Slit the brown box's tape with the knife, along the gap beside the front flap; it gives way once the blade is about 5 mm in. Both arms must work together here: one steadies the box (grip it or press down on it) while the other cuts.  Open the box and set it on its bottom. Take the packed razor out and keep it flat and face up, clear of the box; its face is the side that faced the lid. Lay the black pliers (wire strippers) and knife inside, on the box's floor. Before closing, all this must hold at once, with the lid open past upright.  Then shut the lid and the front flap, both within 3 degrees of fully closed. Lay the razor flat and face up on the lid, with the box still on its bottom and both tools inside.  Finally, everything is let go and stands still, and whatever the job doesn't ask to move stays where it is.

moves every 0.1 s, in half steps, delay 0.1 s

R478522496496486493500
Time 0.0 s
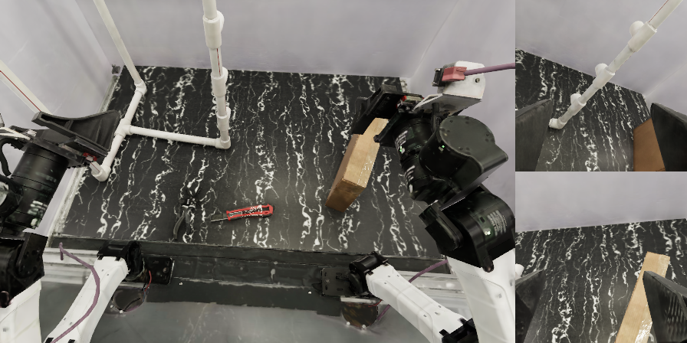C562 R558598341501505600599517498090 L433598331520488597579444477091

R458544495490474483500
R440562493486462476500
R429566488486454474500
R425564485487450472500
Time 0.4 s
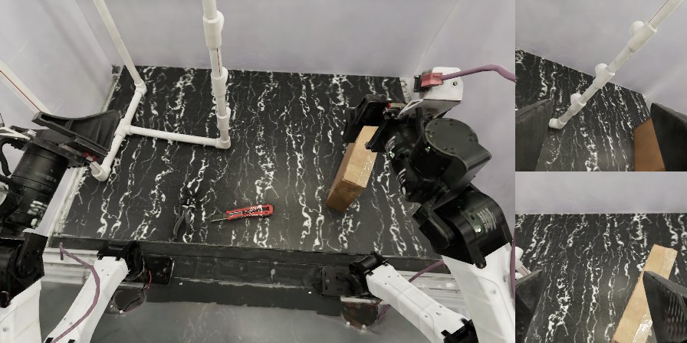C562 R553605341492511599599511506090 L433598331520488597579444477091

R424566482487450472500
R422564482489448472500
R422564482491448473500
R443544487495462480500
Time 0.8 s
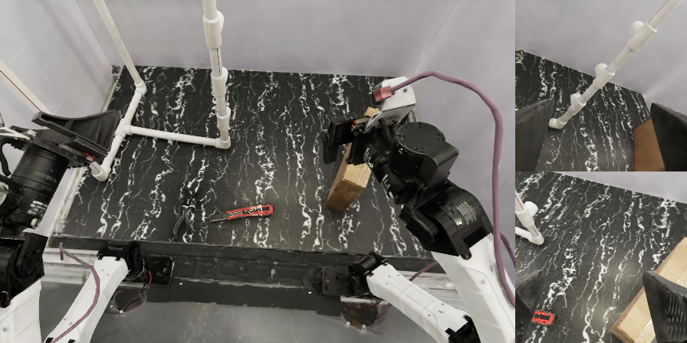C562 R542616340472522593596500528090 L433598331520488597579444477091

R443542487495460480500
R439544486494458482500
R449536489496464484500
R441546489494460484500
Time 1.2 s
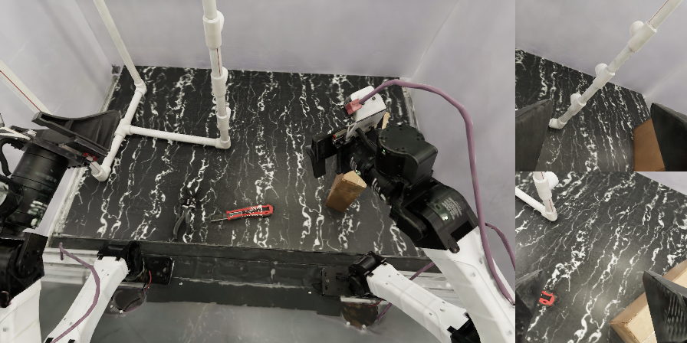C562 R535624338459530586589493545090 L433598331520488597579444477091

R437546488496456484500
R447538488497462487500
R439538486499458489500
R433536487501456490500
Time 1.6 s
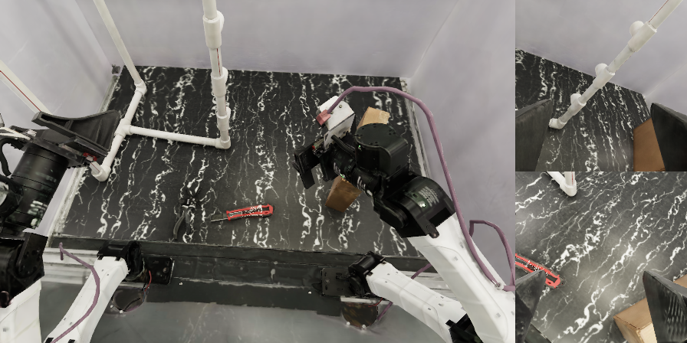C562 R528634337449541576580489560090 L433598331520488597579444477091

R441528489502462494500
R437534490502458494500
R432532491503454495500
R440520493505460497500
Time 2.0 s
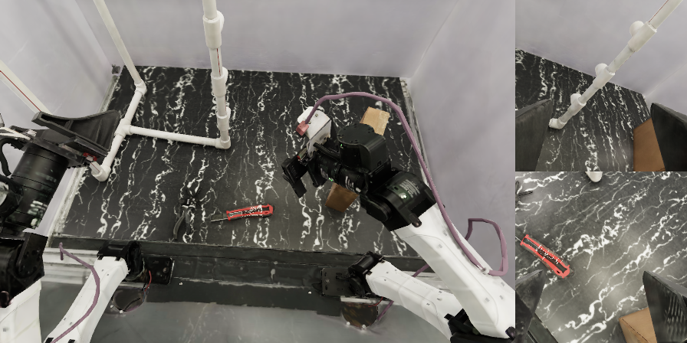C562 R522642335440548564568488573090 L433598331520488597579444477091

R434528491502456499500
R431532488502452499500
R438524490504458501500
R433532489502456501500
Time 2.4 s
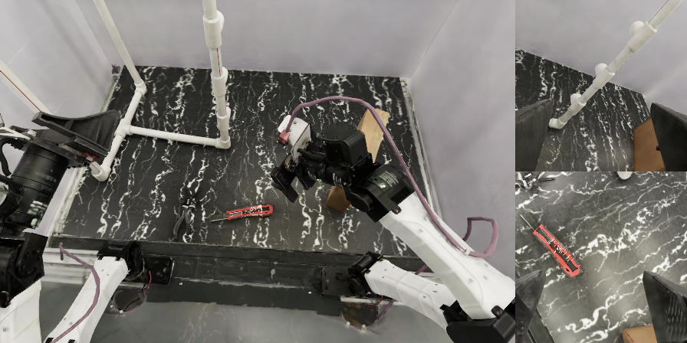C562 R514650334432553550553489584090 L433598331520488597579444477091

R429534486501452502500
R435524487503458505500
R431534486500454506500
R428534483500452506500
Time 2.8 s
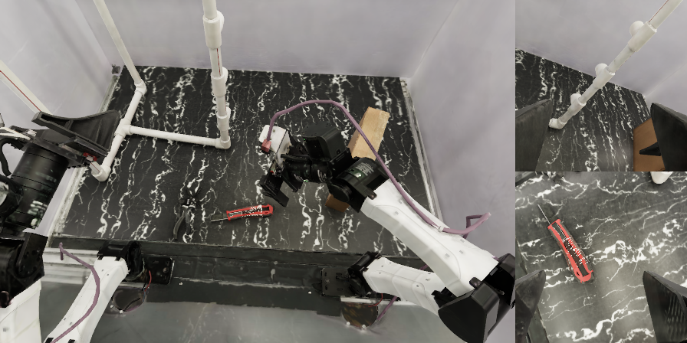C562 R507658333426557535538492592090 L433598331520488597579444477091

R434526485502456509500
R432532482502454509500
R434528483501456511500
R434526483501456513500
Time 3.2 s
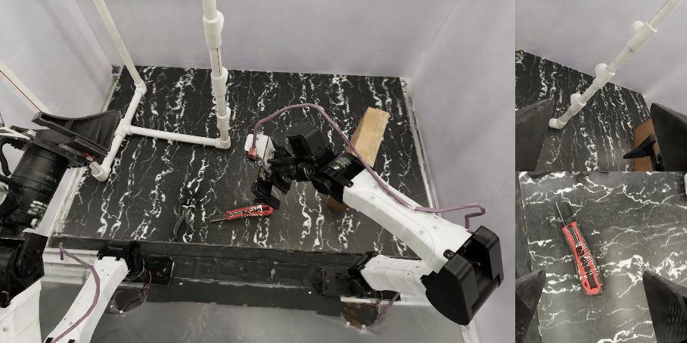C562 R500666332421558519521496598090 L433598331520488597579444477091

R450516485501466511500
R456504487503470513500
R458496487505472514500
R458500487503472513500
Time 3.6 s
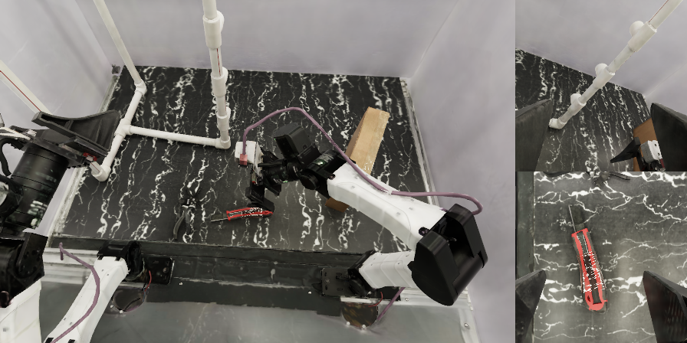C562 R495672331419558507508500600090 L433598331520488597579444477091

R460502488503474511500
R463494490503478511500
R463486492505480512500
R465484493505480512500
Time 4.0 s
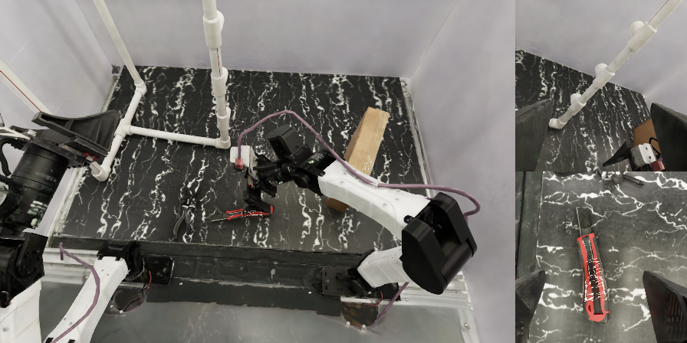C562 R492676330419558500501502600090 L433598331520488597579444477091

R464484495505480514500
R464480497505480514500
R468472498507484514500
R469466500507486514500
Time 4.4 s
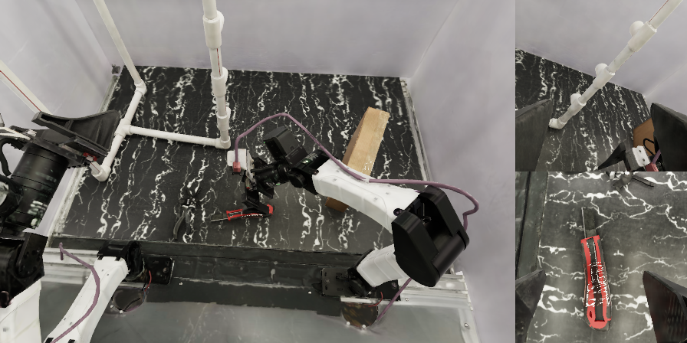C562 R490679329419558495496504600090 L433598331520488597579444477091

R471460501509488515500
R473460501509490515500
R473462501509490513500
R475464500507490512500
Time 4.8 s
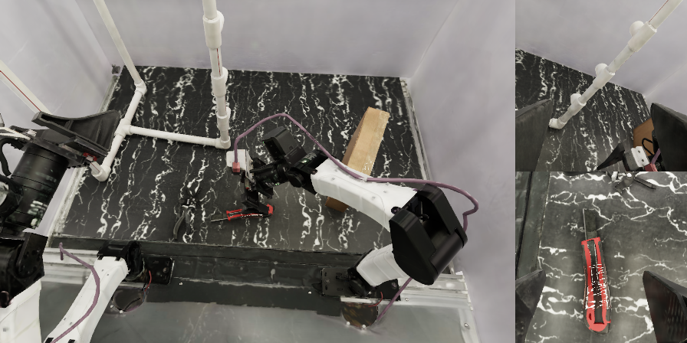C562 R490679329418557494495504600090 L433598331520488597579444477091

R477468500507492512500
R485480500504494507500
R496492499
hold
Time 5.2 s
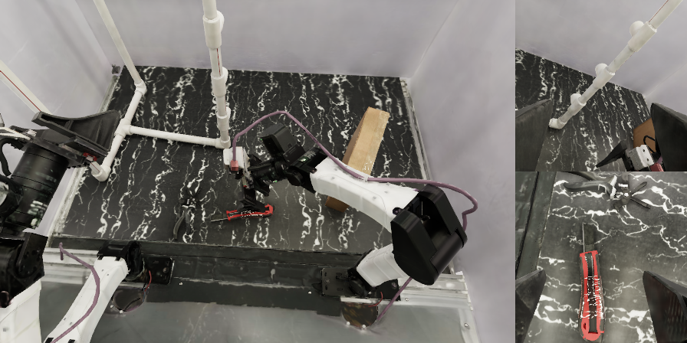C562 R487675329416553492491500600090 L433598331520488597579444477091

hold
R502504499
R502504499
R502504499
R502504499
R502504499
R502504499
R502504499
R502504501
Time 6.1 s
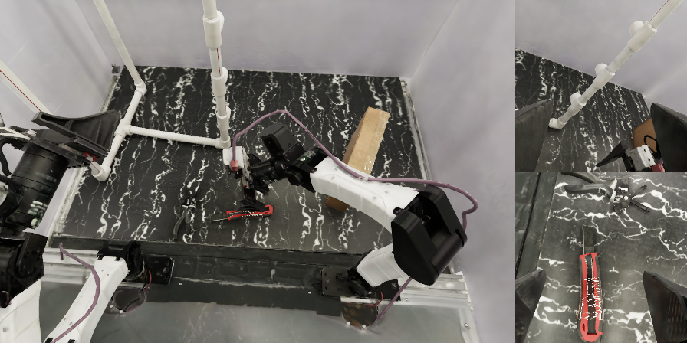C562 R486674329416553492490500599090 L433598331520488597579444477091

hold
hold
hold
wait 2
R501528498500498500468
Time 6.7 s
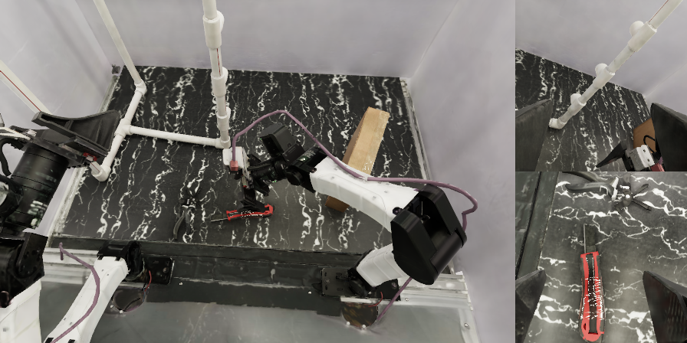C562 R487675329416553491490500599090 L433598331520488597579444477091

R499558496500496500468
R498584491500494500478
R502606486500490500500
R500604484501488502500
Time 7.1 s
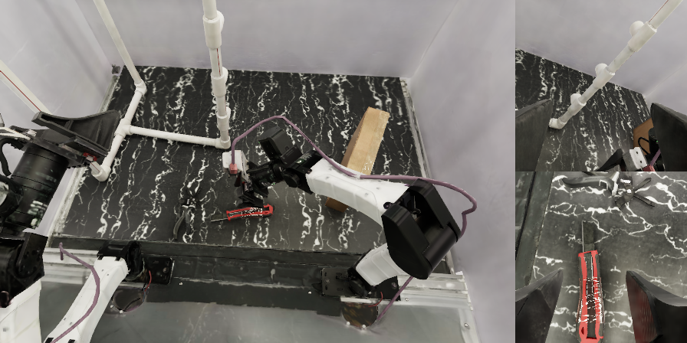C562 R486681329417554490489502599059 L433598331520488597579444477091

R497588487505488505500
R495556488506490508500
R495546488506490510500
R495540488506490510500
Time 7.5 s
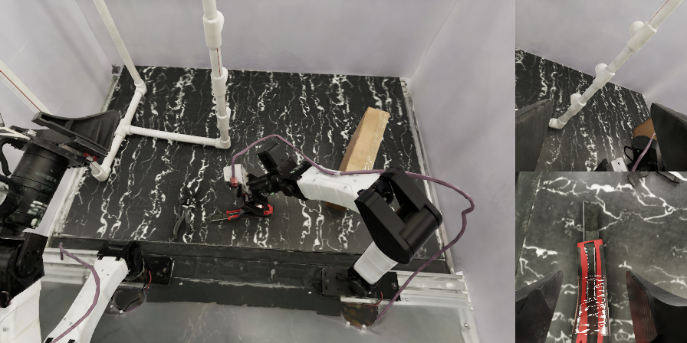C562 R487695328418556488487503599059 L433598331520488597579444477091

R499538487502492507500
R502540484501494504500
R502534484501494504500
R504534485501494504500
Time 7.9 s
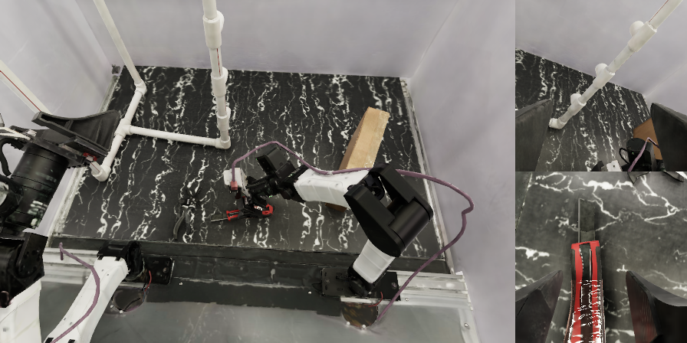C562 R486699329417555487485501599059 L433598331520488597579444477091

R505532483499494504500
R506530483499494504500
R506528483499496504500
R506528483499496504500
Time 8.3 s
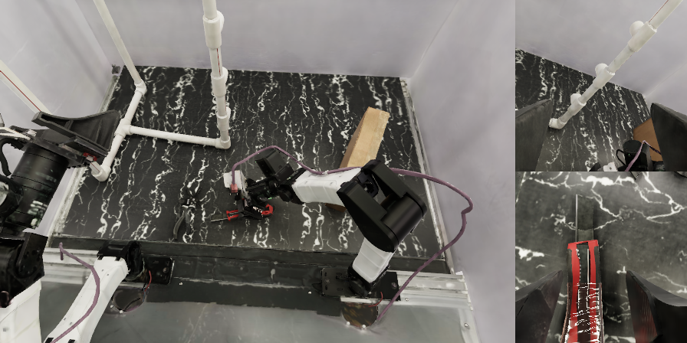C562 R485702329417555487485500599059 L433598331520488597579444477091

R509530482
R509526482
R509520482
R509514482
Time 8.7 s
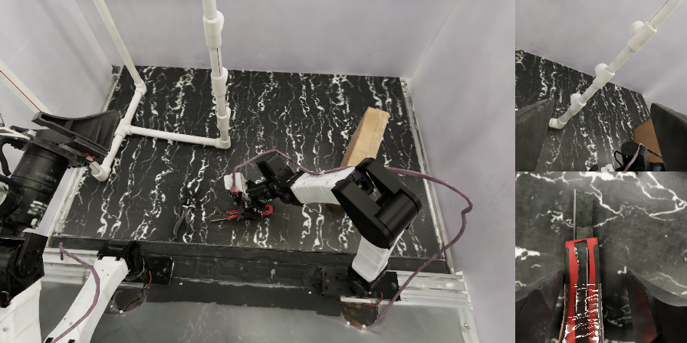C562 R485705329417554488485500599059 L433598331520488597579444477091

R509512482
R509512480
R508510484
R503504490
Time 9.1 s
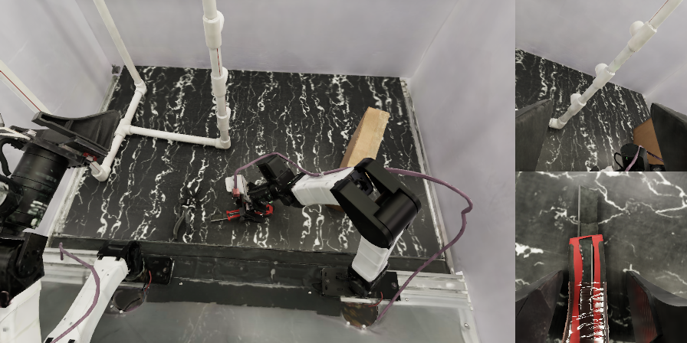C562 R486706327417554487484500599059 L433598331520488597579444477091

hold
hold
hold
hold
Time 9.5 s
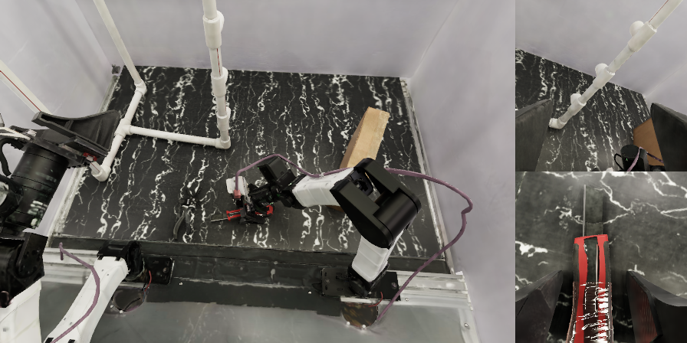C562 R486706327416553486483500599059 L433598331520488597579444477091

R502502499500500500460
R502502499500500500460
R502502501500500500460
R502500501501500498469
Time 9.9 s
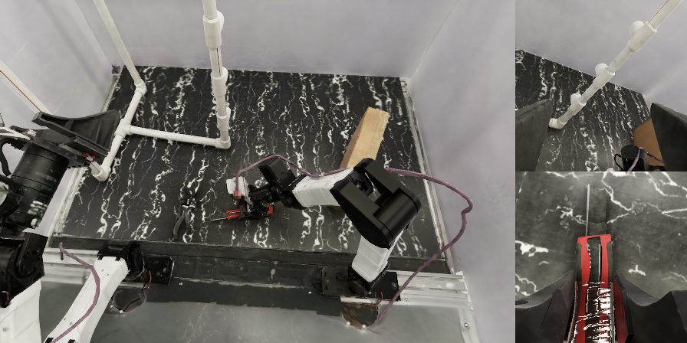C562 R486706326416553486483500599032 L433598331520488597579444477091

R500500500501500498469
R500500500501500498469
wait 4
R502486501 L502518523
R502474501 L506538547
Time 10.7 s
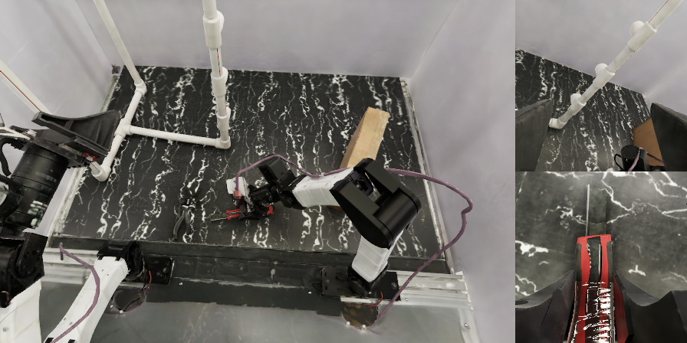C562 R486706326416553486483500599032 L433598331520488597579444477091

R502462501 L508552564
R501444504 L528532569503502503500
R497426512 L540500568511502507500
R491412520507502506490 L552482569512504509500
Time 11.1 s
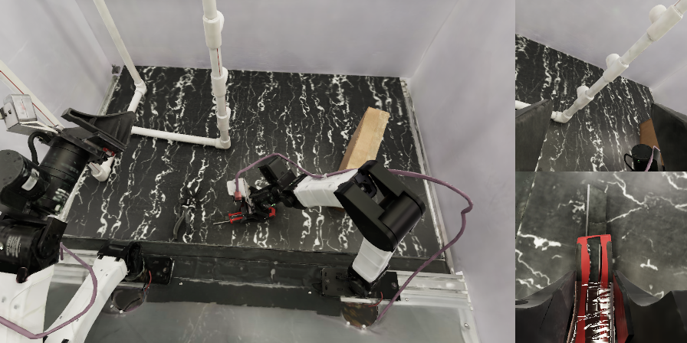C562 R488705324419555483482504598032 L436608340523494597579443478091

R492400523508502508490 L553492565512498511500
R496396522506502508490 L551502557510492511500
R503394519505502505490 L557506542510494511500
R511392521505506505490 L561508528512494509500
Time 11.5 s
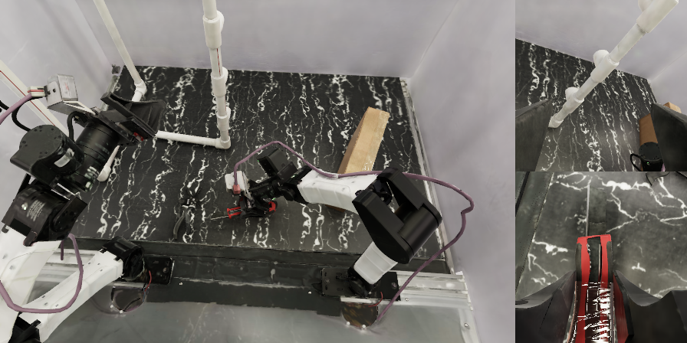C562 R488695324418555483481503598032 L448611349530496595580447473091

R517390521504508507490 L556514525512492509500
R525392523502512507490 L561520518511494507500
R534392529502518507490 L562522510509494506500
R540392531503524505490 L561522503509494506500
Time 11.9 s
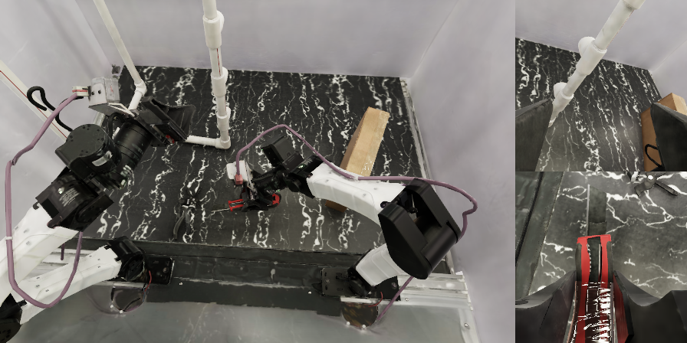C562 R490683326418555486484501599032 L460616351532498595583452470091

R548394531503528505490 L563524498509494506500
R535416526501524504490 L537510499510494503500
R538418530501528504490 L535512499510494503500
R543418534499532502490 L540518496508494502500
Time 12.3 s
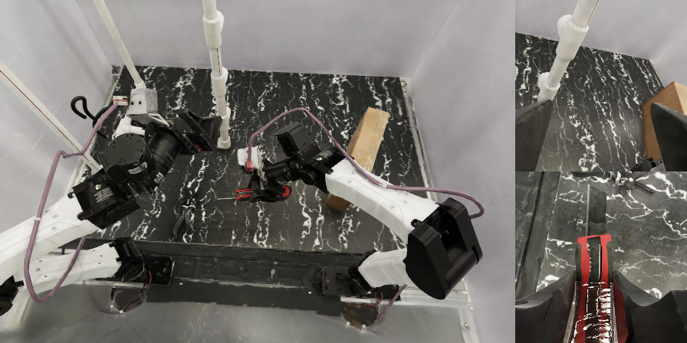C562 R495672328416554493492500600032 L472623351534499594585457469091

R554406539501536502490 L557524488507498504500
R540414535505530503490 L546520489505500503500
R543416532505530503490 L542524488505498503500
R550424531502532501490 L543526486505498503500
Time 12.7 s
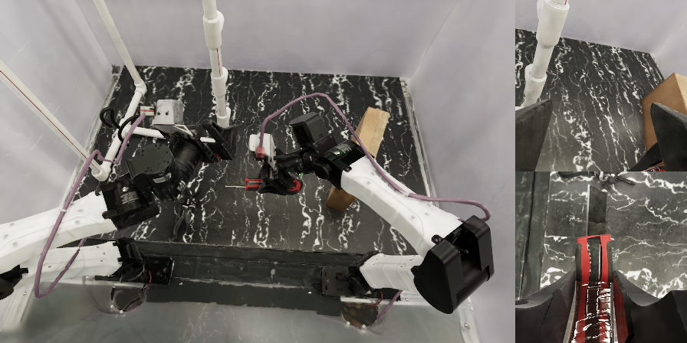C562 R501663331416554502503501600032 L481629349535500594586460468091

R562420539500538500490 L557528478507500504500
R549428535504532501490 L546524483505500503500
R554434532504530501490 L543528484505498505500
R562442531501532498490 L543524484505498503500
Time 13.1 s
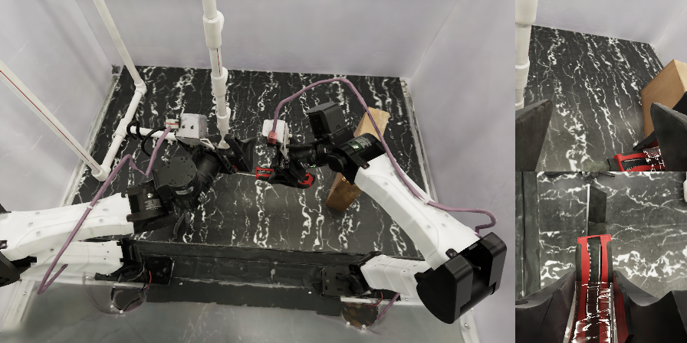C562 R508656334418555512515501599032 L489635346537501593587463466091

R577440538499536496490 L558532476505500503500
R559444534502530499490 L544528482505500505500
R563450529503528497490 L542530482505500505500
R571462529502530494490 L542526480505500503500
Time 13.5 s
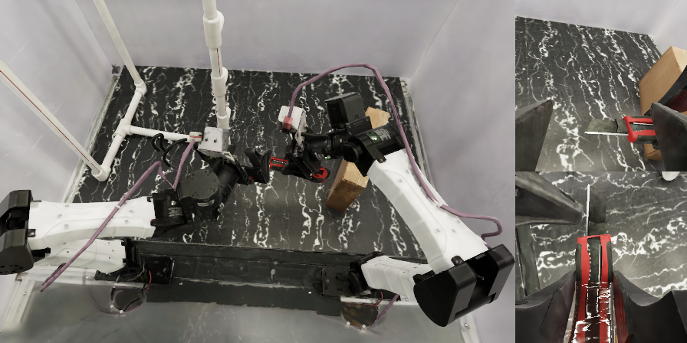C562 R517652338421558521528504596032 L498641343538501593587467465091

R587462537502536492490 L559536472505502505500
R570462535506530493490 L545530479503502505500
R568464532506526491490 L544526480505500503500
R574468532504526491490 L546516481506500502500
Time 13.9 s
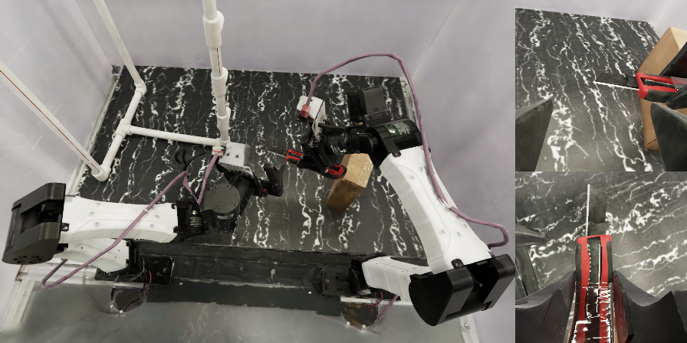C562 R527650342427562529541506591032 L506649339539503592588471463091

R589468540503532488490 L563524473506502502500
R573474536503528490490 L551514478
R570480533501526488490 L554504481504502499500
R576482534499526487490 L558496482505502497500
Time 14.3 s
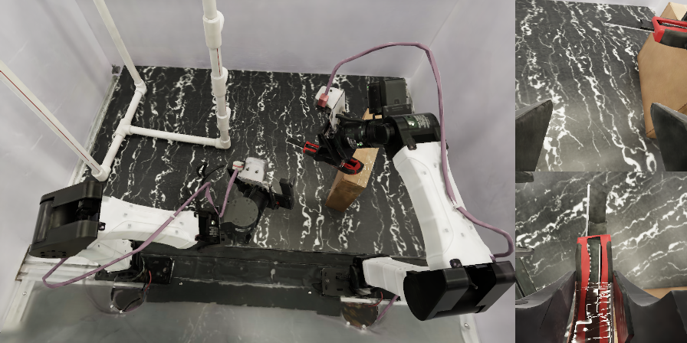C562 R537647345434565537552504585032 L513658336541505591589477461091

R592478542500532485490 L572506477507504498500
R575480536501528488490 L557508480506504502500
R574482532501526488490 L554512481506502502500
R577480530499528487490 L560506483506502502500
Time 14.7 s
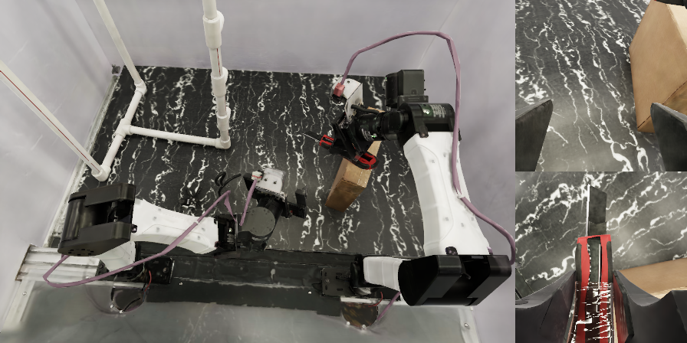C562 R547646350442569543562504578032 L522664333543505590589481459091

R595476539500532485490 L578510479506504500500
R578480535501528488490 L559508480506504502500
R577482530499526487490 L556512482505504503500
R579482529499528487490 L560510483505504503500
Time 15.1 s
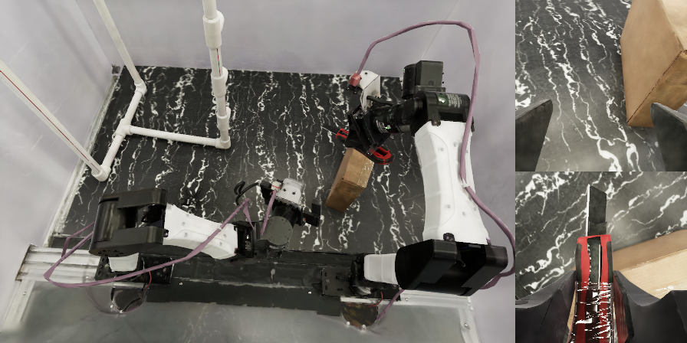C562 R557646354450573547571503570032 L530670330545505589589485457091

R596476537500532485490 L579514481507504504500
R581480531502528486490 L562512485505504503500
R551484517501518490490 L560518484507504506500
R527486507502510492490 L563514487507504506500
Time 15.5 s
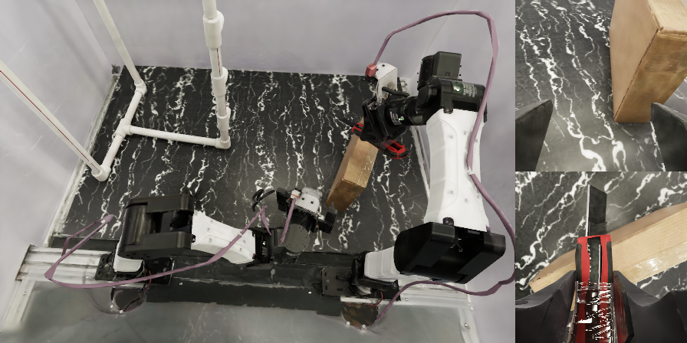C562 R567645358459576550579501562032 L539676328546505589588489455091

R519482505505508495490 L578512485507506504500
R518482509505508495490 L564512485507506506500
R516482508507506496490 L552510484507506506500
R514482510505506495490 L547502487505506503500
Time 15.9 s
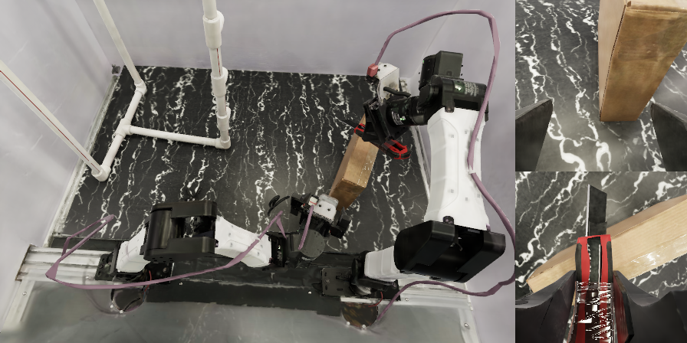C562 R568644358461577550579501561032 L548681326547505588588494453091

R511490507505504497490 L549498488506506502500
R509494504 L544500489506506502500
R506500502 L538500489503506503500
L536496489504506501500
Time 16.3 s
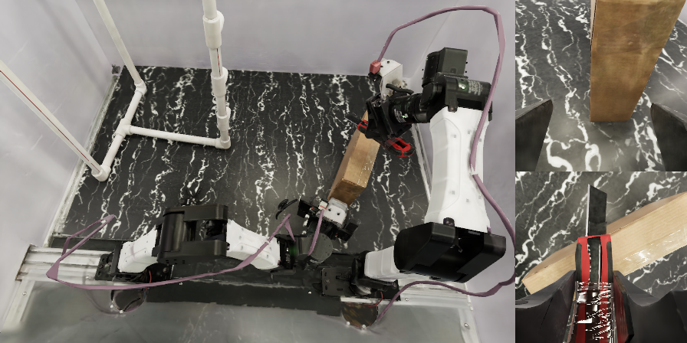C562 R570643358463577553580498560032 L553684326548505588588497452091

L534490488504506501500
L534492488503506503500
L532498488503506503500
L532498490503506503500
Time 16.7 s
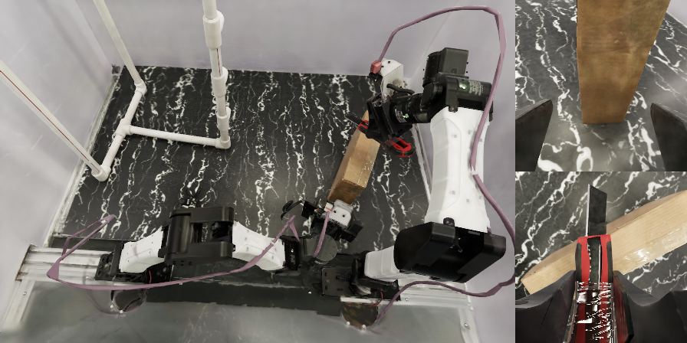C562 R570643358463577553580498559032 L556685326548504588588497452091

L523498490503506505500
L519496489501506502500
L517490490501506502500
L517490490
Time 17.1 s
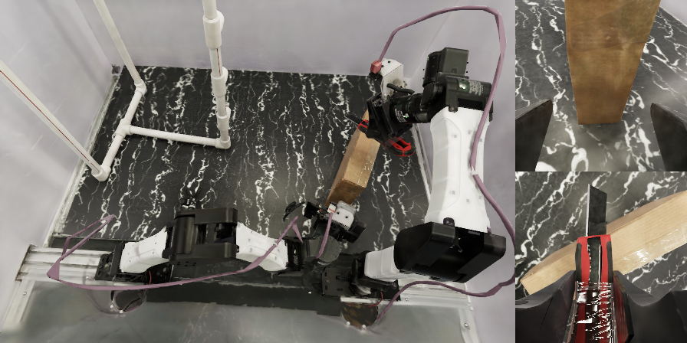C562 R570643359463577553580497559032 L557686326548504587588498452091

L517490490
L517490490
L515490491
L508498494
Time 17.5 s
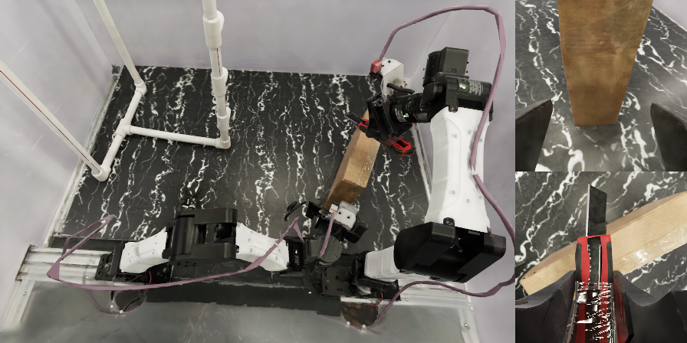C562 R570643359464576553580497559032 L559685325549504587587498451091

L503502497
L500504500
hold
hold
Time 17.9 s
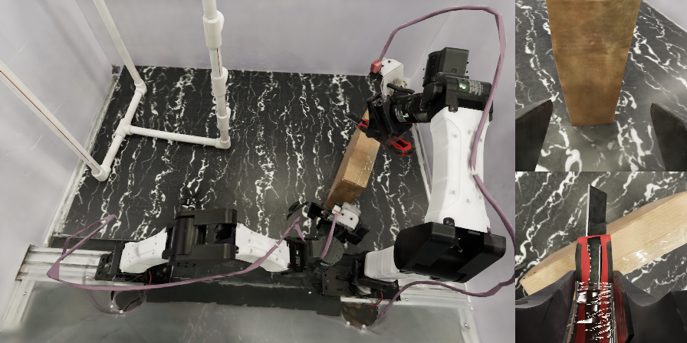C562 R570643359464576553580497559032 L560685324551504586586499449091

hold
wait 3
L507498522501496498500
L514498543501492498500
L512498542500492500500
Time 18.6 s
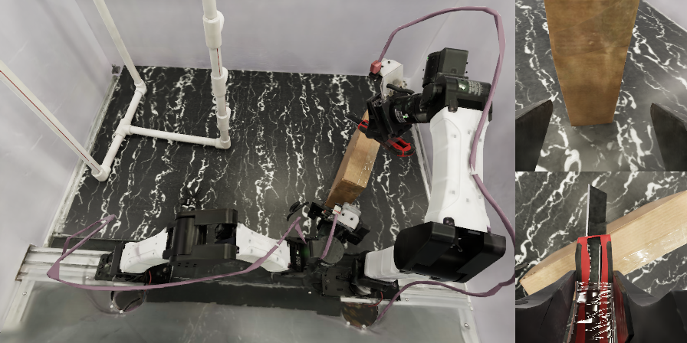C562 R570643359463577553580497559032 L561685324551504586586499449091

L509502552499492502500
L504504557499490504500
L508504556499492502500
L504506542499494502500
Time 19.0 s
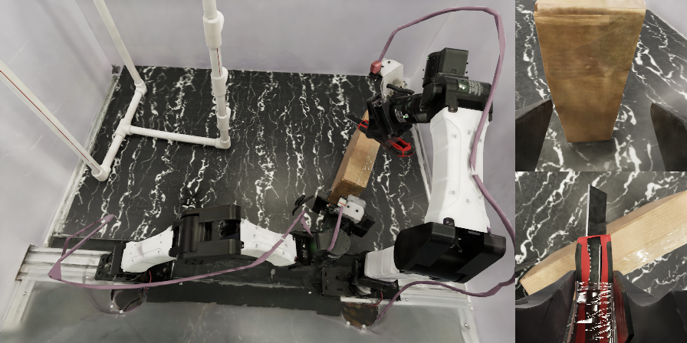C562 R570643359463577553580497559032 L563684330548503588588498452091

L501508535499494504500
L500506531
L504502532
L501504535499494502500
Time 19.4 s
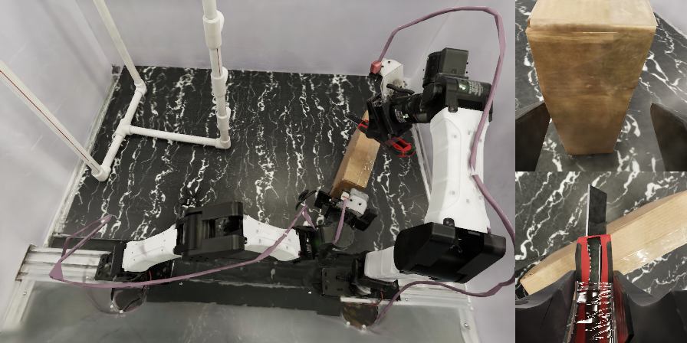C562 R570643359463576553580497559032 L565684333546504589589498454091

L499506537
L499506535
L498506532
L497504526
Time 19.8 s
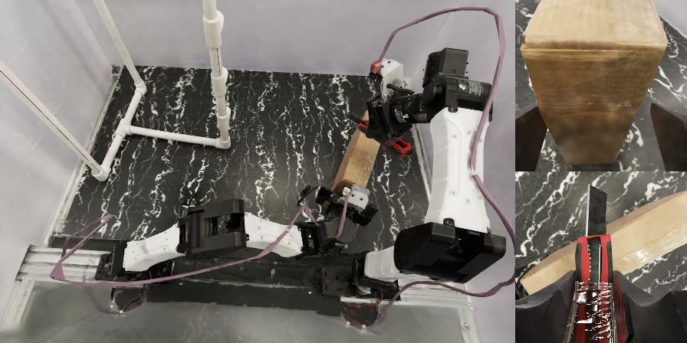C562 R570643359463576553580497559032 L566684336545504589589499455091

L496502522
L495502517
L496502515
L496502515
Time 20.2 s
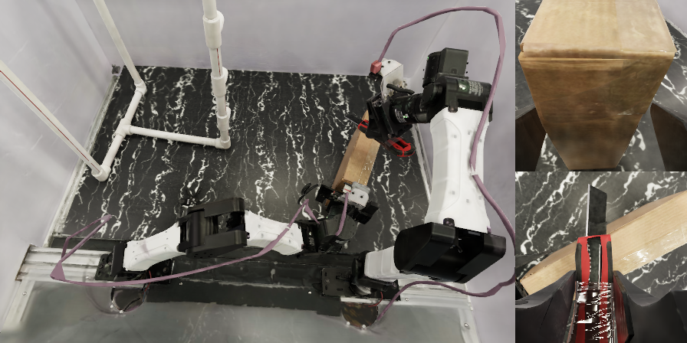C562 R570643359463576553580497559032 L566685338545504589589499455091

L497502512
L499502504
hold
L501498496
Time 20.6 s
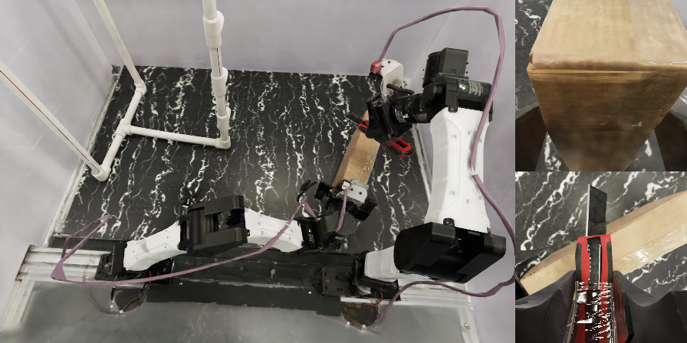C562 R570643359463576553580497559032 L565685340544504590590499456091

L501498496
hold
hold
L501498496
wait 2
L501498498501498498460
L501498498501498498460
L500498500501498498460
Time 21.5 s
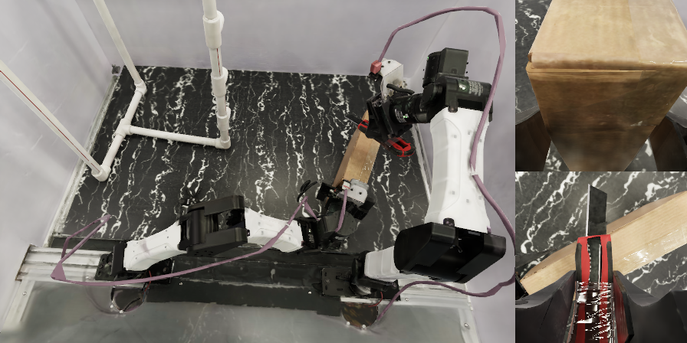C562 R570643359463576553580497559032 L565685340544504590590499456071

L499500502501498498460
L499500502501498498460
L499500502501498498460
hold
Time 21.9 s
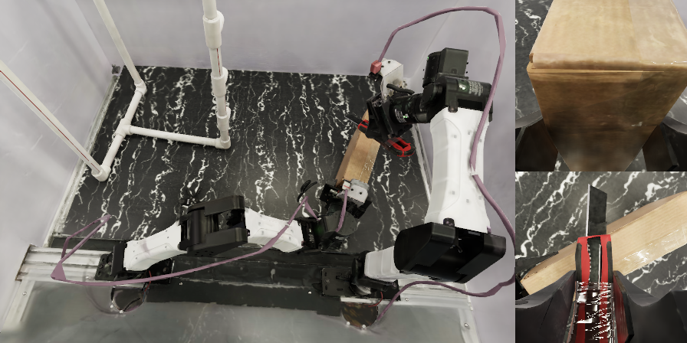C562 R570643359463576553580497559032 L565685340543504590590499457063

hold
hold
hold
L485484502500502500490
L470468505
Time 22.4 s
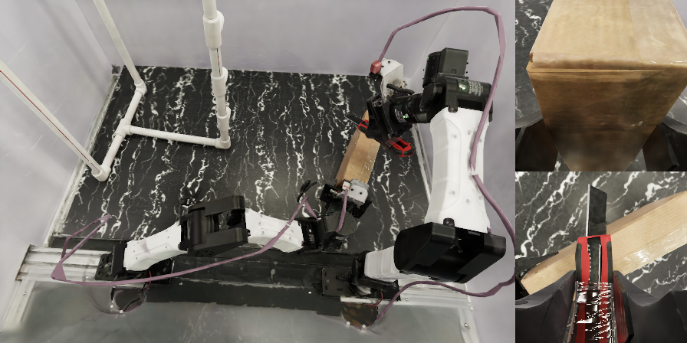C562 R570643359463576553580497559032 L565685340543504590590499457063

L444466508500508500490
L419462510501510502490
L403462516501512502490
L398462525502512501490
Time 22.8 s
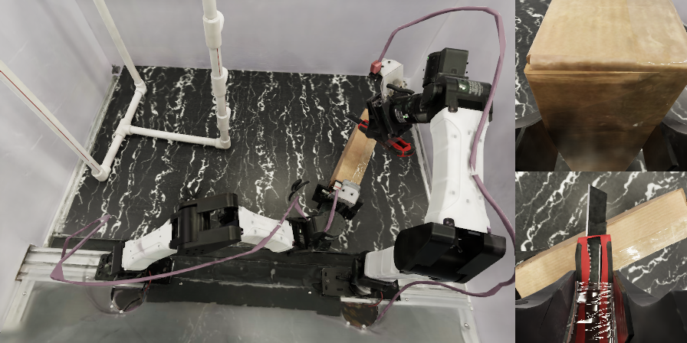C562 R570643359463576553580497559032 L559685339547505588588501453063

L419462525503510497490
L419462525503510497490
L418464520505510495490
L426464514505510497490
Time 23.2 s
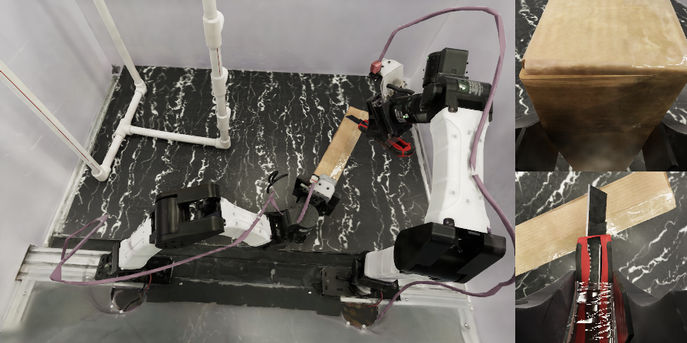C562 R570643359463576553580497559032 L546685342551507586586502449062

L419464518505510497490
L416464520505512495490
L426464516505510495490
L419464518505510495490
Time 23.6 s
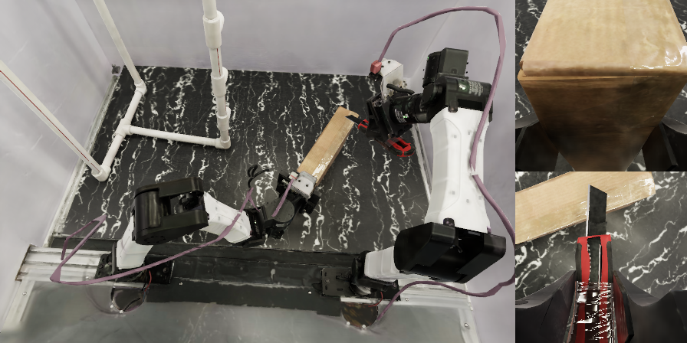C562 R570643359463576553580497559032 L535685344555507583583504444062

L419466516505512495490
L429466511505512495490
R495514503503500505490 L429470513505510495490
R492528506508500508490 L435474510505512495490
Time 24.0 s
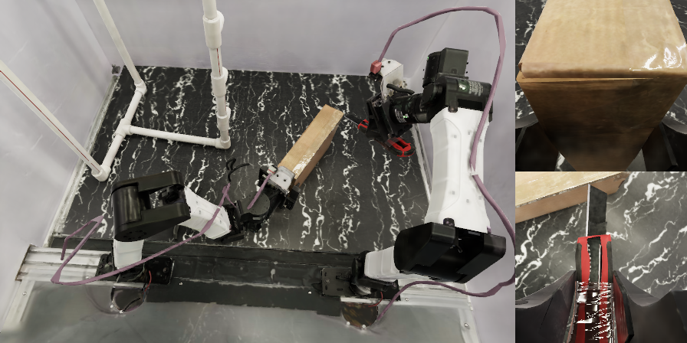C562 R570643358463576553580498559032 L523685347558508581581504441062

R489538510513500512490 L438482507506512493490
R491534518520500511490 L445490506507510496490
R491526529526500511490 L460500504507506496490
R490522532528500511490 L467510500505504497490
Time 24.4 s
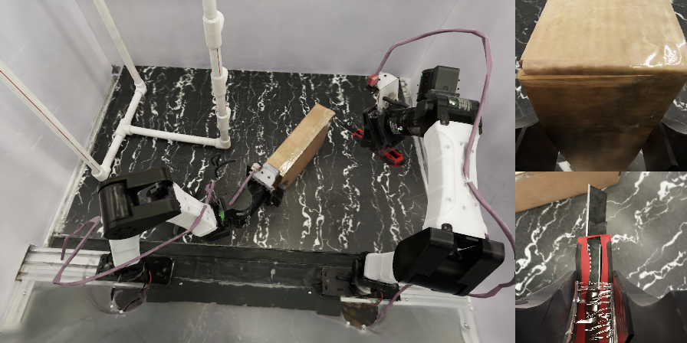C562 R568651357459574554581502559032 L516685348562506579579503438062

R489524534528500511490 L473510501
R489522534528500513490 L477510502
R491518535528500511490 L479512503
R493514533526500511490 L479512503
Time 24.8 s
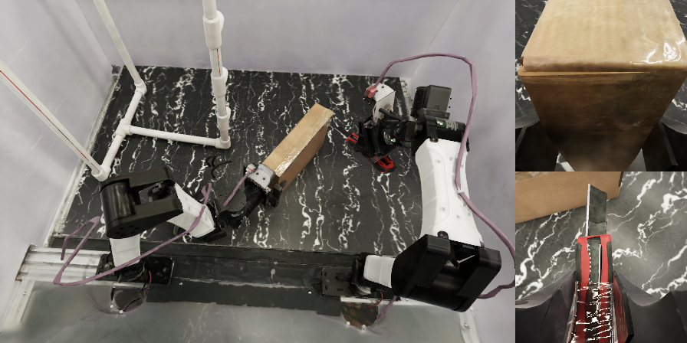C562 R566658358455567559581502559032 L515685348563503578578502437062

R494506531525500508490 L479512503
R495496528521500506490 L481512501500500506490
R496494524517498505490 L483514502500498508490
R496494522517498505490 L489512501500498508490
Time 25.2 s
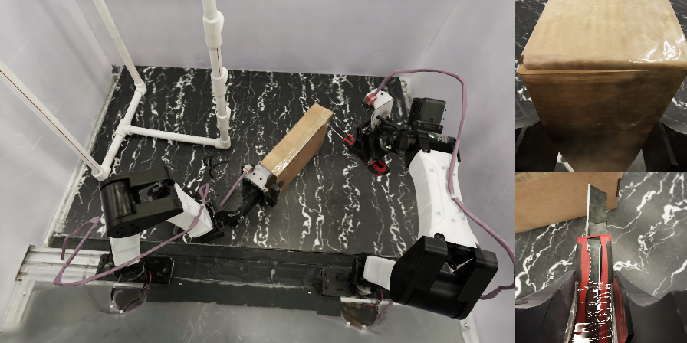C562 R565662360453561564581502558032 L514684348564502577577501436062

R497502518515498504490 L492512500498498508490
R496506515513500505490 L492512500498498508490
R496504515513500505490 L492512500498498506490
R498496516514500504490 L492512500498498506490
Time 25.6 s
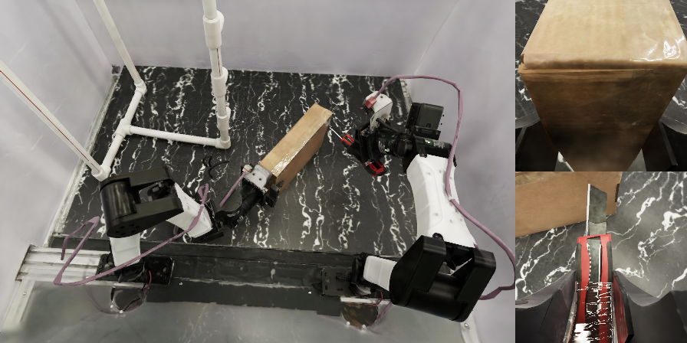C562 R565664361451557566581502559032 L513685348564502577577502436062

R500492516512500501490 L492512500498498506490
R500488515510500501490 L494512500498498506490
R501488513508500500490 L494512500497498505490
R499490510506500500490 L494512500497498505490
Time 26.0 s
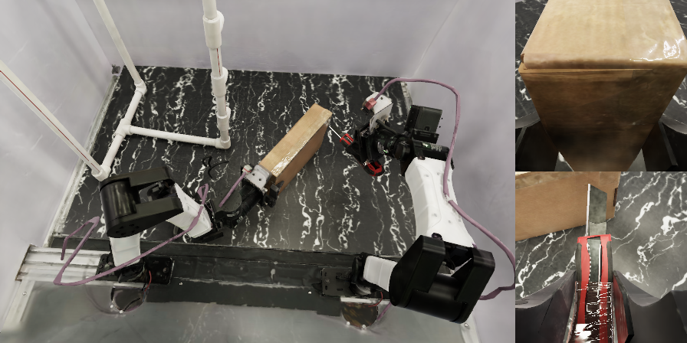C562 R564665362451555567581501558032 L513685348564502577577502436062

R500492508506500500490 L494512500497498505490
R500492506 L496510501
R499494504 L498510501
L498510501
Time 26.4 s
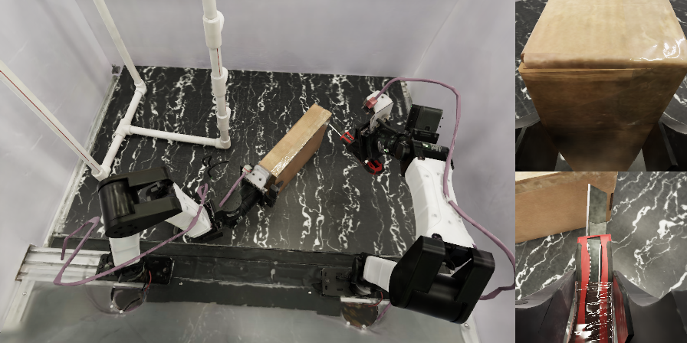C562 R565664363451553569581500558032 L513685348564503577577503436062

L498510499
L498510499
L498510499
R492502498 L498508499
R486502496500502500490 L498510501
R485500496 L498510499
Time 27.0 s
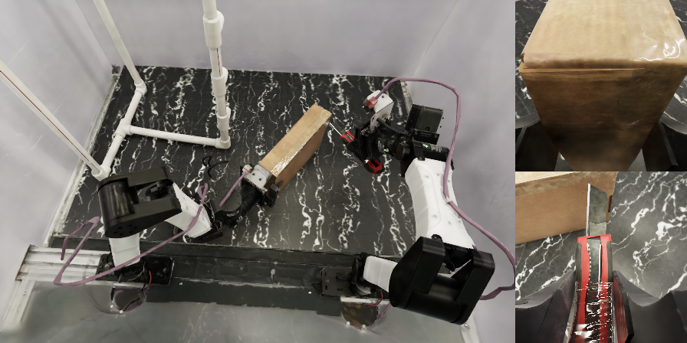C562 R564664363451553569581500558032 L513685348564503577577503436062

R485498496501504498490 L498508499
R485498500499506498490 L498508499
R489502501499508496490 L498510499
R489504501499508496490 L498510501
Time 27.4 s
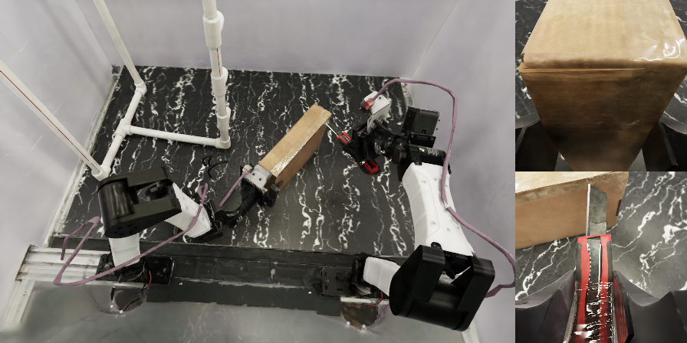C562 R561663362450551570581501558032 L513685348564503577577503436062

R492506500499506496490 L498508499
R491504502499506496490 L498508499
R493502504499506496490 L498508499
R493504504499506496490 L498508499
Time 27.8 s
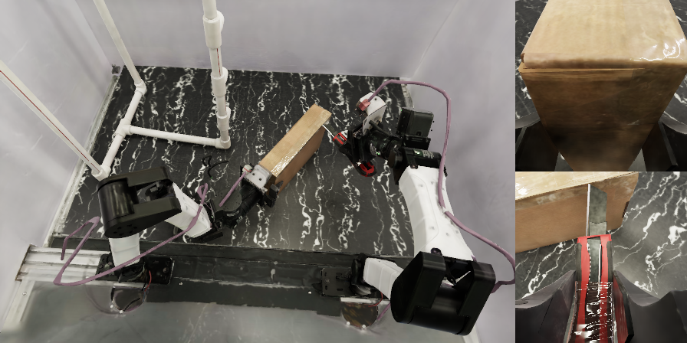C562 R559663361450552570582501558032 L513685348564503577577503436062

R493502502500506494490 L498508499
R497502503500506494490 L498508499
R501502504502504494490 L500508500
R503502505501504496490 L500508500
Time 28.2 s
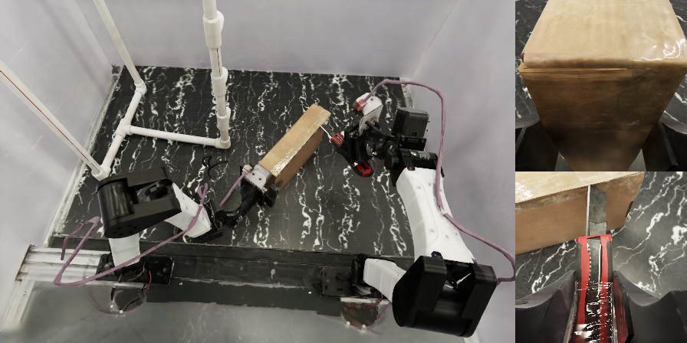C562 R557663361451552570582501557032 L512685348563503578577503437062

R505502505 L500508500
R505502505 L501508498
R505500505 L501508498
R505500505 L500508500
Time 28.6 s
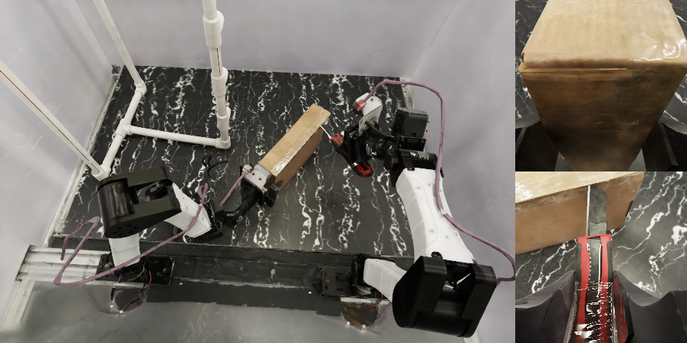C562 R557663361451552570582501557032 L512685348563503578578503437062

R503502505 L501508498
L501508498
L501508498
L501508498
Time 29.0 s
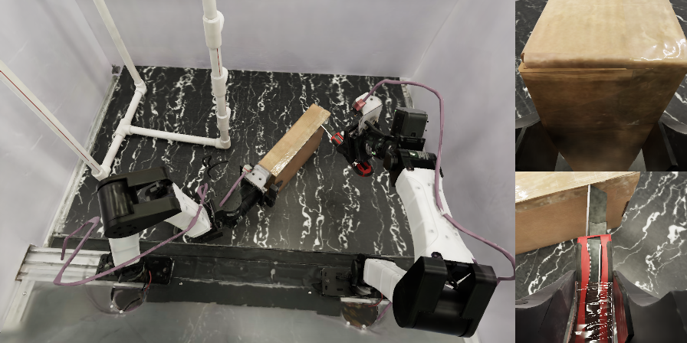C562 R558663362453552571583499556032 L512685348563503578578503437062

L500508500
L501508498
R493500496 L501508498
R489500495 L501508498
R484500492 L501508498
R482498489500498500490 L501508498
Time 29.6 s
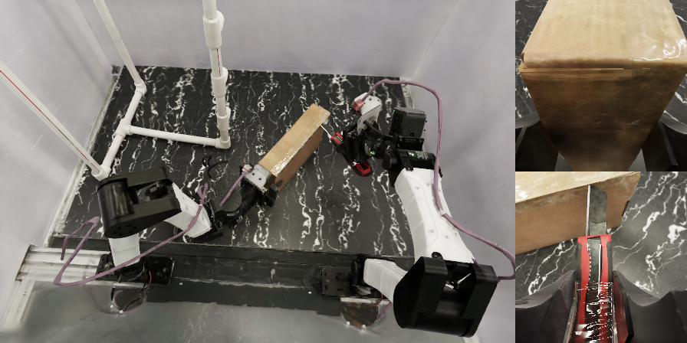C562 R557664361453553571583499555032 L512685348563503578578503437062

R480496489 L502508499
R478496488499496502490 L502508499
R479498486 L503508497
R479498484 L503508497
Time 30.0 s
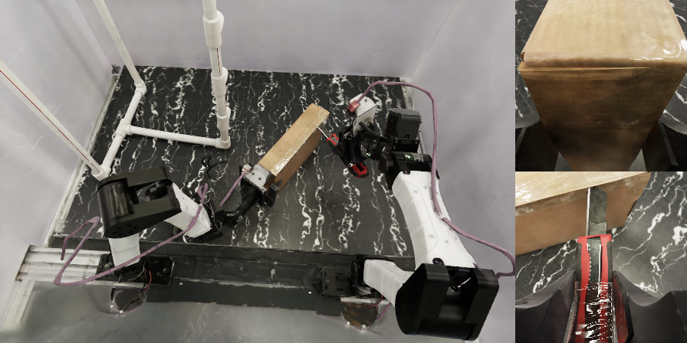C562 R554663360453553570583499556032 L512685348562503578578503438062

R480498480 L503508497
R481496478 L503508497
R479496476 L503508497
R477498476 L503508497
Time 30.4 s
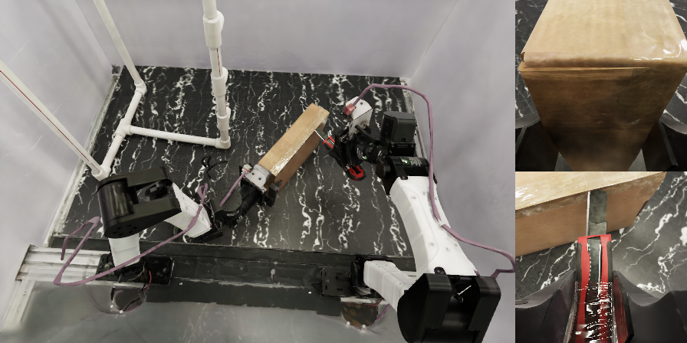C562 R552663358452553570582499557032 L512685348562503578578503438062

R476500473 L503508497
R475500471 L503508497
R475502469 L505508495
R476502467 L505508495
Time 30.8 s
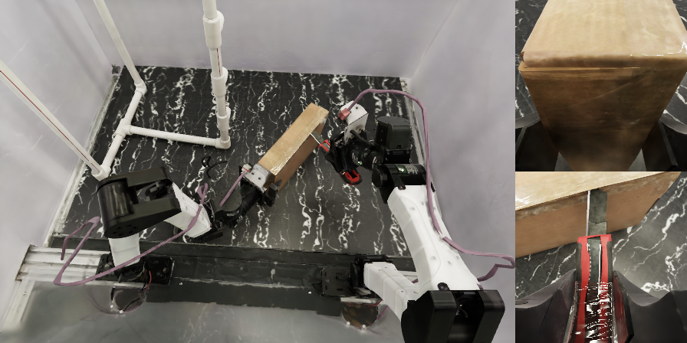C562 R548663355452552571582498557032 L512685349562503579579503438062

R477504463 L505508495
R477504461 L505508495
R476506459494504500490 L505508495
R478508457494504500490 L505508495
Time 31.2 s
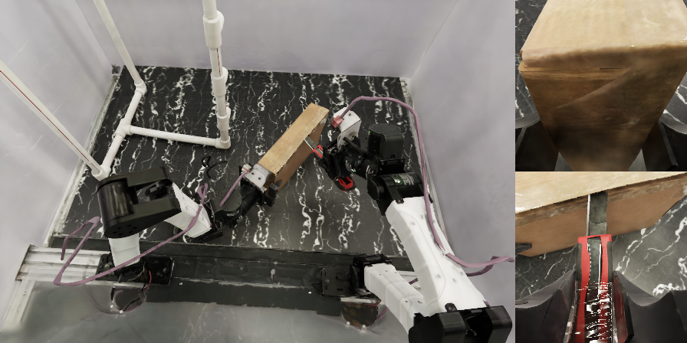C562 R543662349450551570581498559032 L512685349562503579579503438062

R480510458494506498490 L505508495
R482510458492506498490 L505508497
R481510460492506498490 L505508495
R483510461492508498490 L505508495
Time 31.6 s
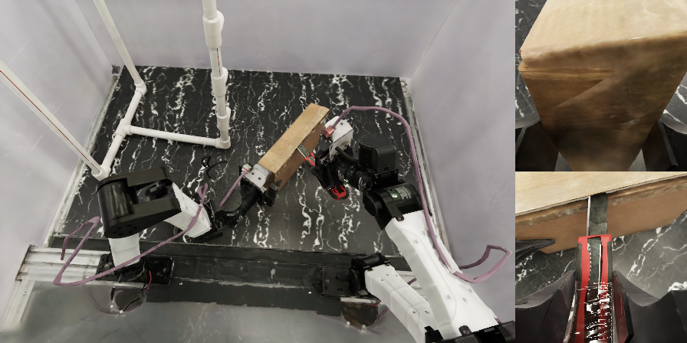C562 R538661343449550570580498560032 L512685349562503579579503438062

R483510461492508498490 L505508495
R485506461492508498490 L505508495
R489504464492510498490 L505508495
R489502464493510496490 L505508495
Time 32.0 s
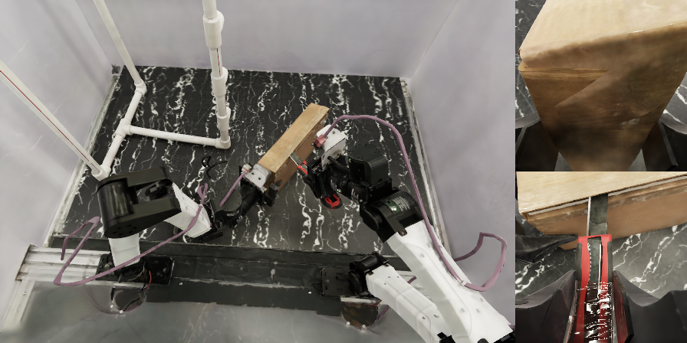C562 R532661337448550569579499561032 L512685349562503579579503438062

R498504477495510497490 L505508495
R499502479495510497490 L505508495
R502500484497512497490 L505508495
R497498481497510497490 L505508495
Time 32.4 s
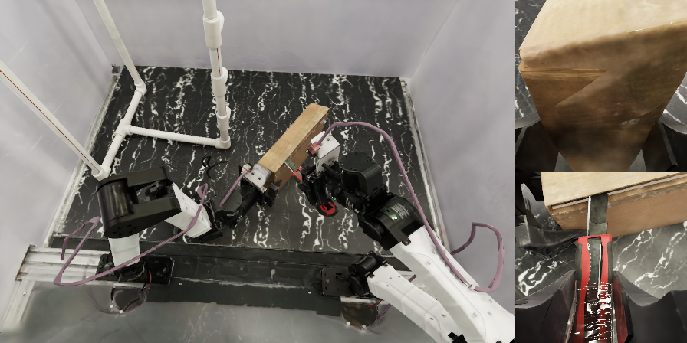C562 R529660332448551568580500561032 L512685349562503579579503438062

R501498488497508497490 L505508495
R506496493499510498490 L505508495
R507494496499510496490 L505508495
R501492490499506496490 L505508495
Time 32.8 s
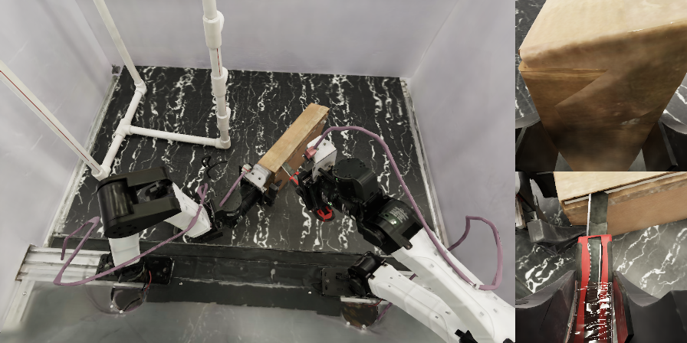C562 R527661329449552568580500560032 L512685349562503579579503438062

R501490488499506498490 L505508495
R503488490501508498490 L505508495
R505484495501508498490 L505508495
R506484500502508499490 L505508495
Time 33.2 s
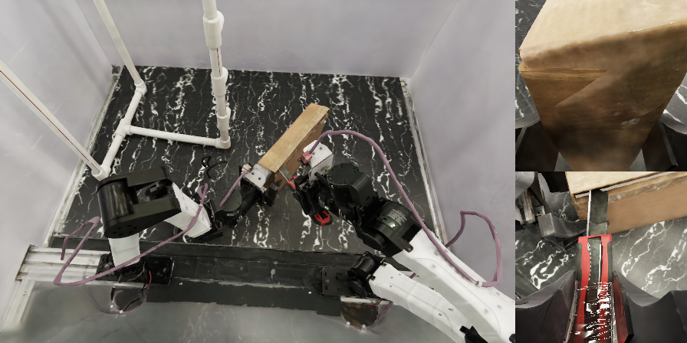C562 R526661327449553567580500560032 L512685349562503579579503438062

R509484504502508499490 L505508495
R509482506502506499490 L505508495
R509482506 L505508495
R507482506 L505508495
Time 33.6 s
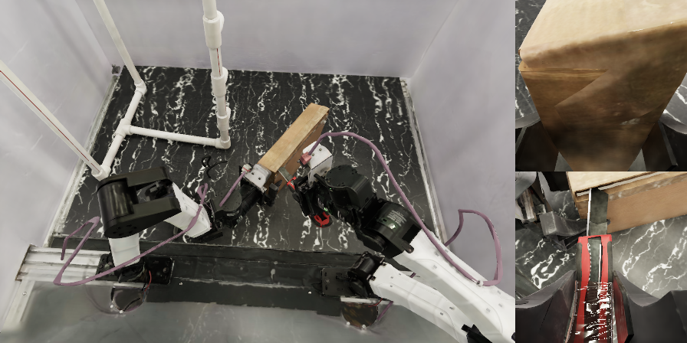C562 R526662326450554568580500559032 L512685349562503579579503438062

R507482506 L505508495
R504486507 L505508495
R503494505 L505508495
L505508495
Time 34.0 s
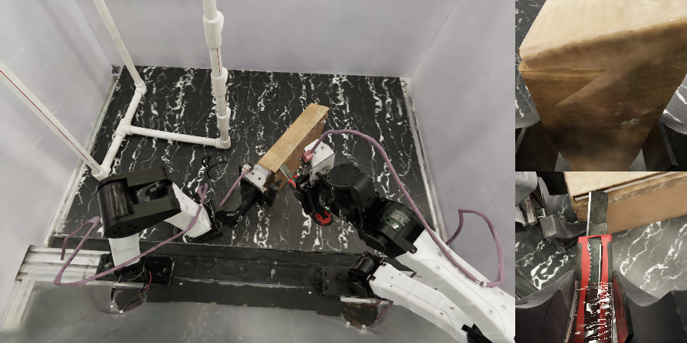C562 R526659327451553569581499559032 L512685349562503579579503438062

L505508495
L505508497
L505508495
L505508495
R498490508 L505508495
R495484513 L505508495
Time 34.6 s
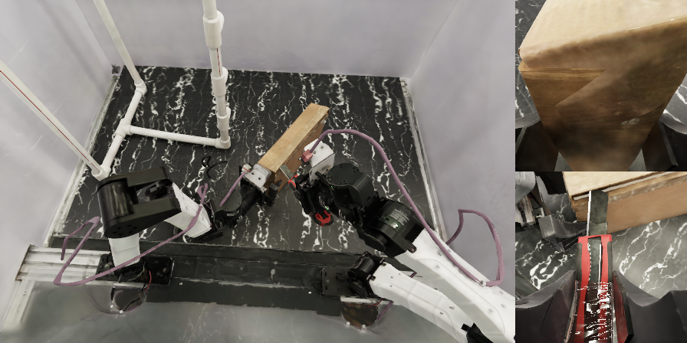C562 R527659327451553569581499558032 L512685349562503579579503438062

R494476521 L505508495
R492474523 L505508495
R492474525 L505508495
R488474524503494503490 L505508495
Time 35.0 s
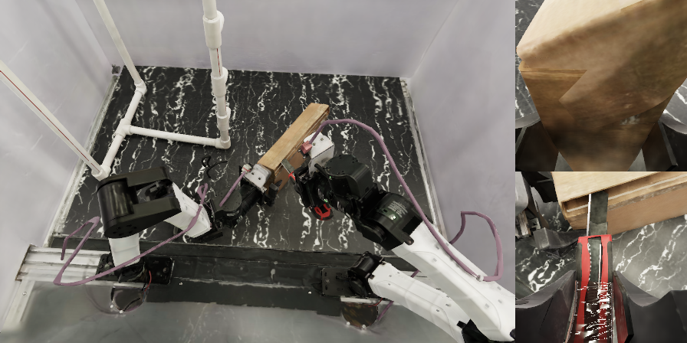C562 R527657330453554570583499556032 L512685349562503579579503438062

R485478525503494503490 L505508495
R483478527503494503490 L505508495
R480478530503494503490 L505508495
R477476533505494505490 L505508495
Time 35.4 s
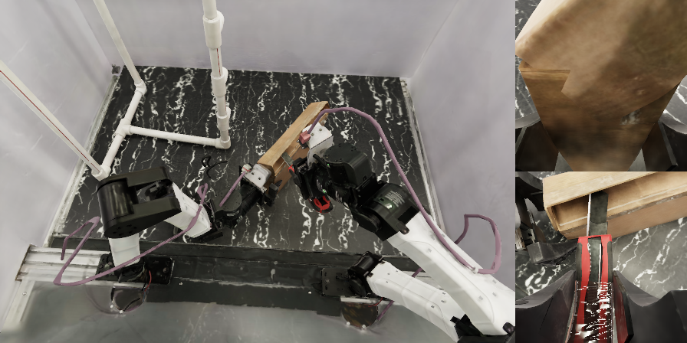C562 R526655334455556570583498555032 L512685349562503579579503438062

R481478524507492506490 L505508495
R481480524506492508490 L505508495
R479478524508492508490 L505508495
R476478527508492508490 L505508495
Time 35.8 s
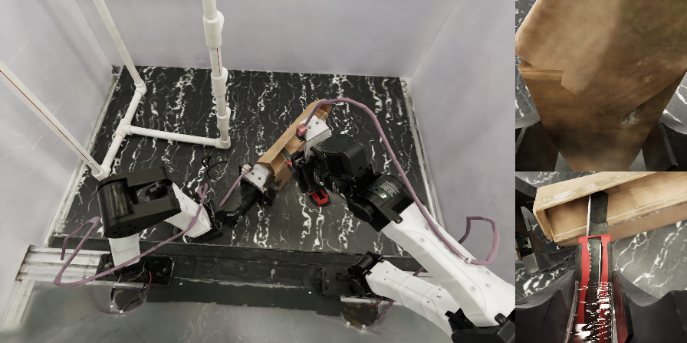C562 R526655337455557569583499555032 L512685349562503579579503438062

R478478521509494506490 L505508495
R480478522510494509490 L505508495
R480476522510494509490 L505508495
R479478526510494509490 L505508495
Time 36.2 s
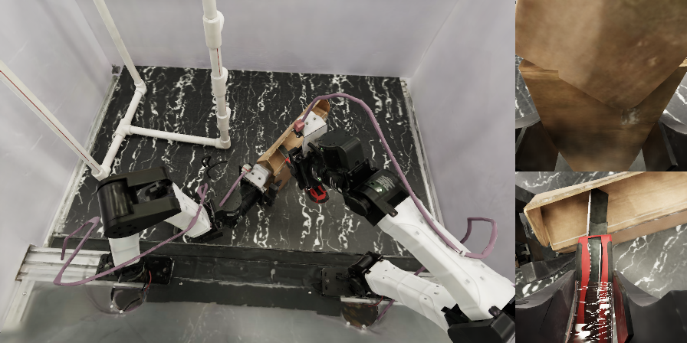C562 R525655339455557569583499555032 L512685349562503579579503438062

R479480526509494506490 L505508495
R480478520509494506490 L505508495
R484478514511494507490 L505508495
R485478511510494509490 L505508495
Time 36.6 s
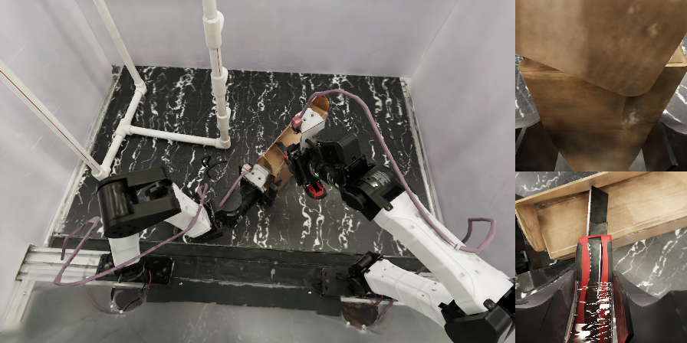C562 R524655342456558569583498555032 L512685349562503579579503438062

R485478511510494509490 L505508495
R487480509508494508490 L505508495
R488482507509494506490 L505508495
R491488504505494505490 L505508495
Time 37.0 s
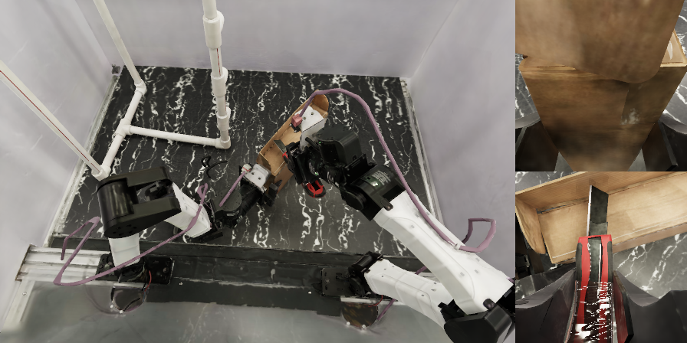C562 R523654342454555569583499556032 L512685349562503579579503438062

R494492500 L505508495
L505508495
L505508495
R503504497 L505508495
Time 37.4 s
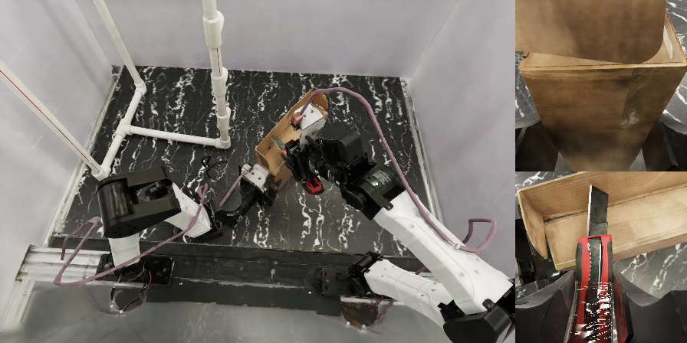C562 R521652343451553569581499558032 L512685349562503579579503438062

R503504497 L505508495
R505504497 L505508495
R503504497 L505508495
R505504497 L505508495
R503504497 L505508495
R503504497 L505508495
R502504499 L505508495
R502504499 L505508495
R502504499 L505508495
R502504499 L505508495
R502504499 L505508495
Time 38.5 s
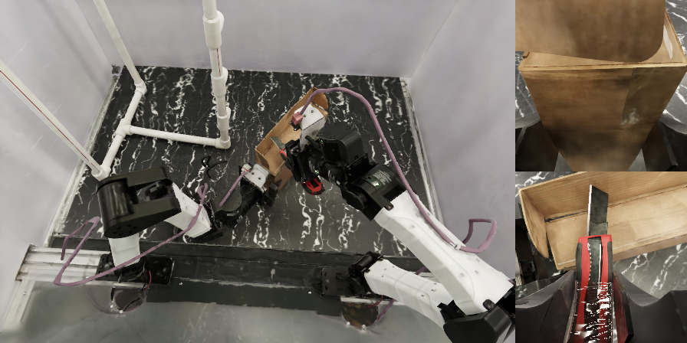C562 R521652343451553569581500558032 L512685349562503579579503438062

L505508495
L505508495
L505508495
L505508495
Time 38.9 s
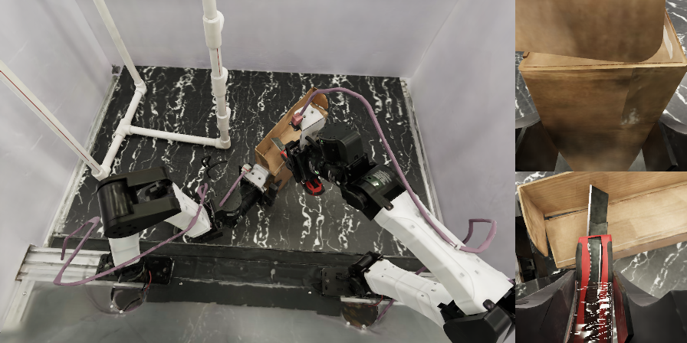C562 R522652343451553569581500558032 L512685349562503579579503438062

R528498489 L505508495
R554494477 L505508495
R561494472 L505508495
R566500461 L505508495
R563516454495492495490 L505508495
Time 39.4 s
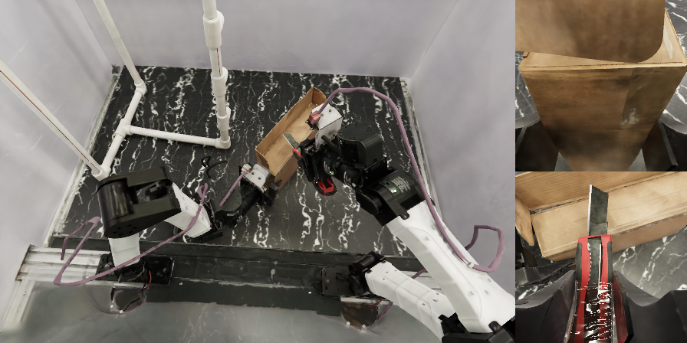C562 R530648341453550573584499555032 L512685349562503579579503438062

R556530459489492493490 L505508495
R557534455489490493490 L505494495501504502490
R558536451487488495490 L505480495
R552538458486488496490 L503476495504504501490
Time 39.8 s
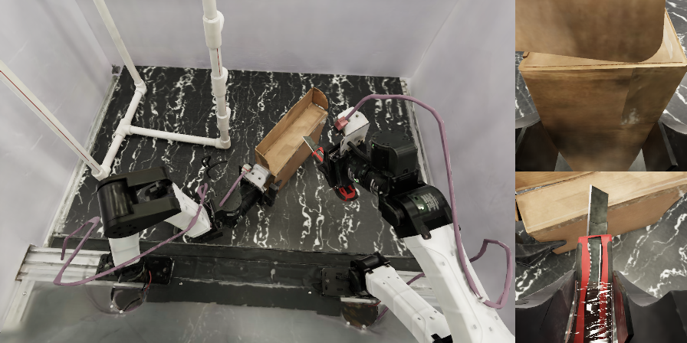C562 R541645337455548575585498553032 L512685349562504579579503438062

R552546468485490502490 L505468495509504506490
R549552480483488508490 L507458496516504510490
R551556488482490512490 L509452496521504514490
R554562491481490516490 L513446497527502517490
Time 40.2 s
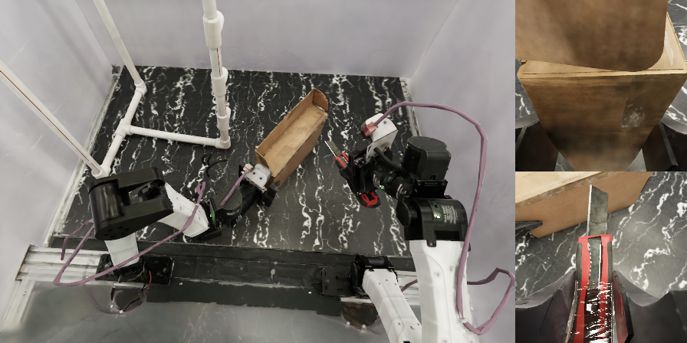C562 R555646335460549577588498547032 L511685348562507578578509438062

R545566493480488520490 L516440496530502518490
R545568495480488522490 L517436498532502519490
R547564496481490524490 L520438501534502521490
R547560496485490525490 L522438504536500520490
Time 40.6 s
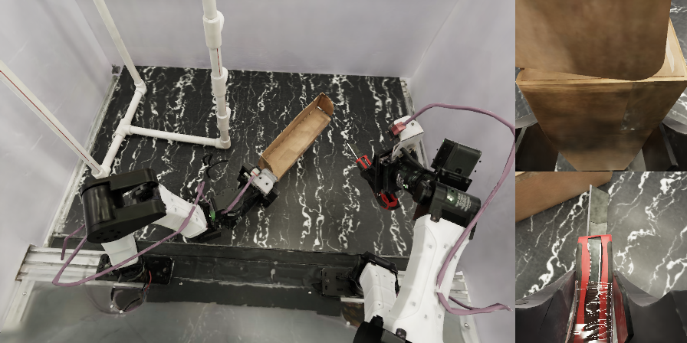C562 R568652336463553576591505541032 L510684347562510578574525438062

R544552497489492526490 L522436504535500517490
R546542499491494527490 L521436506535498517490
R547532502495496526490 L523436506535500515490
R548524504497498526490 L525434507534500513490
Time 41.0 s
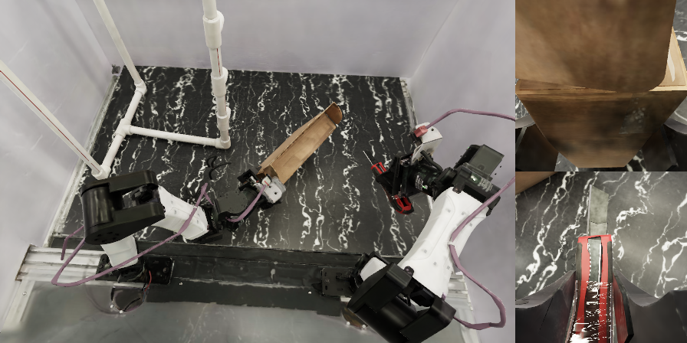C562 R581661337461556573592516536032 L509685347562512578566545440062

R524512504501496521490 L528432505537500516490
R496502501504492517490 L532432504541500519490
R474492497504490516490 L534430503544502522490
R469490498504492516490 L539430502544504522490
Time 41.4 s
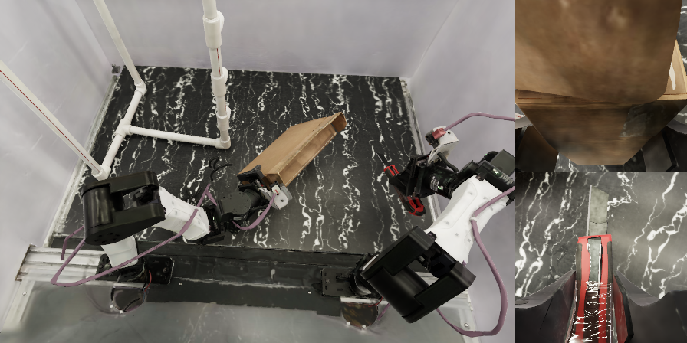C562 R589665338461557573592520534032 L508685347559515579554565447062

R471492499504494517490 L539430502544506522490
R474494497502494517490 L538430504544506520490
R476494498502494515490 L539432502544506520490
R482498497501496513490 L541430502543508519490
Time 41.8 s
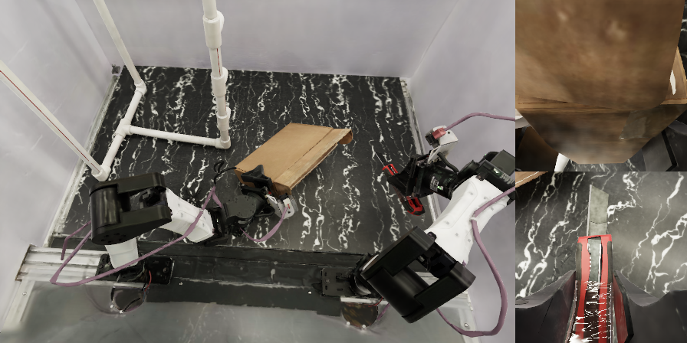C562 R588664338458554573591522536032 L508686347558518580533584457062

R488500499500498508490 L541432500543508517490
R494500500 L539432502543508517490
L541438500543508517490
L541442500541510517490
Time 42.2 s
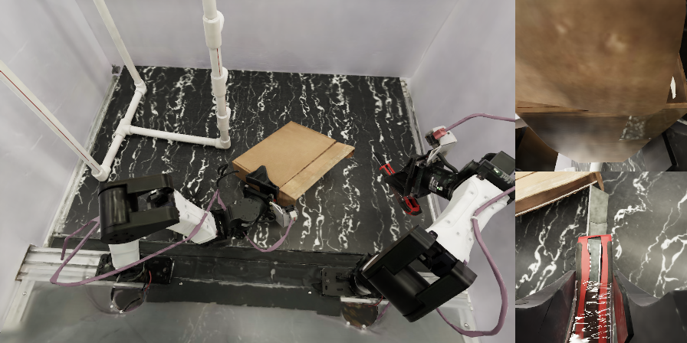C562 R586663337455552573589526537032 L508688347557522580504596471062

L541444502542510515490
L539448502540510514490
L539452500532508502490
L539454500524506488490
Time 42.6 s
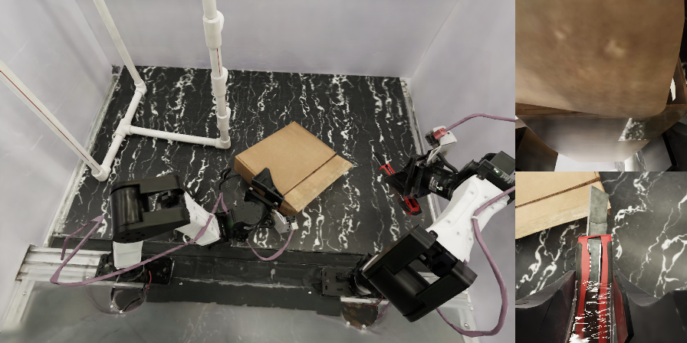C562 R586663337455552573589526537032 L508690348556523580484597483062

L537460499517504482490
L537468499513504481490
L536474497511504480490
L536480497511504482490
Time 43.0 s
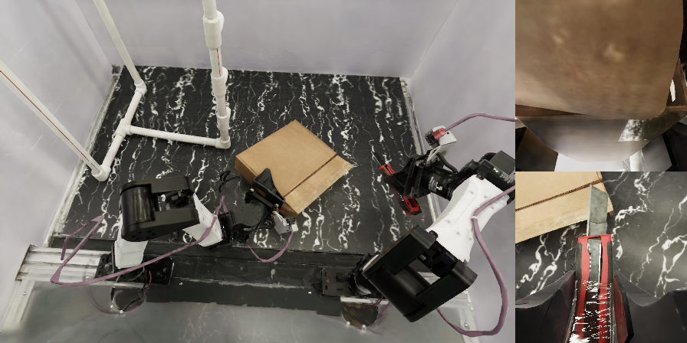C562 R586663337455552572589526537032 L508691348556520580483598487062

L536486497510504484490
L534490494508506486490
L534486494507506487490
L533488494507508489490
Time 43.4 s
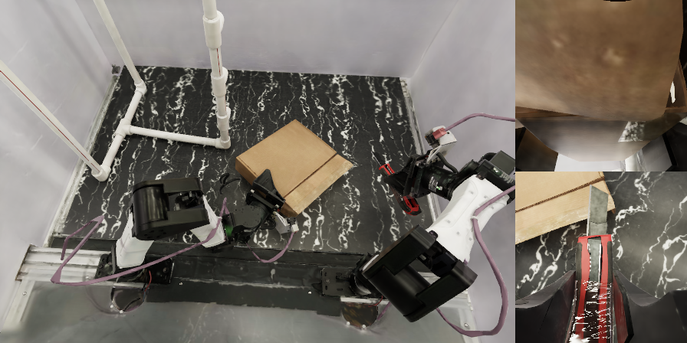C562 R586663337455552572589526537032 L509693349555517581486598489062

L533492492507508489490
L533494492506508491490
L535498493506508491490
L533500492504508493490
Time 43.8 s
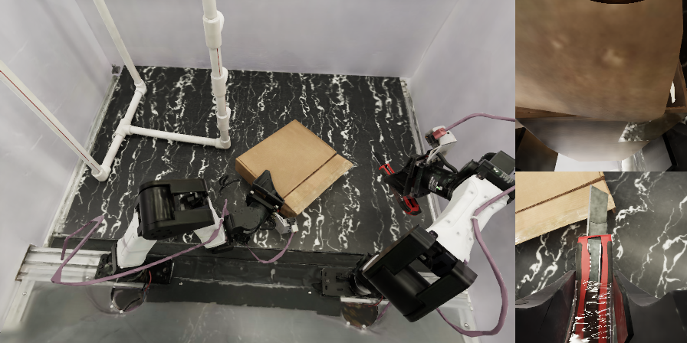C562 R586663337455552572589526537032 L509694349555516582487599489062

L533504492503508495490
L533500492503508495490
L533498492503508497490
L533498492503508497490
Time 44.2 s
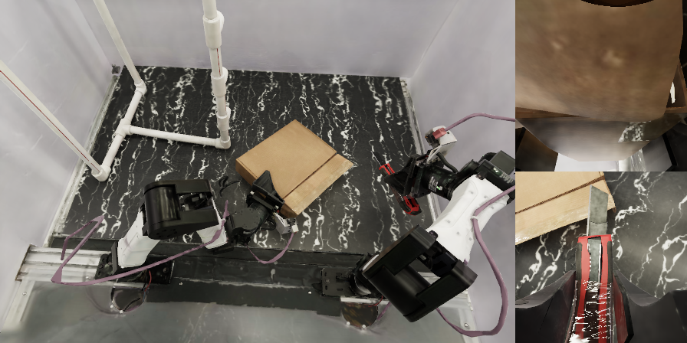C562 R586663338455552573589526537032 L509695349555515582489599490062

L531496492503508497490
L531496492503508497490
L531496492503508497490
L529496491503508497490
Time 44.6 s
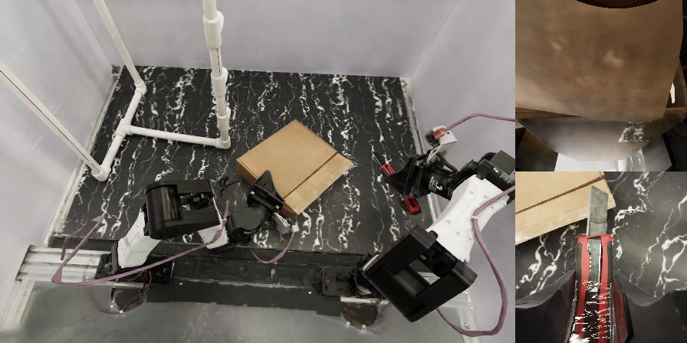C562 R586663338455552573589526537032 L509696349555514582489599490062

L523494490502508499490
L517492490502508499490
L515492491502508499490
L513494491501508498490
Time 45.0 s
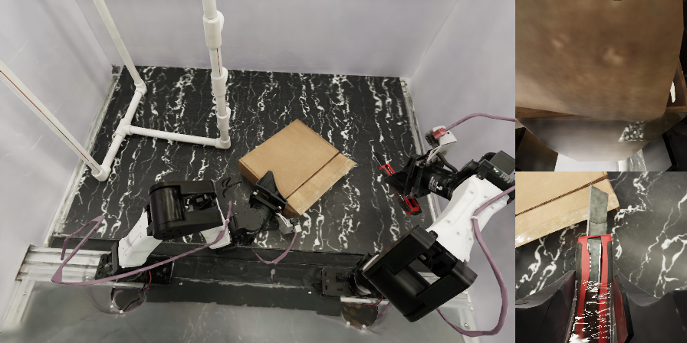C562 R586663337455552572589526537032 L511696349555514582489599491062

L512494493501508498490
L512494493501506498490
L512494495501506496490
L509494496501506496490
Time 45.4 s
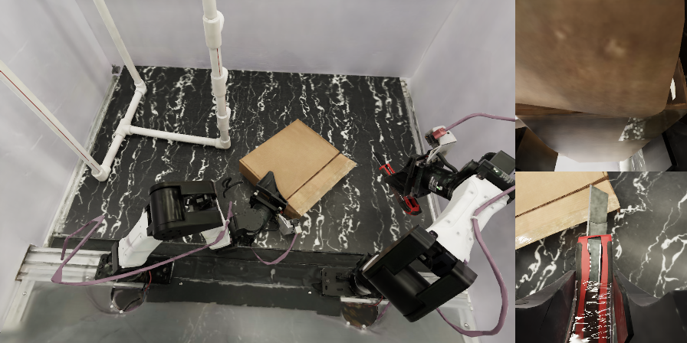C562 R586663337455552572589526537032 L512696348556514582488599492062

L507496498
L501496502
L497496503
L495496503
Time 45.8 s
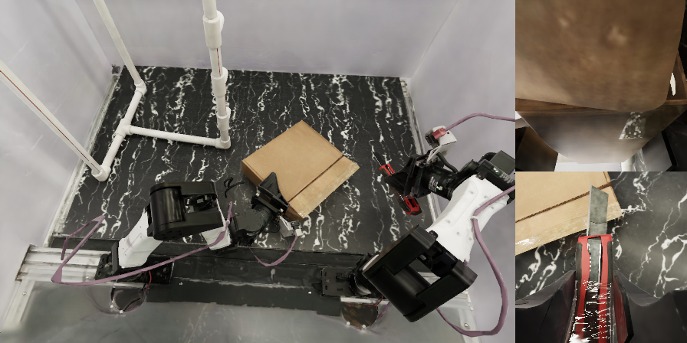C562 R586663337455552572589526537032 L513696348559514580487599492062

L495496505
L495496505
L495494503
L495494503
L495494503
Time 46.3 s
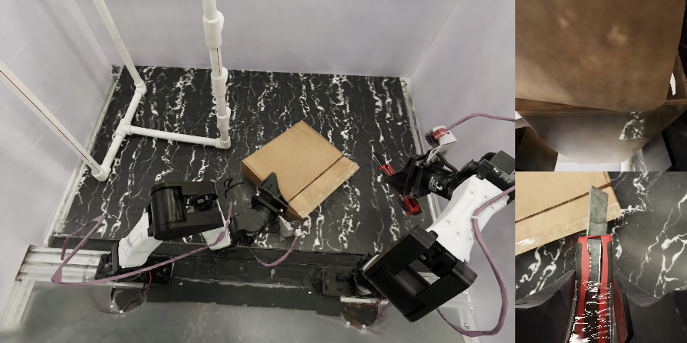C562 R586663337455552572589526537032 L513696348559514580488599492062

L495494503
L495498503488496507529
L494502500475496516529
L492504498464498528527
L500500500500500500500
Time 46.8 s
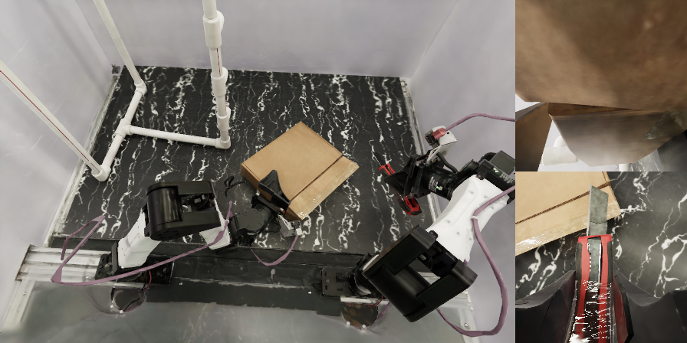C562 R586663337455552572589526537032 L513696347559515579489599490088

L500500500500500500500
L496502501508498492500
L493496504505496495500
L491496504
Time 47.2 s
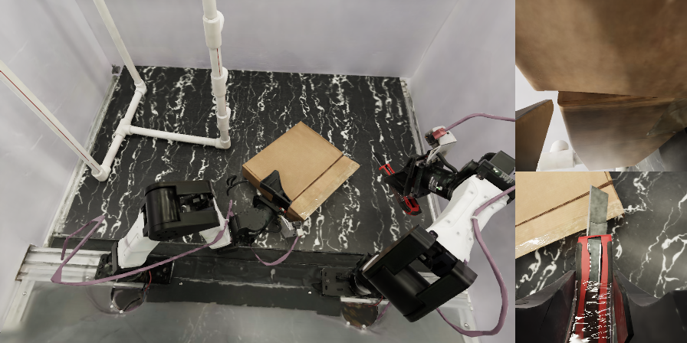C562 R586663337455552572589526537032 L515696347561516578489599488090

L491496504
L489498501491496512500
L490500499478496521500
L488502499465496532500
L488502497458496535500
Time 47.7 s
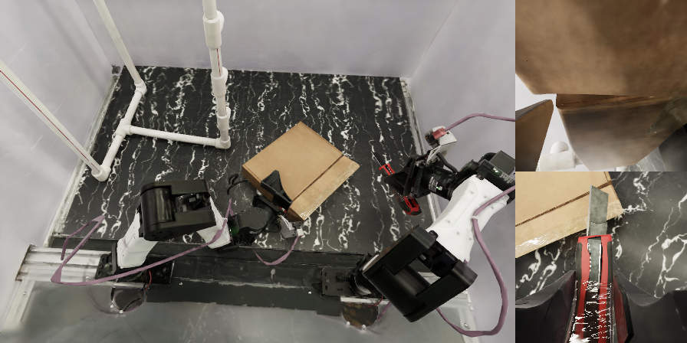C562 R586663337455552572589526537032 L514697347560523577483597484090

L487496493462494527500
L481498487465494522500
L466502479476492514500
L462498472485492509500
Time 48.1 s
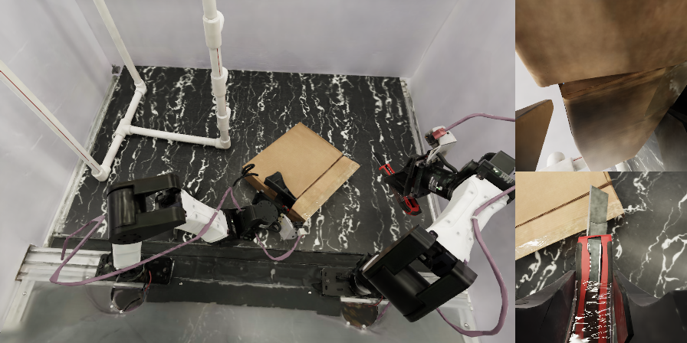C562 R586663337455552572589526537032 L513698344556544570468590469090

L461486467492492498500
L459482460497492495500
L454464461500490494500
L453448465502488494500
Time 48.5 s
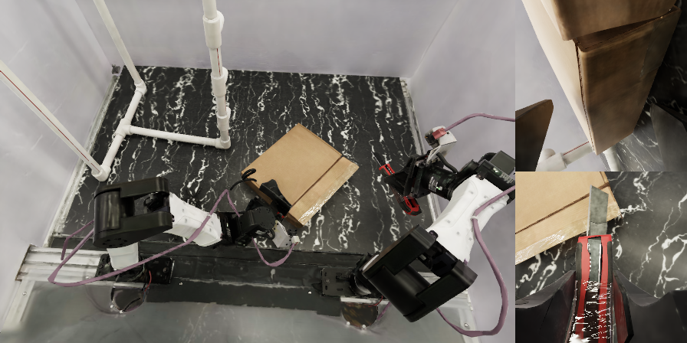C562 R586663337455552572589526537032 L509699338555550567464586465090

L450430469500486492500
L448420470497484489500
L450434477490480481500
L452452486484474475500
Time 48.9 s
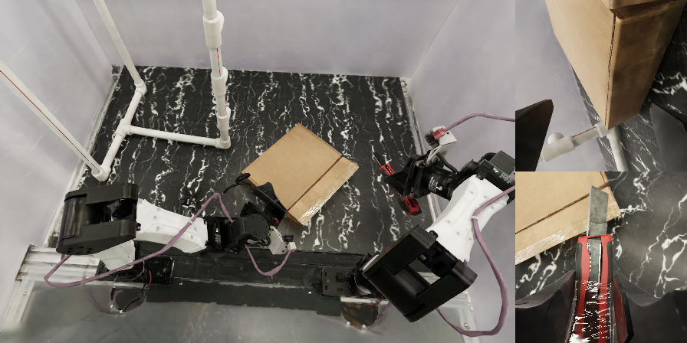C562 R586663337455552572589526537032 L506689332558547567469588464090

R499514496499500502490 L454476494479470470500
R497526489497500505490 L455488497476468465500
R496538484496500507490 L460486496473470460500
R498540483498500508490 L466478497473470454500
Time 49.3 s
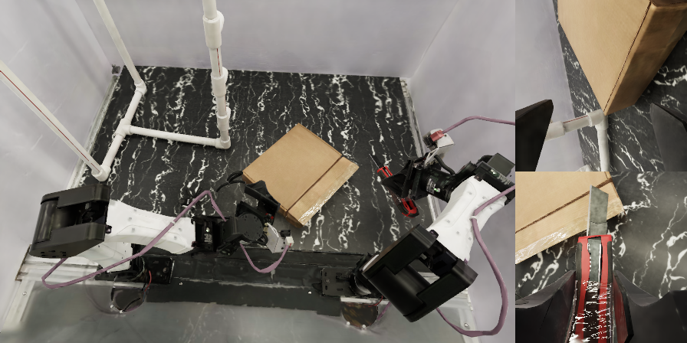C562 R585666336454553571589529537032 L503684330558545568485588454090

R498540483498500508490 L470470496472470449500
R502538484500500506490 L472472497470470449500
R502536486502500507490 L472474497470470449500
R501536488502500507490 L472478497470472449500
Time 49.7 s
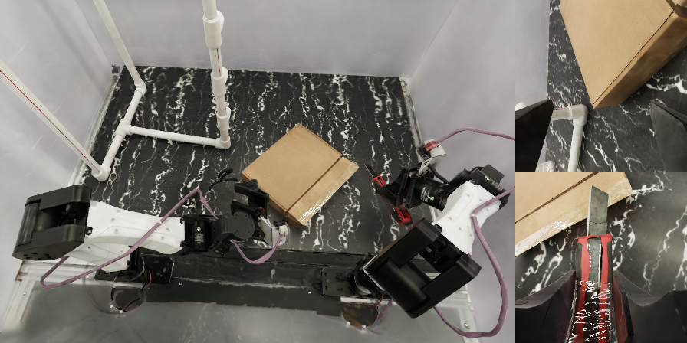C562 R583673333451554569587534535032 L501680328561541568509582443090

R499534487504500507490 L472480497467472450500
R499534487504500507490 L474478497468472448500
R499532487504502509490 L478474498466474448500
R497532489504502509490 L476478498466474448500
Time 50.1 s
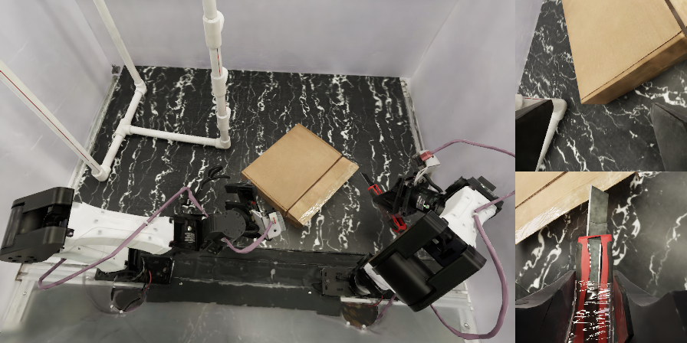C562 R583680330449554567586539534032 L500677327563536568532568434090

R497532489506500510490 L473480499466476448500
R497532489506500510490 L473482499466476448500
R499532489506502510490 L475480502466476448500
R497530489506502510490 L479476501466478448500
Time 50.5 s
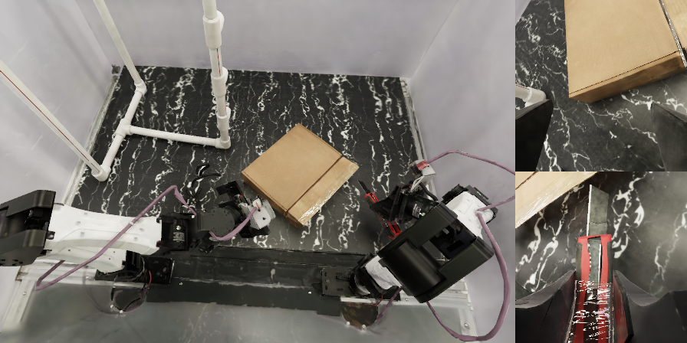C562 R582687328447553566584543534032 L498674326565531569551549429090

R497516495506502508490 L483482504473482460500
R499514496506502508490 L483484504475484462500
R499512496506502508490 L483488504476484465500
R497516495506502508490 L483488504478484465500
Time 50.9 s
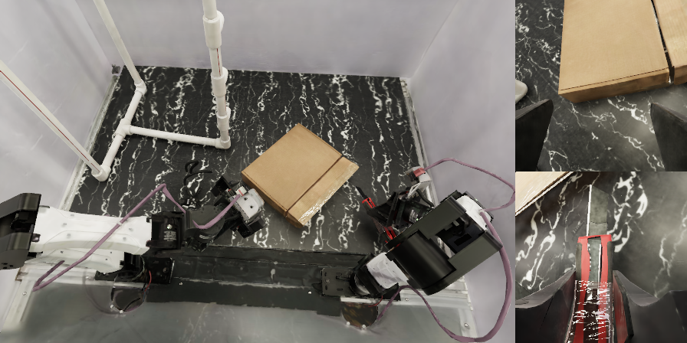C562 R582692326445552565583545533032 L497671325567528569563530428090

R497508497506502508490 L484490504482486473500
R496504499507502506490 L486488505486488476500
R499504498507504506490 L486488507486488476500
R497506497504504507490 L484488506486488474500
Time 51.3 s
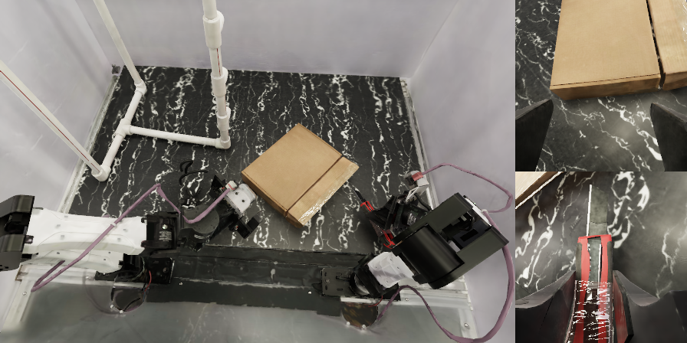C562 R581695325444552565582547534032 L496670324567526569567518428090

R497508495504504509490 L484484506485488471500
R497508497504504509490 L486484507485488471500
R499502498504504507490 L490486508487490478500
R498498499505504505490 L489488510492490483500
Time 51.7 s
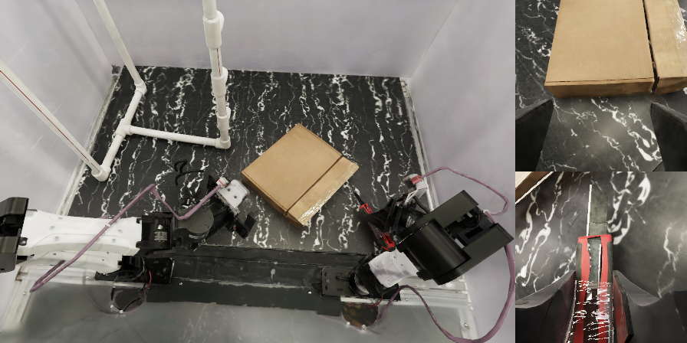C562 R581697324443551565581549533032 L495669324568524570570508429090

R499492502505504503490 L489492510495492488500
R498492501505504505490 L489494510496492491500
R498490501505504505490 L489492510496492491500
R498490501505504505490 L492494508498494493500
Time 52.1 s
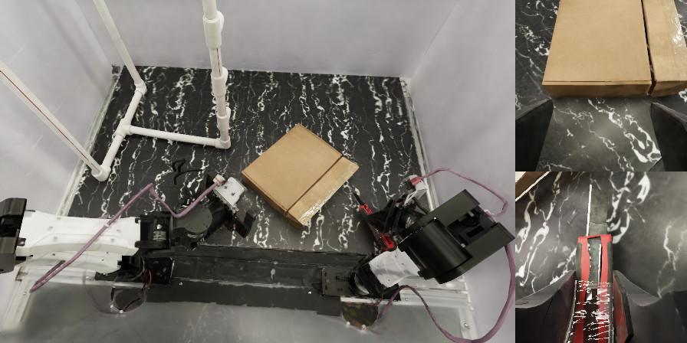C562 R581698324443551565581548533032 L495668324568523570571504430090

R496490501502504507490 L495494505499496496500
R494490500502502507490 L497500503
R492492500500502506490
R494494498
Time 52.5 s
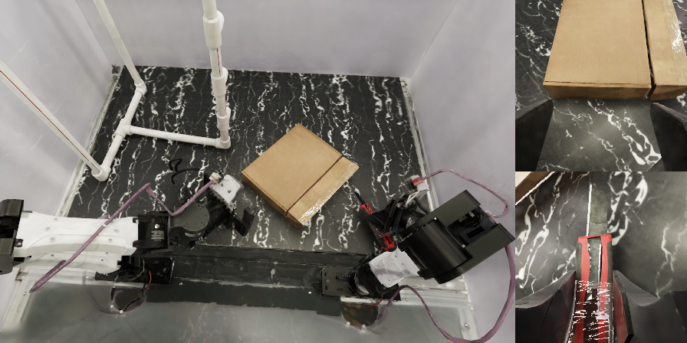C562 R581697324444549567581548533032 L494668324567522571572501431090

R496498499
hold
hold
hold
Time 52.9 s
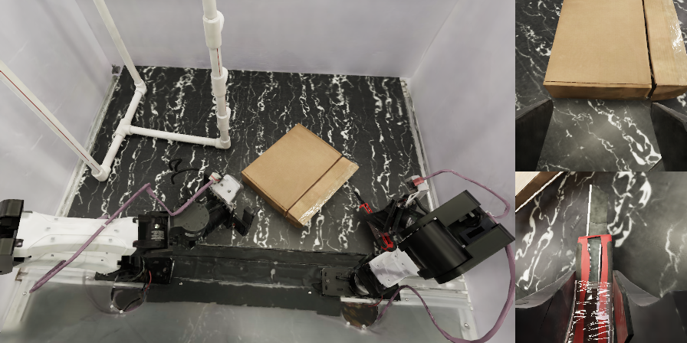C562 R581696324443548567580549533032 L494668324567522571572501431090

R490500516
R479500532
R473500549
R474496561503502495490
R486492561506506493490
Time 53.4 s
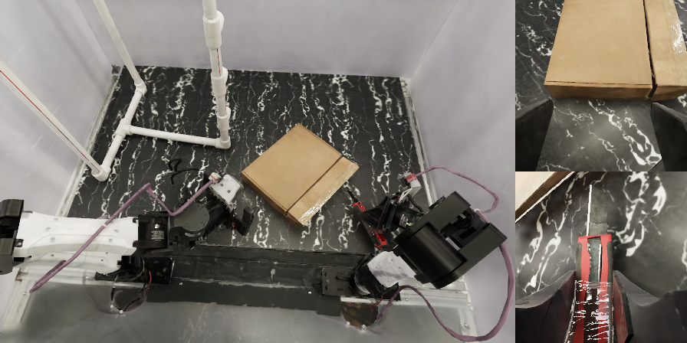C562 R576697326441548564579552533032 L494668325567522571573501431090

R496490557506508493490
R503480550507508496490
R503472544507506496490
R503464536508506494490
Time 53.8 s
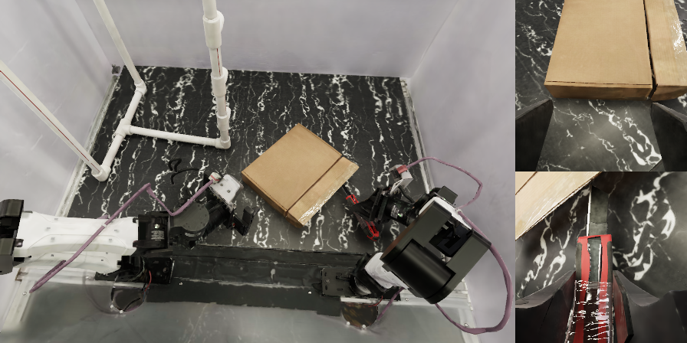C562 R572696331442549565579553531032 L494668325567522571573501431090

R502458532508504494490
R504448526508502492490
R506442524508502492490
R506430524506500491490
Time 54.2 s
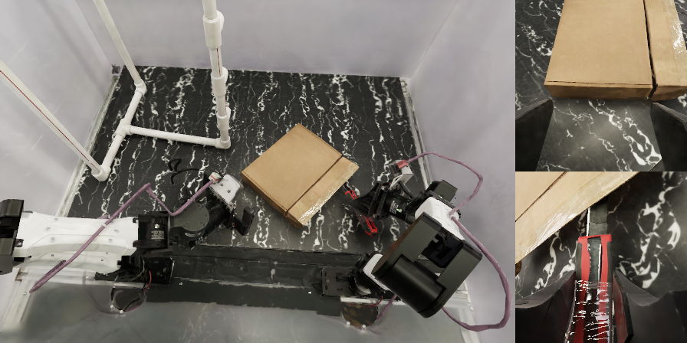C562 R570692333442548566579554530032 L494668325567522571573501431090

R506420526508500492490
R503418528508500492490
R499420527506500491490
R495420528506500491490
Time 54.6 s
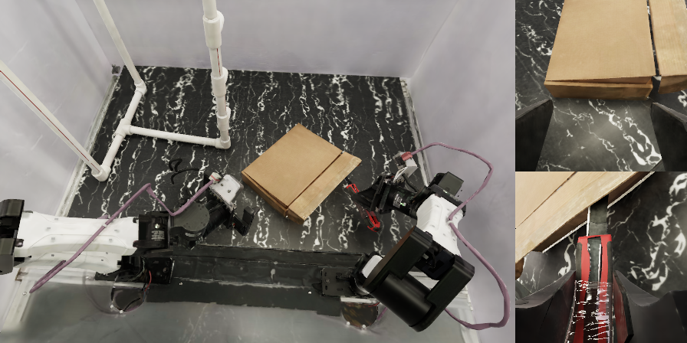C562 R569683334442548566579554530032 L494668325567522571573501431090

R492420529506500491490
R492422529504502491490
R492424531505502489490
R491426535505504489490
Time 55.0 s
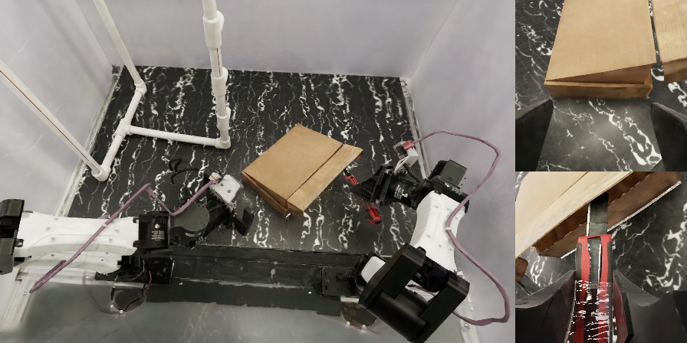C562 R566673336441547565578555531032 L494668325567522571573501431090

R492426537505504489490
R492426539507506487490
R491424543509506488490
R488426546510506486490
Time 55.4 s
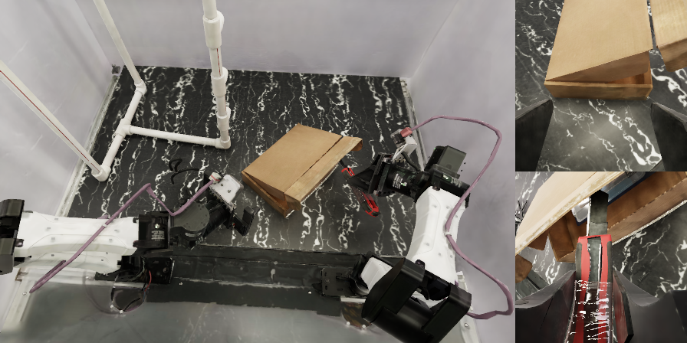C562 R562666338440548564577556531032 L494668325567522571573501431090

R487424550512506487490
R487424557514508485490
R486424561518510486490
R485424564518510486490
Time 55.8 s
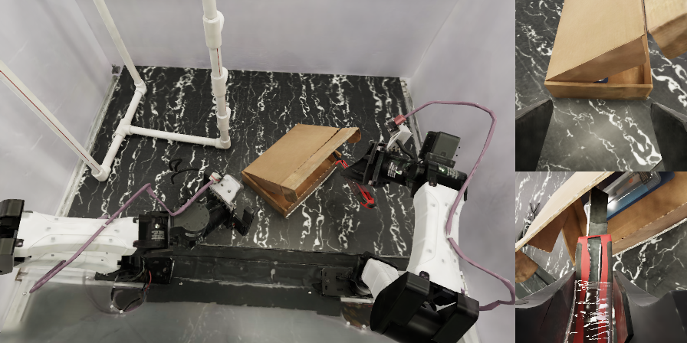C562 R557660340438550561576557530032 L494668325567522571573501431090

R486422569520510487490
R485420575522510487490
R482424578524510488490
R479430579524512488490
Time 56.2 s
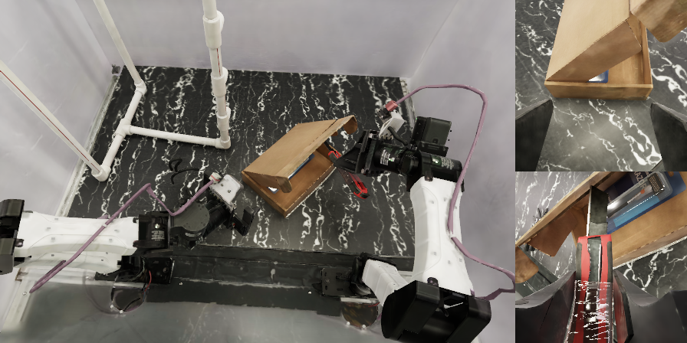C562 R551654344438552559577557530032 L494668325567522571573501431090

R477428581524512488490
R476426585525514490490
R476424587527514491490
R473428588529514491490
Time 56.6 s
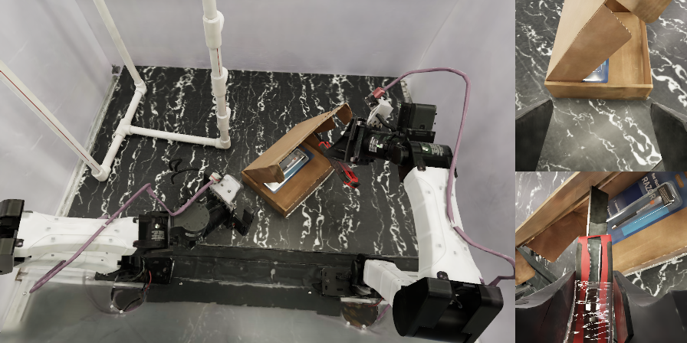C562 R545651349439554558577556529032 L494668325567522571573501431090

R473428590529514491490
R470428591531514493490
R468426593531514493490
R466428592532514496490
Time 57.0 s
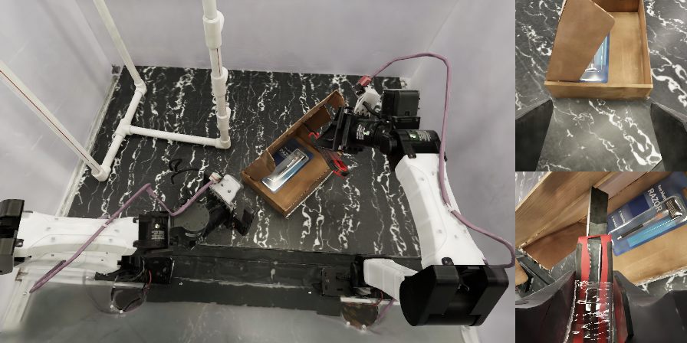C562 R538649355440556557578555528032 L494668325567522571573501431090

R463428594532514496490
R461430593534514496490
R459434593532514498490
R459440593532514498490
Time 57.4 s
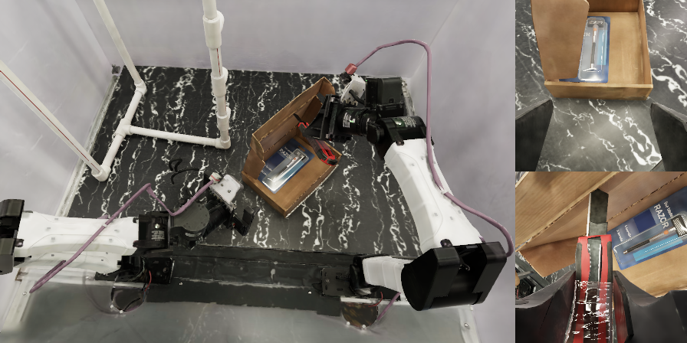C562 R532647361440556557579554529032 L494668325567522571573501431090

R458446592529514499490
R472448577529514499490
R475450574527514499490
R478452569527514501490
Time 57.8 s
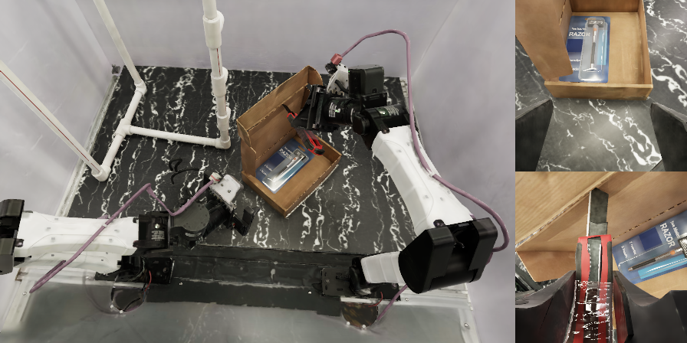C562 R526646367440555558579553531032 L494668325567522571573501431090

R475454572525514500490
R481454565527514501490
R484454562525514500490
R485454556525514500490
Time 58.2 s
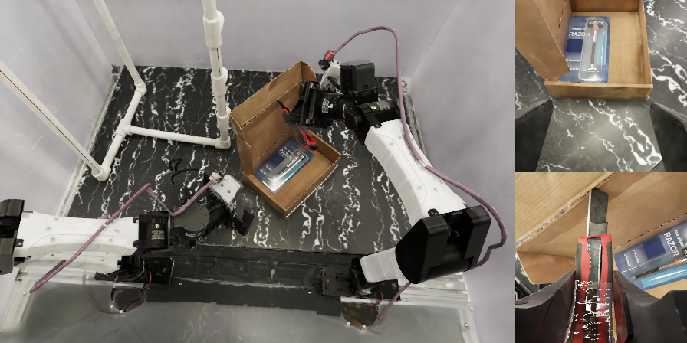C562 R522647371440555559579553531032 L494668325567522571573501431090

R485454558525512500490
R483456558525512500490
R483456558525512500490
R483454558525512500490
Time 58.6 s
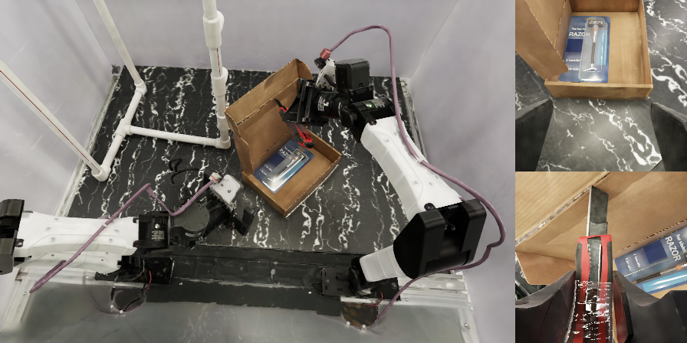C562 R521648373441556558579553530032 L494668325567522571573501431090

R486446554527512501490
R488436553531512502490
R491430549532512502490
R492430547532512504490
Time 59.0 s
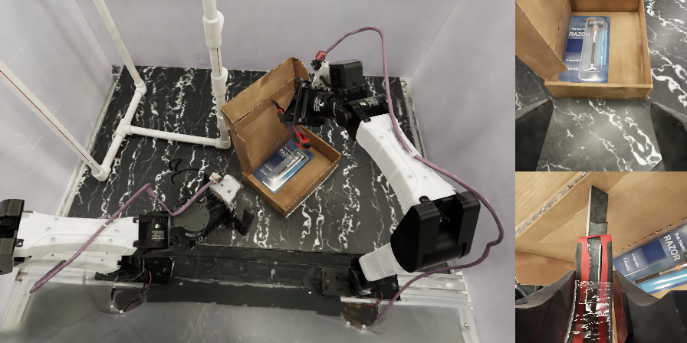C562 R520650374442558558580552528032 L494668325567522571573501431090

R492430547532510504490
R492430547532510504490
R492434546530508504490
R494446538526508503490
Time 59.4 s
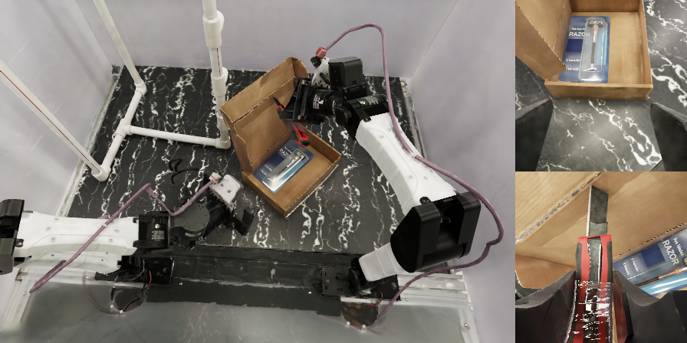C562 R519647376444556561581551529032 L494668325567522571573501431090

R497466528518506503490
R499482518512504503490
R499490510508500502490
R499494504
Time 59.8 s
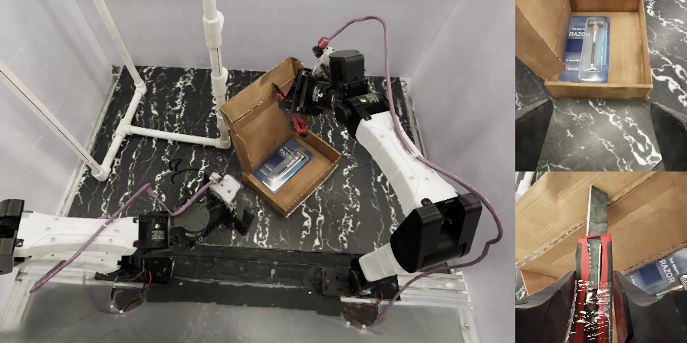C562 R519642379445550567582549530032 L494668325567522571573501431090

hold
R501504498
R501506496
R501506496
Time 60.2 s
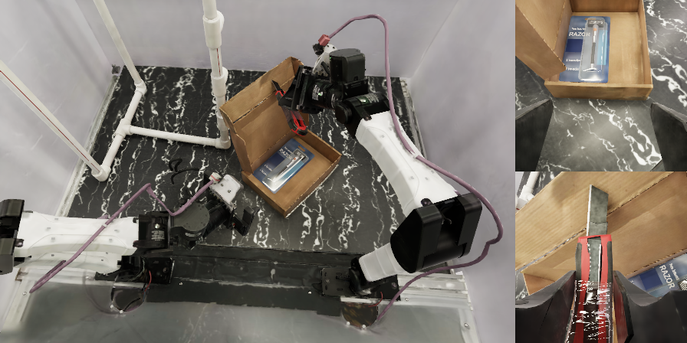C562 R519641380445548568581549531032 L494668325567522571573501431090

R501506496
R501506496
R501506496
R501506496
R501506496
R501506496
R501506496
R501506496
R501506496
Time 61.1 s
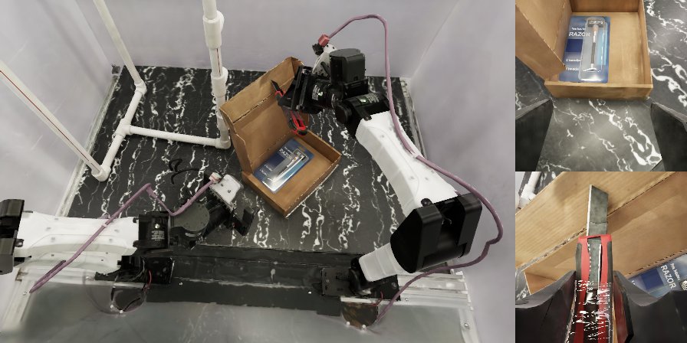C562 R518641380444548568581549532032 L494668325567522571573501431090

R501506498
R501506498
R501504498
hold
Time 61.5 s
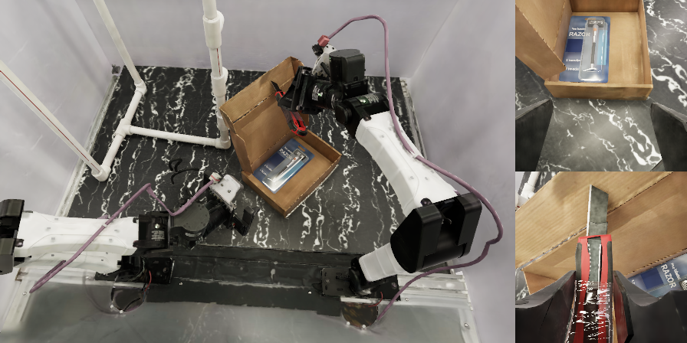C562 R518642380444548568581549532032 L494668325567522571573501431090

hold
hold
hold
R524500486501502496490 L500500500500500500476
R550500474502502492490 L500498500500500500476
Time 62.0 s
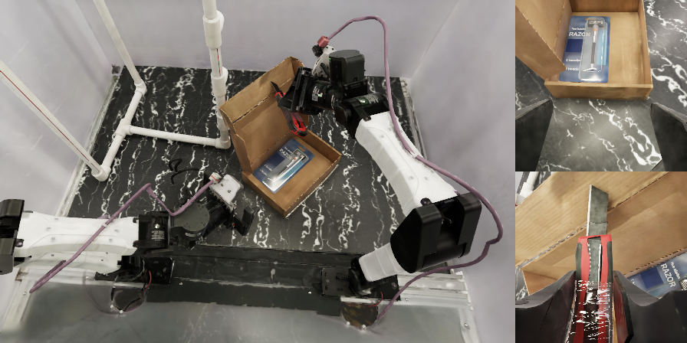C562 R518642380444548567581549532032 L494668325567522571573501431087

R563498463504500491490 L520506520490500508483
R570488460507500489490 L541512542481500516500
R555484463508498492490 L551516550476500521500
R549492461506496491490 L562518549472504522500
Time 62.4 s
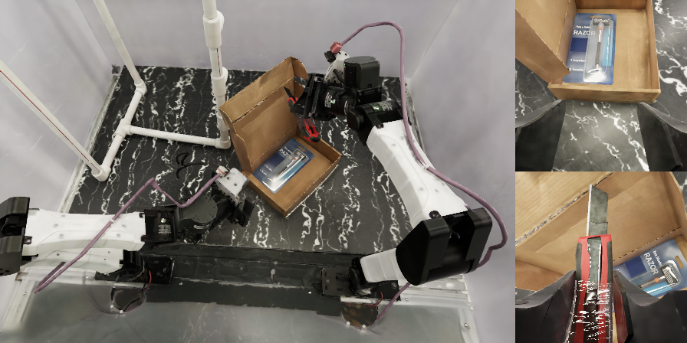C562 R527643376447549569584545531032 L497669330563528572575503434067

R551500462503496490490 L560522540469508523500
R551504464501496490490 L555524537469508523500
R555504463501500490490 L554528539467506524500
R558506459501502488490 L552532538464506528500
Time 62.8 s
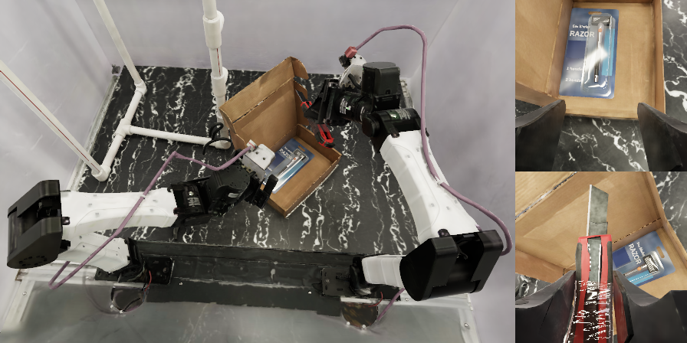C562 R536642372450550571585541533032 L507670340560542568574503433067

R554508460501502490490 L547528533467506524500
R562514460501510488490 L540538535467504524500
R568520462500516485490 L532548535467504524500
R556522467499516487490 L524540527472504520500
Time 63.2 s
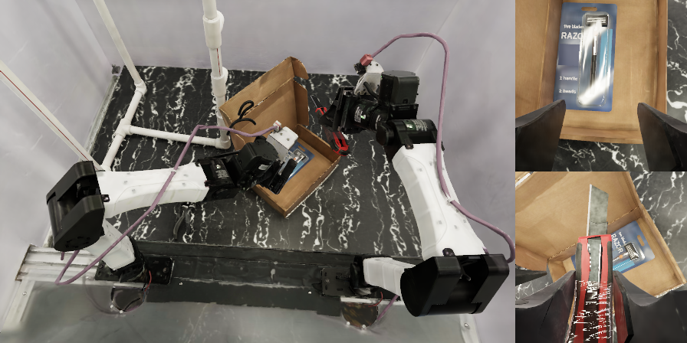C562 R545643367455551573589535530032 L516674349555557562573503432067

R566524469500522484490 L520546528475502518500
R573528472499528481490 L514548526477504517500
R575530474499530481490 L516538527482504514500
R581528474499534479490 L516544533482502512500
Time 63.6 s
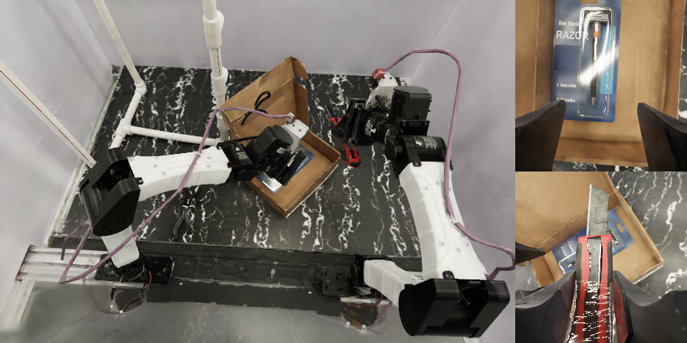C562 R553647362465553577593530522032 L520681356549567555573502432067

R586530473499536479490 L514546535484504514500
R581528475499534481490 L515538531484504512500
R585528475499536479490 L515536531487504511500
R588530473500536477490 L510536525486504513500
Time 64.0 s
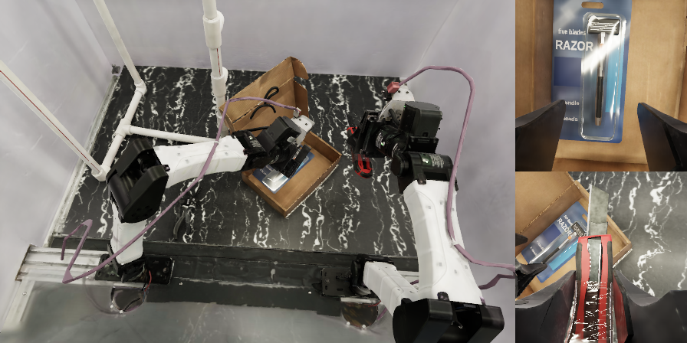C562 R564651357481555582597522508032 L523688363545573551574501432067

R581528475499534479490 L510528519487504509500
R587526475501536480490 L507530514489504510500
R588520477504536478490 L502534509490504508500
R582518480504534478490 L501530504492504506500
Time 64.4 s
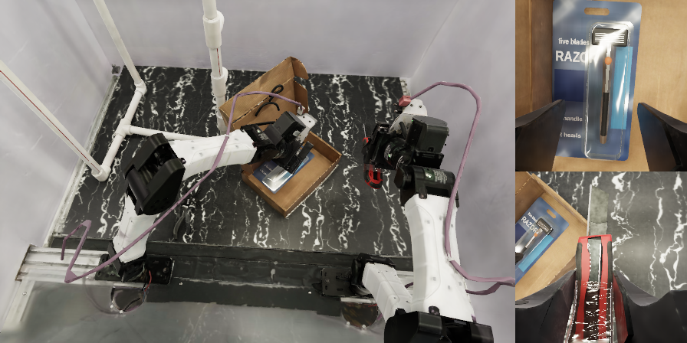C562 R574656352498557582599514493032 L525693367543577548574501432067

R577514483506532479490 L502528501493504504500
R569506489505528481490 L501522498495504503500
R565506490506526483490 L502516499
R558502492506522485490 L504514499
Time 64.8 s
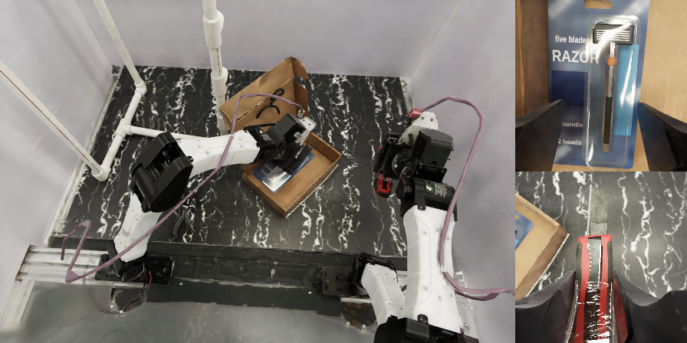C562 R584660349513556582598506480032 L525698368541579546573502432067

R549500494505520487490 L504516499
R542496498505516487490 L502516499
R532492502505512489490 L501520498
R524492502504510491490 L499524498
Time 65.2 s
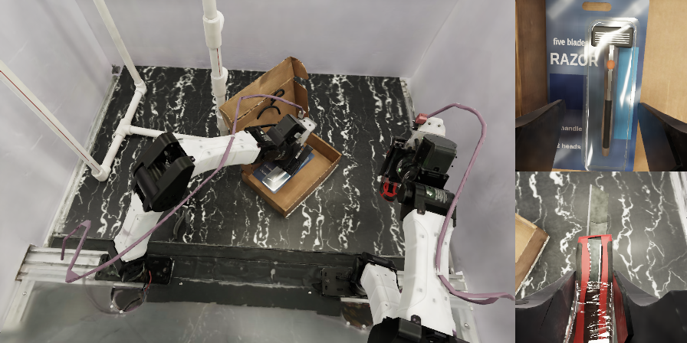C562 R589662347521555581596502474032 L525699369541578546573502432067

R520490503504508493490 L499530496
R517490505503508495490 L495536495
R515492504503508495490 L494536492495502503500
R515492504503508495490 L492532492495502505500
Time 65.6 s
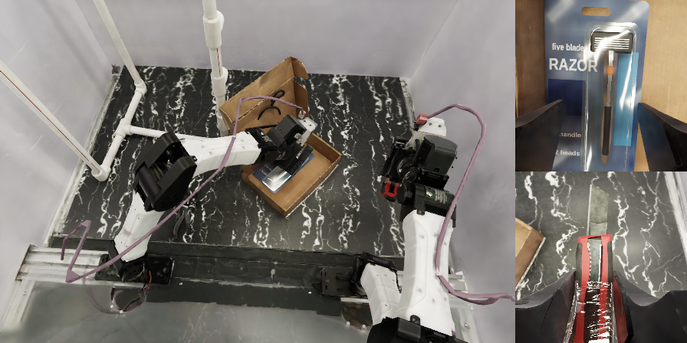C562 R590662347522555581596501473032 L526700369542578547573501432067

R514492504503506497490 L494524492495502503500
R510494503 L494518492
R506498502 L494516492
L494516492
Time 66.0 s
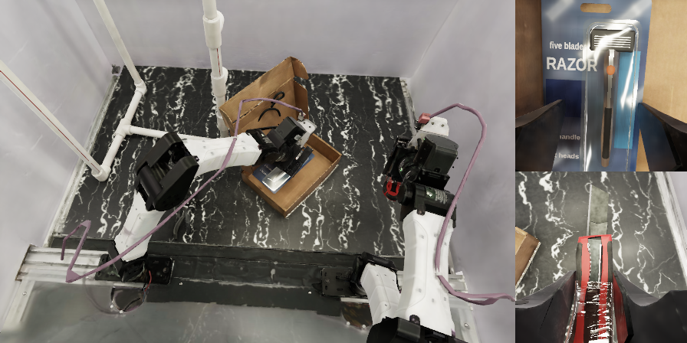C562 R591661347525553581595499470032 L526702369542578546573501432067

L494516492
L494514492
L496512493
L497508495
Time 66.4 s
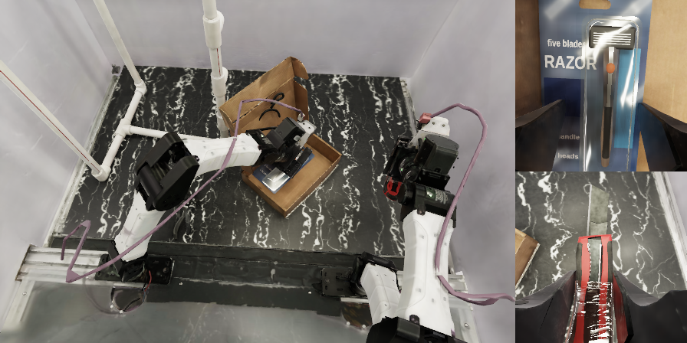C562 R592661347526553581595499470032 L525703369542579545573501431067

L499504498
hold
hold
hold
L498500499500500500460
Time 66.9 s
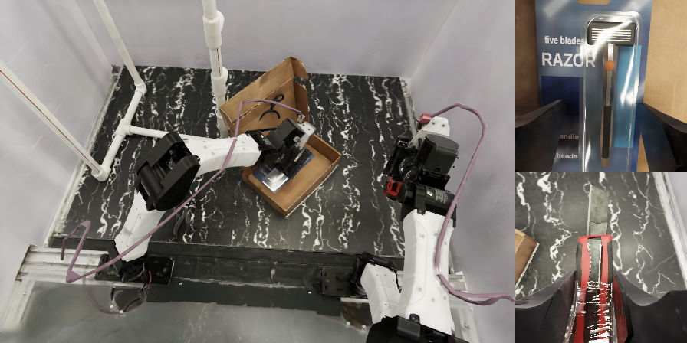C562 R592661347526553581595499470032 L525704368542579545572501431067

L498500499500500500460
L498500499500500500460
L498500501501500502460
L498500501501500502460
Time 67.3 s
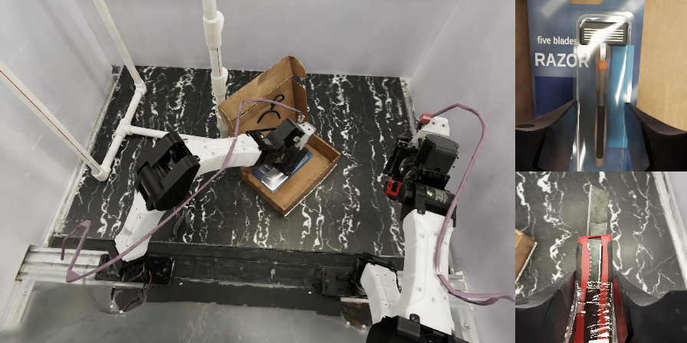C562 R592661347526553581595499470032 L525704368542579544572500430042

L498500501501500502460
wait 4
L498484499
L501468498
L511454488
L523442477
L538430464
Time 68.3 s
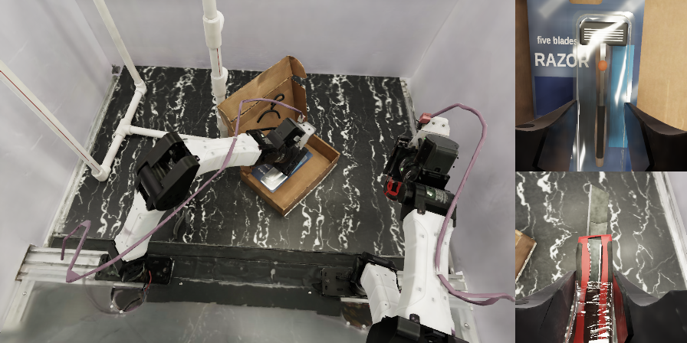C562 R592661347526553581595499470032 L525703368541580543572501430041

L555422456502498494490
L563414450501500490490
L563412450499500487490
L553406454499502489490
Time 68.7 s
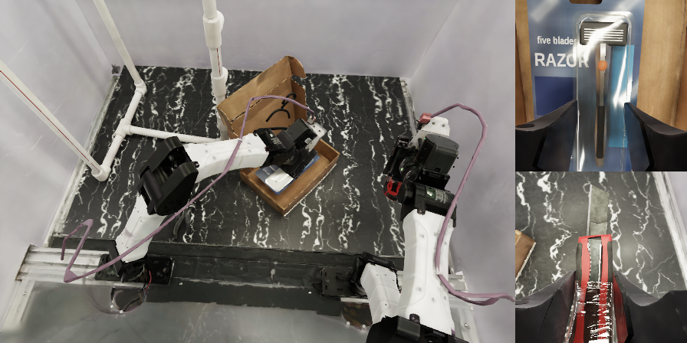C562 R592661347526553581595499470032 L530696362540581543570504429041

L549400455498504491490
L532404446498508491490
L517414434498512493490
L484442419497512495490
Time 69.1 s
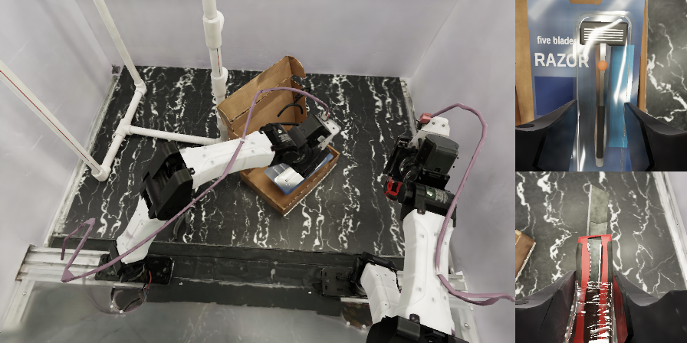C562 R592661347526553581595499470032 L536686355543581541566503425041

L463442412498514493490
L451434411499514487490
R472506511503504505490 L459424419503516482490
R445512523506506510490 L470430424504516478490
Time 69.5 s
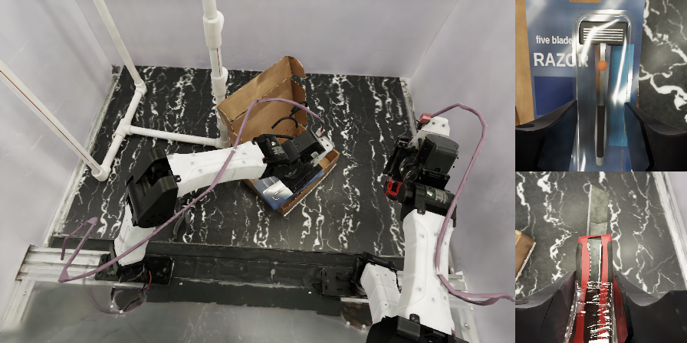C562 R592661347526553581595499470032 L527686344539585537562505422041

R422520531508508517490 L473440423504518478490
R439520528507510514490 L487448437504514478490
R450528524506518516490 L485450438502516478490
R448532526506522516490 L482452442502518478490
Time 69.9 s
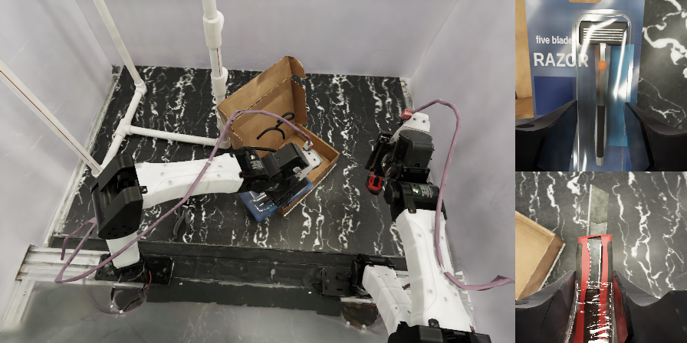C562 R580661352521553582596506472032 L518684334542584534557505418041

R430536531508520518490 L468456432501520480490
R446532525507518514490 L480454443501518480490
R452528525509522515490 L480454443501520480490
R450526526511524515490 L475460444501522480490
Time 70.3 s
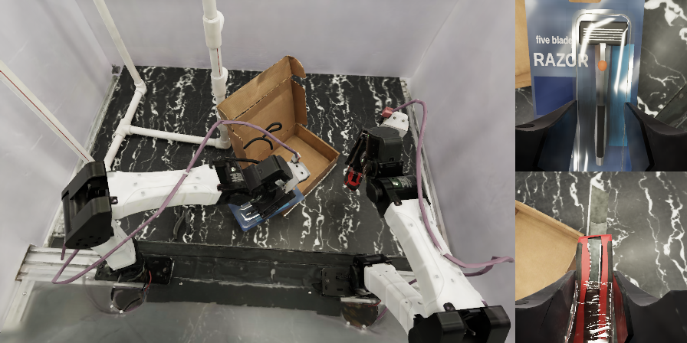C562 R569665356521553582594513467032 L509683326546583531550505414041

R432528532512522518490 L459472436498526483490
R446526525509520515490 L471470443498522483490
R450522524511522515490 L474466448499522481490
R447516528512522516490 L469472451499522481490
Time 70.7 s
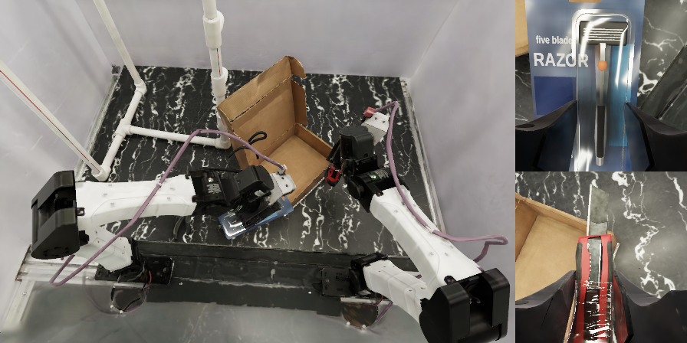C562 R559669360521554582591519464032 L501683319548583527543504410041

R431516534516522519490 L454480445498522485490
R445508529514518516490 L468478455498518485490
R444498533516520517490 L467478477498512485490
R440486540520520518490 L455488499497504487490
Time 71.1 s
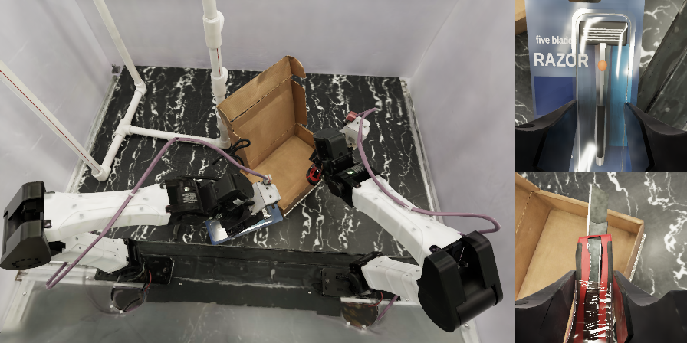C562 R548676363522555581587525459032 L492682314553582524536504407041

R424488544522520520490 L435500512496498491490
R427502541518518517490 L431498528497492489490
R442510534517518515490 L434496532499492489490
R450510533515516512490 L436500533496492491490
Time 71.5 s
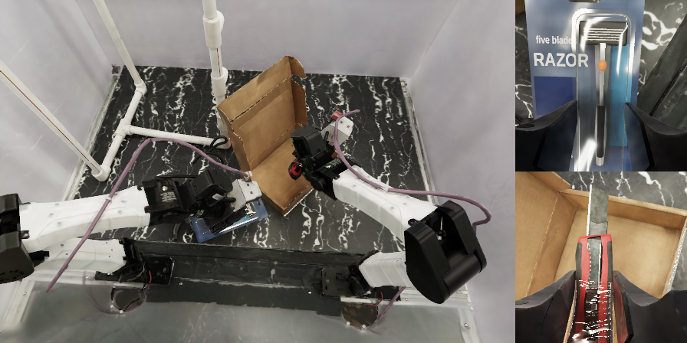C562 R538678368522553582584532457032 L481684318552581526540504409041

R464502526514514510490 L453498521496498493490
R467504524513512507490 L454500519496498493490
R469508523513510505490 L451502520496498491490
R465520522512508503490 L439506528496494491490
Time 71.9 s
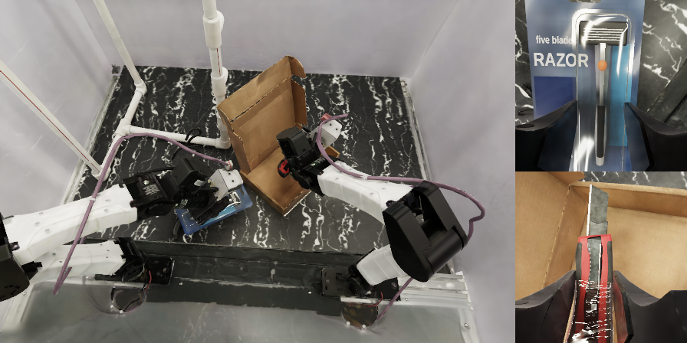C562 R532683372523552582581537454032 L471686324550581530547504412041

R471516515510506501490 L454500519498498491490
R478516515510506501490 L458500518498500491490
R481512516510506501490 L458502520498502491490
R481520516510506501490 L443506531498496491490
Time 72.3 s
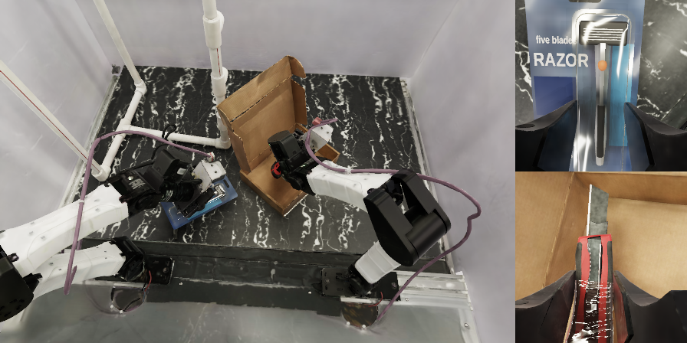C562 R528688374523552582581537454032 L461688330547582533553504415041

R485518511508506500490 L457502522498498491490
R488518507508506500490 L462500519499502489490
R493518504508506500490 L462500521499502487490
R495526503508506500490 L447506530499498487490
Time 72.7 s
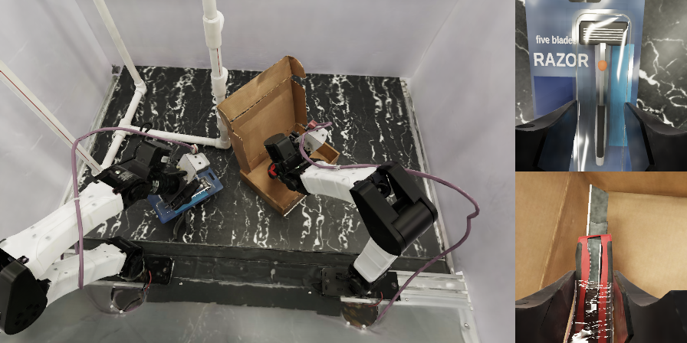C562 R526693376523552583580538454032 L450690336544582536559504419041

R498526499507506498490 L462506521499500489490
R502528494505504497490 L466508520498504491490
R504530491503504495490 L465508524499504489490
R507536487503504495490 L452508535501498488490
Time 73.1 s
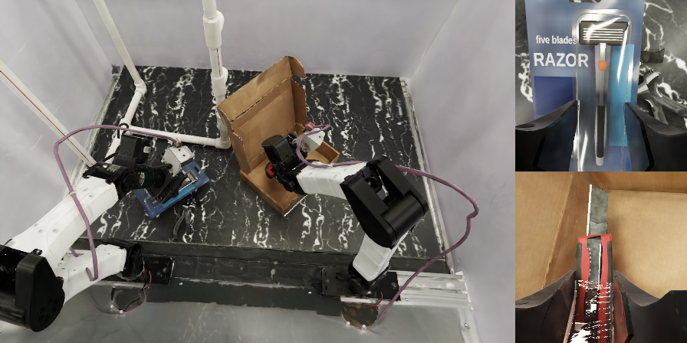C562 R524696378522550584579541455032 L440692341542582539564504423041

R510536484502504494490 L465502532503498488490
R513542483500504494490 L472496536505502487490
R510538484502504494490 L476492543509502488490
R510534484502504494490 L478488544510502486490
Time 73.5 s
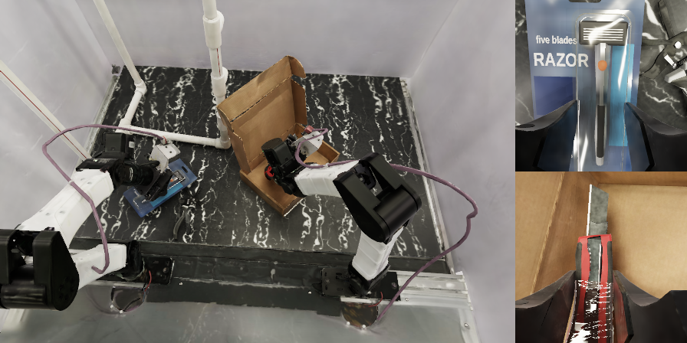C562 R524700378522550584579542455032 L430697344539584537568500427041

R513528483500504494490 L484490547513502489490
R513518483500504494490 L496486548518504488490
R510510484502504494490 L503484546518504488490
R511512482500504494490 L508488541518504488490
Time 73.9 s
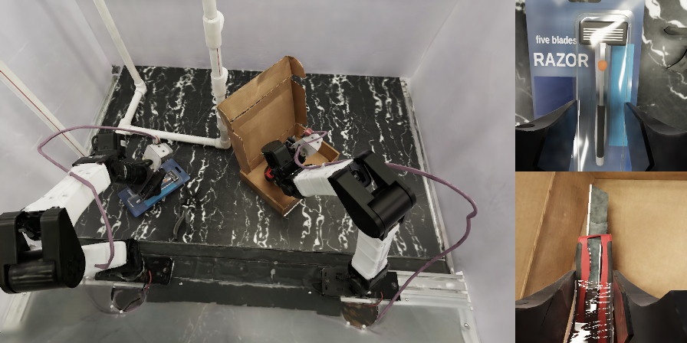C562 R523702378522549584579542455032 L424700346538585537570499429041

R513512483500504492490 L514494533516504488490
R513512483500504494490 L516498527514504487490
R509508488500504494490 L518500519509504488490
R505504495 L517504513507504487490
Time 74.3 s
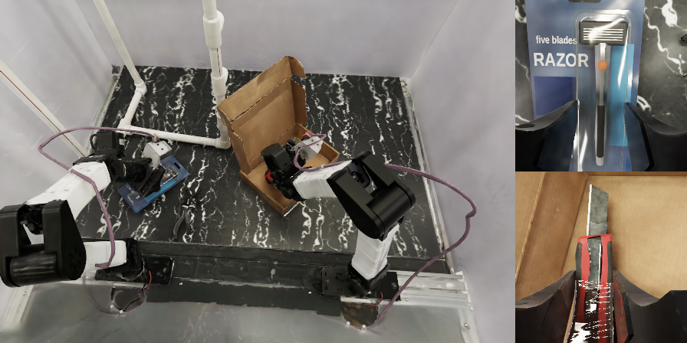C562 R525704376524549584579540454032 L423702350538583540570502429041

L518504511507504487490
L518506509507502487490
L518508509505502487490
L517506506503502488490
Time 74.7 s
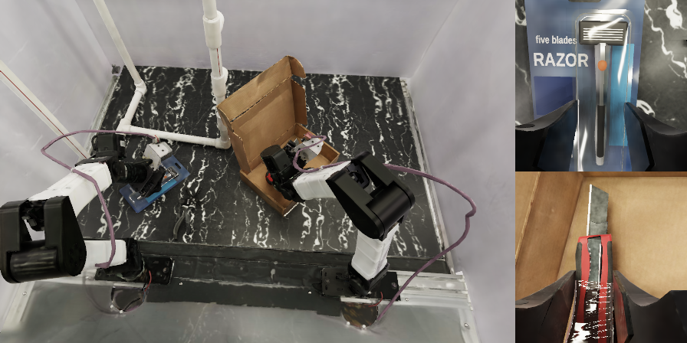C562 R525703376526548584579539453032 L423703350539582541570503428041

L515502504503502490490
L514500502503502490490
L514500502501502490490
L514500502501502490490
L514500502503502490490
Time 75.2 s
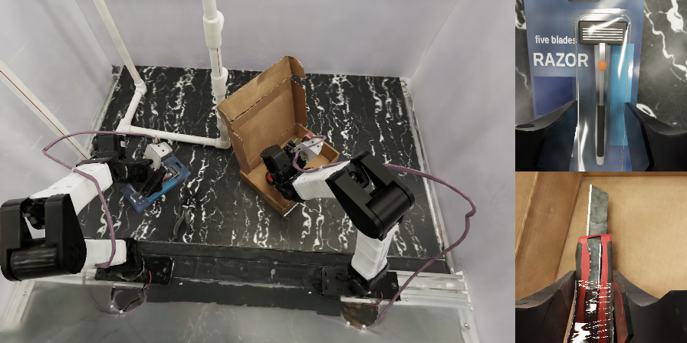C562 R525704376526548584579539453032 L424704351540582542569503428041

L514500502502502492490
L514500502502502492490
L512500501502502492490
R500496500499500502521 L512496501502502492523
R500494500499500502521 L512494501500502492523
R500480500499500502520 L513480499500500492522
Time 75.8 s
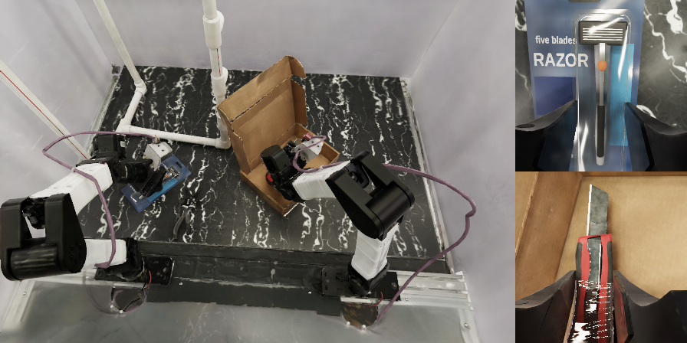C562 R525703376526548584579540453041 L424704351540581542569503428051

R501468498 L511464499500500494500
R502452499 L511438499502500494500
R501434498 L512414501502500494500
R497412503 L518406501503492495500
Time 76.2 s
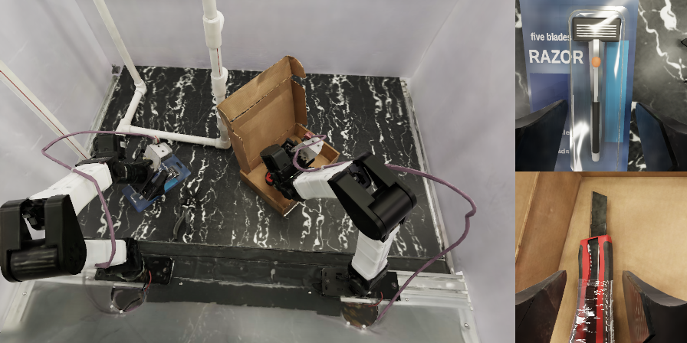C562 R525702375526549583579538452052 L424702350541582541569501428063

R497404503 L527414491499486496500
R502398499 L540440465491472496500
R508398494 L547456452486460498500
R531418475489498503500 L548466450485448500500
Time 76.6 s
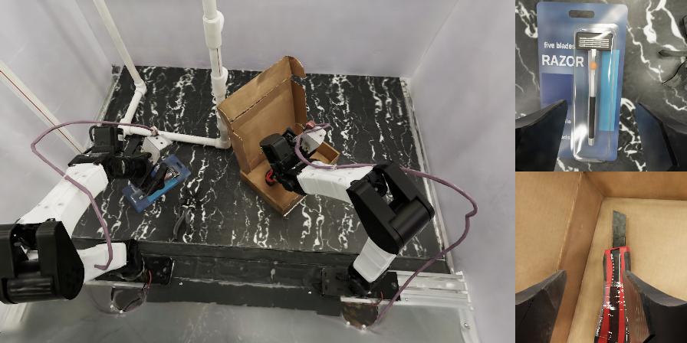C562 R524689376525548584579540453052 L428692349540581544572502431063

R554438458480498505500 L545474447485438500500
R550466459478498505500 L524490457484446500500
R560486453473498508500 L513498458484448500500
R562504444468496510500 L508500461485450502500
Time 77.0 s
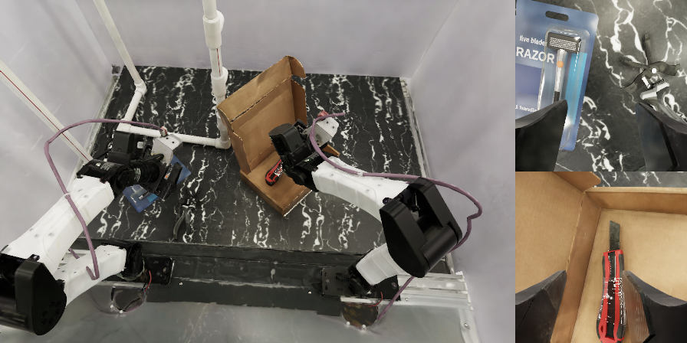C562 R530679373525551582578540451052 L437688344532582548583501444063

R572506436465496514500 L517496457487452503500
R579504427465496516500 L524492455489452503500
R577514419463494515500 L519490457489448503500
R574526414460492512500 L518488461491446504500
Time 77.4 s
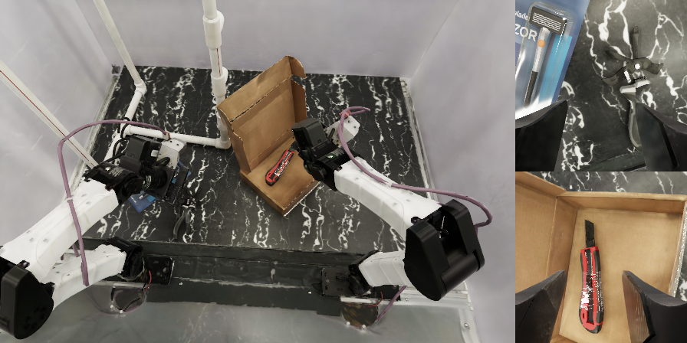C562 R541675367523561576574540445052 L441689338523586547591499458063

R573530411458490512500 L519482466493446502500
R571528411458488512500 L520476472495446503500
R569526408457488514500 L523470477498446501500
R542526426466486510500 L513470489502458501500
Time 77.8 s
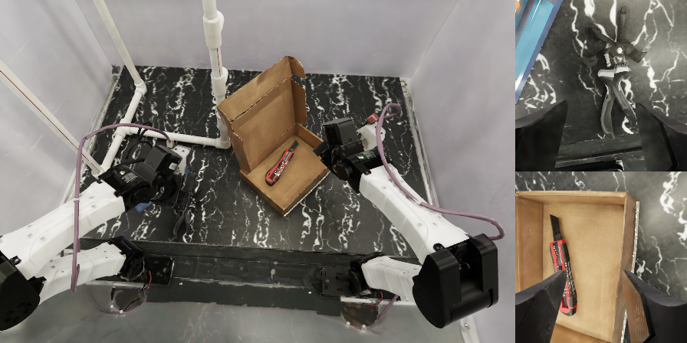C562 R554675359520572566569537438052 L446690331512589544597499474063

R540526426466484512500 L503474497504468501500
R540524424465484514500 L493476504504476501500
R552518420465486516500 L494476507506484502500
R540512434472488513500 L496476509506488500500
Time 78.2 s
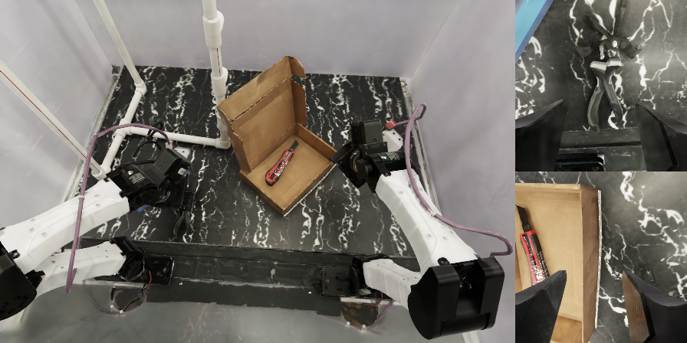C562 R563677351517582555568531433052 L448689329507590543599500486063

R521506441476484512500 L497474510506490500500
R514500452481482511500 L498478508506492500500
R517494457484486512500 L499484504504496499500
R519488466489488512500 L498494499
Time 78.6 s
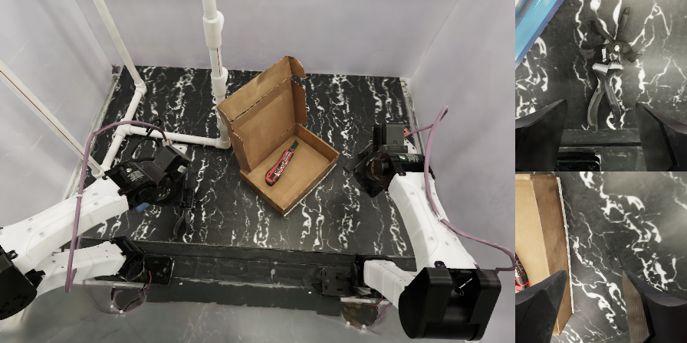C562 R570680343513588545567525430052 L448687331505589546600500490063

R509484473491488510500
R504484478493488511500
R503486482496488509500
R505488483496490509500
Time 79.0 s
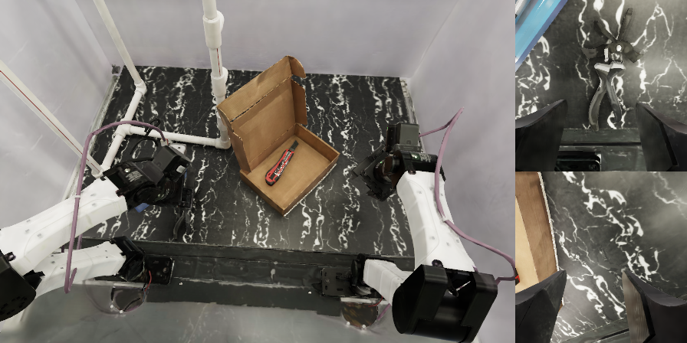C562 R574679340510591540567524430052 L447686330504589546600500491063

R505490483496492509500
R505488483496492509500
R499488487498492508500
R496490493498492508500
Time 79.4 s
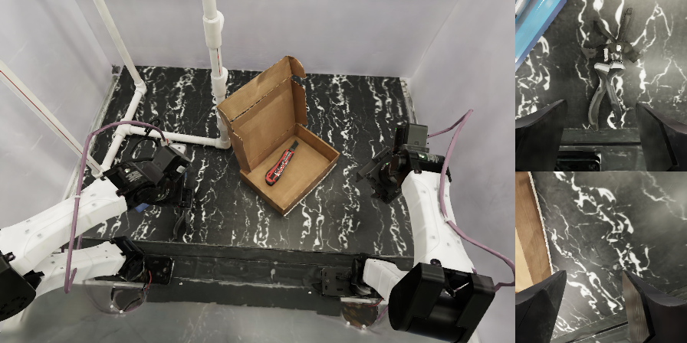C562 R576679337509592538567522429052 L447686330504589546600500491063

R491490496500492508500
R490490497500492506500
R492490498500494506500
R492490500500494506500
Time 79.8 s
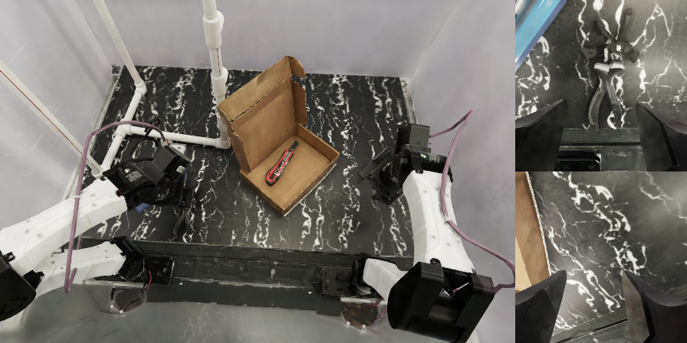C562 R576679337508592537568522430052 L447686330504589546600500491063

R494490500500496506500
R496496499
R497500497
hold
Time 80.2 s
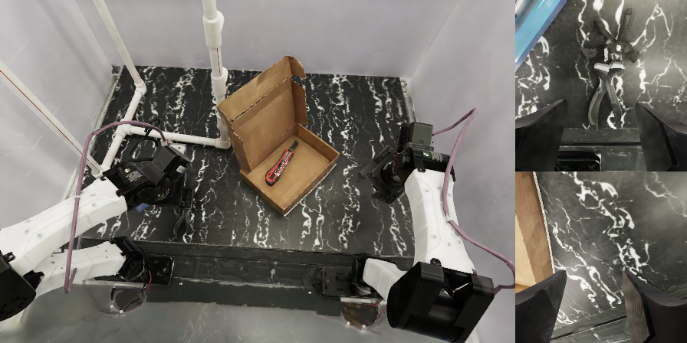C562 R576677337505592538569524431052 L447686330504589546600500491063

hold
hold
hold
L503530495487496501495
L504558491477494502495
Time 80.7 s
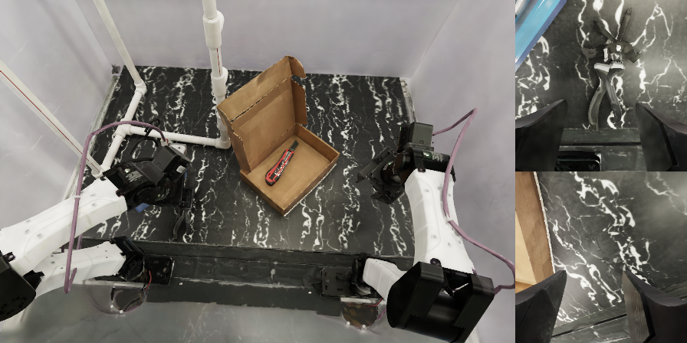C562 R575677337505593537569524431052 L447686330505589546600500491063

L503562490477492502500
L499570487477490502500
L495564486481488501500
L494552490485488500500
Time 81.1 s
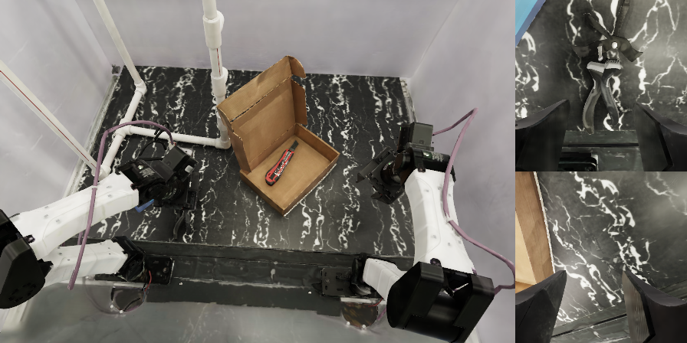C562 R575677337505593537569524431052 L449693330503593538600500490059

L492552490487490501500
L492548492492490500500
L490546491492492500500
L489540493493492502500
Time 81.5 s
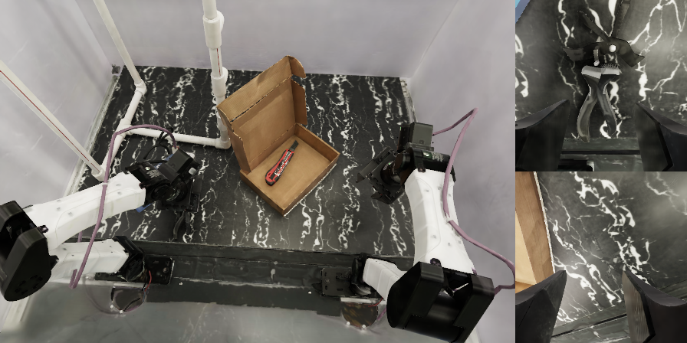C562 R575677337505593537569524431052 L450698329504594535600499491059

L489536493493492502500
L489536493493492502500
L486538490493492502500
L484540490493492502500
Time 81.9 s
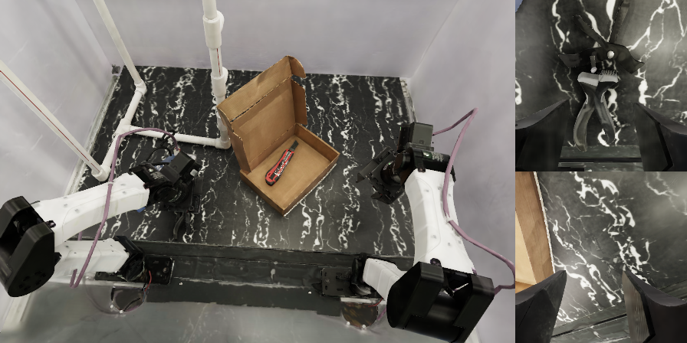C562 R575677337505593537569524431052 L450701330504594534600499492059

L484536490493492502500
L486528490495492503500
L486524490495492503500
L484520490493492504500
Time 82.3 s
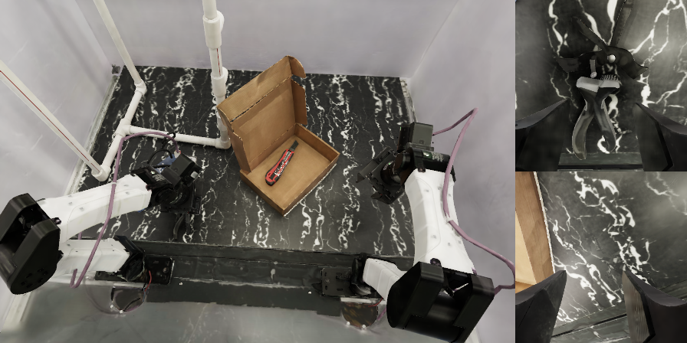C562 R575677337505593537569524431052 L450704330504594535600498492059

L485520488493492504500
L485520488493492504500
L485518488493492504500
L484516490493494504500
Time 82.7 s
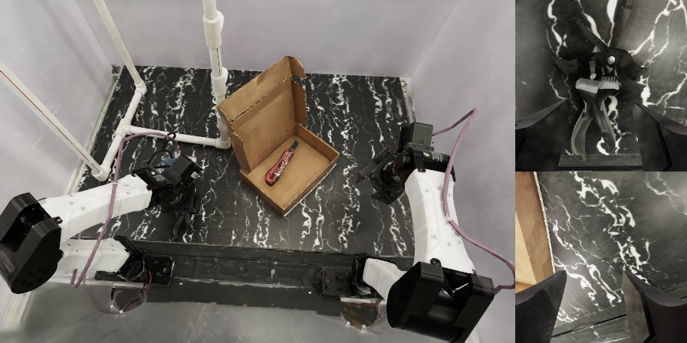C562 R575677337505593537569524431052 L450705330504594534600499493059

L487510493495494503500
L493506494
L497502495
hold
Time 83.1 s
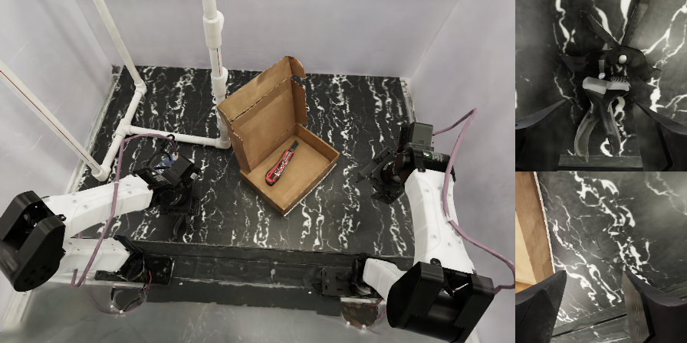C562 R575677337505593537569524431052 L448706329502595532600500496059

hold
hold
L499500498500502500460
L499500498500502500460
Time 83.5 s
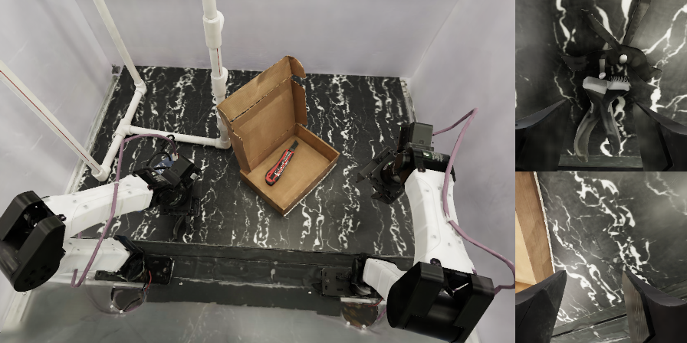C562 R575677337505593537569524431052 L448706329502595532600500496052

L499500498500502500460
L498500499499502502478
L498500499499502502482
L498500499499500502482
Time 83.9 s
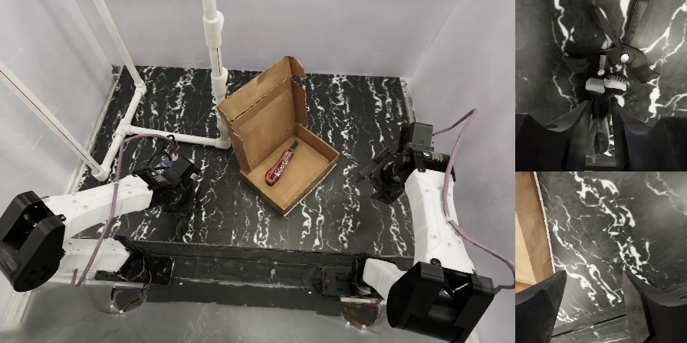C562 R575677337505593537569524432052 L448706329502595532600499496018

L498500499499500502482
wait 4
L498468499
L498438499
L506418500502506501490
L521404507507510496484
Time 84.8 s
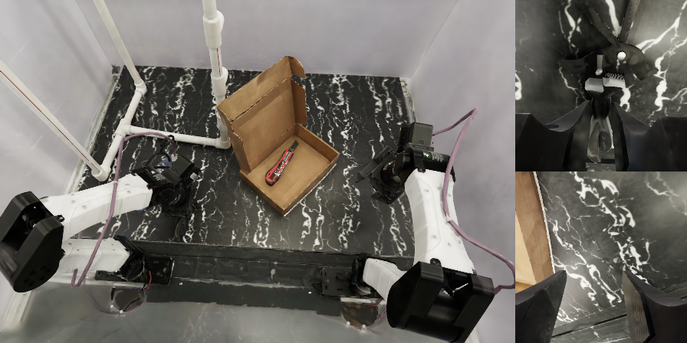C562 R575678337505593537569524432052 L447703327499596528600502496017

L540412506510522494484
L550428497507534496484
L562444491505544495490
L568450491505548495490
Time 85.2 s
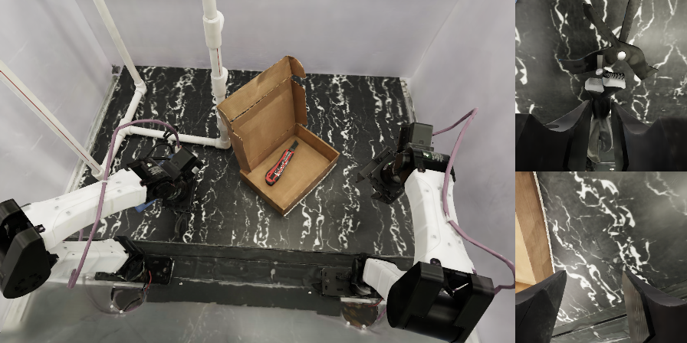C562 R575678337505593537569524431052 L452694327504595531599501486017

L574456492506552493490
L581456492506554491490
L591454493507556489490
L601452493507558489490
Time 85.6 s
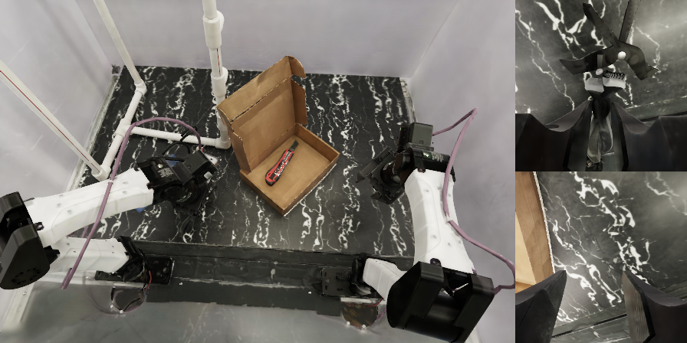C562 R575678337505593537569524431052 L461689323511595530591502459017

L608452497507554487490
L612456500507548487490
L610460508508538486490
L614462513508532484490
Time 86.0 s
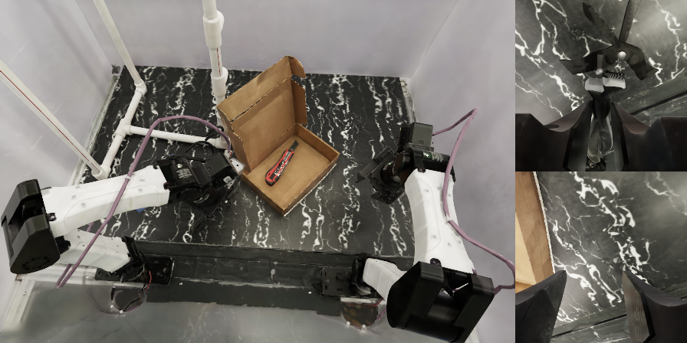C562 R575678337505593537569524431052 L473686322517595528581503441017

L619466520509522482490
L625466526510516478490
L617468526510512478490
L616466530510508478490
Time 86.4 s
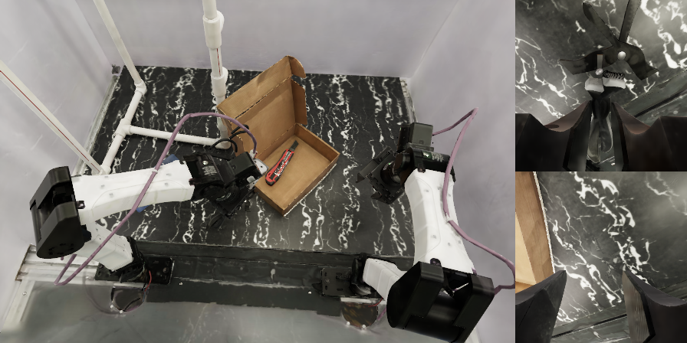C562 R575678337505593537569524431052 L485686323520594526574503433017

L618464531510506478490
L620464533512504478490
L619466541512502478490
L616468547512500478490
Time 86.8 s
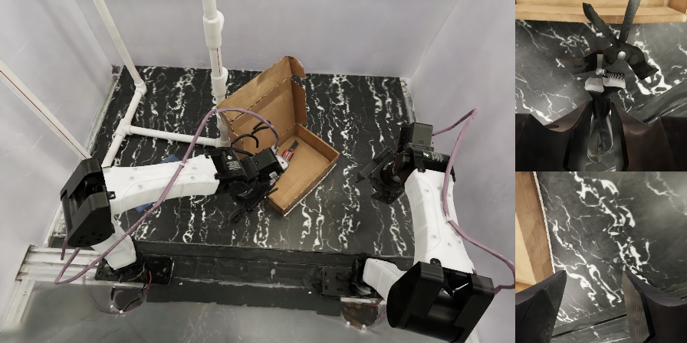C562 R575678337505593537569524431052 L498685327523593527572502431017

L605466550512498478490
L598466559512496478490
L594466568512492478490
L589466571512492478490
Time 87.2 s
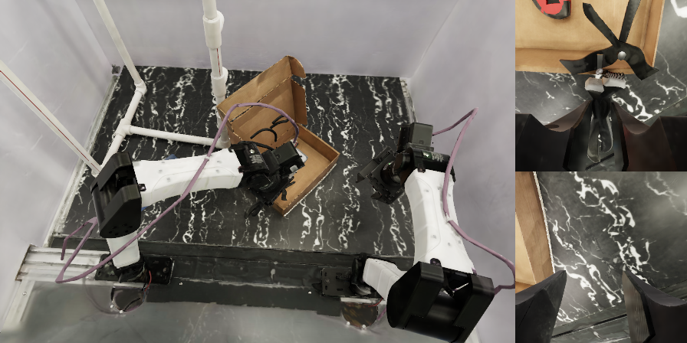C562 R575678337505593537569524431052 L512685333526592530572502431017

L583468579511490480490
L574470587511488482490
L569468584510488484490
L569470584510486484490
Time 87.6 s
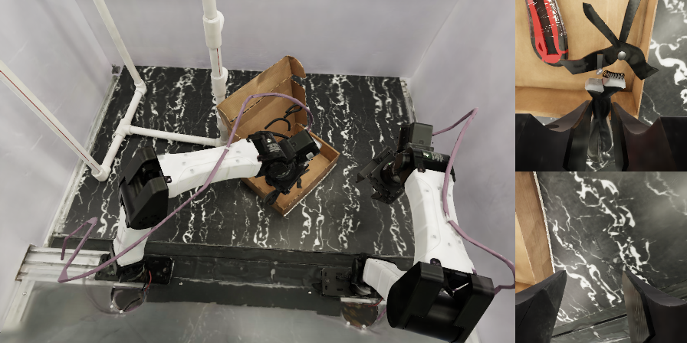C562 R575678337505593537569524431052 L521686342528590533575501433017

L565472583510486486490
L555472568509488488490
L545490559504490491490
L531506549500492494490
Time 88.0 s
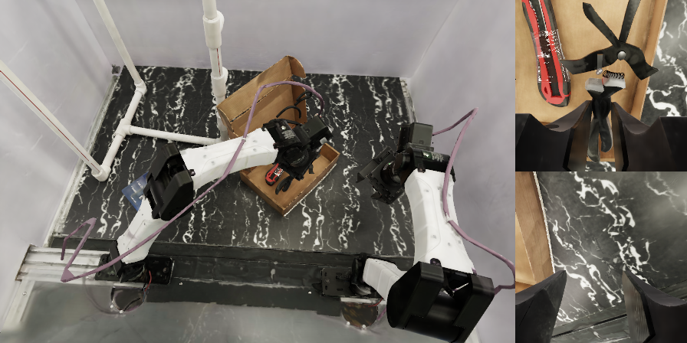C562 R575678337505593537569524431052 L530686352529589536578501437017

L525526539497492497490
L519538530492494498490
L514524518495496497490
L517514513493498494490
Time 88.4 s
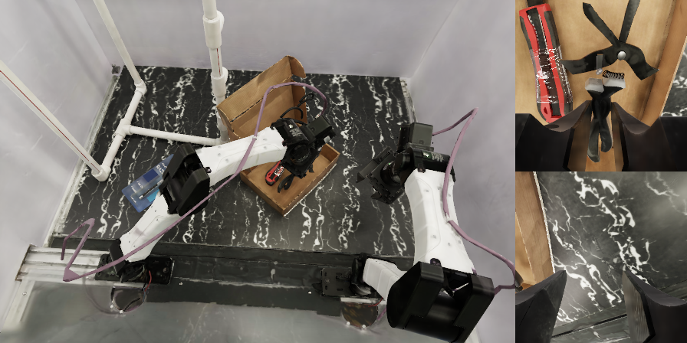C562 R575678337505593537569524431052 L531695356523591534579503439017

L521502514494498490490
L525498517497498489490
L523502516496498491490
L521500514496498491490
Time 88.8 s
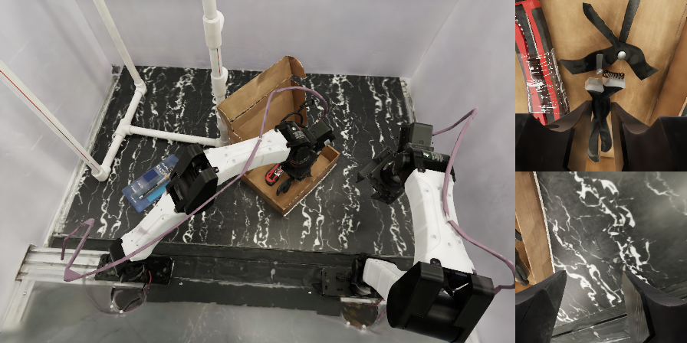C562 R575678337505593537569524431052 L531701356520593531579503439017

L521496514496498491490
L521488514497498489490
L521486514497498489490
L521486514499496489490
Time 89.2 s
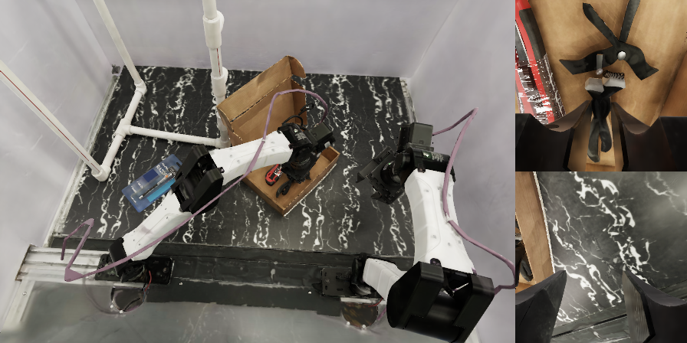C562 R575678337505593537569524431052 L531705356518594528579503439017

L519490513496498491490
L517490513498498491490
L517490513498498491490
L520488511499498489490
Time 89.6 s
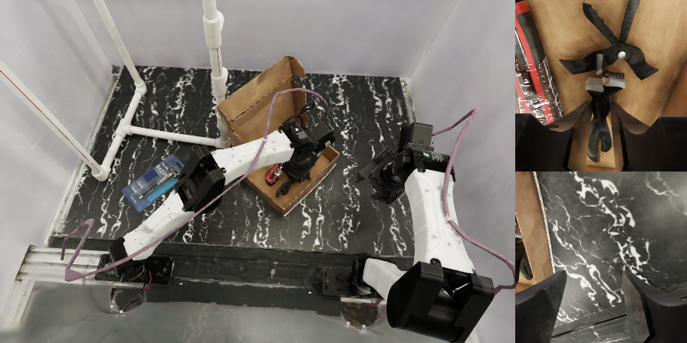C562 R575678337505593537569524431052 L531706357517595527579503439017

L520488511499498489490
L518488511501498490490
L517488513501498490490
L517488513501498490490
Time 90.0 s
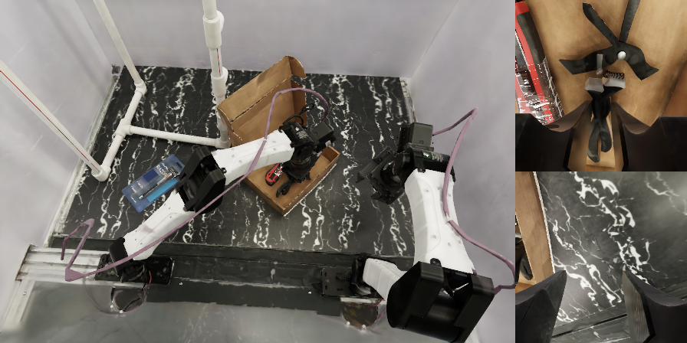C562 R575678337505593537569524431052 L531706357517595526579503439017

L518488511501498490490
L516488510503498490490
L513488507502498492490
L511488505502498494490
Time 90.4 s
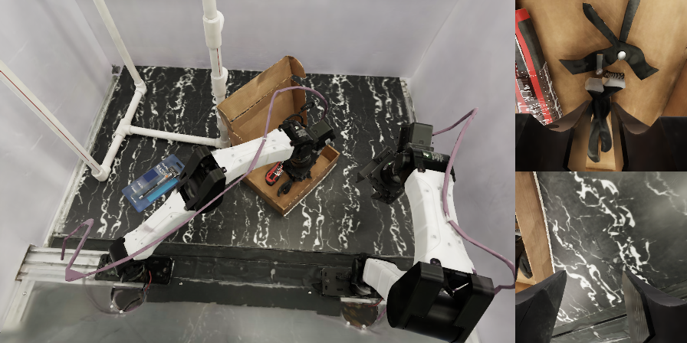C562 R575678337505593537569524431052 L532706358519595526580501439017

L509488504
L505490503
hold
L495506497
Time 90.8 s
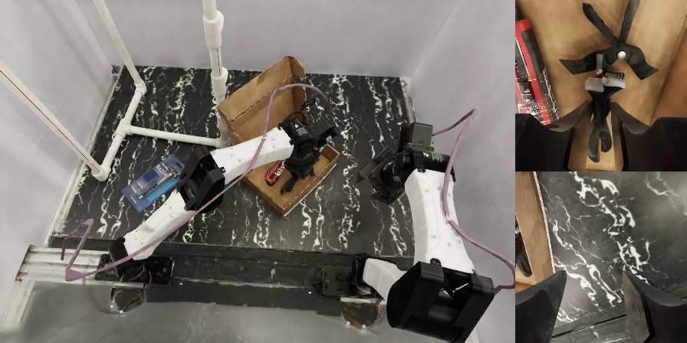C562 R575678337505593537569524431052 L534703359522594527580499440017

L495506497
L495506497
L495506497
L495506497
L495506497
L495504497
L495504497
L495502497
L497504497
L497502497
L497502497
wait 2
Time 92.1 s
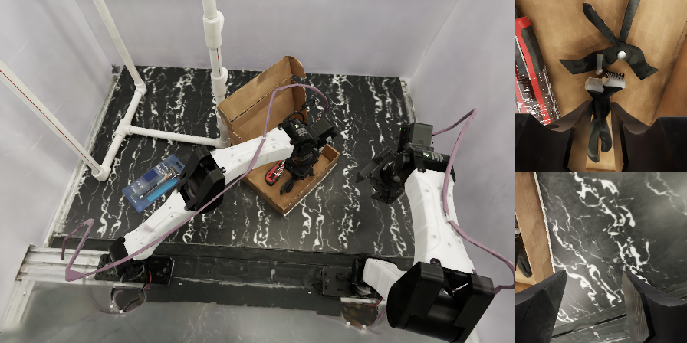C562 R575678337505593537569524431052 L533704359521594527580499440017

hold
L498500499500500500524
L498496499502502501524
L500478500505502497522
L502458501507504496500
L504432499513506489500
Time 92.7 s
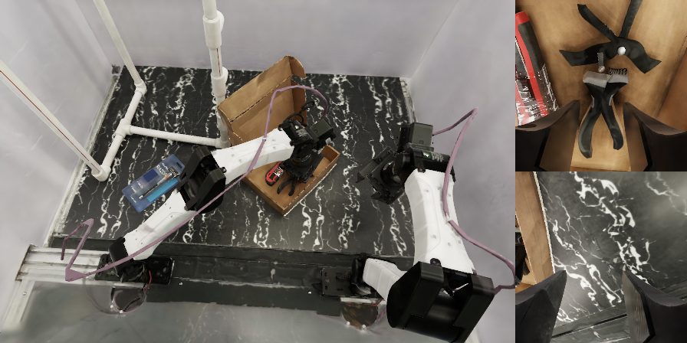C562 R575678337505593537569524431052 L532706358519595525580500440040

L508400502521508483500
L502374492530510473500
L504352493540512465500
L493360478545512460500
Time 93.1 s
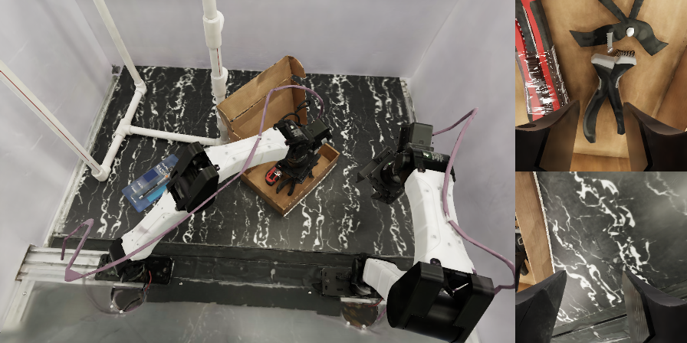C562 R575678337505593537569524431052 L527699355521593529580501439040

L495374472548512457500
L493400469545512460500
L489414470543510462500
L487422472541508461500
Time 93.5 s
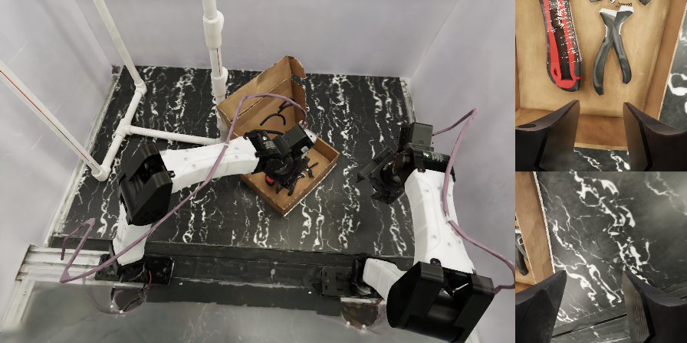C562 R575678337505593537569524431052 L520688347533586540577500436040

L478424465541508463500
L493426480535506468500
L494420482536506466500
L487424480536506466500
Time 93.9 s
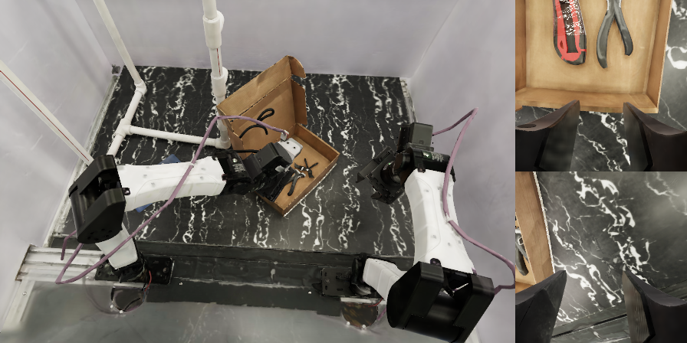C562 R575678337505593537569524431052 L512683340543576548575499434040

L463434466535506468500
L478434474530506473500
L478422490533506467500
L469426500534504465500
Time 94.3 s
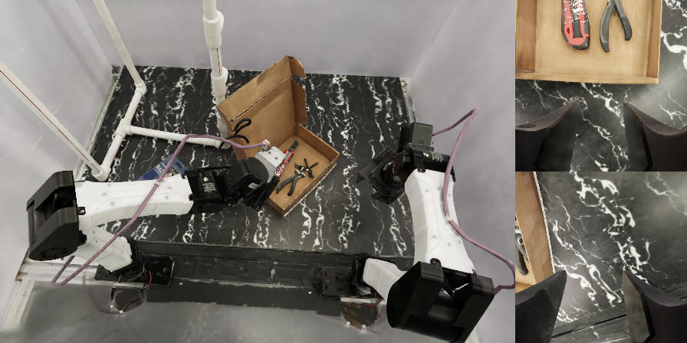C562 R575678337505593537569524431052 L505678334552566554573499431040

L453440498533504469500
L447432515535506470500
L452424535535506468500
L449432545533506469500
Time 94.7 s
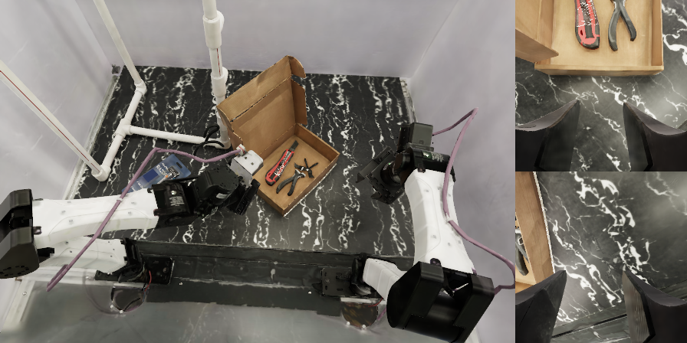C562 R575678337505593537569524431052 L495673332560554560571499430040

L448438551530510473500
L452438550530514473500
L456438551529516475500
L458440551531520475500
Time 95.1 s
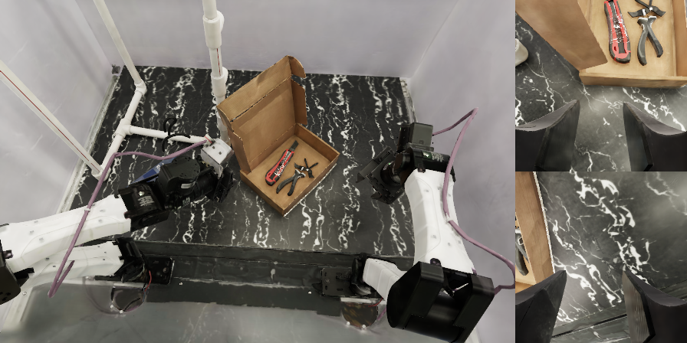C562 R575678337505593537569524431052 L482668340563541566573498432040

L467442549531522477500
L474444545530524479500
L493450527525524482500
L501450521525524484500
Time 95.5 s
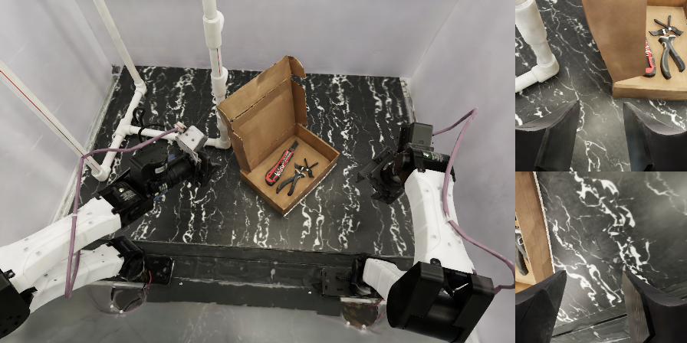C562 R575678337505593537569524431052 L471665350567530568572497431040

L502452517524522486500
L496454522524518488500
L497460520521514489500
L502466515521514491500
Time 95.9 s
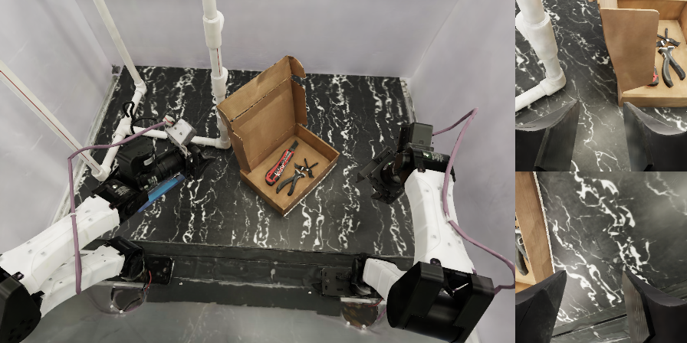C562 R575678337505593537569524431052 L469661353571523566569496427040

L503470513518512492500
L500474515518512494500
L500472516518510494500
L498472516518510494500
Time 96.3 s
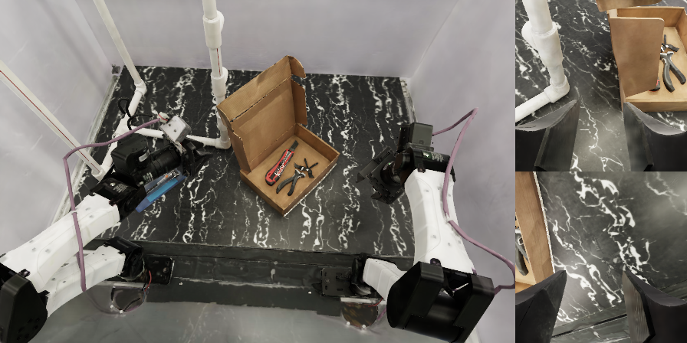C562 R575678337505593537569524431052 L468660355573520565567496426040

L501474513516508494500
L504474507516508496500
L507478504515508498500
L508480502513506497500
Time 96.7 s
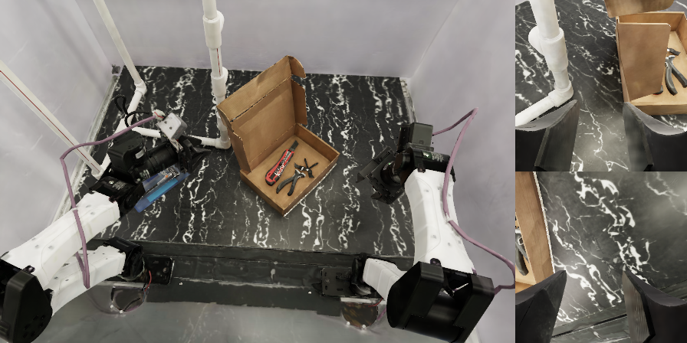C562 R575678337505593537569524431052 L467660357574517564566496425040

L507482504513506497500
L505482505513504499500
L505484505511504499500
L503488503508502500500
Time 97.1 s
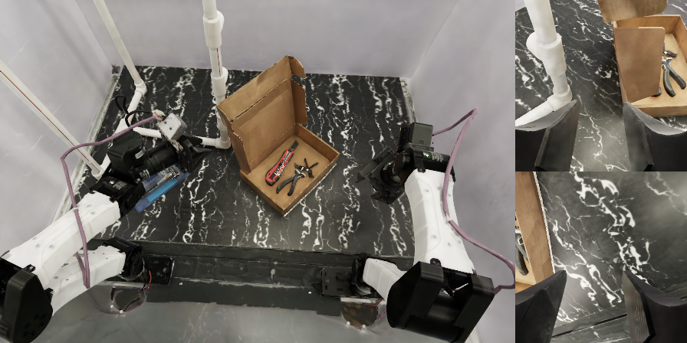C562 R575678337505593537569524431052 L467658357576515563564498424040

L501490502506502500500
L499496502
L500500500
hold
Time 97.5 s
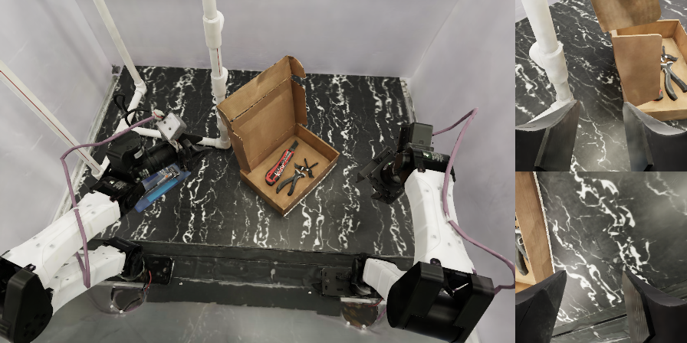C562 R575678337505593537569524431052 L468657357577512563564500423040

hold
hold
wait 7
L510504519498500499460
L519506538498500499460
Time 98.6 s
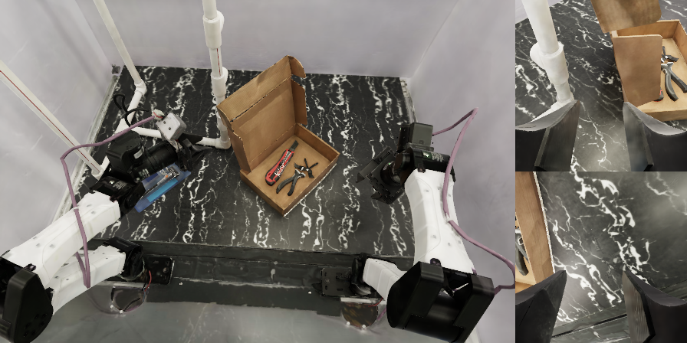C562 R575678337505593537569524431052 L468657357577512563564500423033

L529502555500500500475
L537480563507500498500
L545450567514500493500
L552428569521500491500
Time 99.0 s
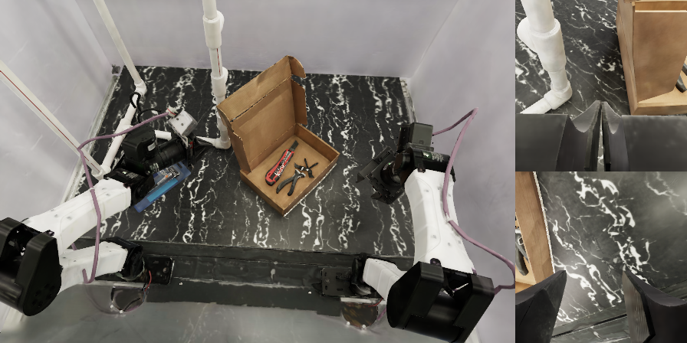C562 R575678337505593537569524431052 L470666363576522561564495423000

L559430561521500491500
L561438551517498492500
L566434517515498491500
L566428492515496491500
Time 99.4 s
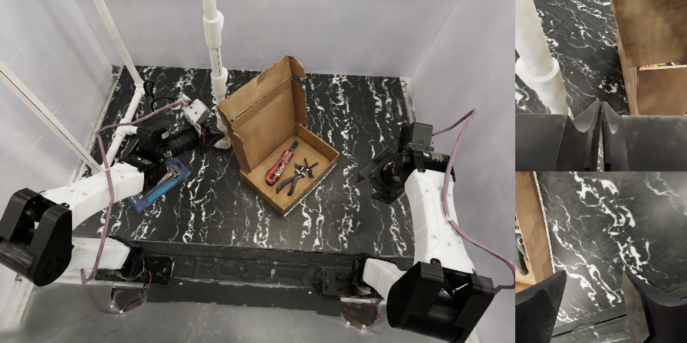C562 R575678337505593537569524431052 L480664370577519560562498421000

L568428470512496493500
L566430459508494494500
L549432471506492493500
L547440469503490497500
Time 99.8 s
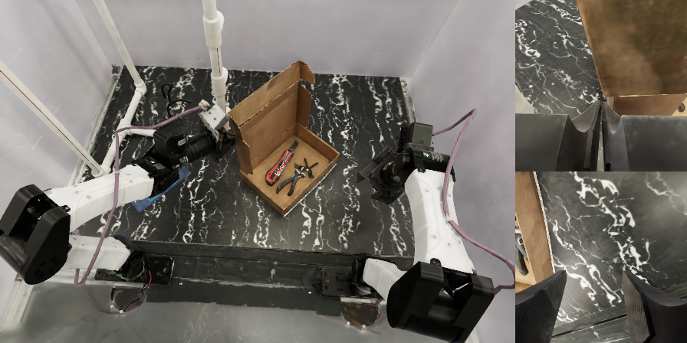C562 R575678337505593537569524431052 L490662363579519559560500420000

L550452467498488501500
L542460472498490501500
L548468465495492503500
L545482468492490506500
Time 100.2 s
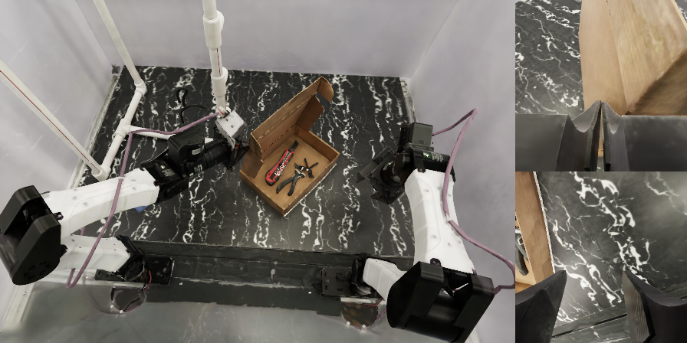C562 R575678337505593537569524431052 L498659356578523558560501420000

L537484477493490504500
L547498469490492506500
L547510469490490506500
L539504477491490504500
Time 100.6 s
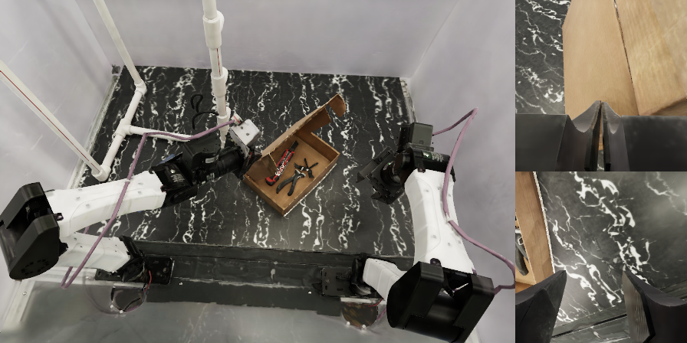C562 R575678337505593537569524431052 L504661350576529558560502420000

L544512472491492504500
L544516474493492502500
L537506485496492499500
L543518478494494500500
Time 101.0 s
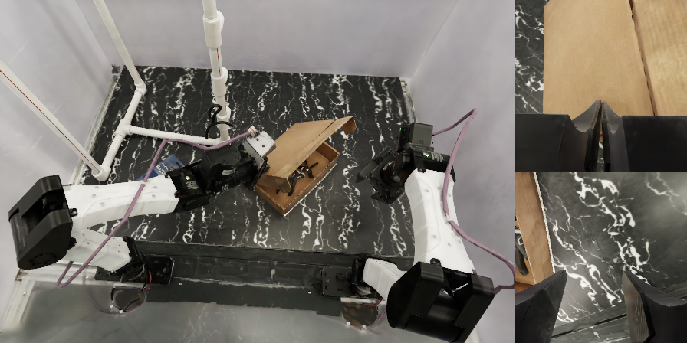C562 R575678337505593537569524431052 L510669344573537557561502421000

L544520482494492498500
L540508490497492497500
L543518486497494497500
L541514494498492493500
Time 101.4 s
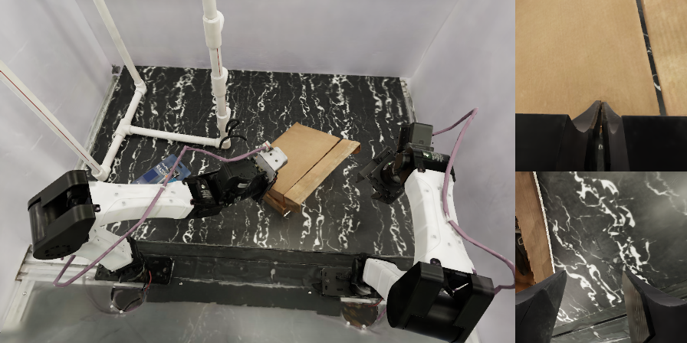C562 R575678337505593537569524431052 L514680339570546554560502420000

L540502498500492492500
L539504500500494492500
L534496503501494490500
L536492505501494488500
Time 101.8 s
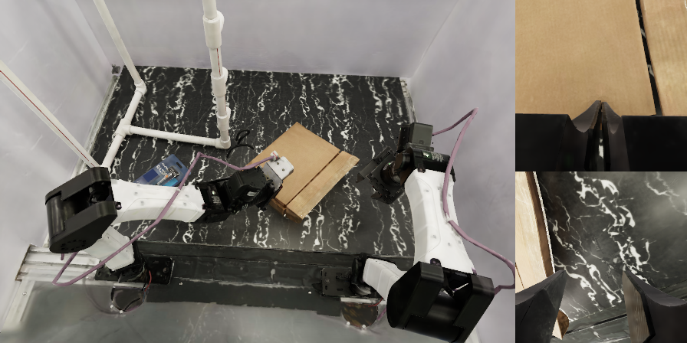C562 R575678337505593537569524431052 L516687337568550554561503421000

L533484507502494486500
L531482506502494486500
L530480506503494488500
L528484505503494488500
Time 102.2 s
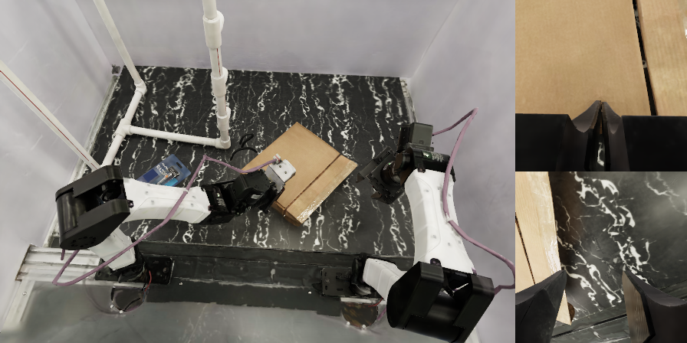C562 R575678337505593537569524431052 L517690337567551554561502421000

L526486505503496490500
L525480507503496488500
L521486506500496492500
L522492504500496492500
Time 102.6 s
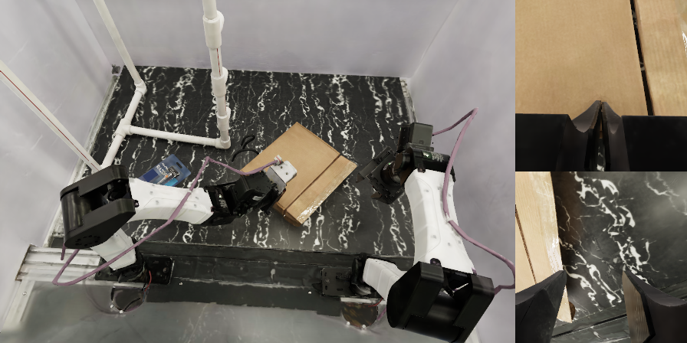C562 R575678337505593537569524431052 L518691337567550554562502421000

L520498503500496494500
L518498503499496496500
L514496502
L512498501
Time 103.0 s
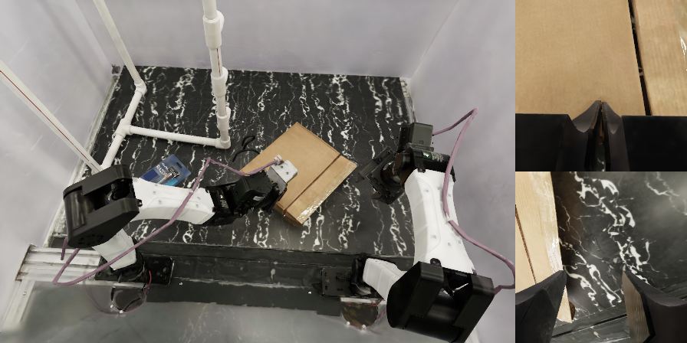C562 R575678337505593537569524431052 L519691338568549555562501422000

L512498501
L512496501
L512498501
L509498498
L505498497
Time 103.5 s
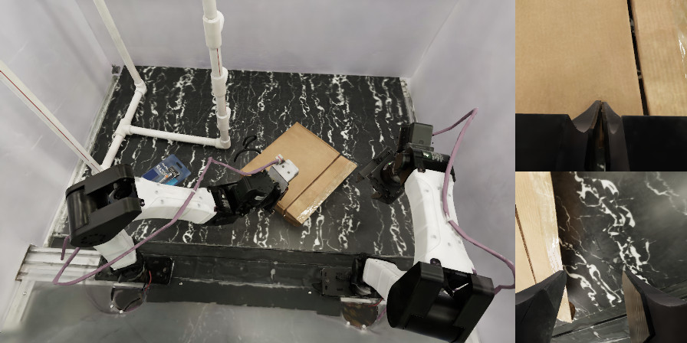C562 R575678337505593537569524431052 L520691338568548555563500422000

hold
hold
hold
hold
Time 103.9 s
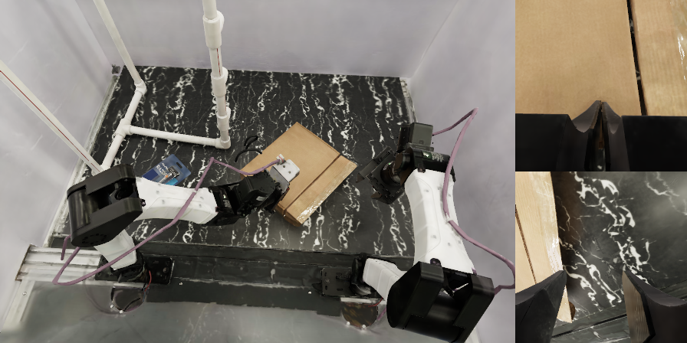C562 R575678337505593537569524431052 L520691338567549556564500423000

hold
R480508522500500500460
R458516541500500500460 L500500500
R460516541500500500460
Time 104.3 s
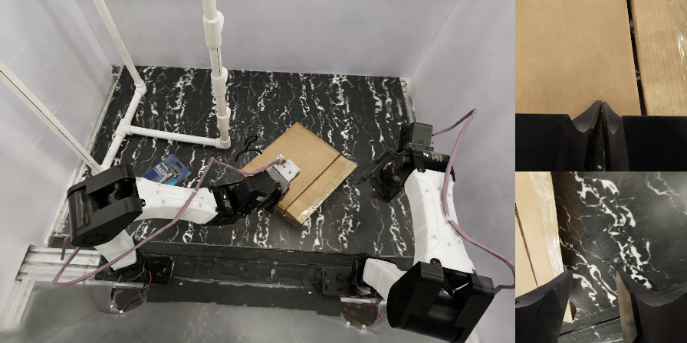C562 R574678337504593537569524432027 L520691338567549556564500423000

R457518553502504499486 L500502500
R461516562505508497494 L500504500
R469510556505506495500
R466512561507506498500 L500506500
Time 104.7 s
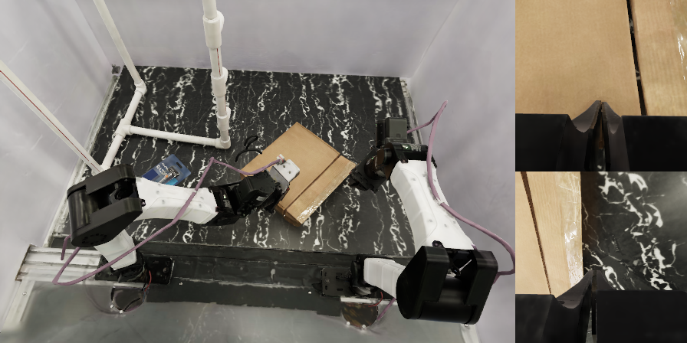C562 R566682342502594535570523433000 L520691338567549556564500423000

R468506566509508496500 L500508500
R474516561513508497500 L500508500
R483528551515506500500 L500508500
R499536535516508502500 L500508500
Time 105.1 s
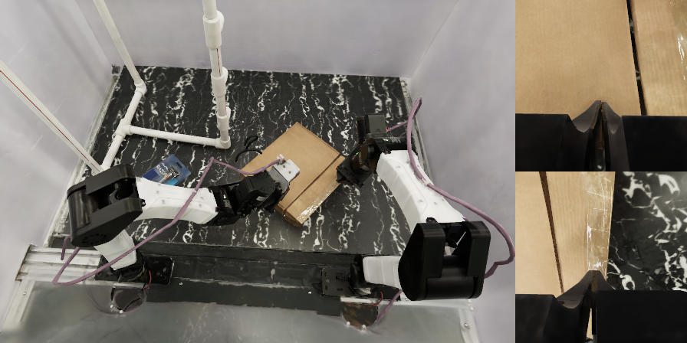C562 R560686348502594535570524433000 L520691338567549556564500423000

R503550519512506503500 L500506500
R503554513511504505500 L500506500
R499550518516502510500 L498506501
R496544522519502513500 L496506501
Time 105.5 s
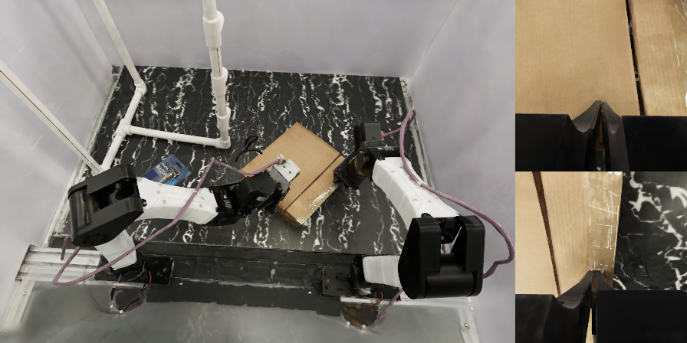C562 R560693350501592539569528433000 L521691338568548556564500423000

R493538525521502516500 L496506499
R488530530521500516500 L496506499
R483524535521500516500 L494506498
R480518536519502515500 L494506498
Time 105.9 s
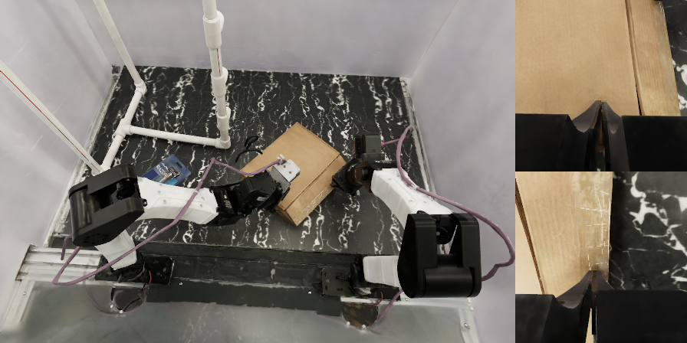C562 R559700350496589545566536434000 L521691338568548556564500423000

R481516534515502512500 L494506498
R484508529512502509500 L494506498
R485504527511500507500 L494506498
R486504523509500506500 L494506498
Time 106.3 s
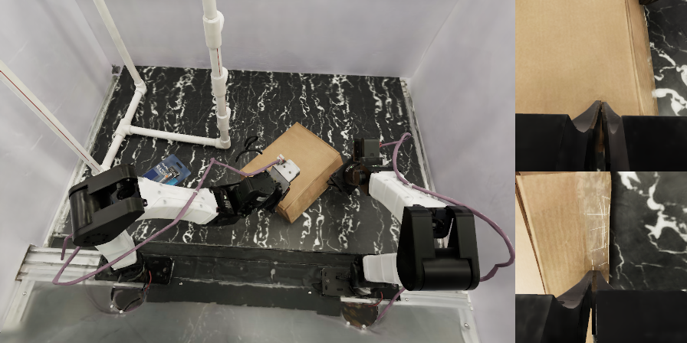C562 R558702354492586550564543436000 L521691338568548556564500423000

R482506520507500506500 L494506498
R480506520507500506500 L496506499
R477506519505500505500 L496506499
R479504517505498505500 L496506499
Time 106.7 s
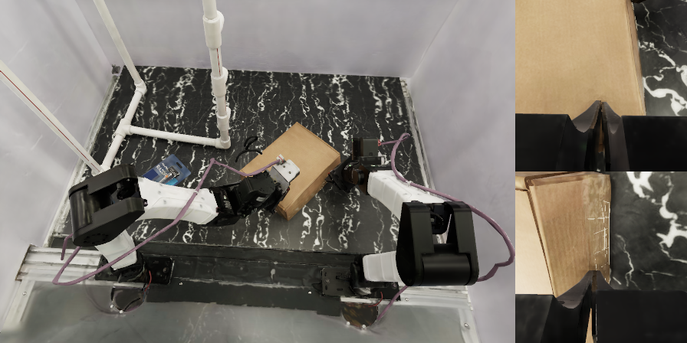C562 R557702356491585553562546437000 L521691338568547556564499423000

R482504514503498505500 L496506499
R487502511 L496506499
R489500510 L496506499
R489500510 L496506499
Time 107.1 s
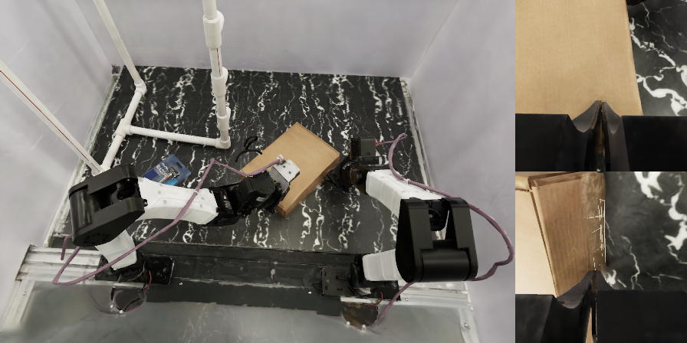C562 R556703357491584553562546437000 L521691338568547556564499423000

R489500510 L496506499
R489500510 L496506499
R490500508 L496506499
R492498506 L496506499
R495496505 L496506499
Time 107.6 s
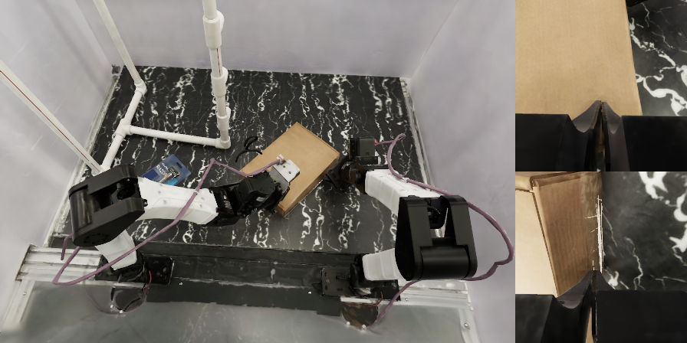C562 R555703357490584553562547437000 L521691338568547556564499423000

R495496505 L496506499
R495496505 L496506499
R495496505 L496506499
R517490484 L496488499499500502540
R538484464 L496470499499500502540
R547482454 L497462497498502501540
R555460448 L493454494498504499529
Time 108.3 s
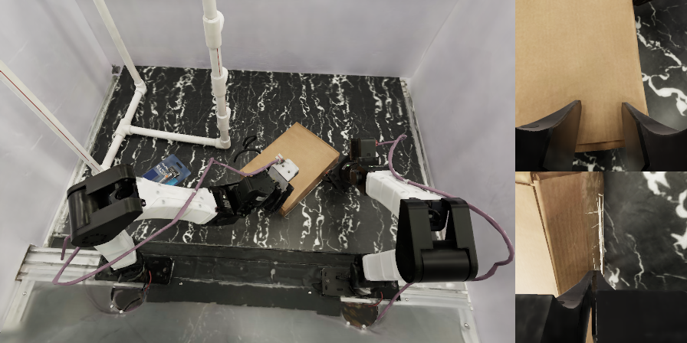C562 R556702357488583555561550438000 L519691339566549557565501424039

R548448442493498494500 L488444499499504498524
R541446438486496492500 L487436503500504494513
R538436442484498490500 L468438510501502490500
R538424448486498490500 L449436522503500488500
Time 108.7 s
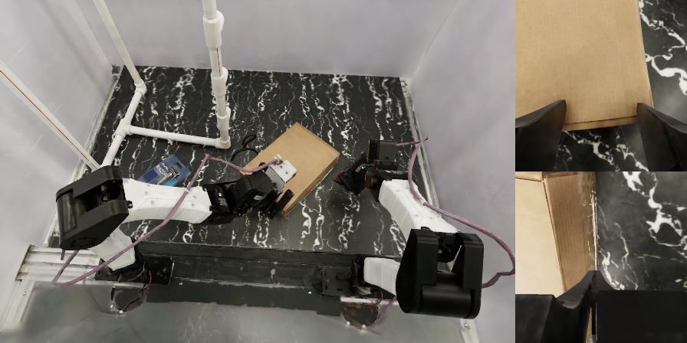C562 R561693352488581557560552439000 L515691336563556554564502423065

R539422446486498490500 L433436528504498485500
R534446449486498492500 L458432526508500484500
R532448446483498494500 L464432526509502482500
R532446442481498493500 L464434526511504482500
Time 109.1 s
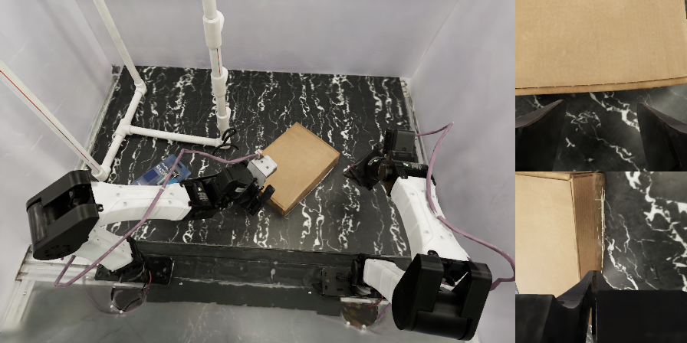C562 R565681350490582557562550439000 L502690338559561553566501425065

R536428441484500492500 L443440529508502484500
R530438450487498493500 L462436527511502482500
R527440445487498493500 L466434526513504483500
R528442441483498494500 L462438525512506485500
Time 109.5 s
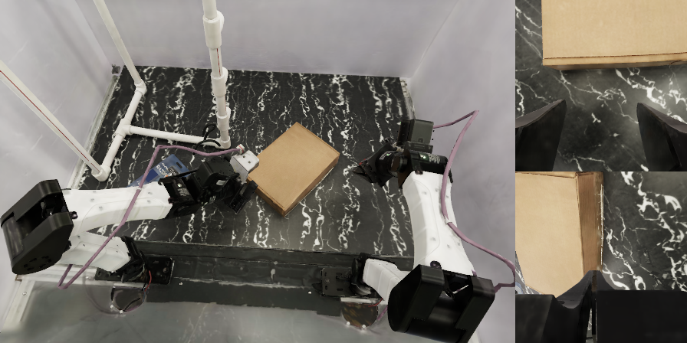C562 R569671347492583555563547438000 L491689339558563552567500426065

R533428438483500494500 L443444529511504488500
R528442447487498495500 L460442527512504487500
R516474453486498496500 L462442525514506487500
R506502454484498498500 L459450524512508487500
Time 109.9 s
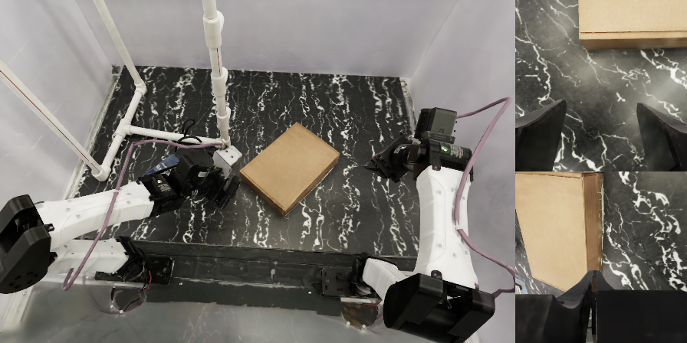C562 R572661344494583555563546438000 L480688341556565552568499427065

R504508460484498498500 L439452528511506488500
R506504469488498497500 L460450527514506487500
R508502471490500497500 L462448525515508489500
R508500477492500498500 L459452524515510491500
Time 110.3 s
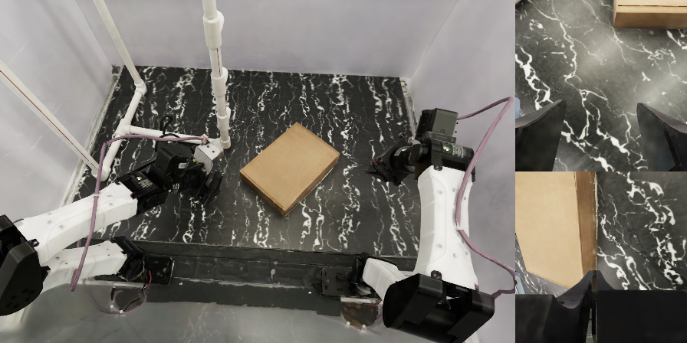C562 R572662342493586551564543437000 L468687343554567551570498428065

R506496483 L439454530514508493500
R504494491 L456452528517508492500
R501496496 L459454524517512492500
L454456525516514494500
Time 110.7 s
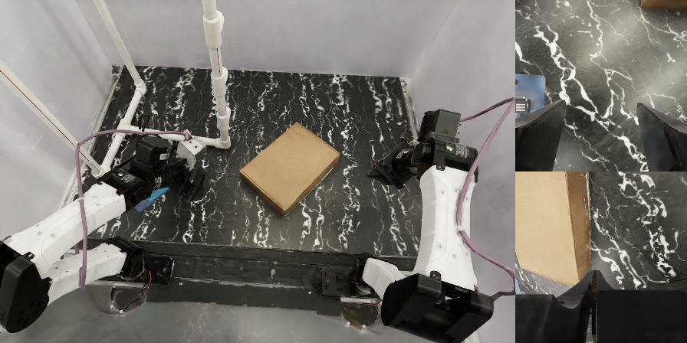C562 R573662339493587548564541435000 L457687344552569550571496430065

L436454533518510494500
L456448534522510493500
L460442535524514494500
L456438540526516496500
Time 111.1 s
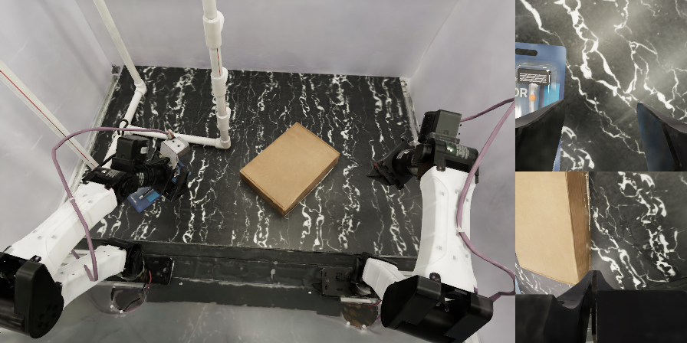C562 R573661339493587548565541436000 L446689344550573547573493432065

L440434548526512496500
L454434550528512497500
L465440547527516499500
L472444542525516498500
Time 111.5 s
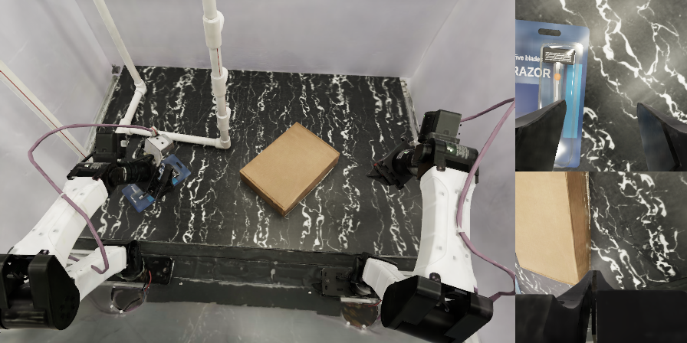C562 R573661339493587548565541436000 L436687345550574546573492432065

L470442546527514499500
L469442548527512499500
L477444548529512499500
L482446547529510499500
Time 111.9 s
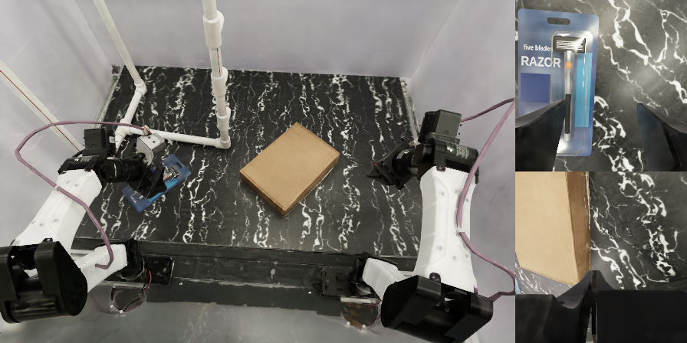C562 R573661339493587548565541436000 L430687345551574543572491431065

L484446547529510499500
L484446547529508501500
L483446551529508501500
L481448551529508501500
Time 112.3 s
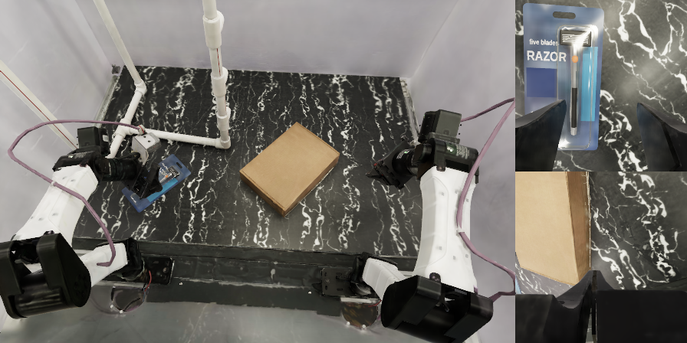C562 R573661339493587549565541436000 L427687345551575542571491430065

L485448550529506501500
L492448547529506499500
L496448547529506499500
L498448549529506499500
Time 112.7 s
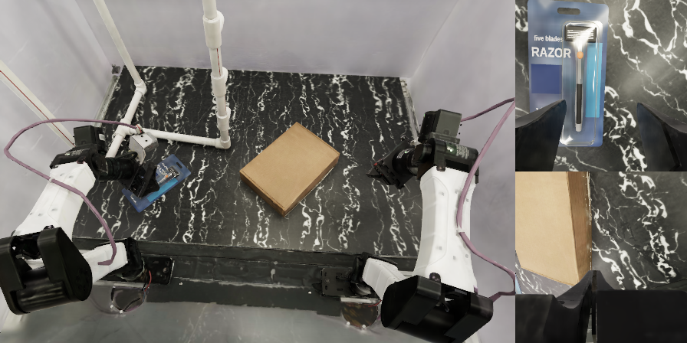C562 R573661339493587549565541436000 L426687345551575542570491430065

L496448548529506499500
L496448548531506500500
L497454545527504501500
L498468532520504501500
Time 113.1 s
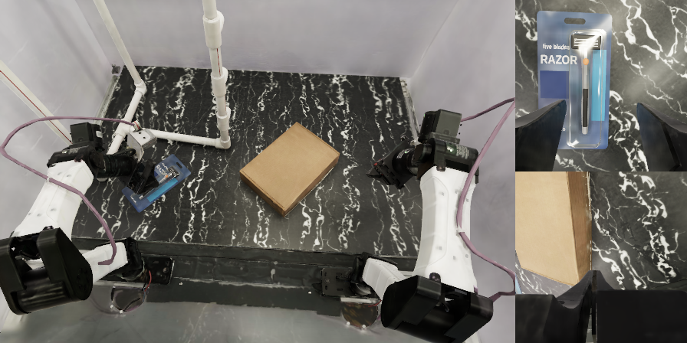C562 R573661339493587549565541436000 L426683348553572545569494428065

L499480520514502502500
L499488512510500503500
L498494506
hold
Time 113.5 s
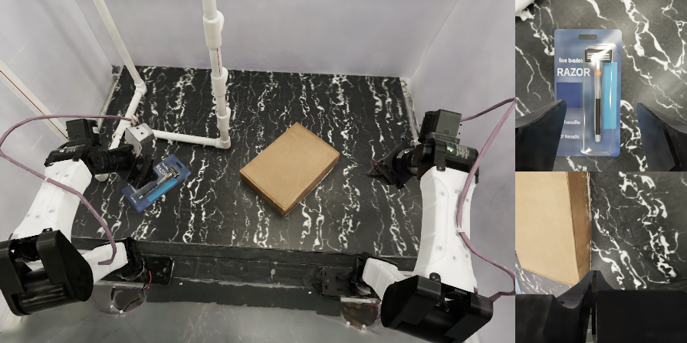C562 R573661339493587549565541436000 L425680351553569550568500427065

L501504498
L501508496
L501508496
L499508496
L499508496
L499508496
L499508496
L499508496
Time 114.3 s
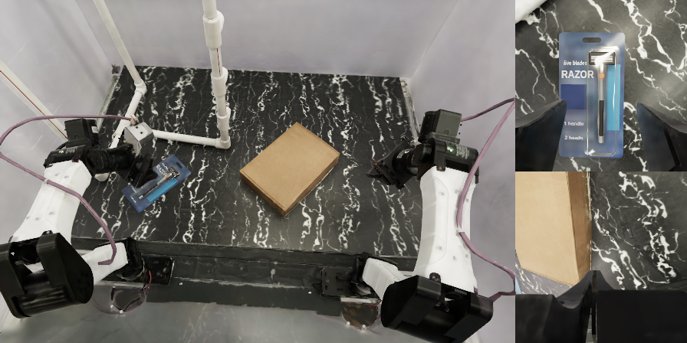C562 R573661339493587549565541436000 L425679352553568551569501427065

L499508496
L499506496
L499506496
L501506496
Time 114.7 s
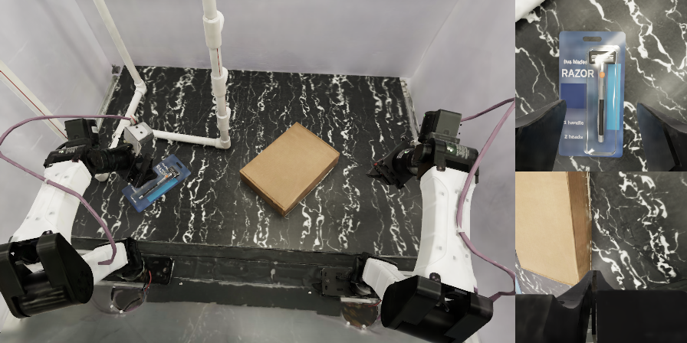C562 R573661339493587549565541436000 L425680352552569551569501428065

L501506496
L501506496
L501504496
hold
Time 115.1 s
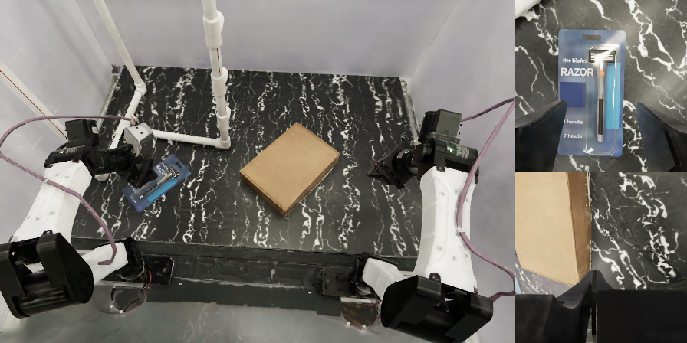C562 R573661339493587549565541436000 L425680352552569551569501428065

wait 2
L499532498492500506500
L497562497484500512500
L497558497486500513500
L491558502488498515500
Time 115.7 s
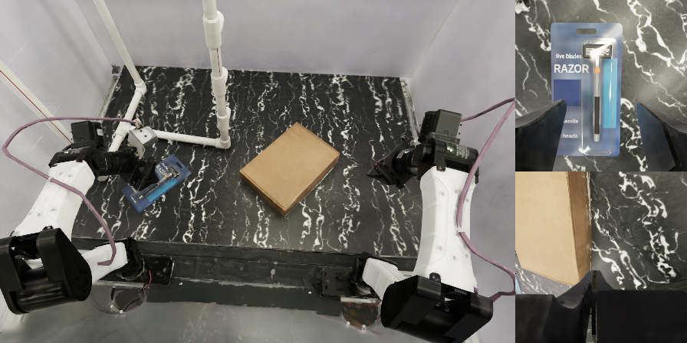C562 R573661339493587549565541436000 L426685350551573546568498427065

L487552509494496517500
L489538512496496514500
L491544510495496511500
L490536514499496510500
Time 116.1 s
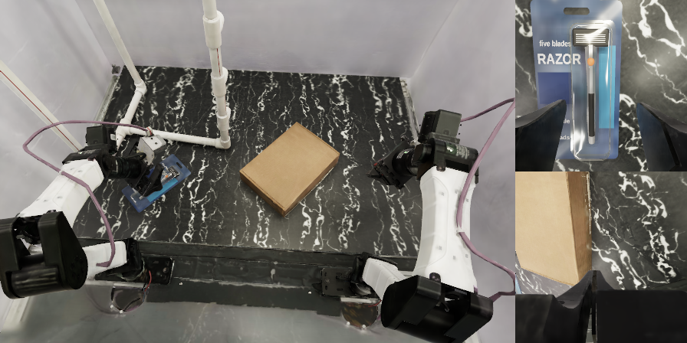C562 R573661339493587549564541436000 L425694349546579540568497427065

L492530514502498507500
L493530511
L495524513505498503500
L495522513506498502500
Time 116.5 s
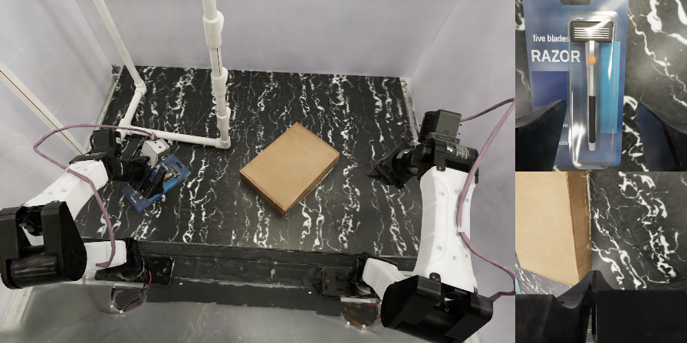C562 R573661339493587549564541436000 L425699349544581539569498428065

L495514513
L496510514
L496510514
L497514512
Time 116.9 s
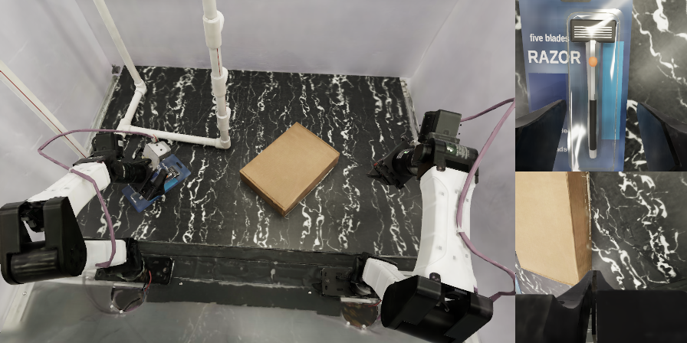C562 R573661339493587549564541436000 L425702350543581540569499428065

L497518510
L496514509
L496508509
L497502510
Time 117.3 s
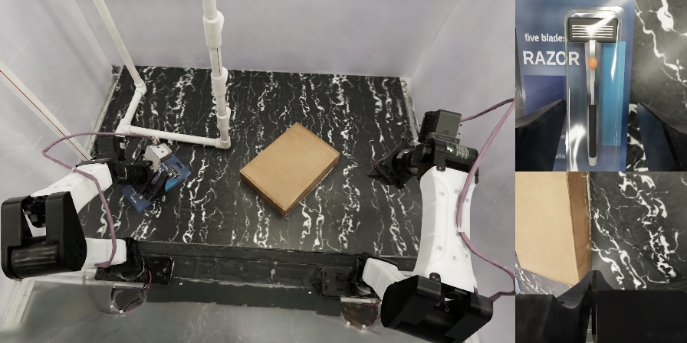C562 R573661339493587549564541436000 L425705350543581540569498428065

L497498510
L496498507
L496498507
L497500505
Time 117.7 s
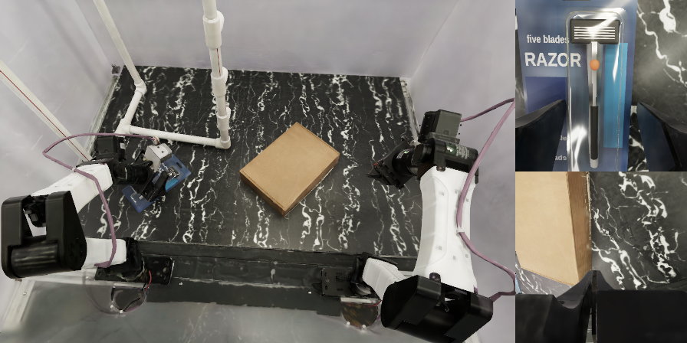C562 R573661339493587549564541436000 L425705350543581540569499428065

L497500505
L499500504
L499500502
hold
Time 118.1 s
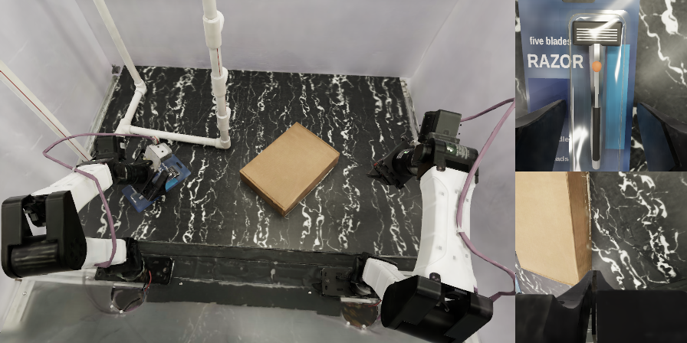C562 R573661339493587549564541436000 L424705351543580541569500428065

hold
hold
L500500500499500502460
L500500500499500502460
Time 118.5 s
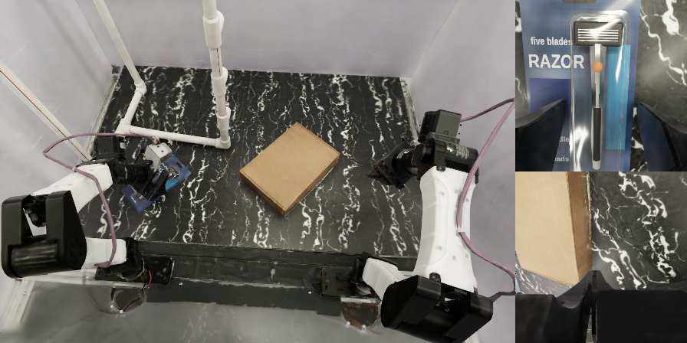C562 R573661339493587549564541436000 L424705351543580541569500428060

L500500500500500500460
L500500500500500500460
L500500500500500500460
L500500500500500500460
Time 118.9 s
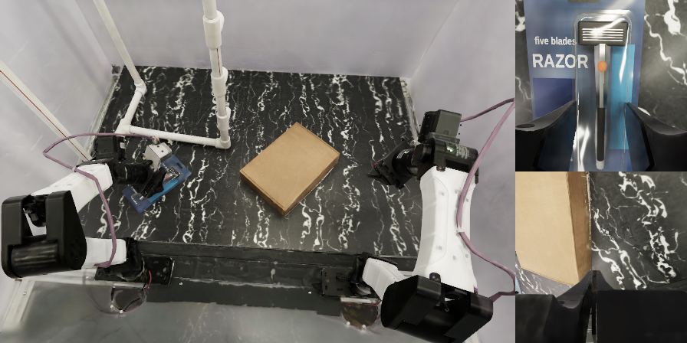C562 R573661339493587549564541436000 L424705351543580542570500428041

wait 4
L503470497
L508440494
L521412491
L534390496502502501490
L559402497504506499490
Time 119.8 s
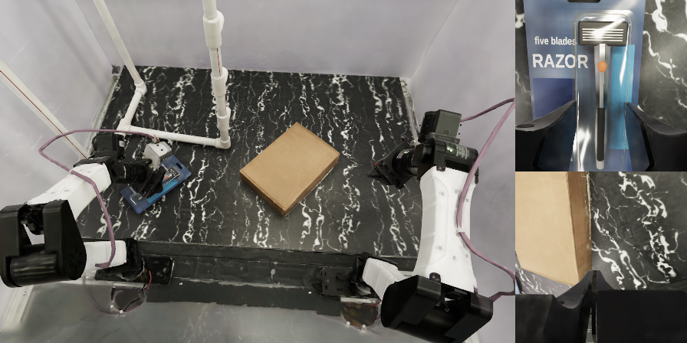C562 R573661339493587549564541436000 L426700349542581541570500428041

L573426488501506498490
L567454482
L568460485496500499490
L571454496502498499490
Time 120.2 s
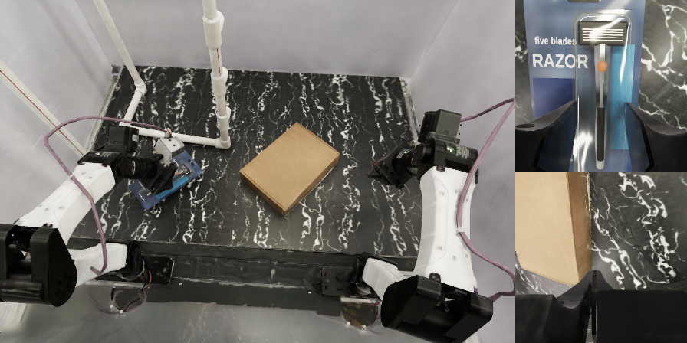C562 R573661339493587549564541436000 L437692347545581537565499424041

L584448503507500498490
L562450510509498496490
L560448516511496497490
L566448517511496497490
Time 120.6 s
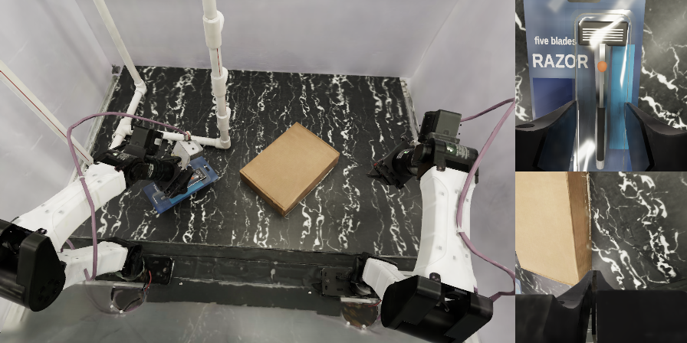C562 R573661339493587549564541436000 L448690343545583532562497421041

L587446514513500497490
L568452518512500495490
L566456523512496495490
L571456529512494493490
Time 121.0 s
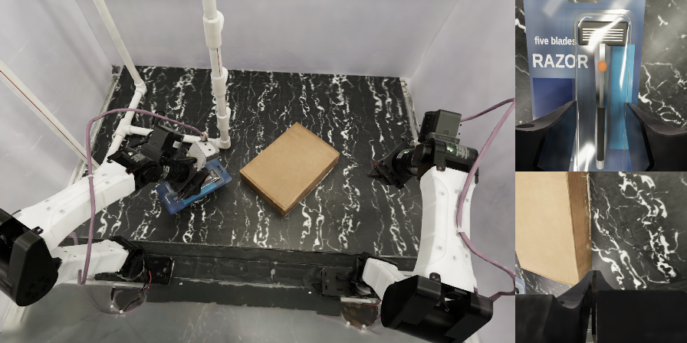C562 R573661339493587549564541436000 L458687341546583531559498419041

L592452528512496493490
L605452531513498491490
L604450535513494491490
L602452539515492491490
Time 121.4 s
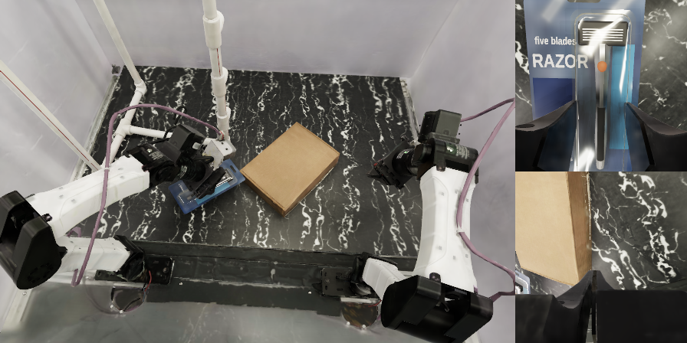C562 R573661339493587549564541436000 L469686341545584530558498418041

L603454541515492489490
L604456544513490489490
L604456545513490489490
L605458548513488489490
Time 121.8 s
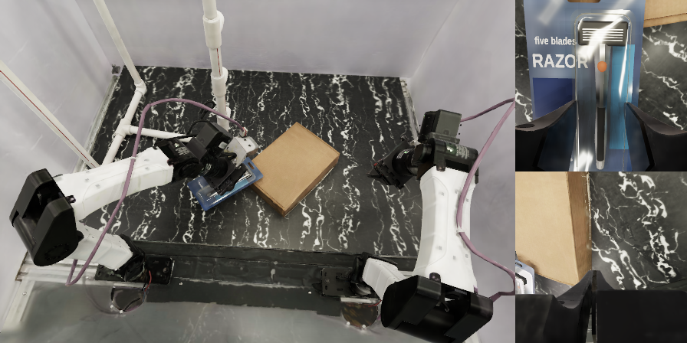C562 R573661339493587549564541436000 L483684343544584531559499419041

L607458548513488489490
L605460550513486489490
L606462552511486488490
L602464551511486488490
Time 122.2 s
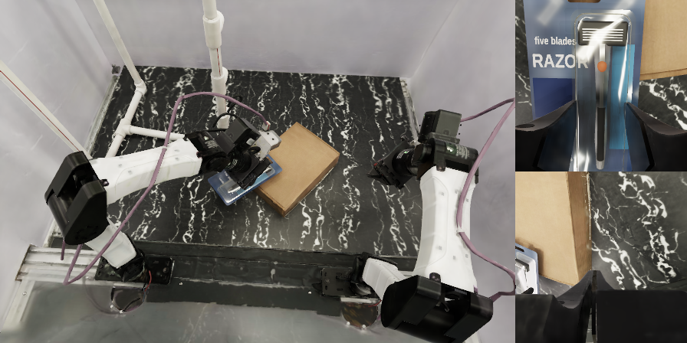C562 R573661339493587549564541436000 L498684347543584533561499421041

L600464551511486488490
L598466546511486490490
L596466543508486492490
L593468541508486494490
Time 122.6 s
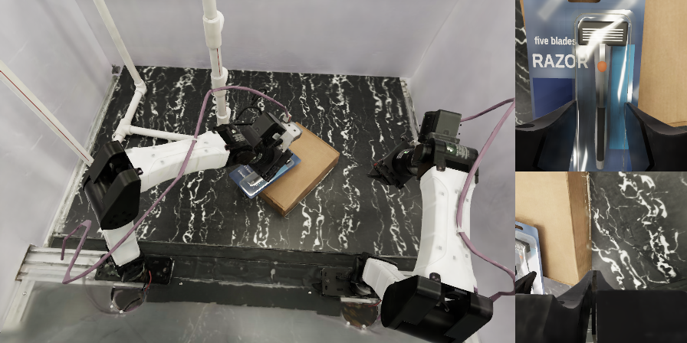C562 R573661339493587549564541436000 L512684353543582537565499424041

L585472539507488496490
L572476533507488498490
L551476526505490497490
L538482520505492497490
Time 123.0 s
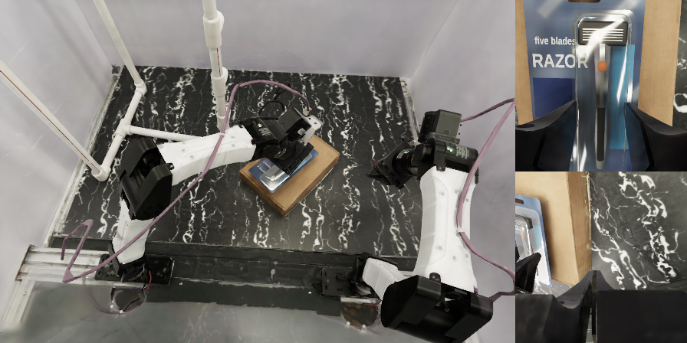C562 R573661339493587549564541436000 L526684358542582539569499427041

L529488516505492497490
L525484515507494496490
L522488512507496496490
L518488511508498494490
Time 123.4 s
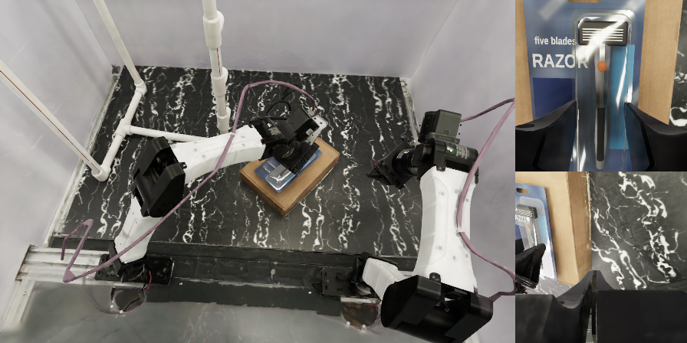C562 R573661339493587549564541436000 L529687359540583540571500429041

L517486513508498494490
L517486515508498494490
L515492514508498494490
L515494514508498494490
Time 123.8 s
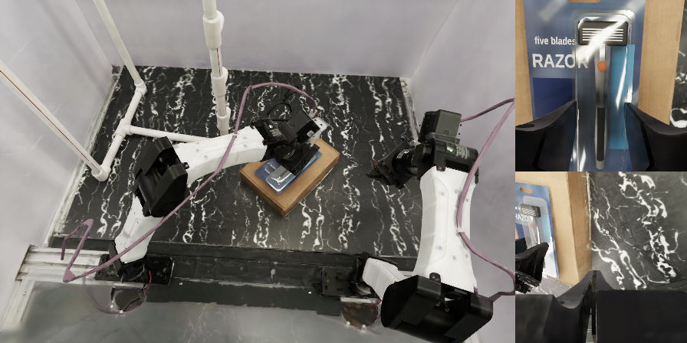C562 R573661339493587549564541436000 L529688359540583539571500429041

L515496514510498492490
L513500512508498494490
L510498511508498494490
L510492509507498496490
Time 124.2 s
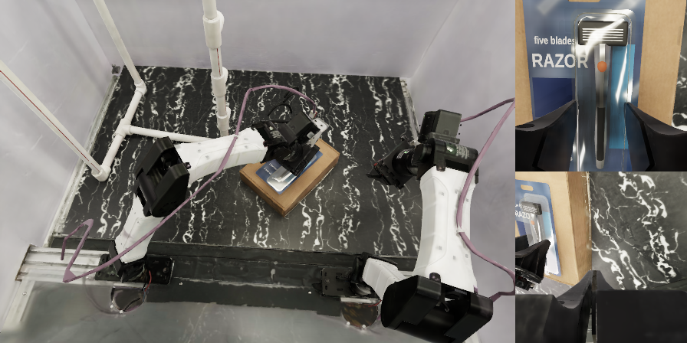C562 R573661339493587549564541436000 L530689360540582540571500430041

L510492509507500496490
L508490508505500495490
L508490508505500495490
L507490506505500497490
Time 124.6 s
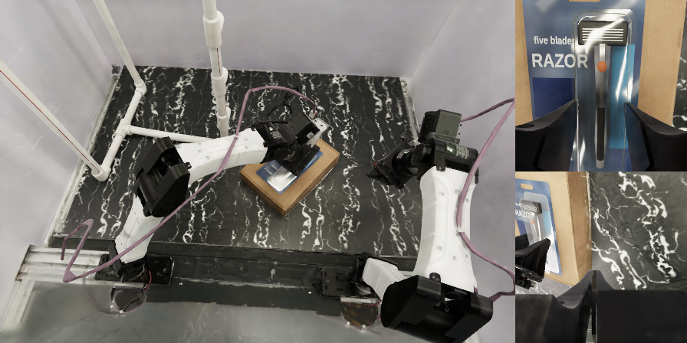C562 R573661339493587549564541436000 L530690360541582541571500430041

L507490506
L505492503
L503492503
L504492501
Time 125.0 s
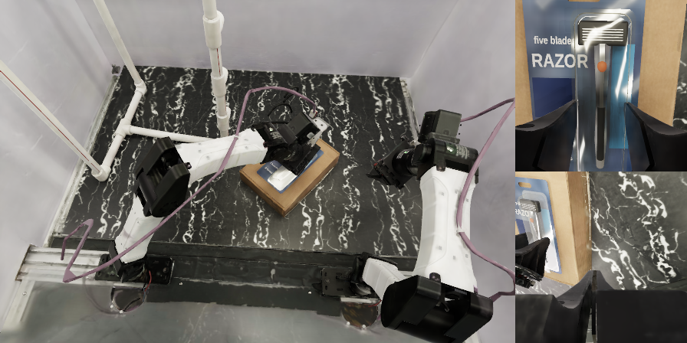C562 R573661339493587549564541436000 L530689361541581542571500430041

L504494501
L502494501
L502494501
L501494502
L501494502
L501494502
L501494502
L501494502
L502494501
L501494502
L501494502
L502494501
L502496501
hold
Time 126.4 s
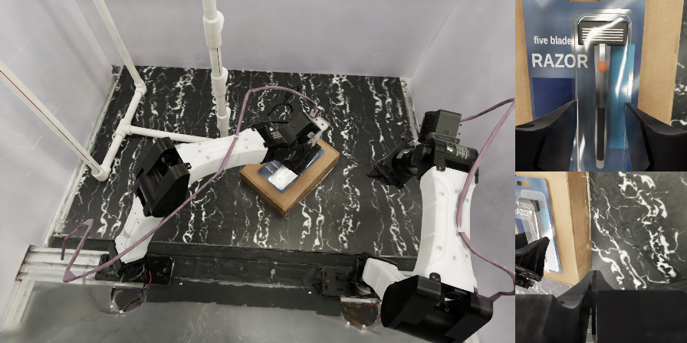C562 R573661339493587549564541436000 L531689361542580543571500430041

hold
hold
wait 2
L498498499500500500539
L498496499500500500539
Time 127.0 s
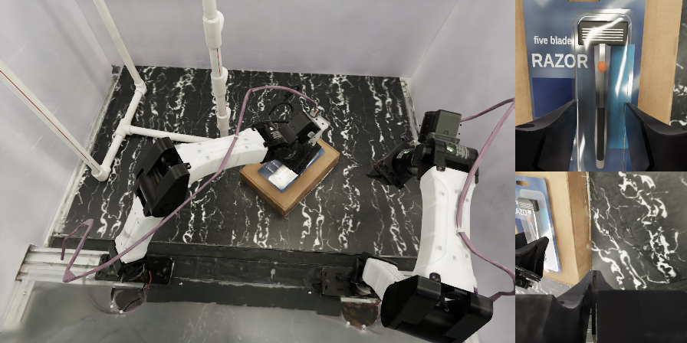C562 R573661339493587549564541436000 L531688361542580543571500430042

L496480499500500500537
L497466497
L495446497500500500500
L489434493502500499500
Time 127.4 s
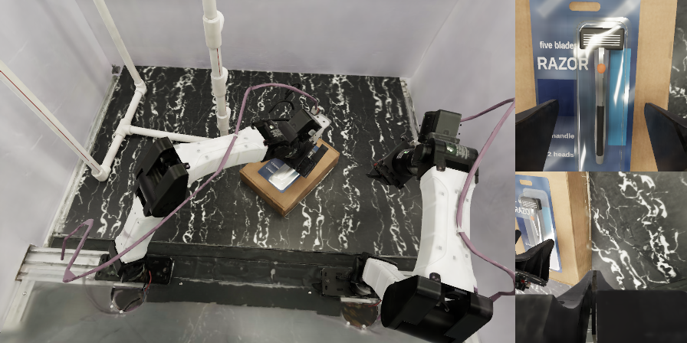C562 R573661339493587549564541436000 L532684362544579544571500430079

L479420484508500494500
L471408478513500489500
L466382471524500479500
L465368468530500471500
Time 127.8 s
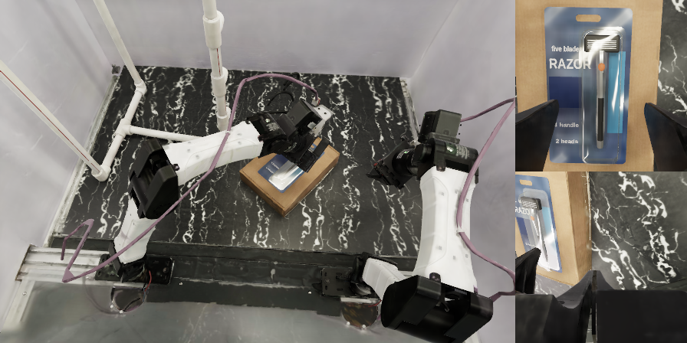C562 R573661339493587549564541436000 L531675361546575546571500430079

L476406479525498475500
L489448493517498484500
L499492504508498494500
L495526503
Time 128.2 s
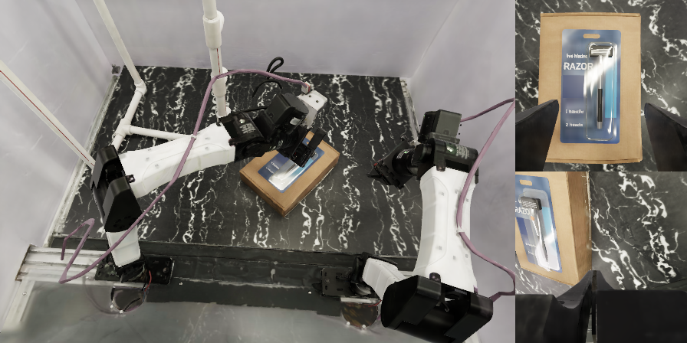C562 R573661339493587549564541436000 L528657357556562555571499429079

L492532498498498506500
L492530498498498506500
L494526498
L498514499
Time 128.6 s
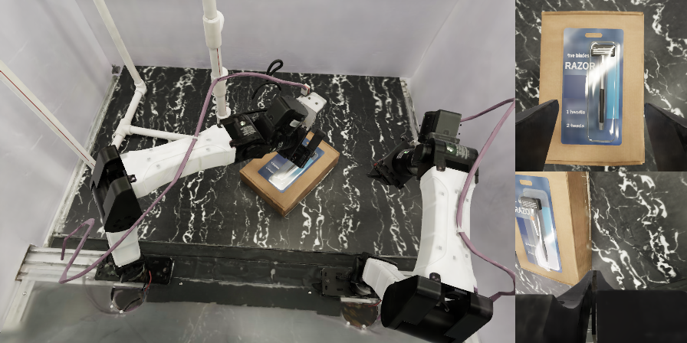C562 R573661339493587549564541436000 L527660358555563555571500430079

L502506499
hold
hold
hold
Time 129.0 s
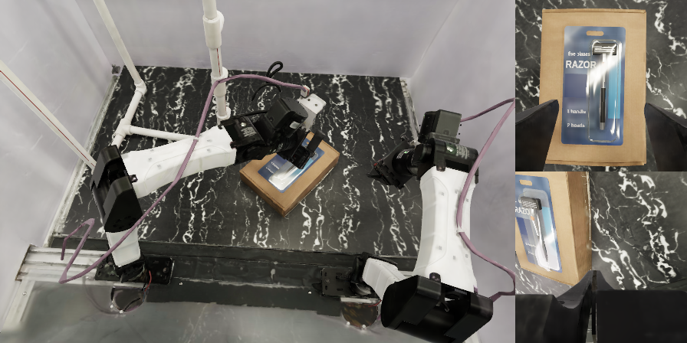C562 R573661339493587549564541436000 L528660358554563556571500430079

hold
hold
hold
hold
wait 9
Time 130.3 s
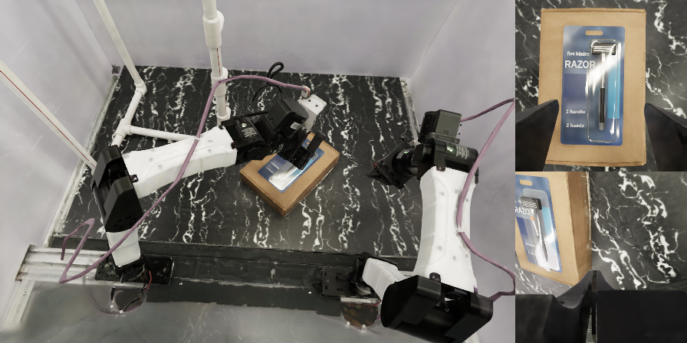C562 R573661339493587549564541436000 L528661358554563556571500430079

hold
hold
hold
hold
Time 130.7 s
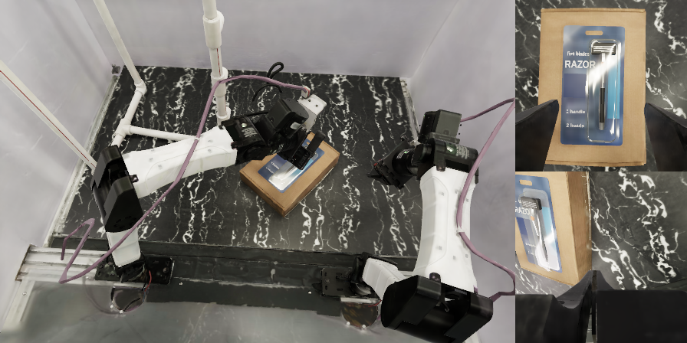C562 R573661339493587549564541436000 L528661358554563556571500430079

hold
hold
hold
hold
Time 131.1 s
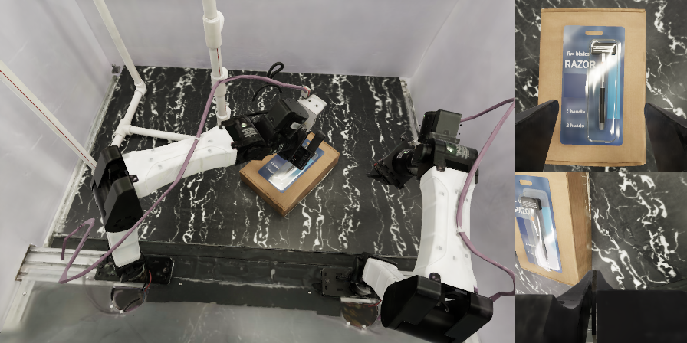C562 R573661339493587549564541436000 L528661358554563556571500430079

hold
hold
hold
hold
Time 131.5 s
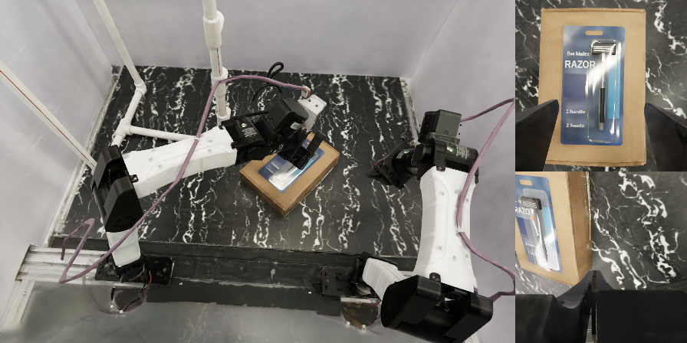C562 R573661339493587549564541436000 L528661358554563556571500430079

done
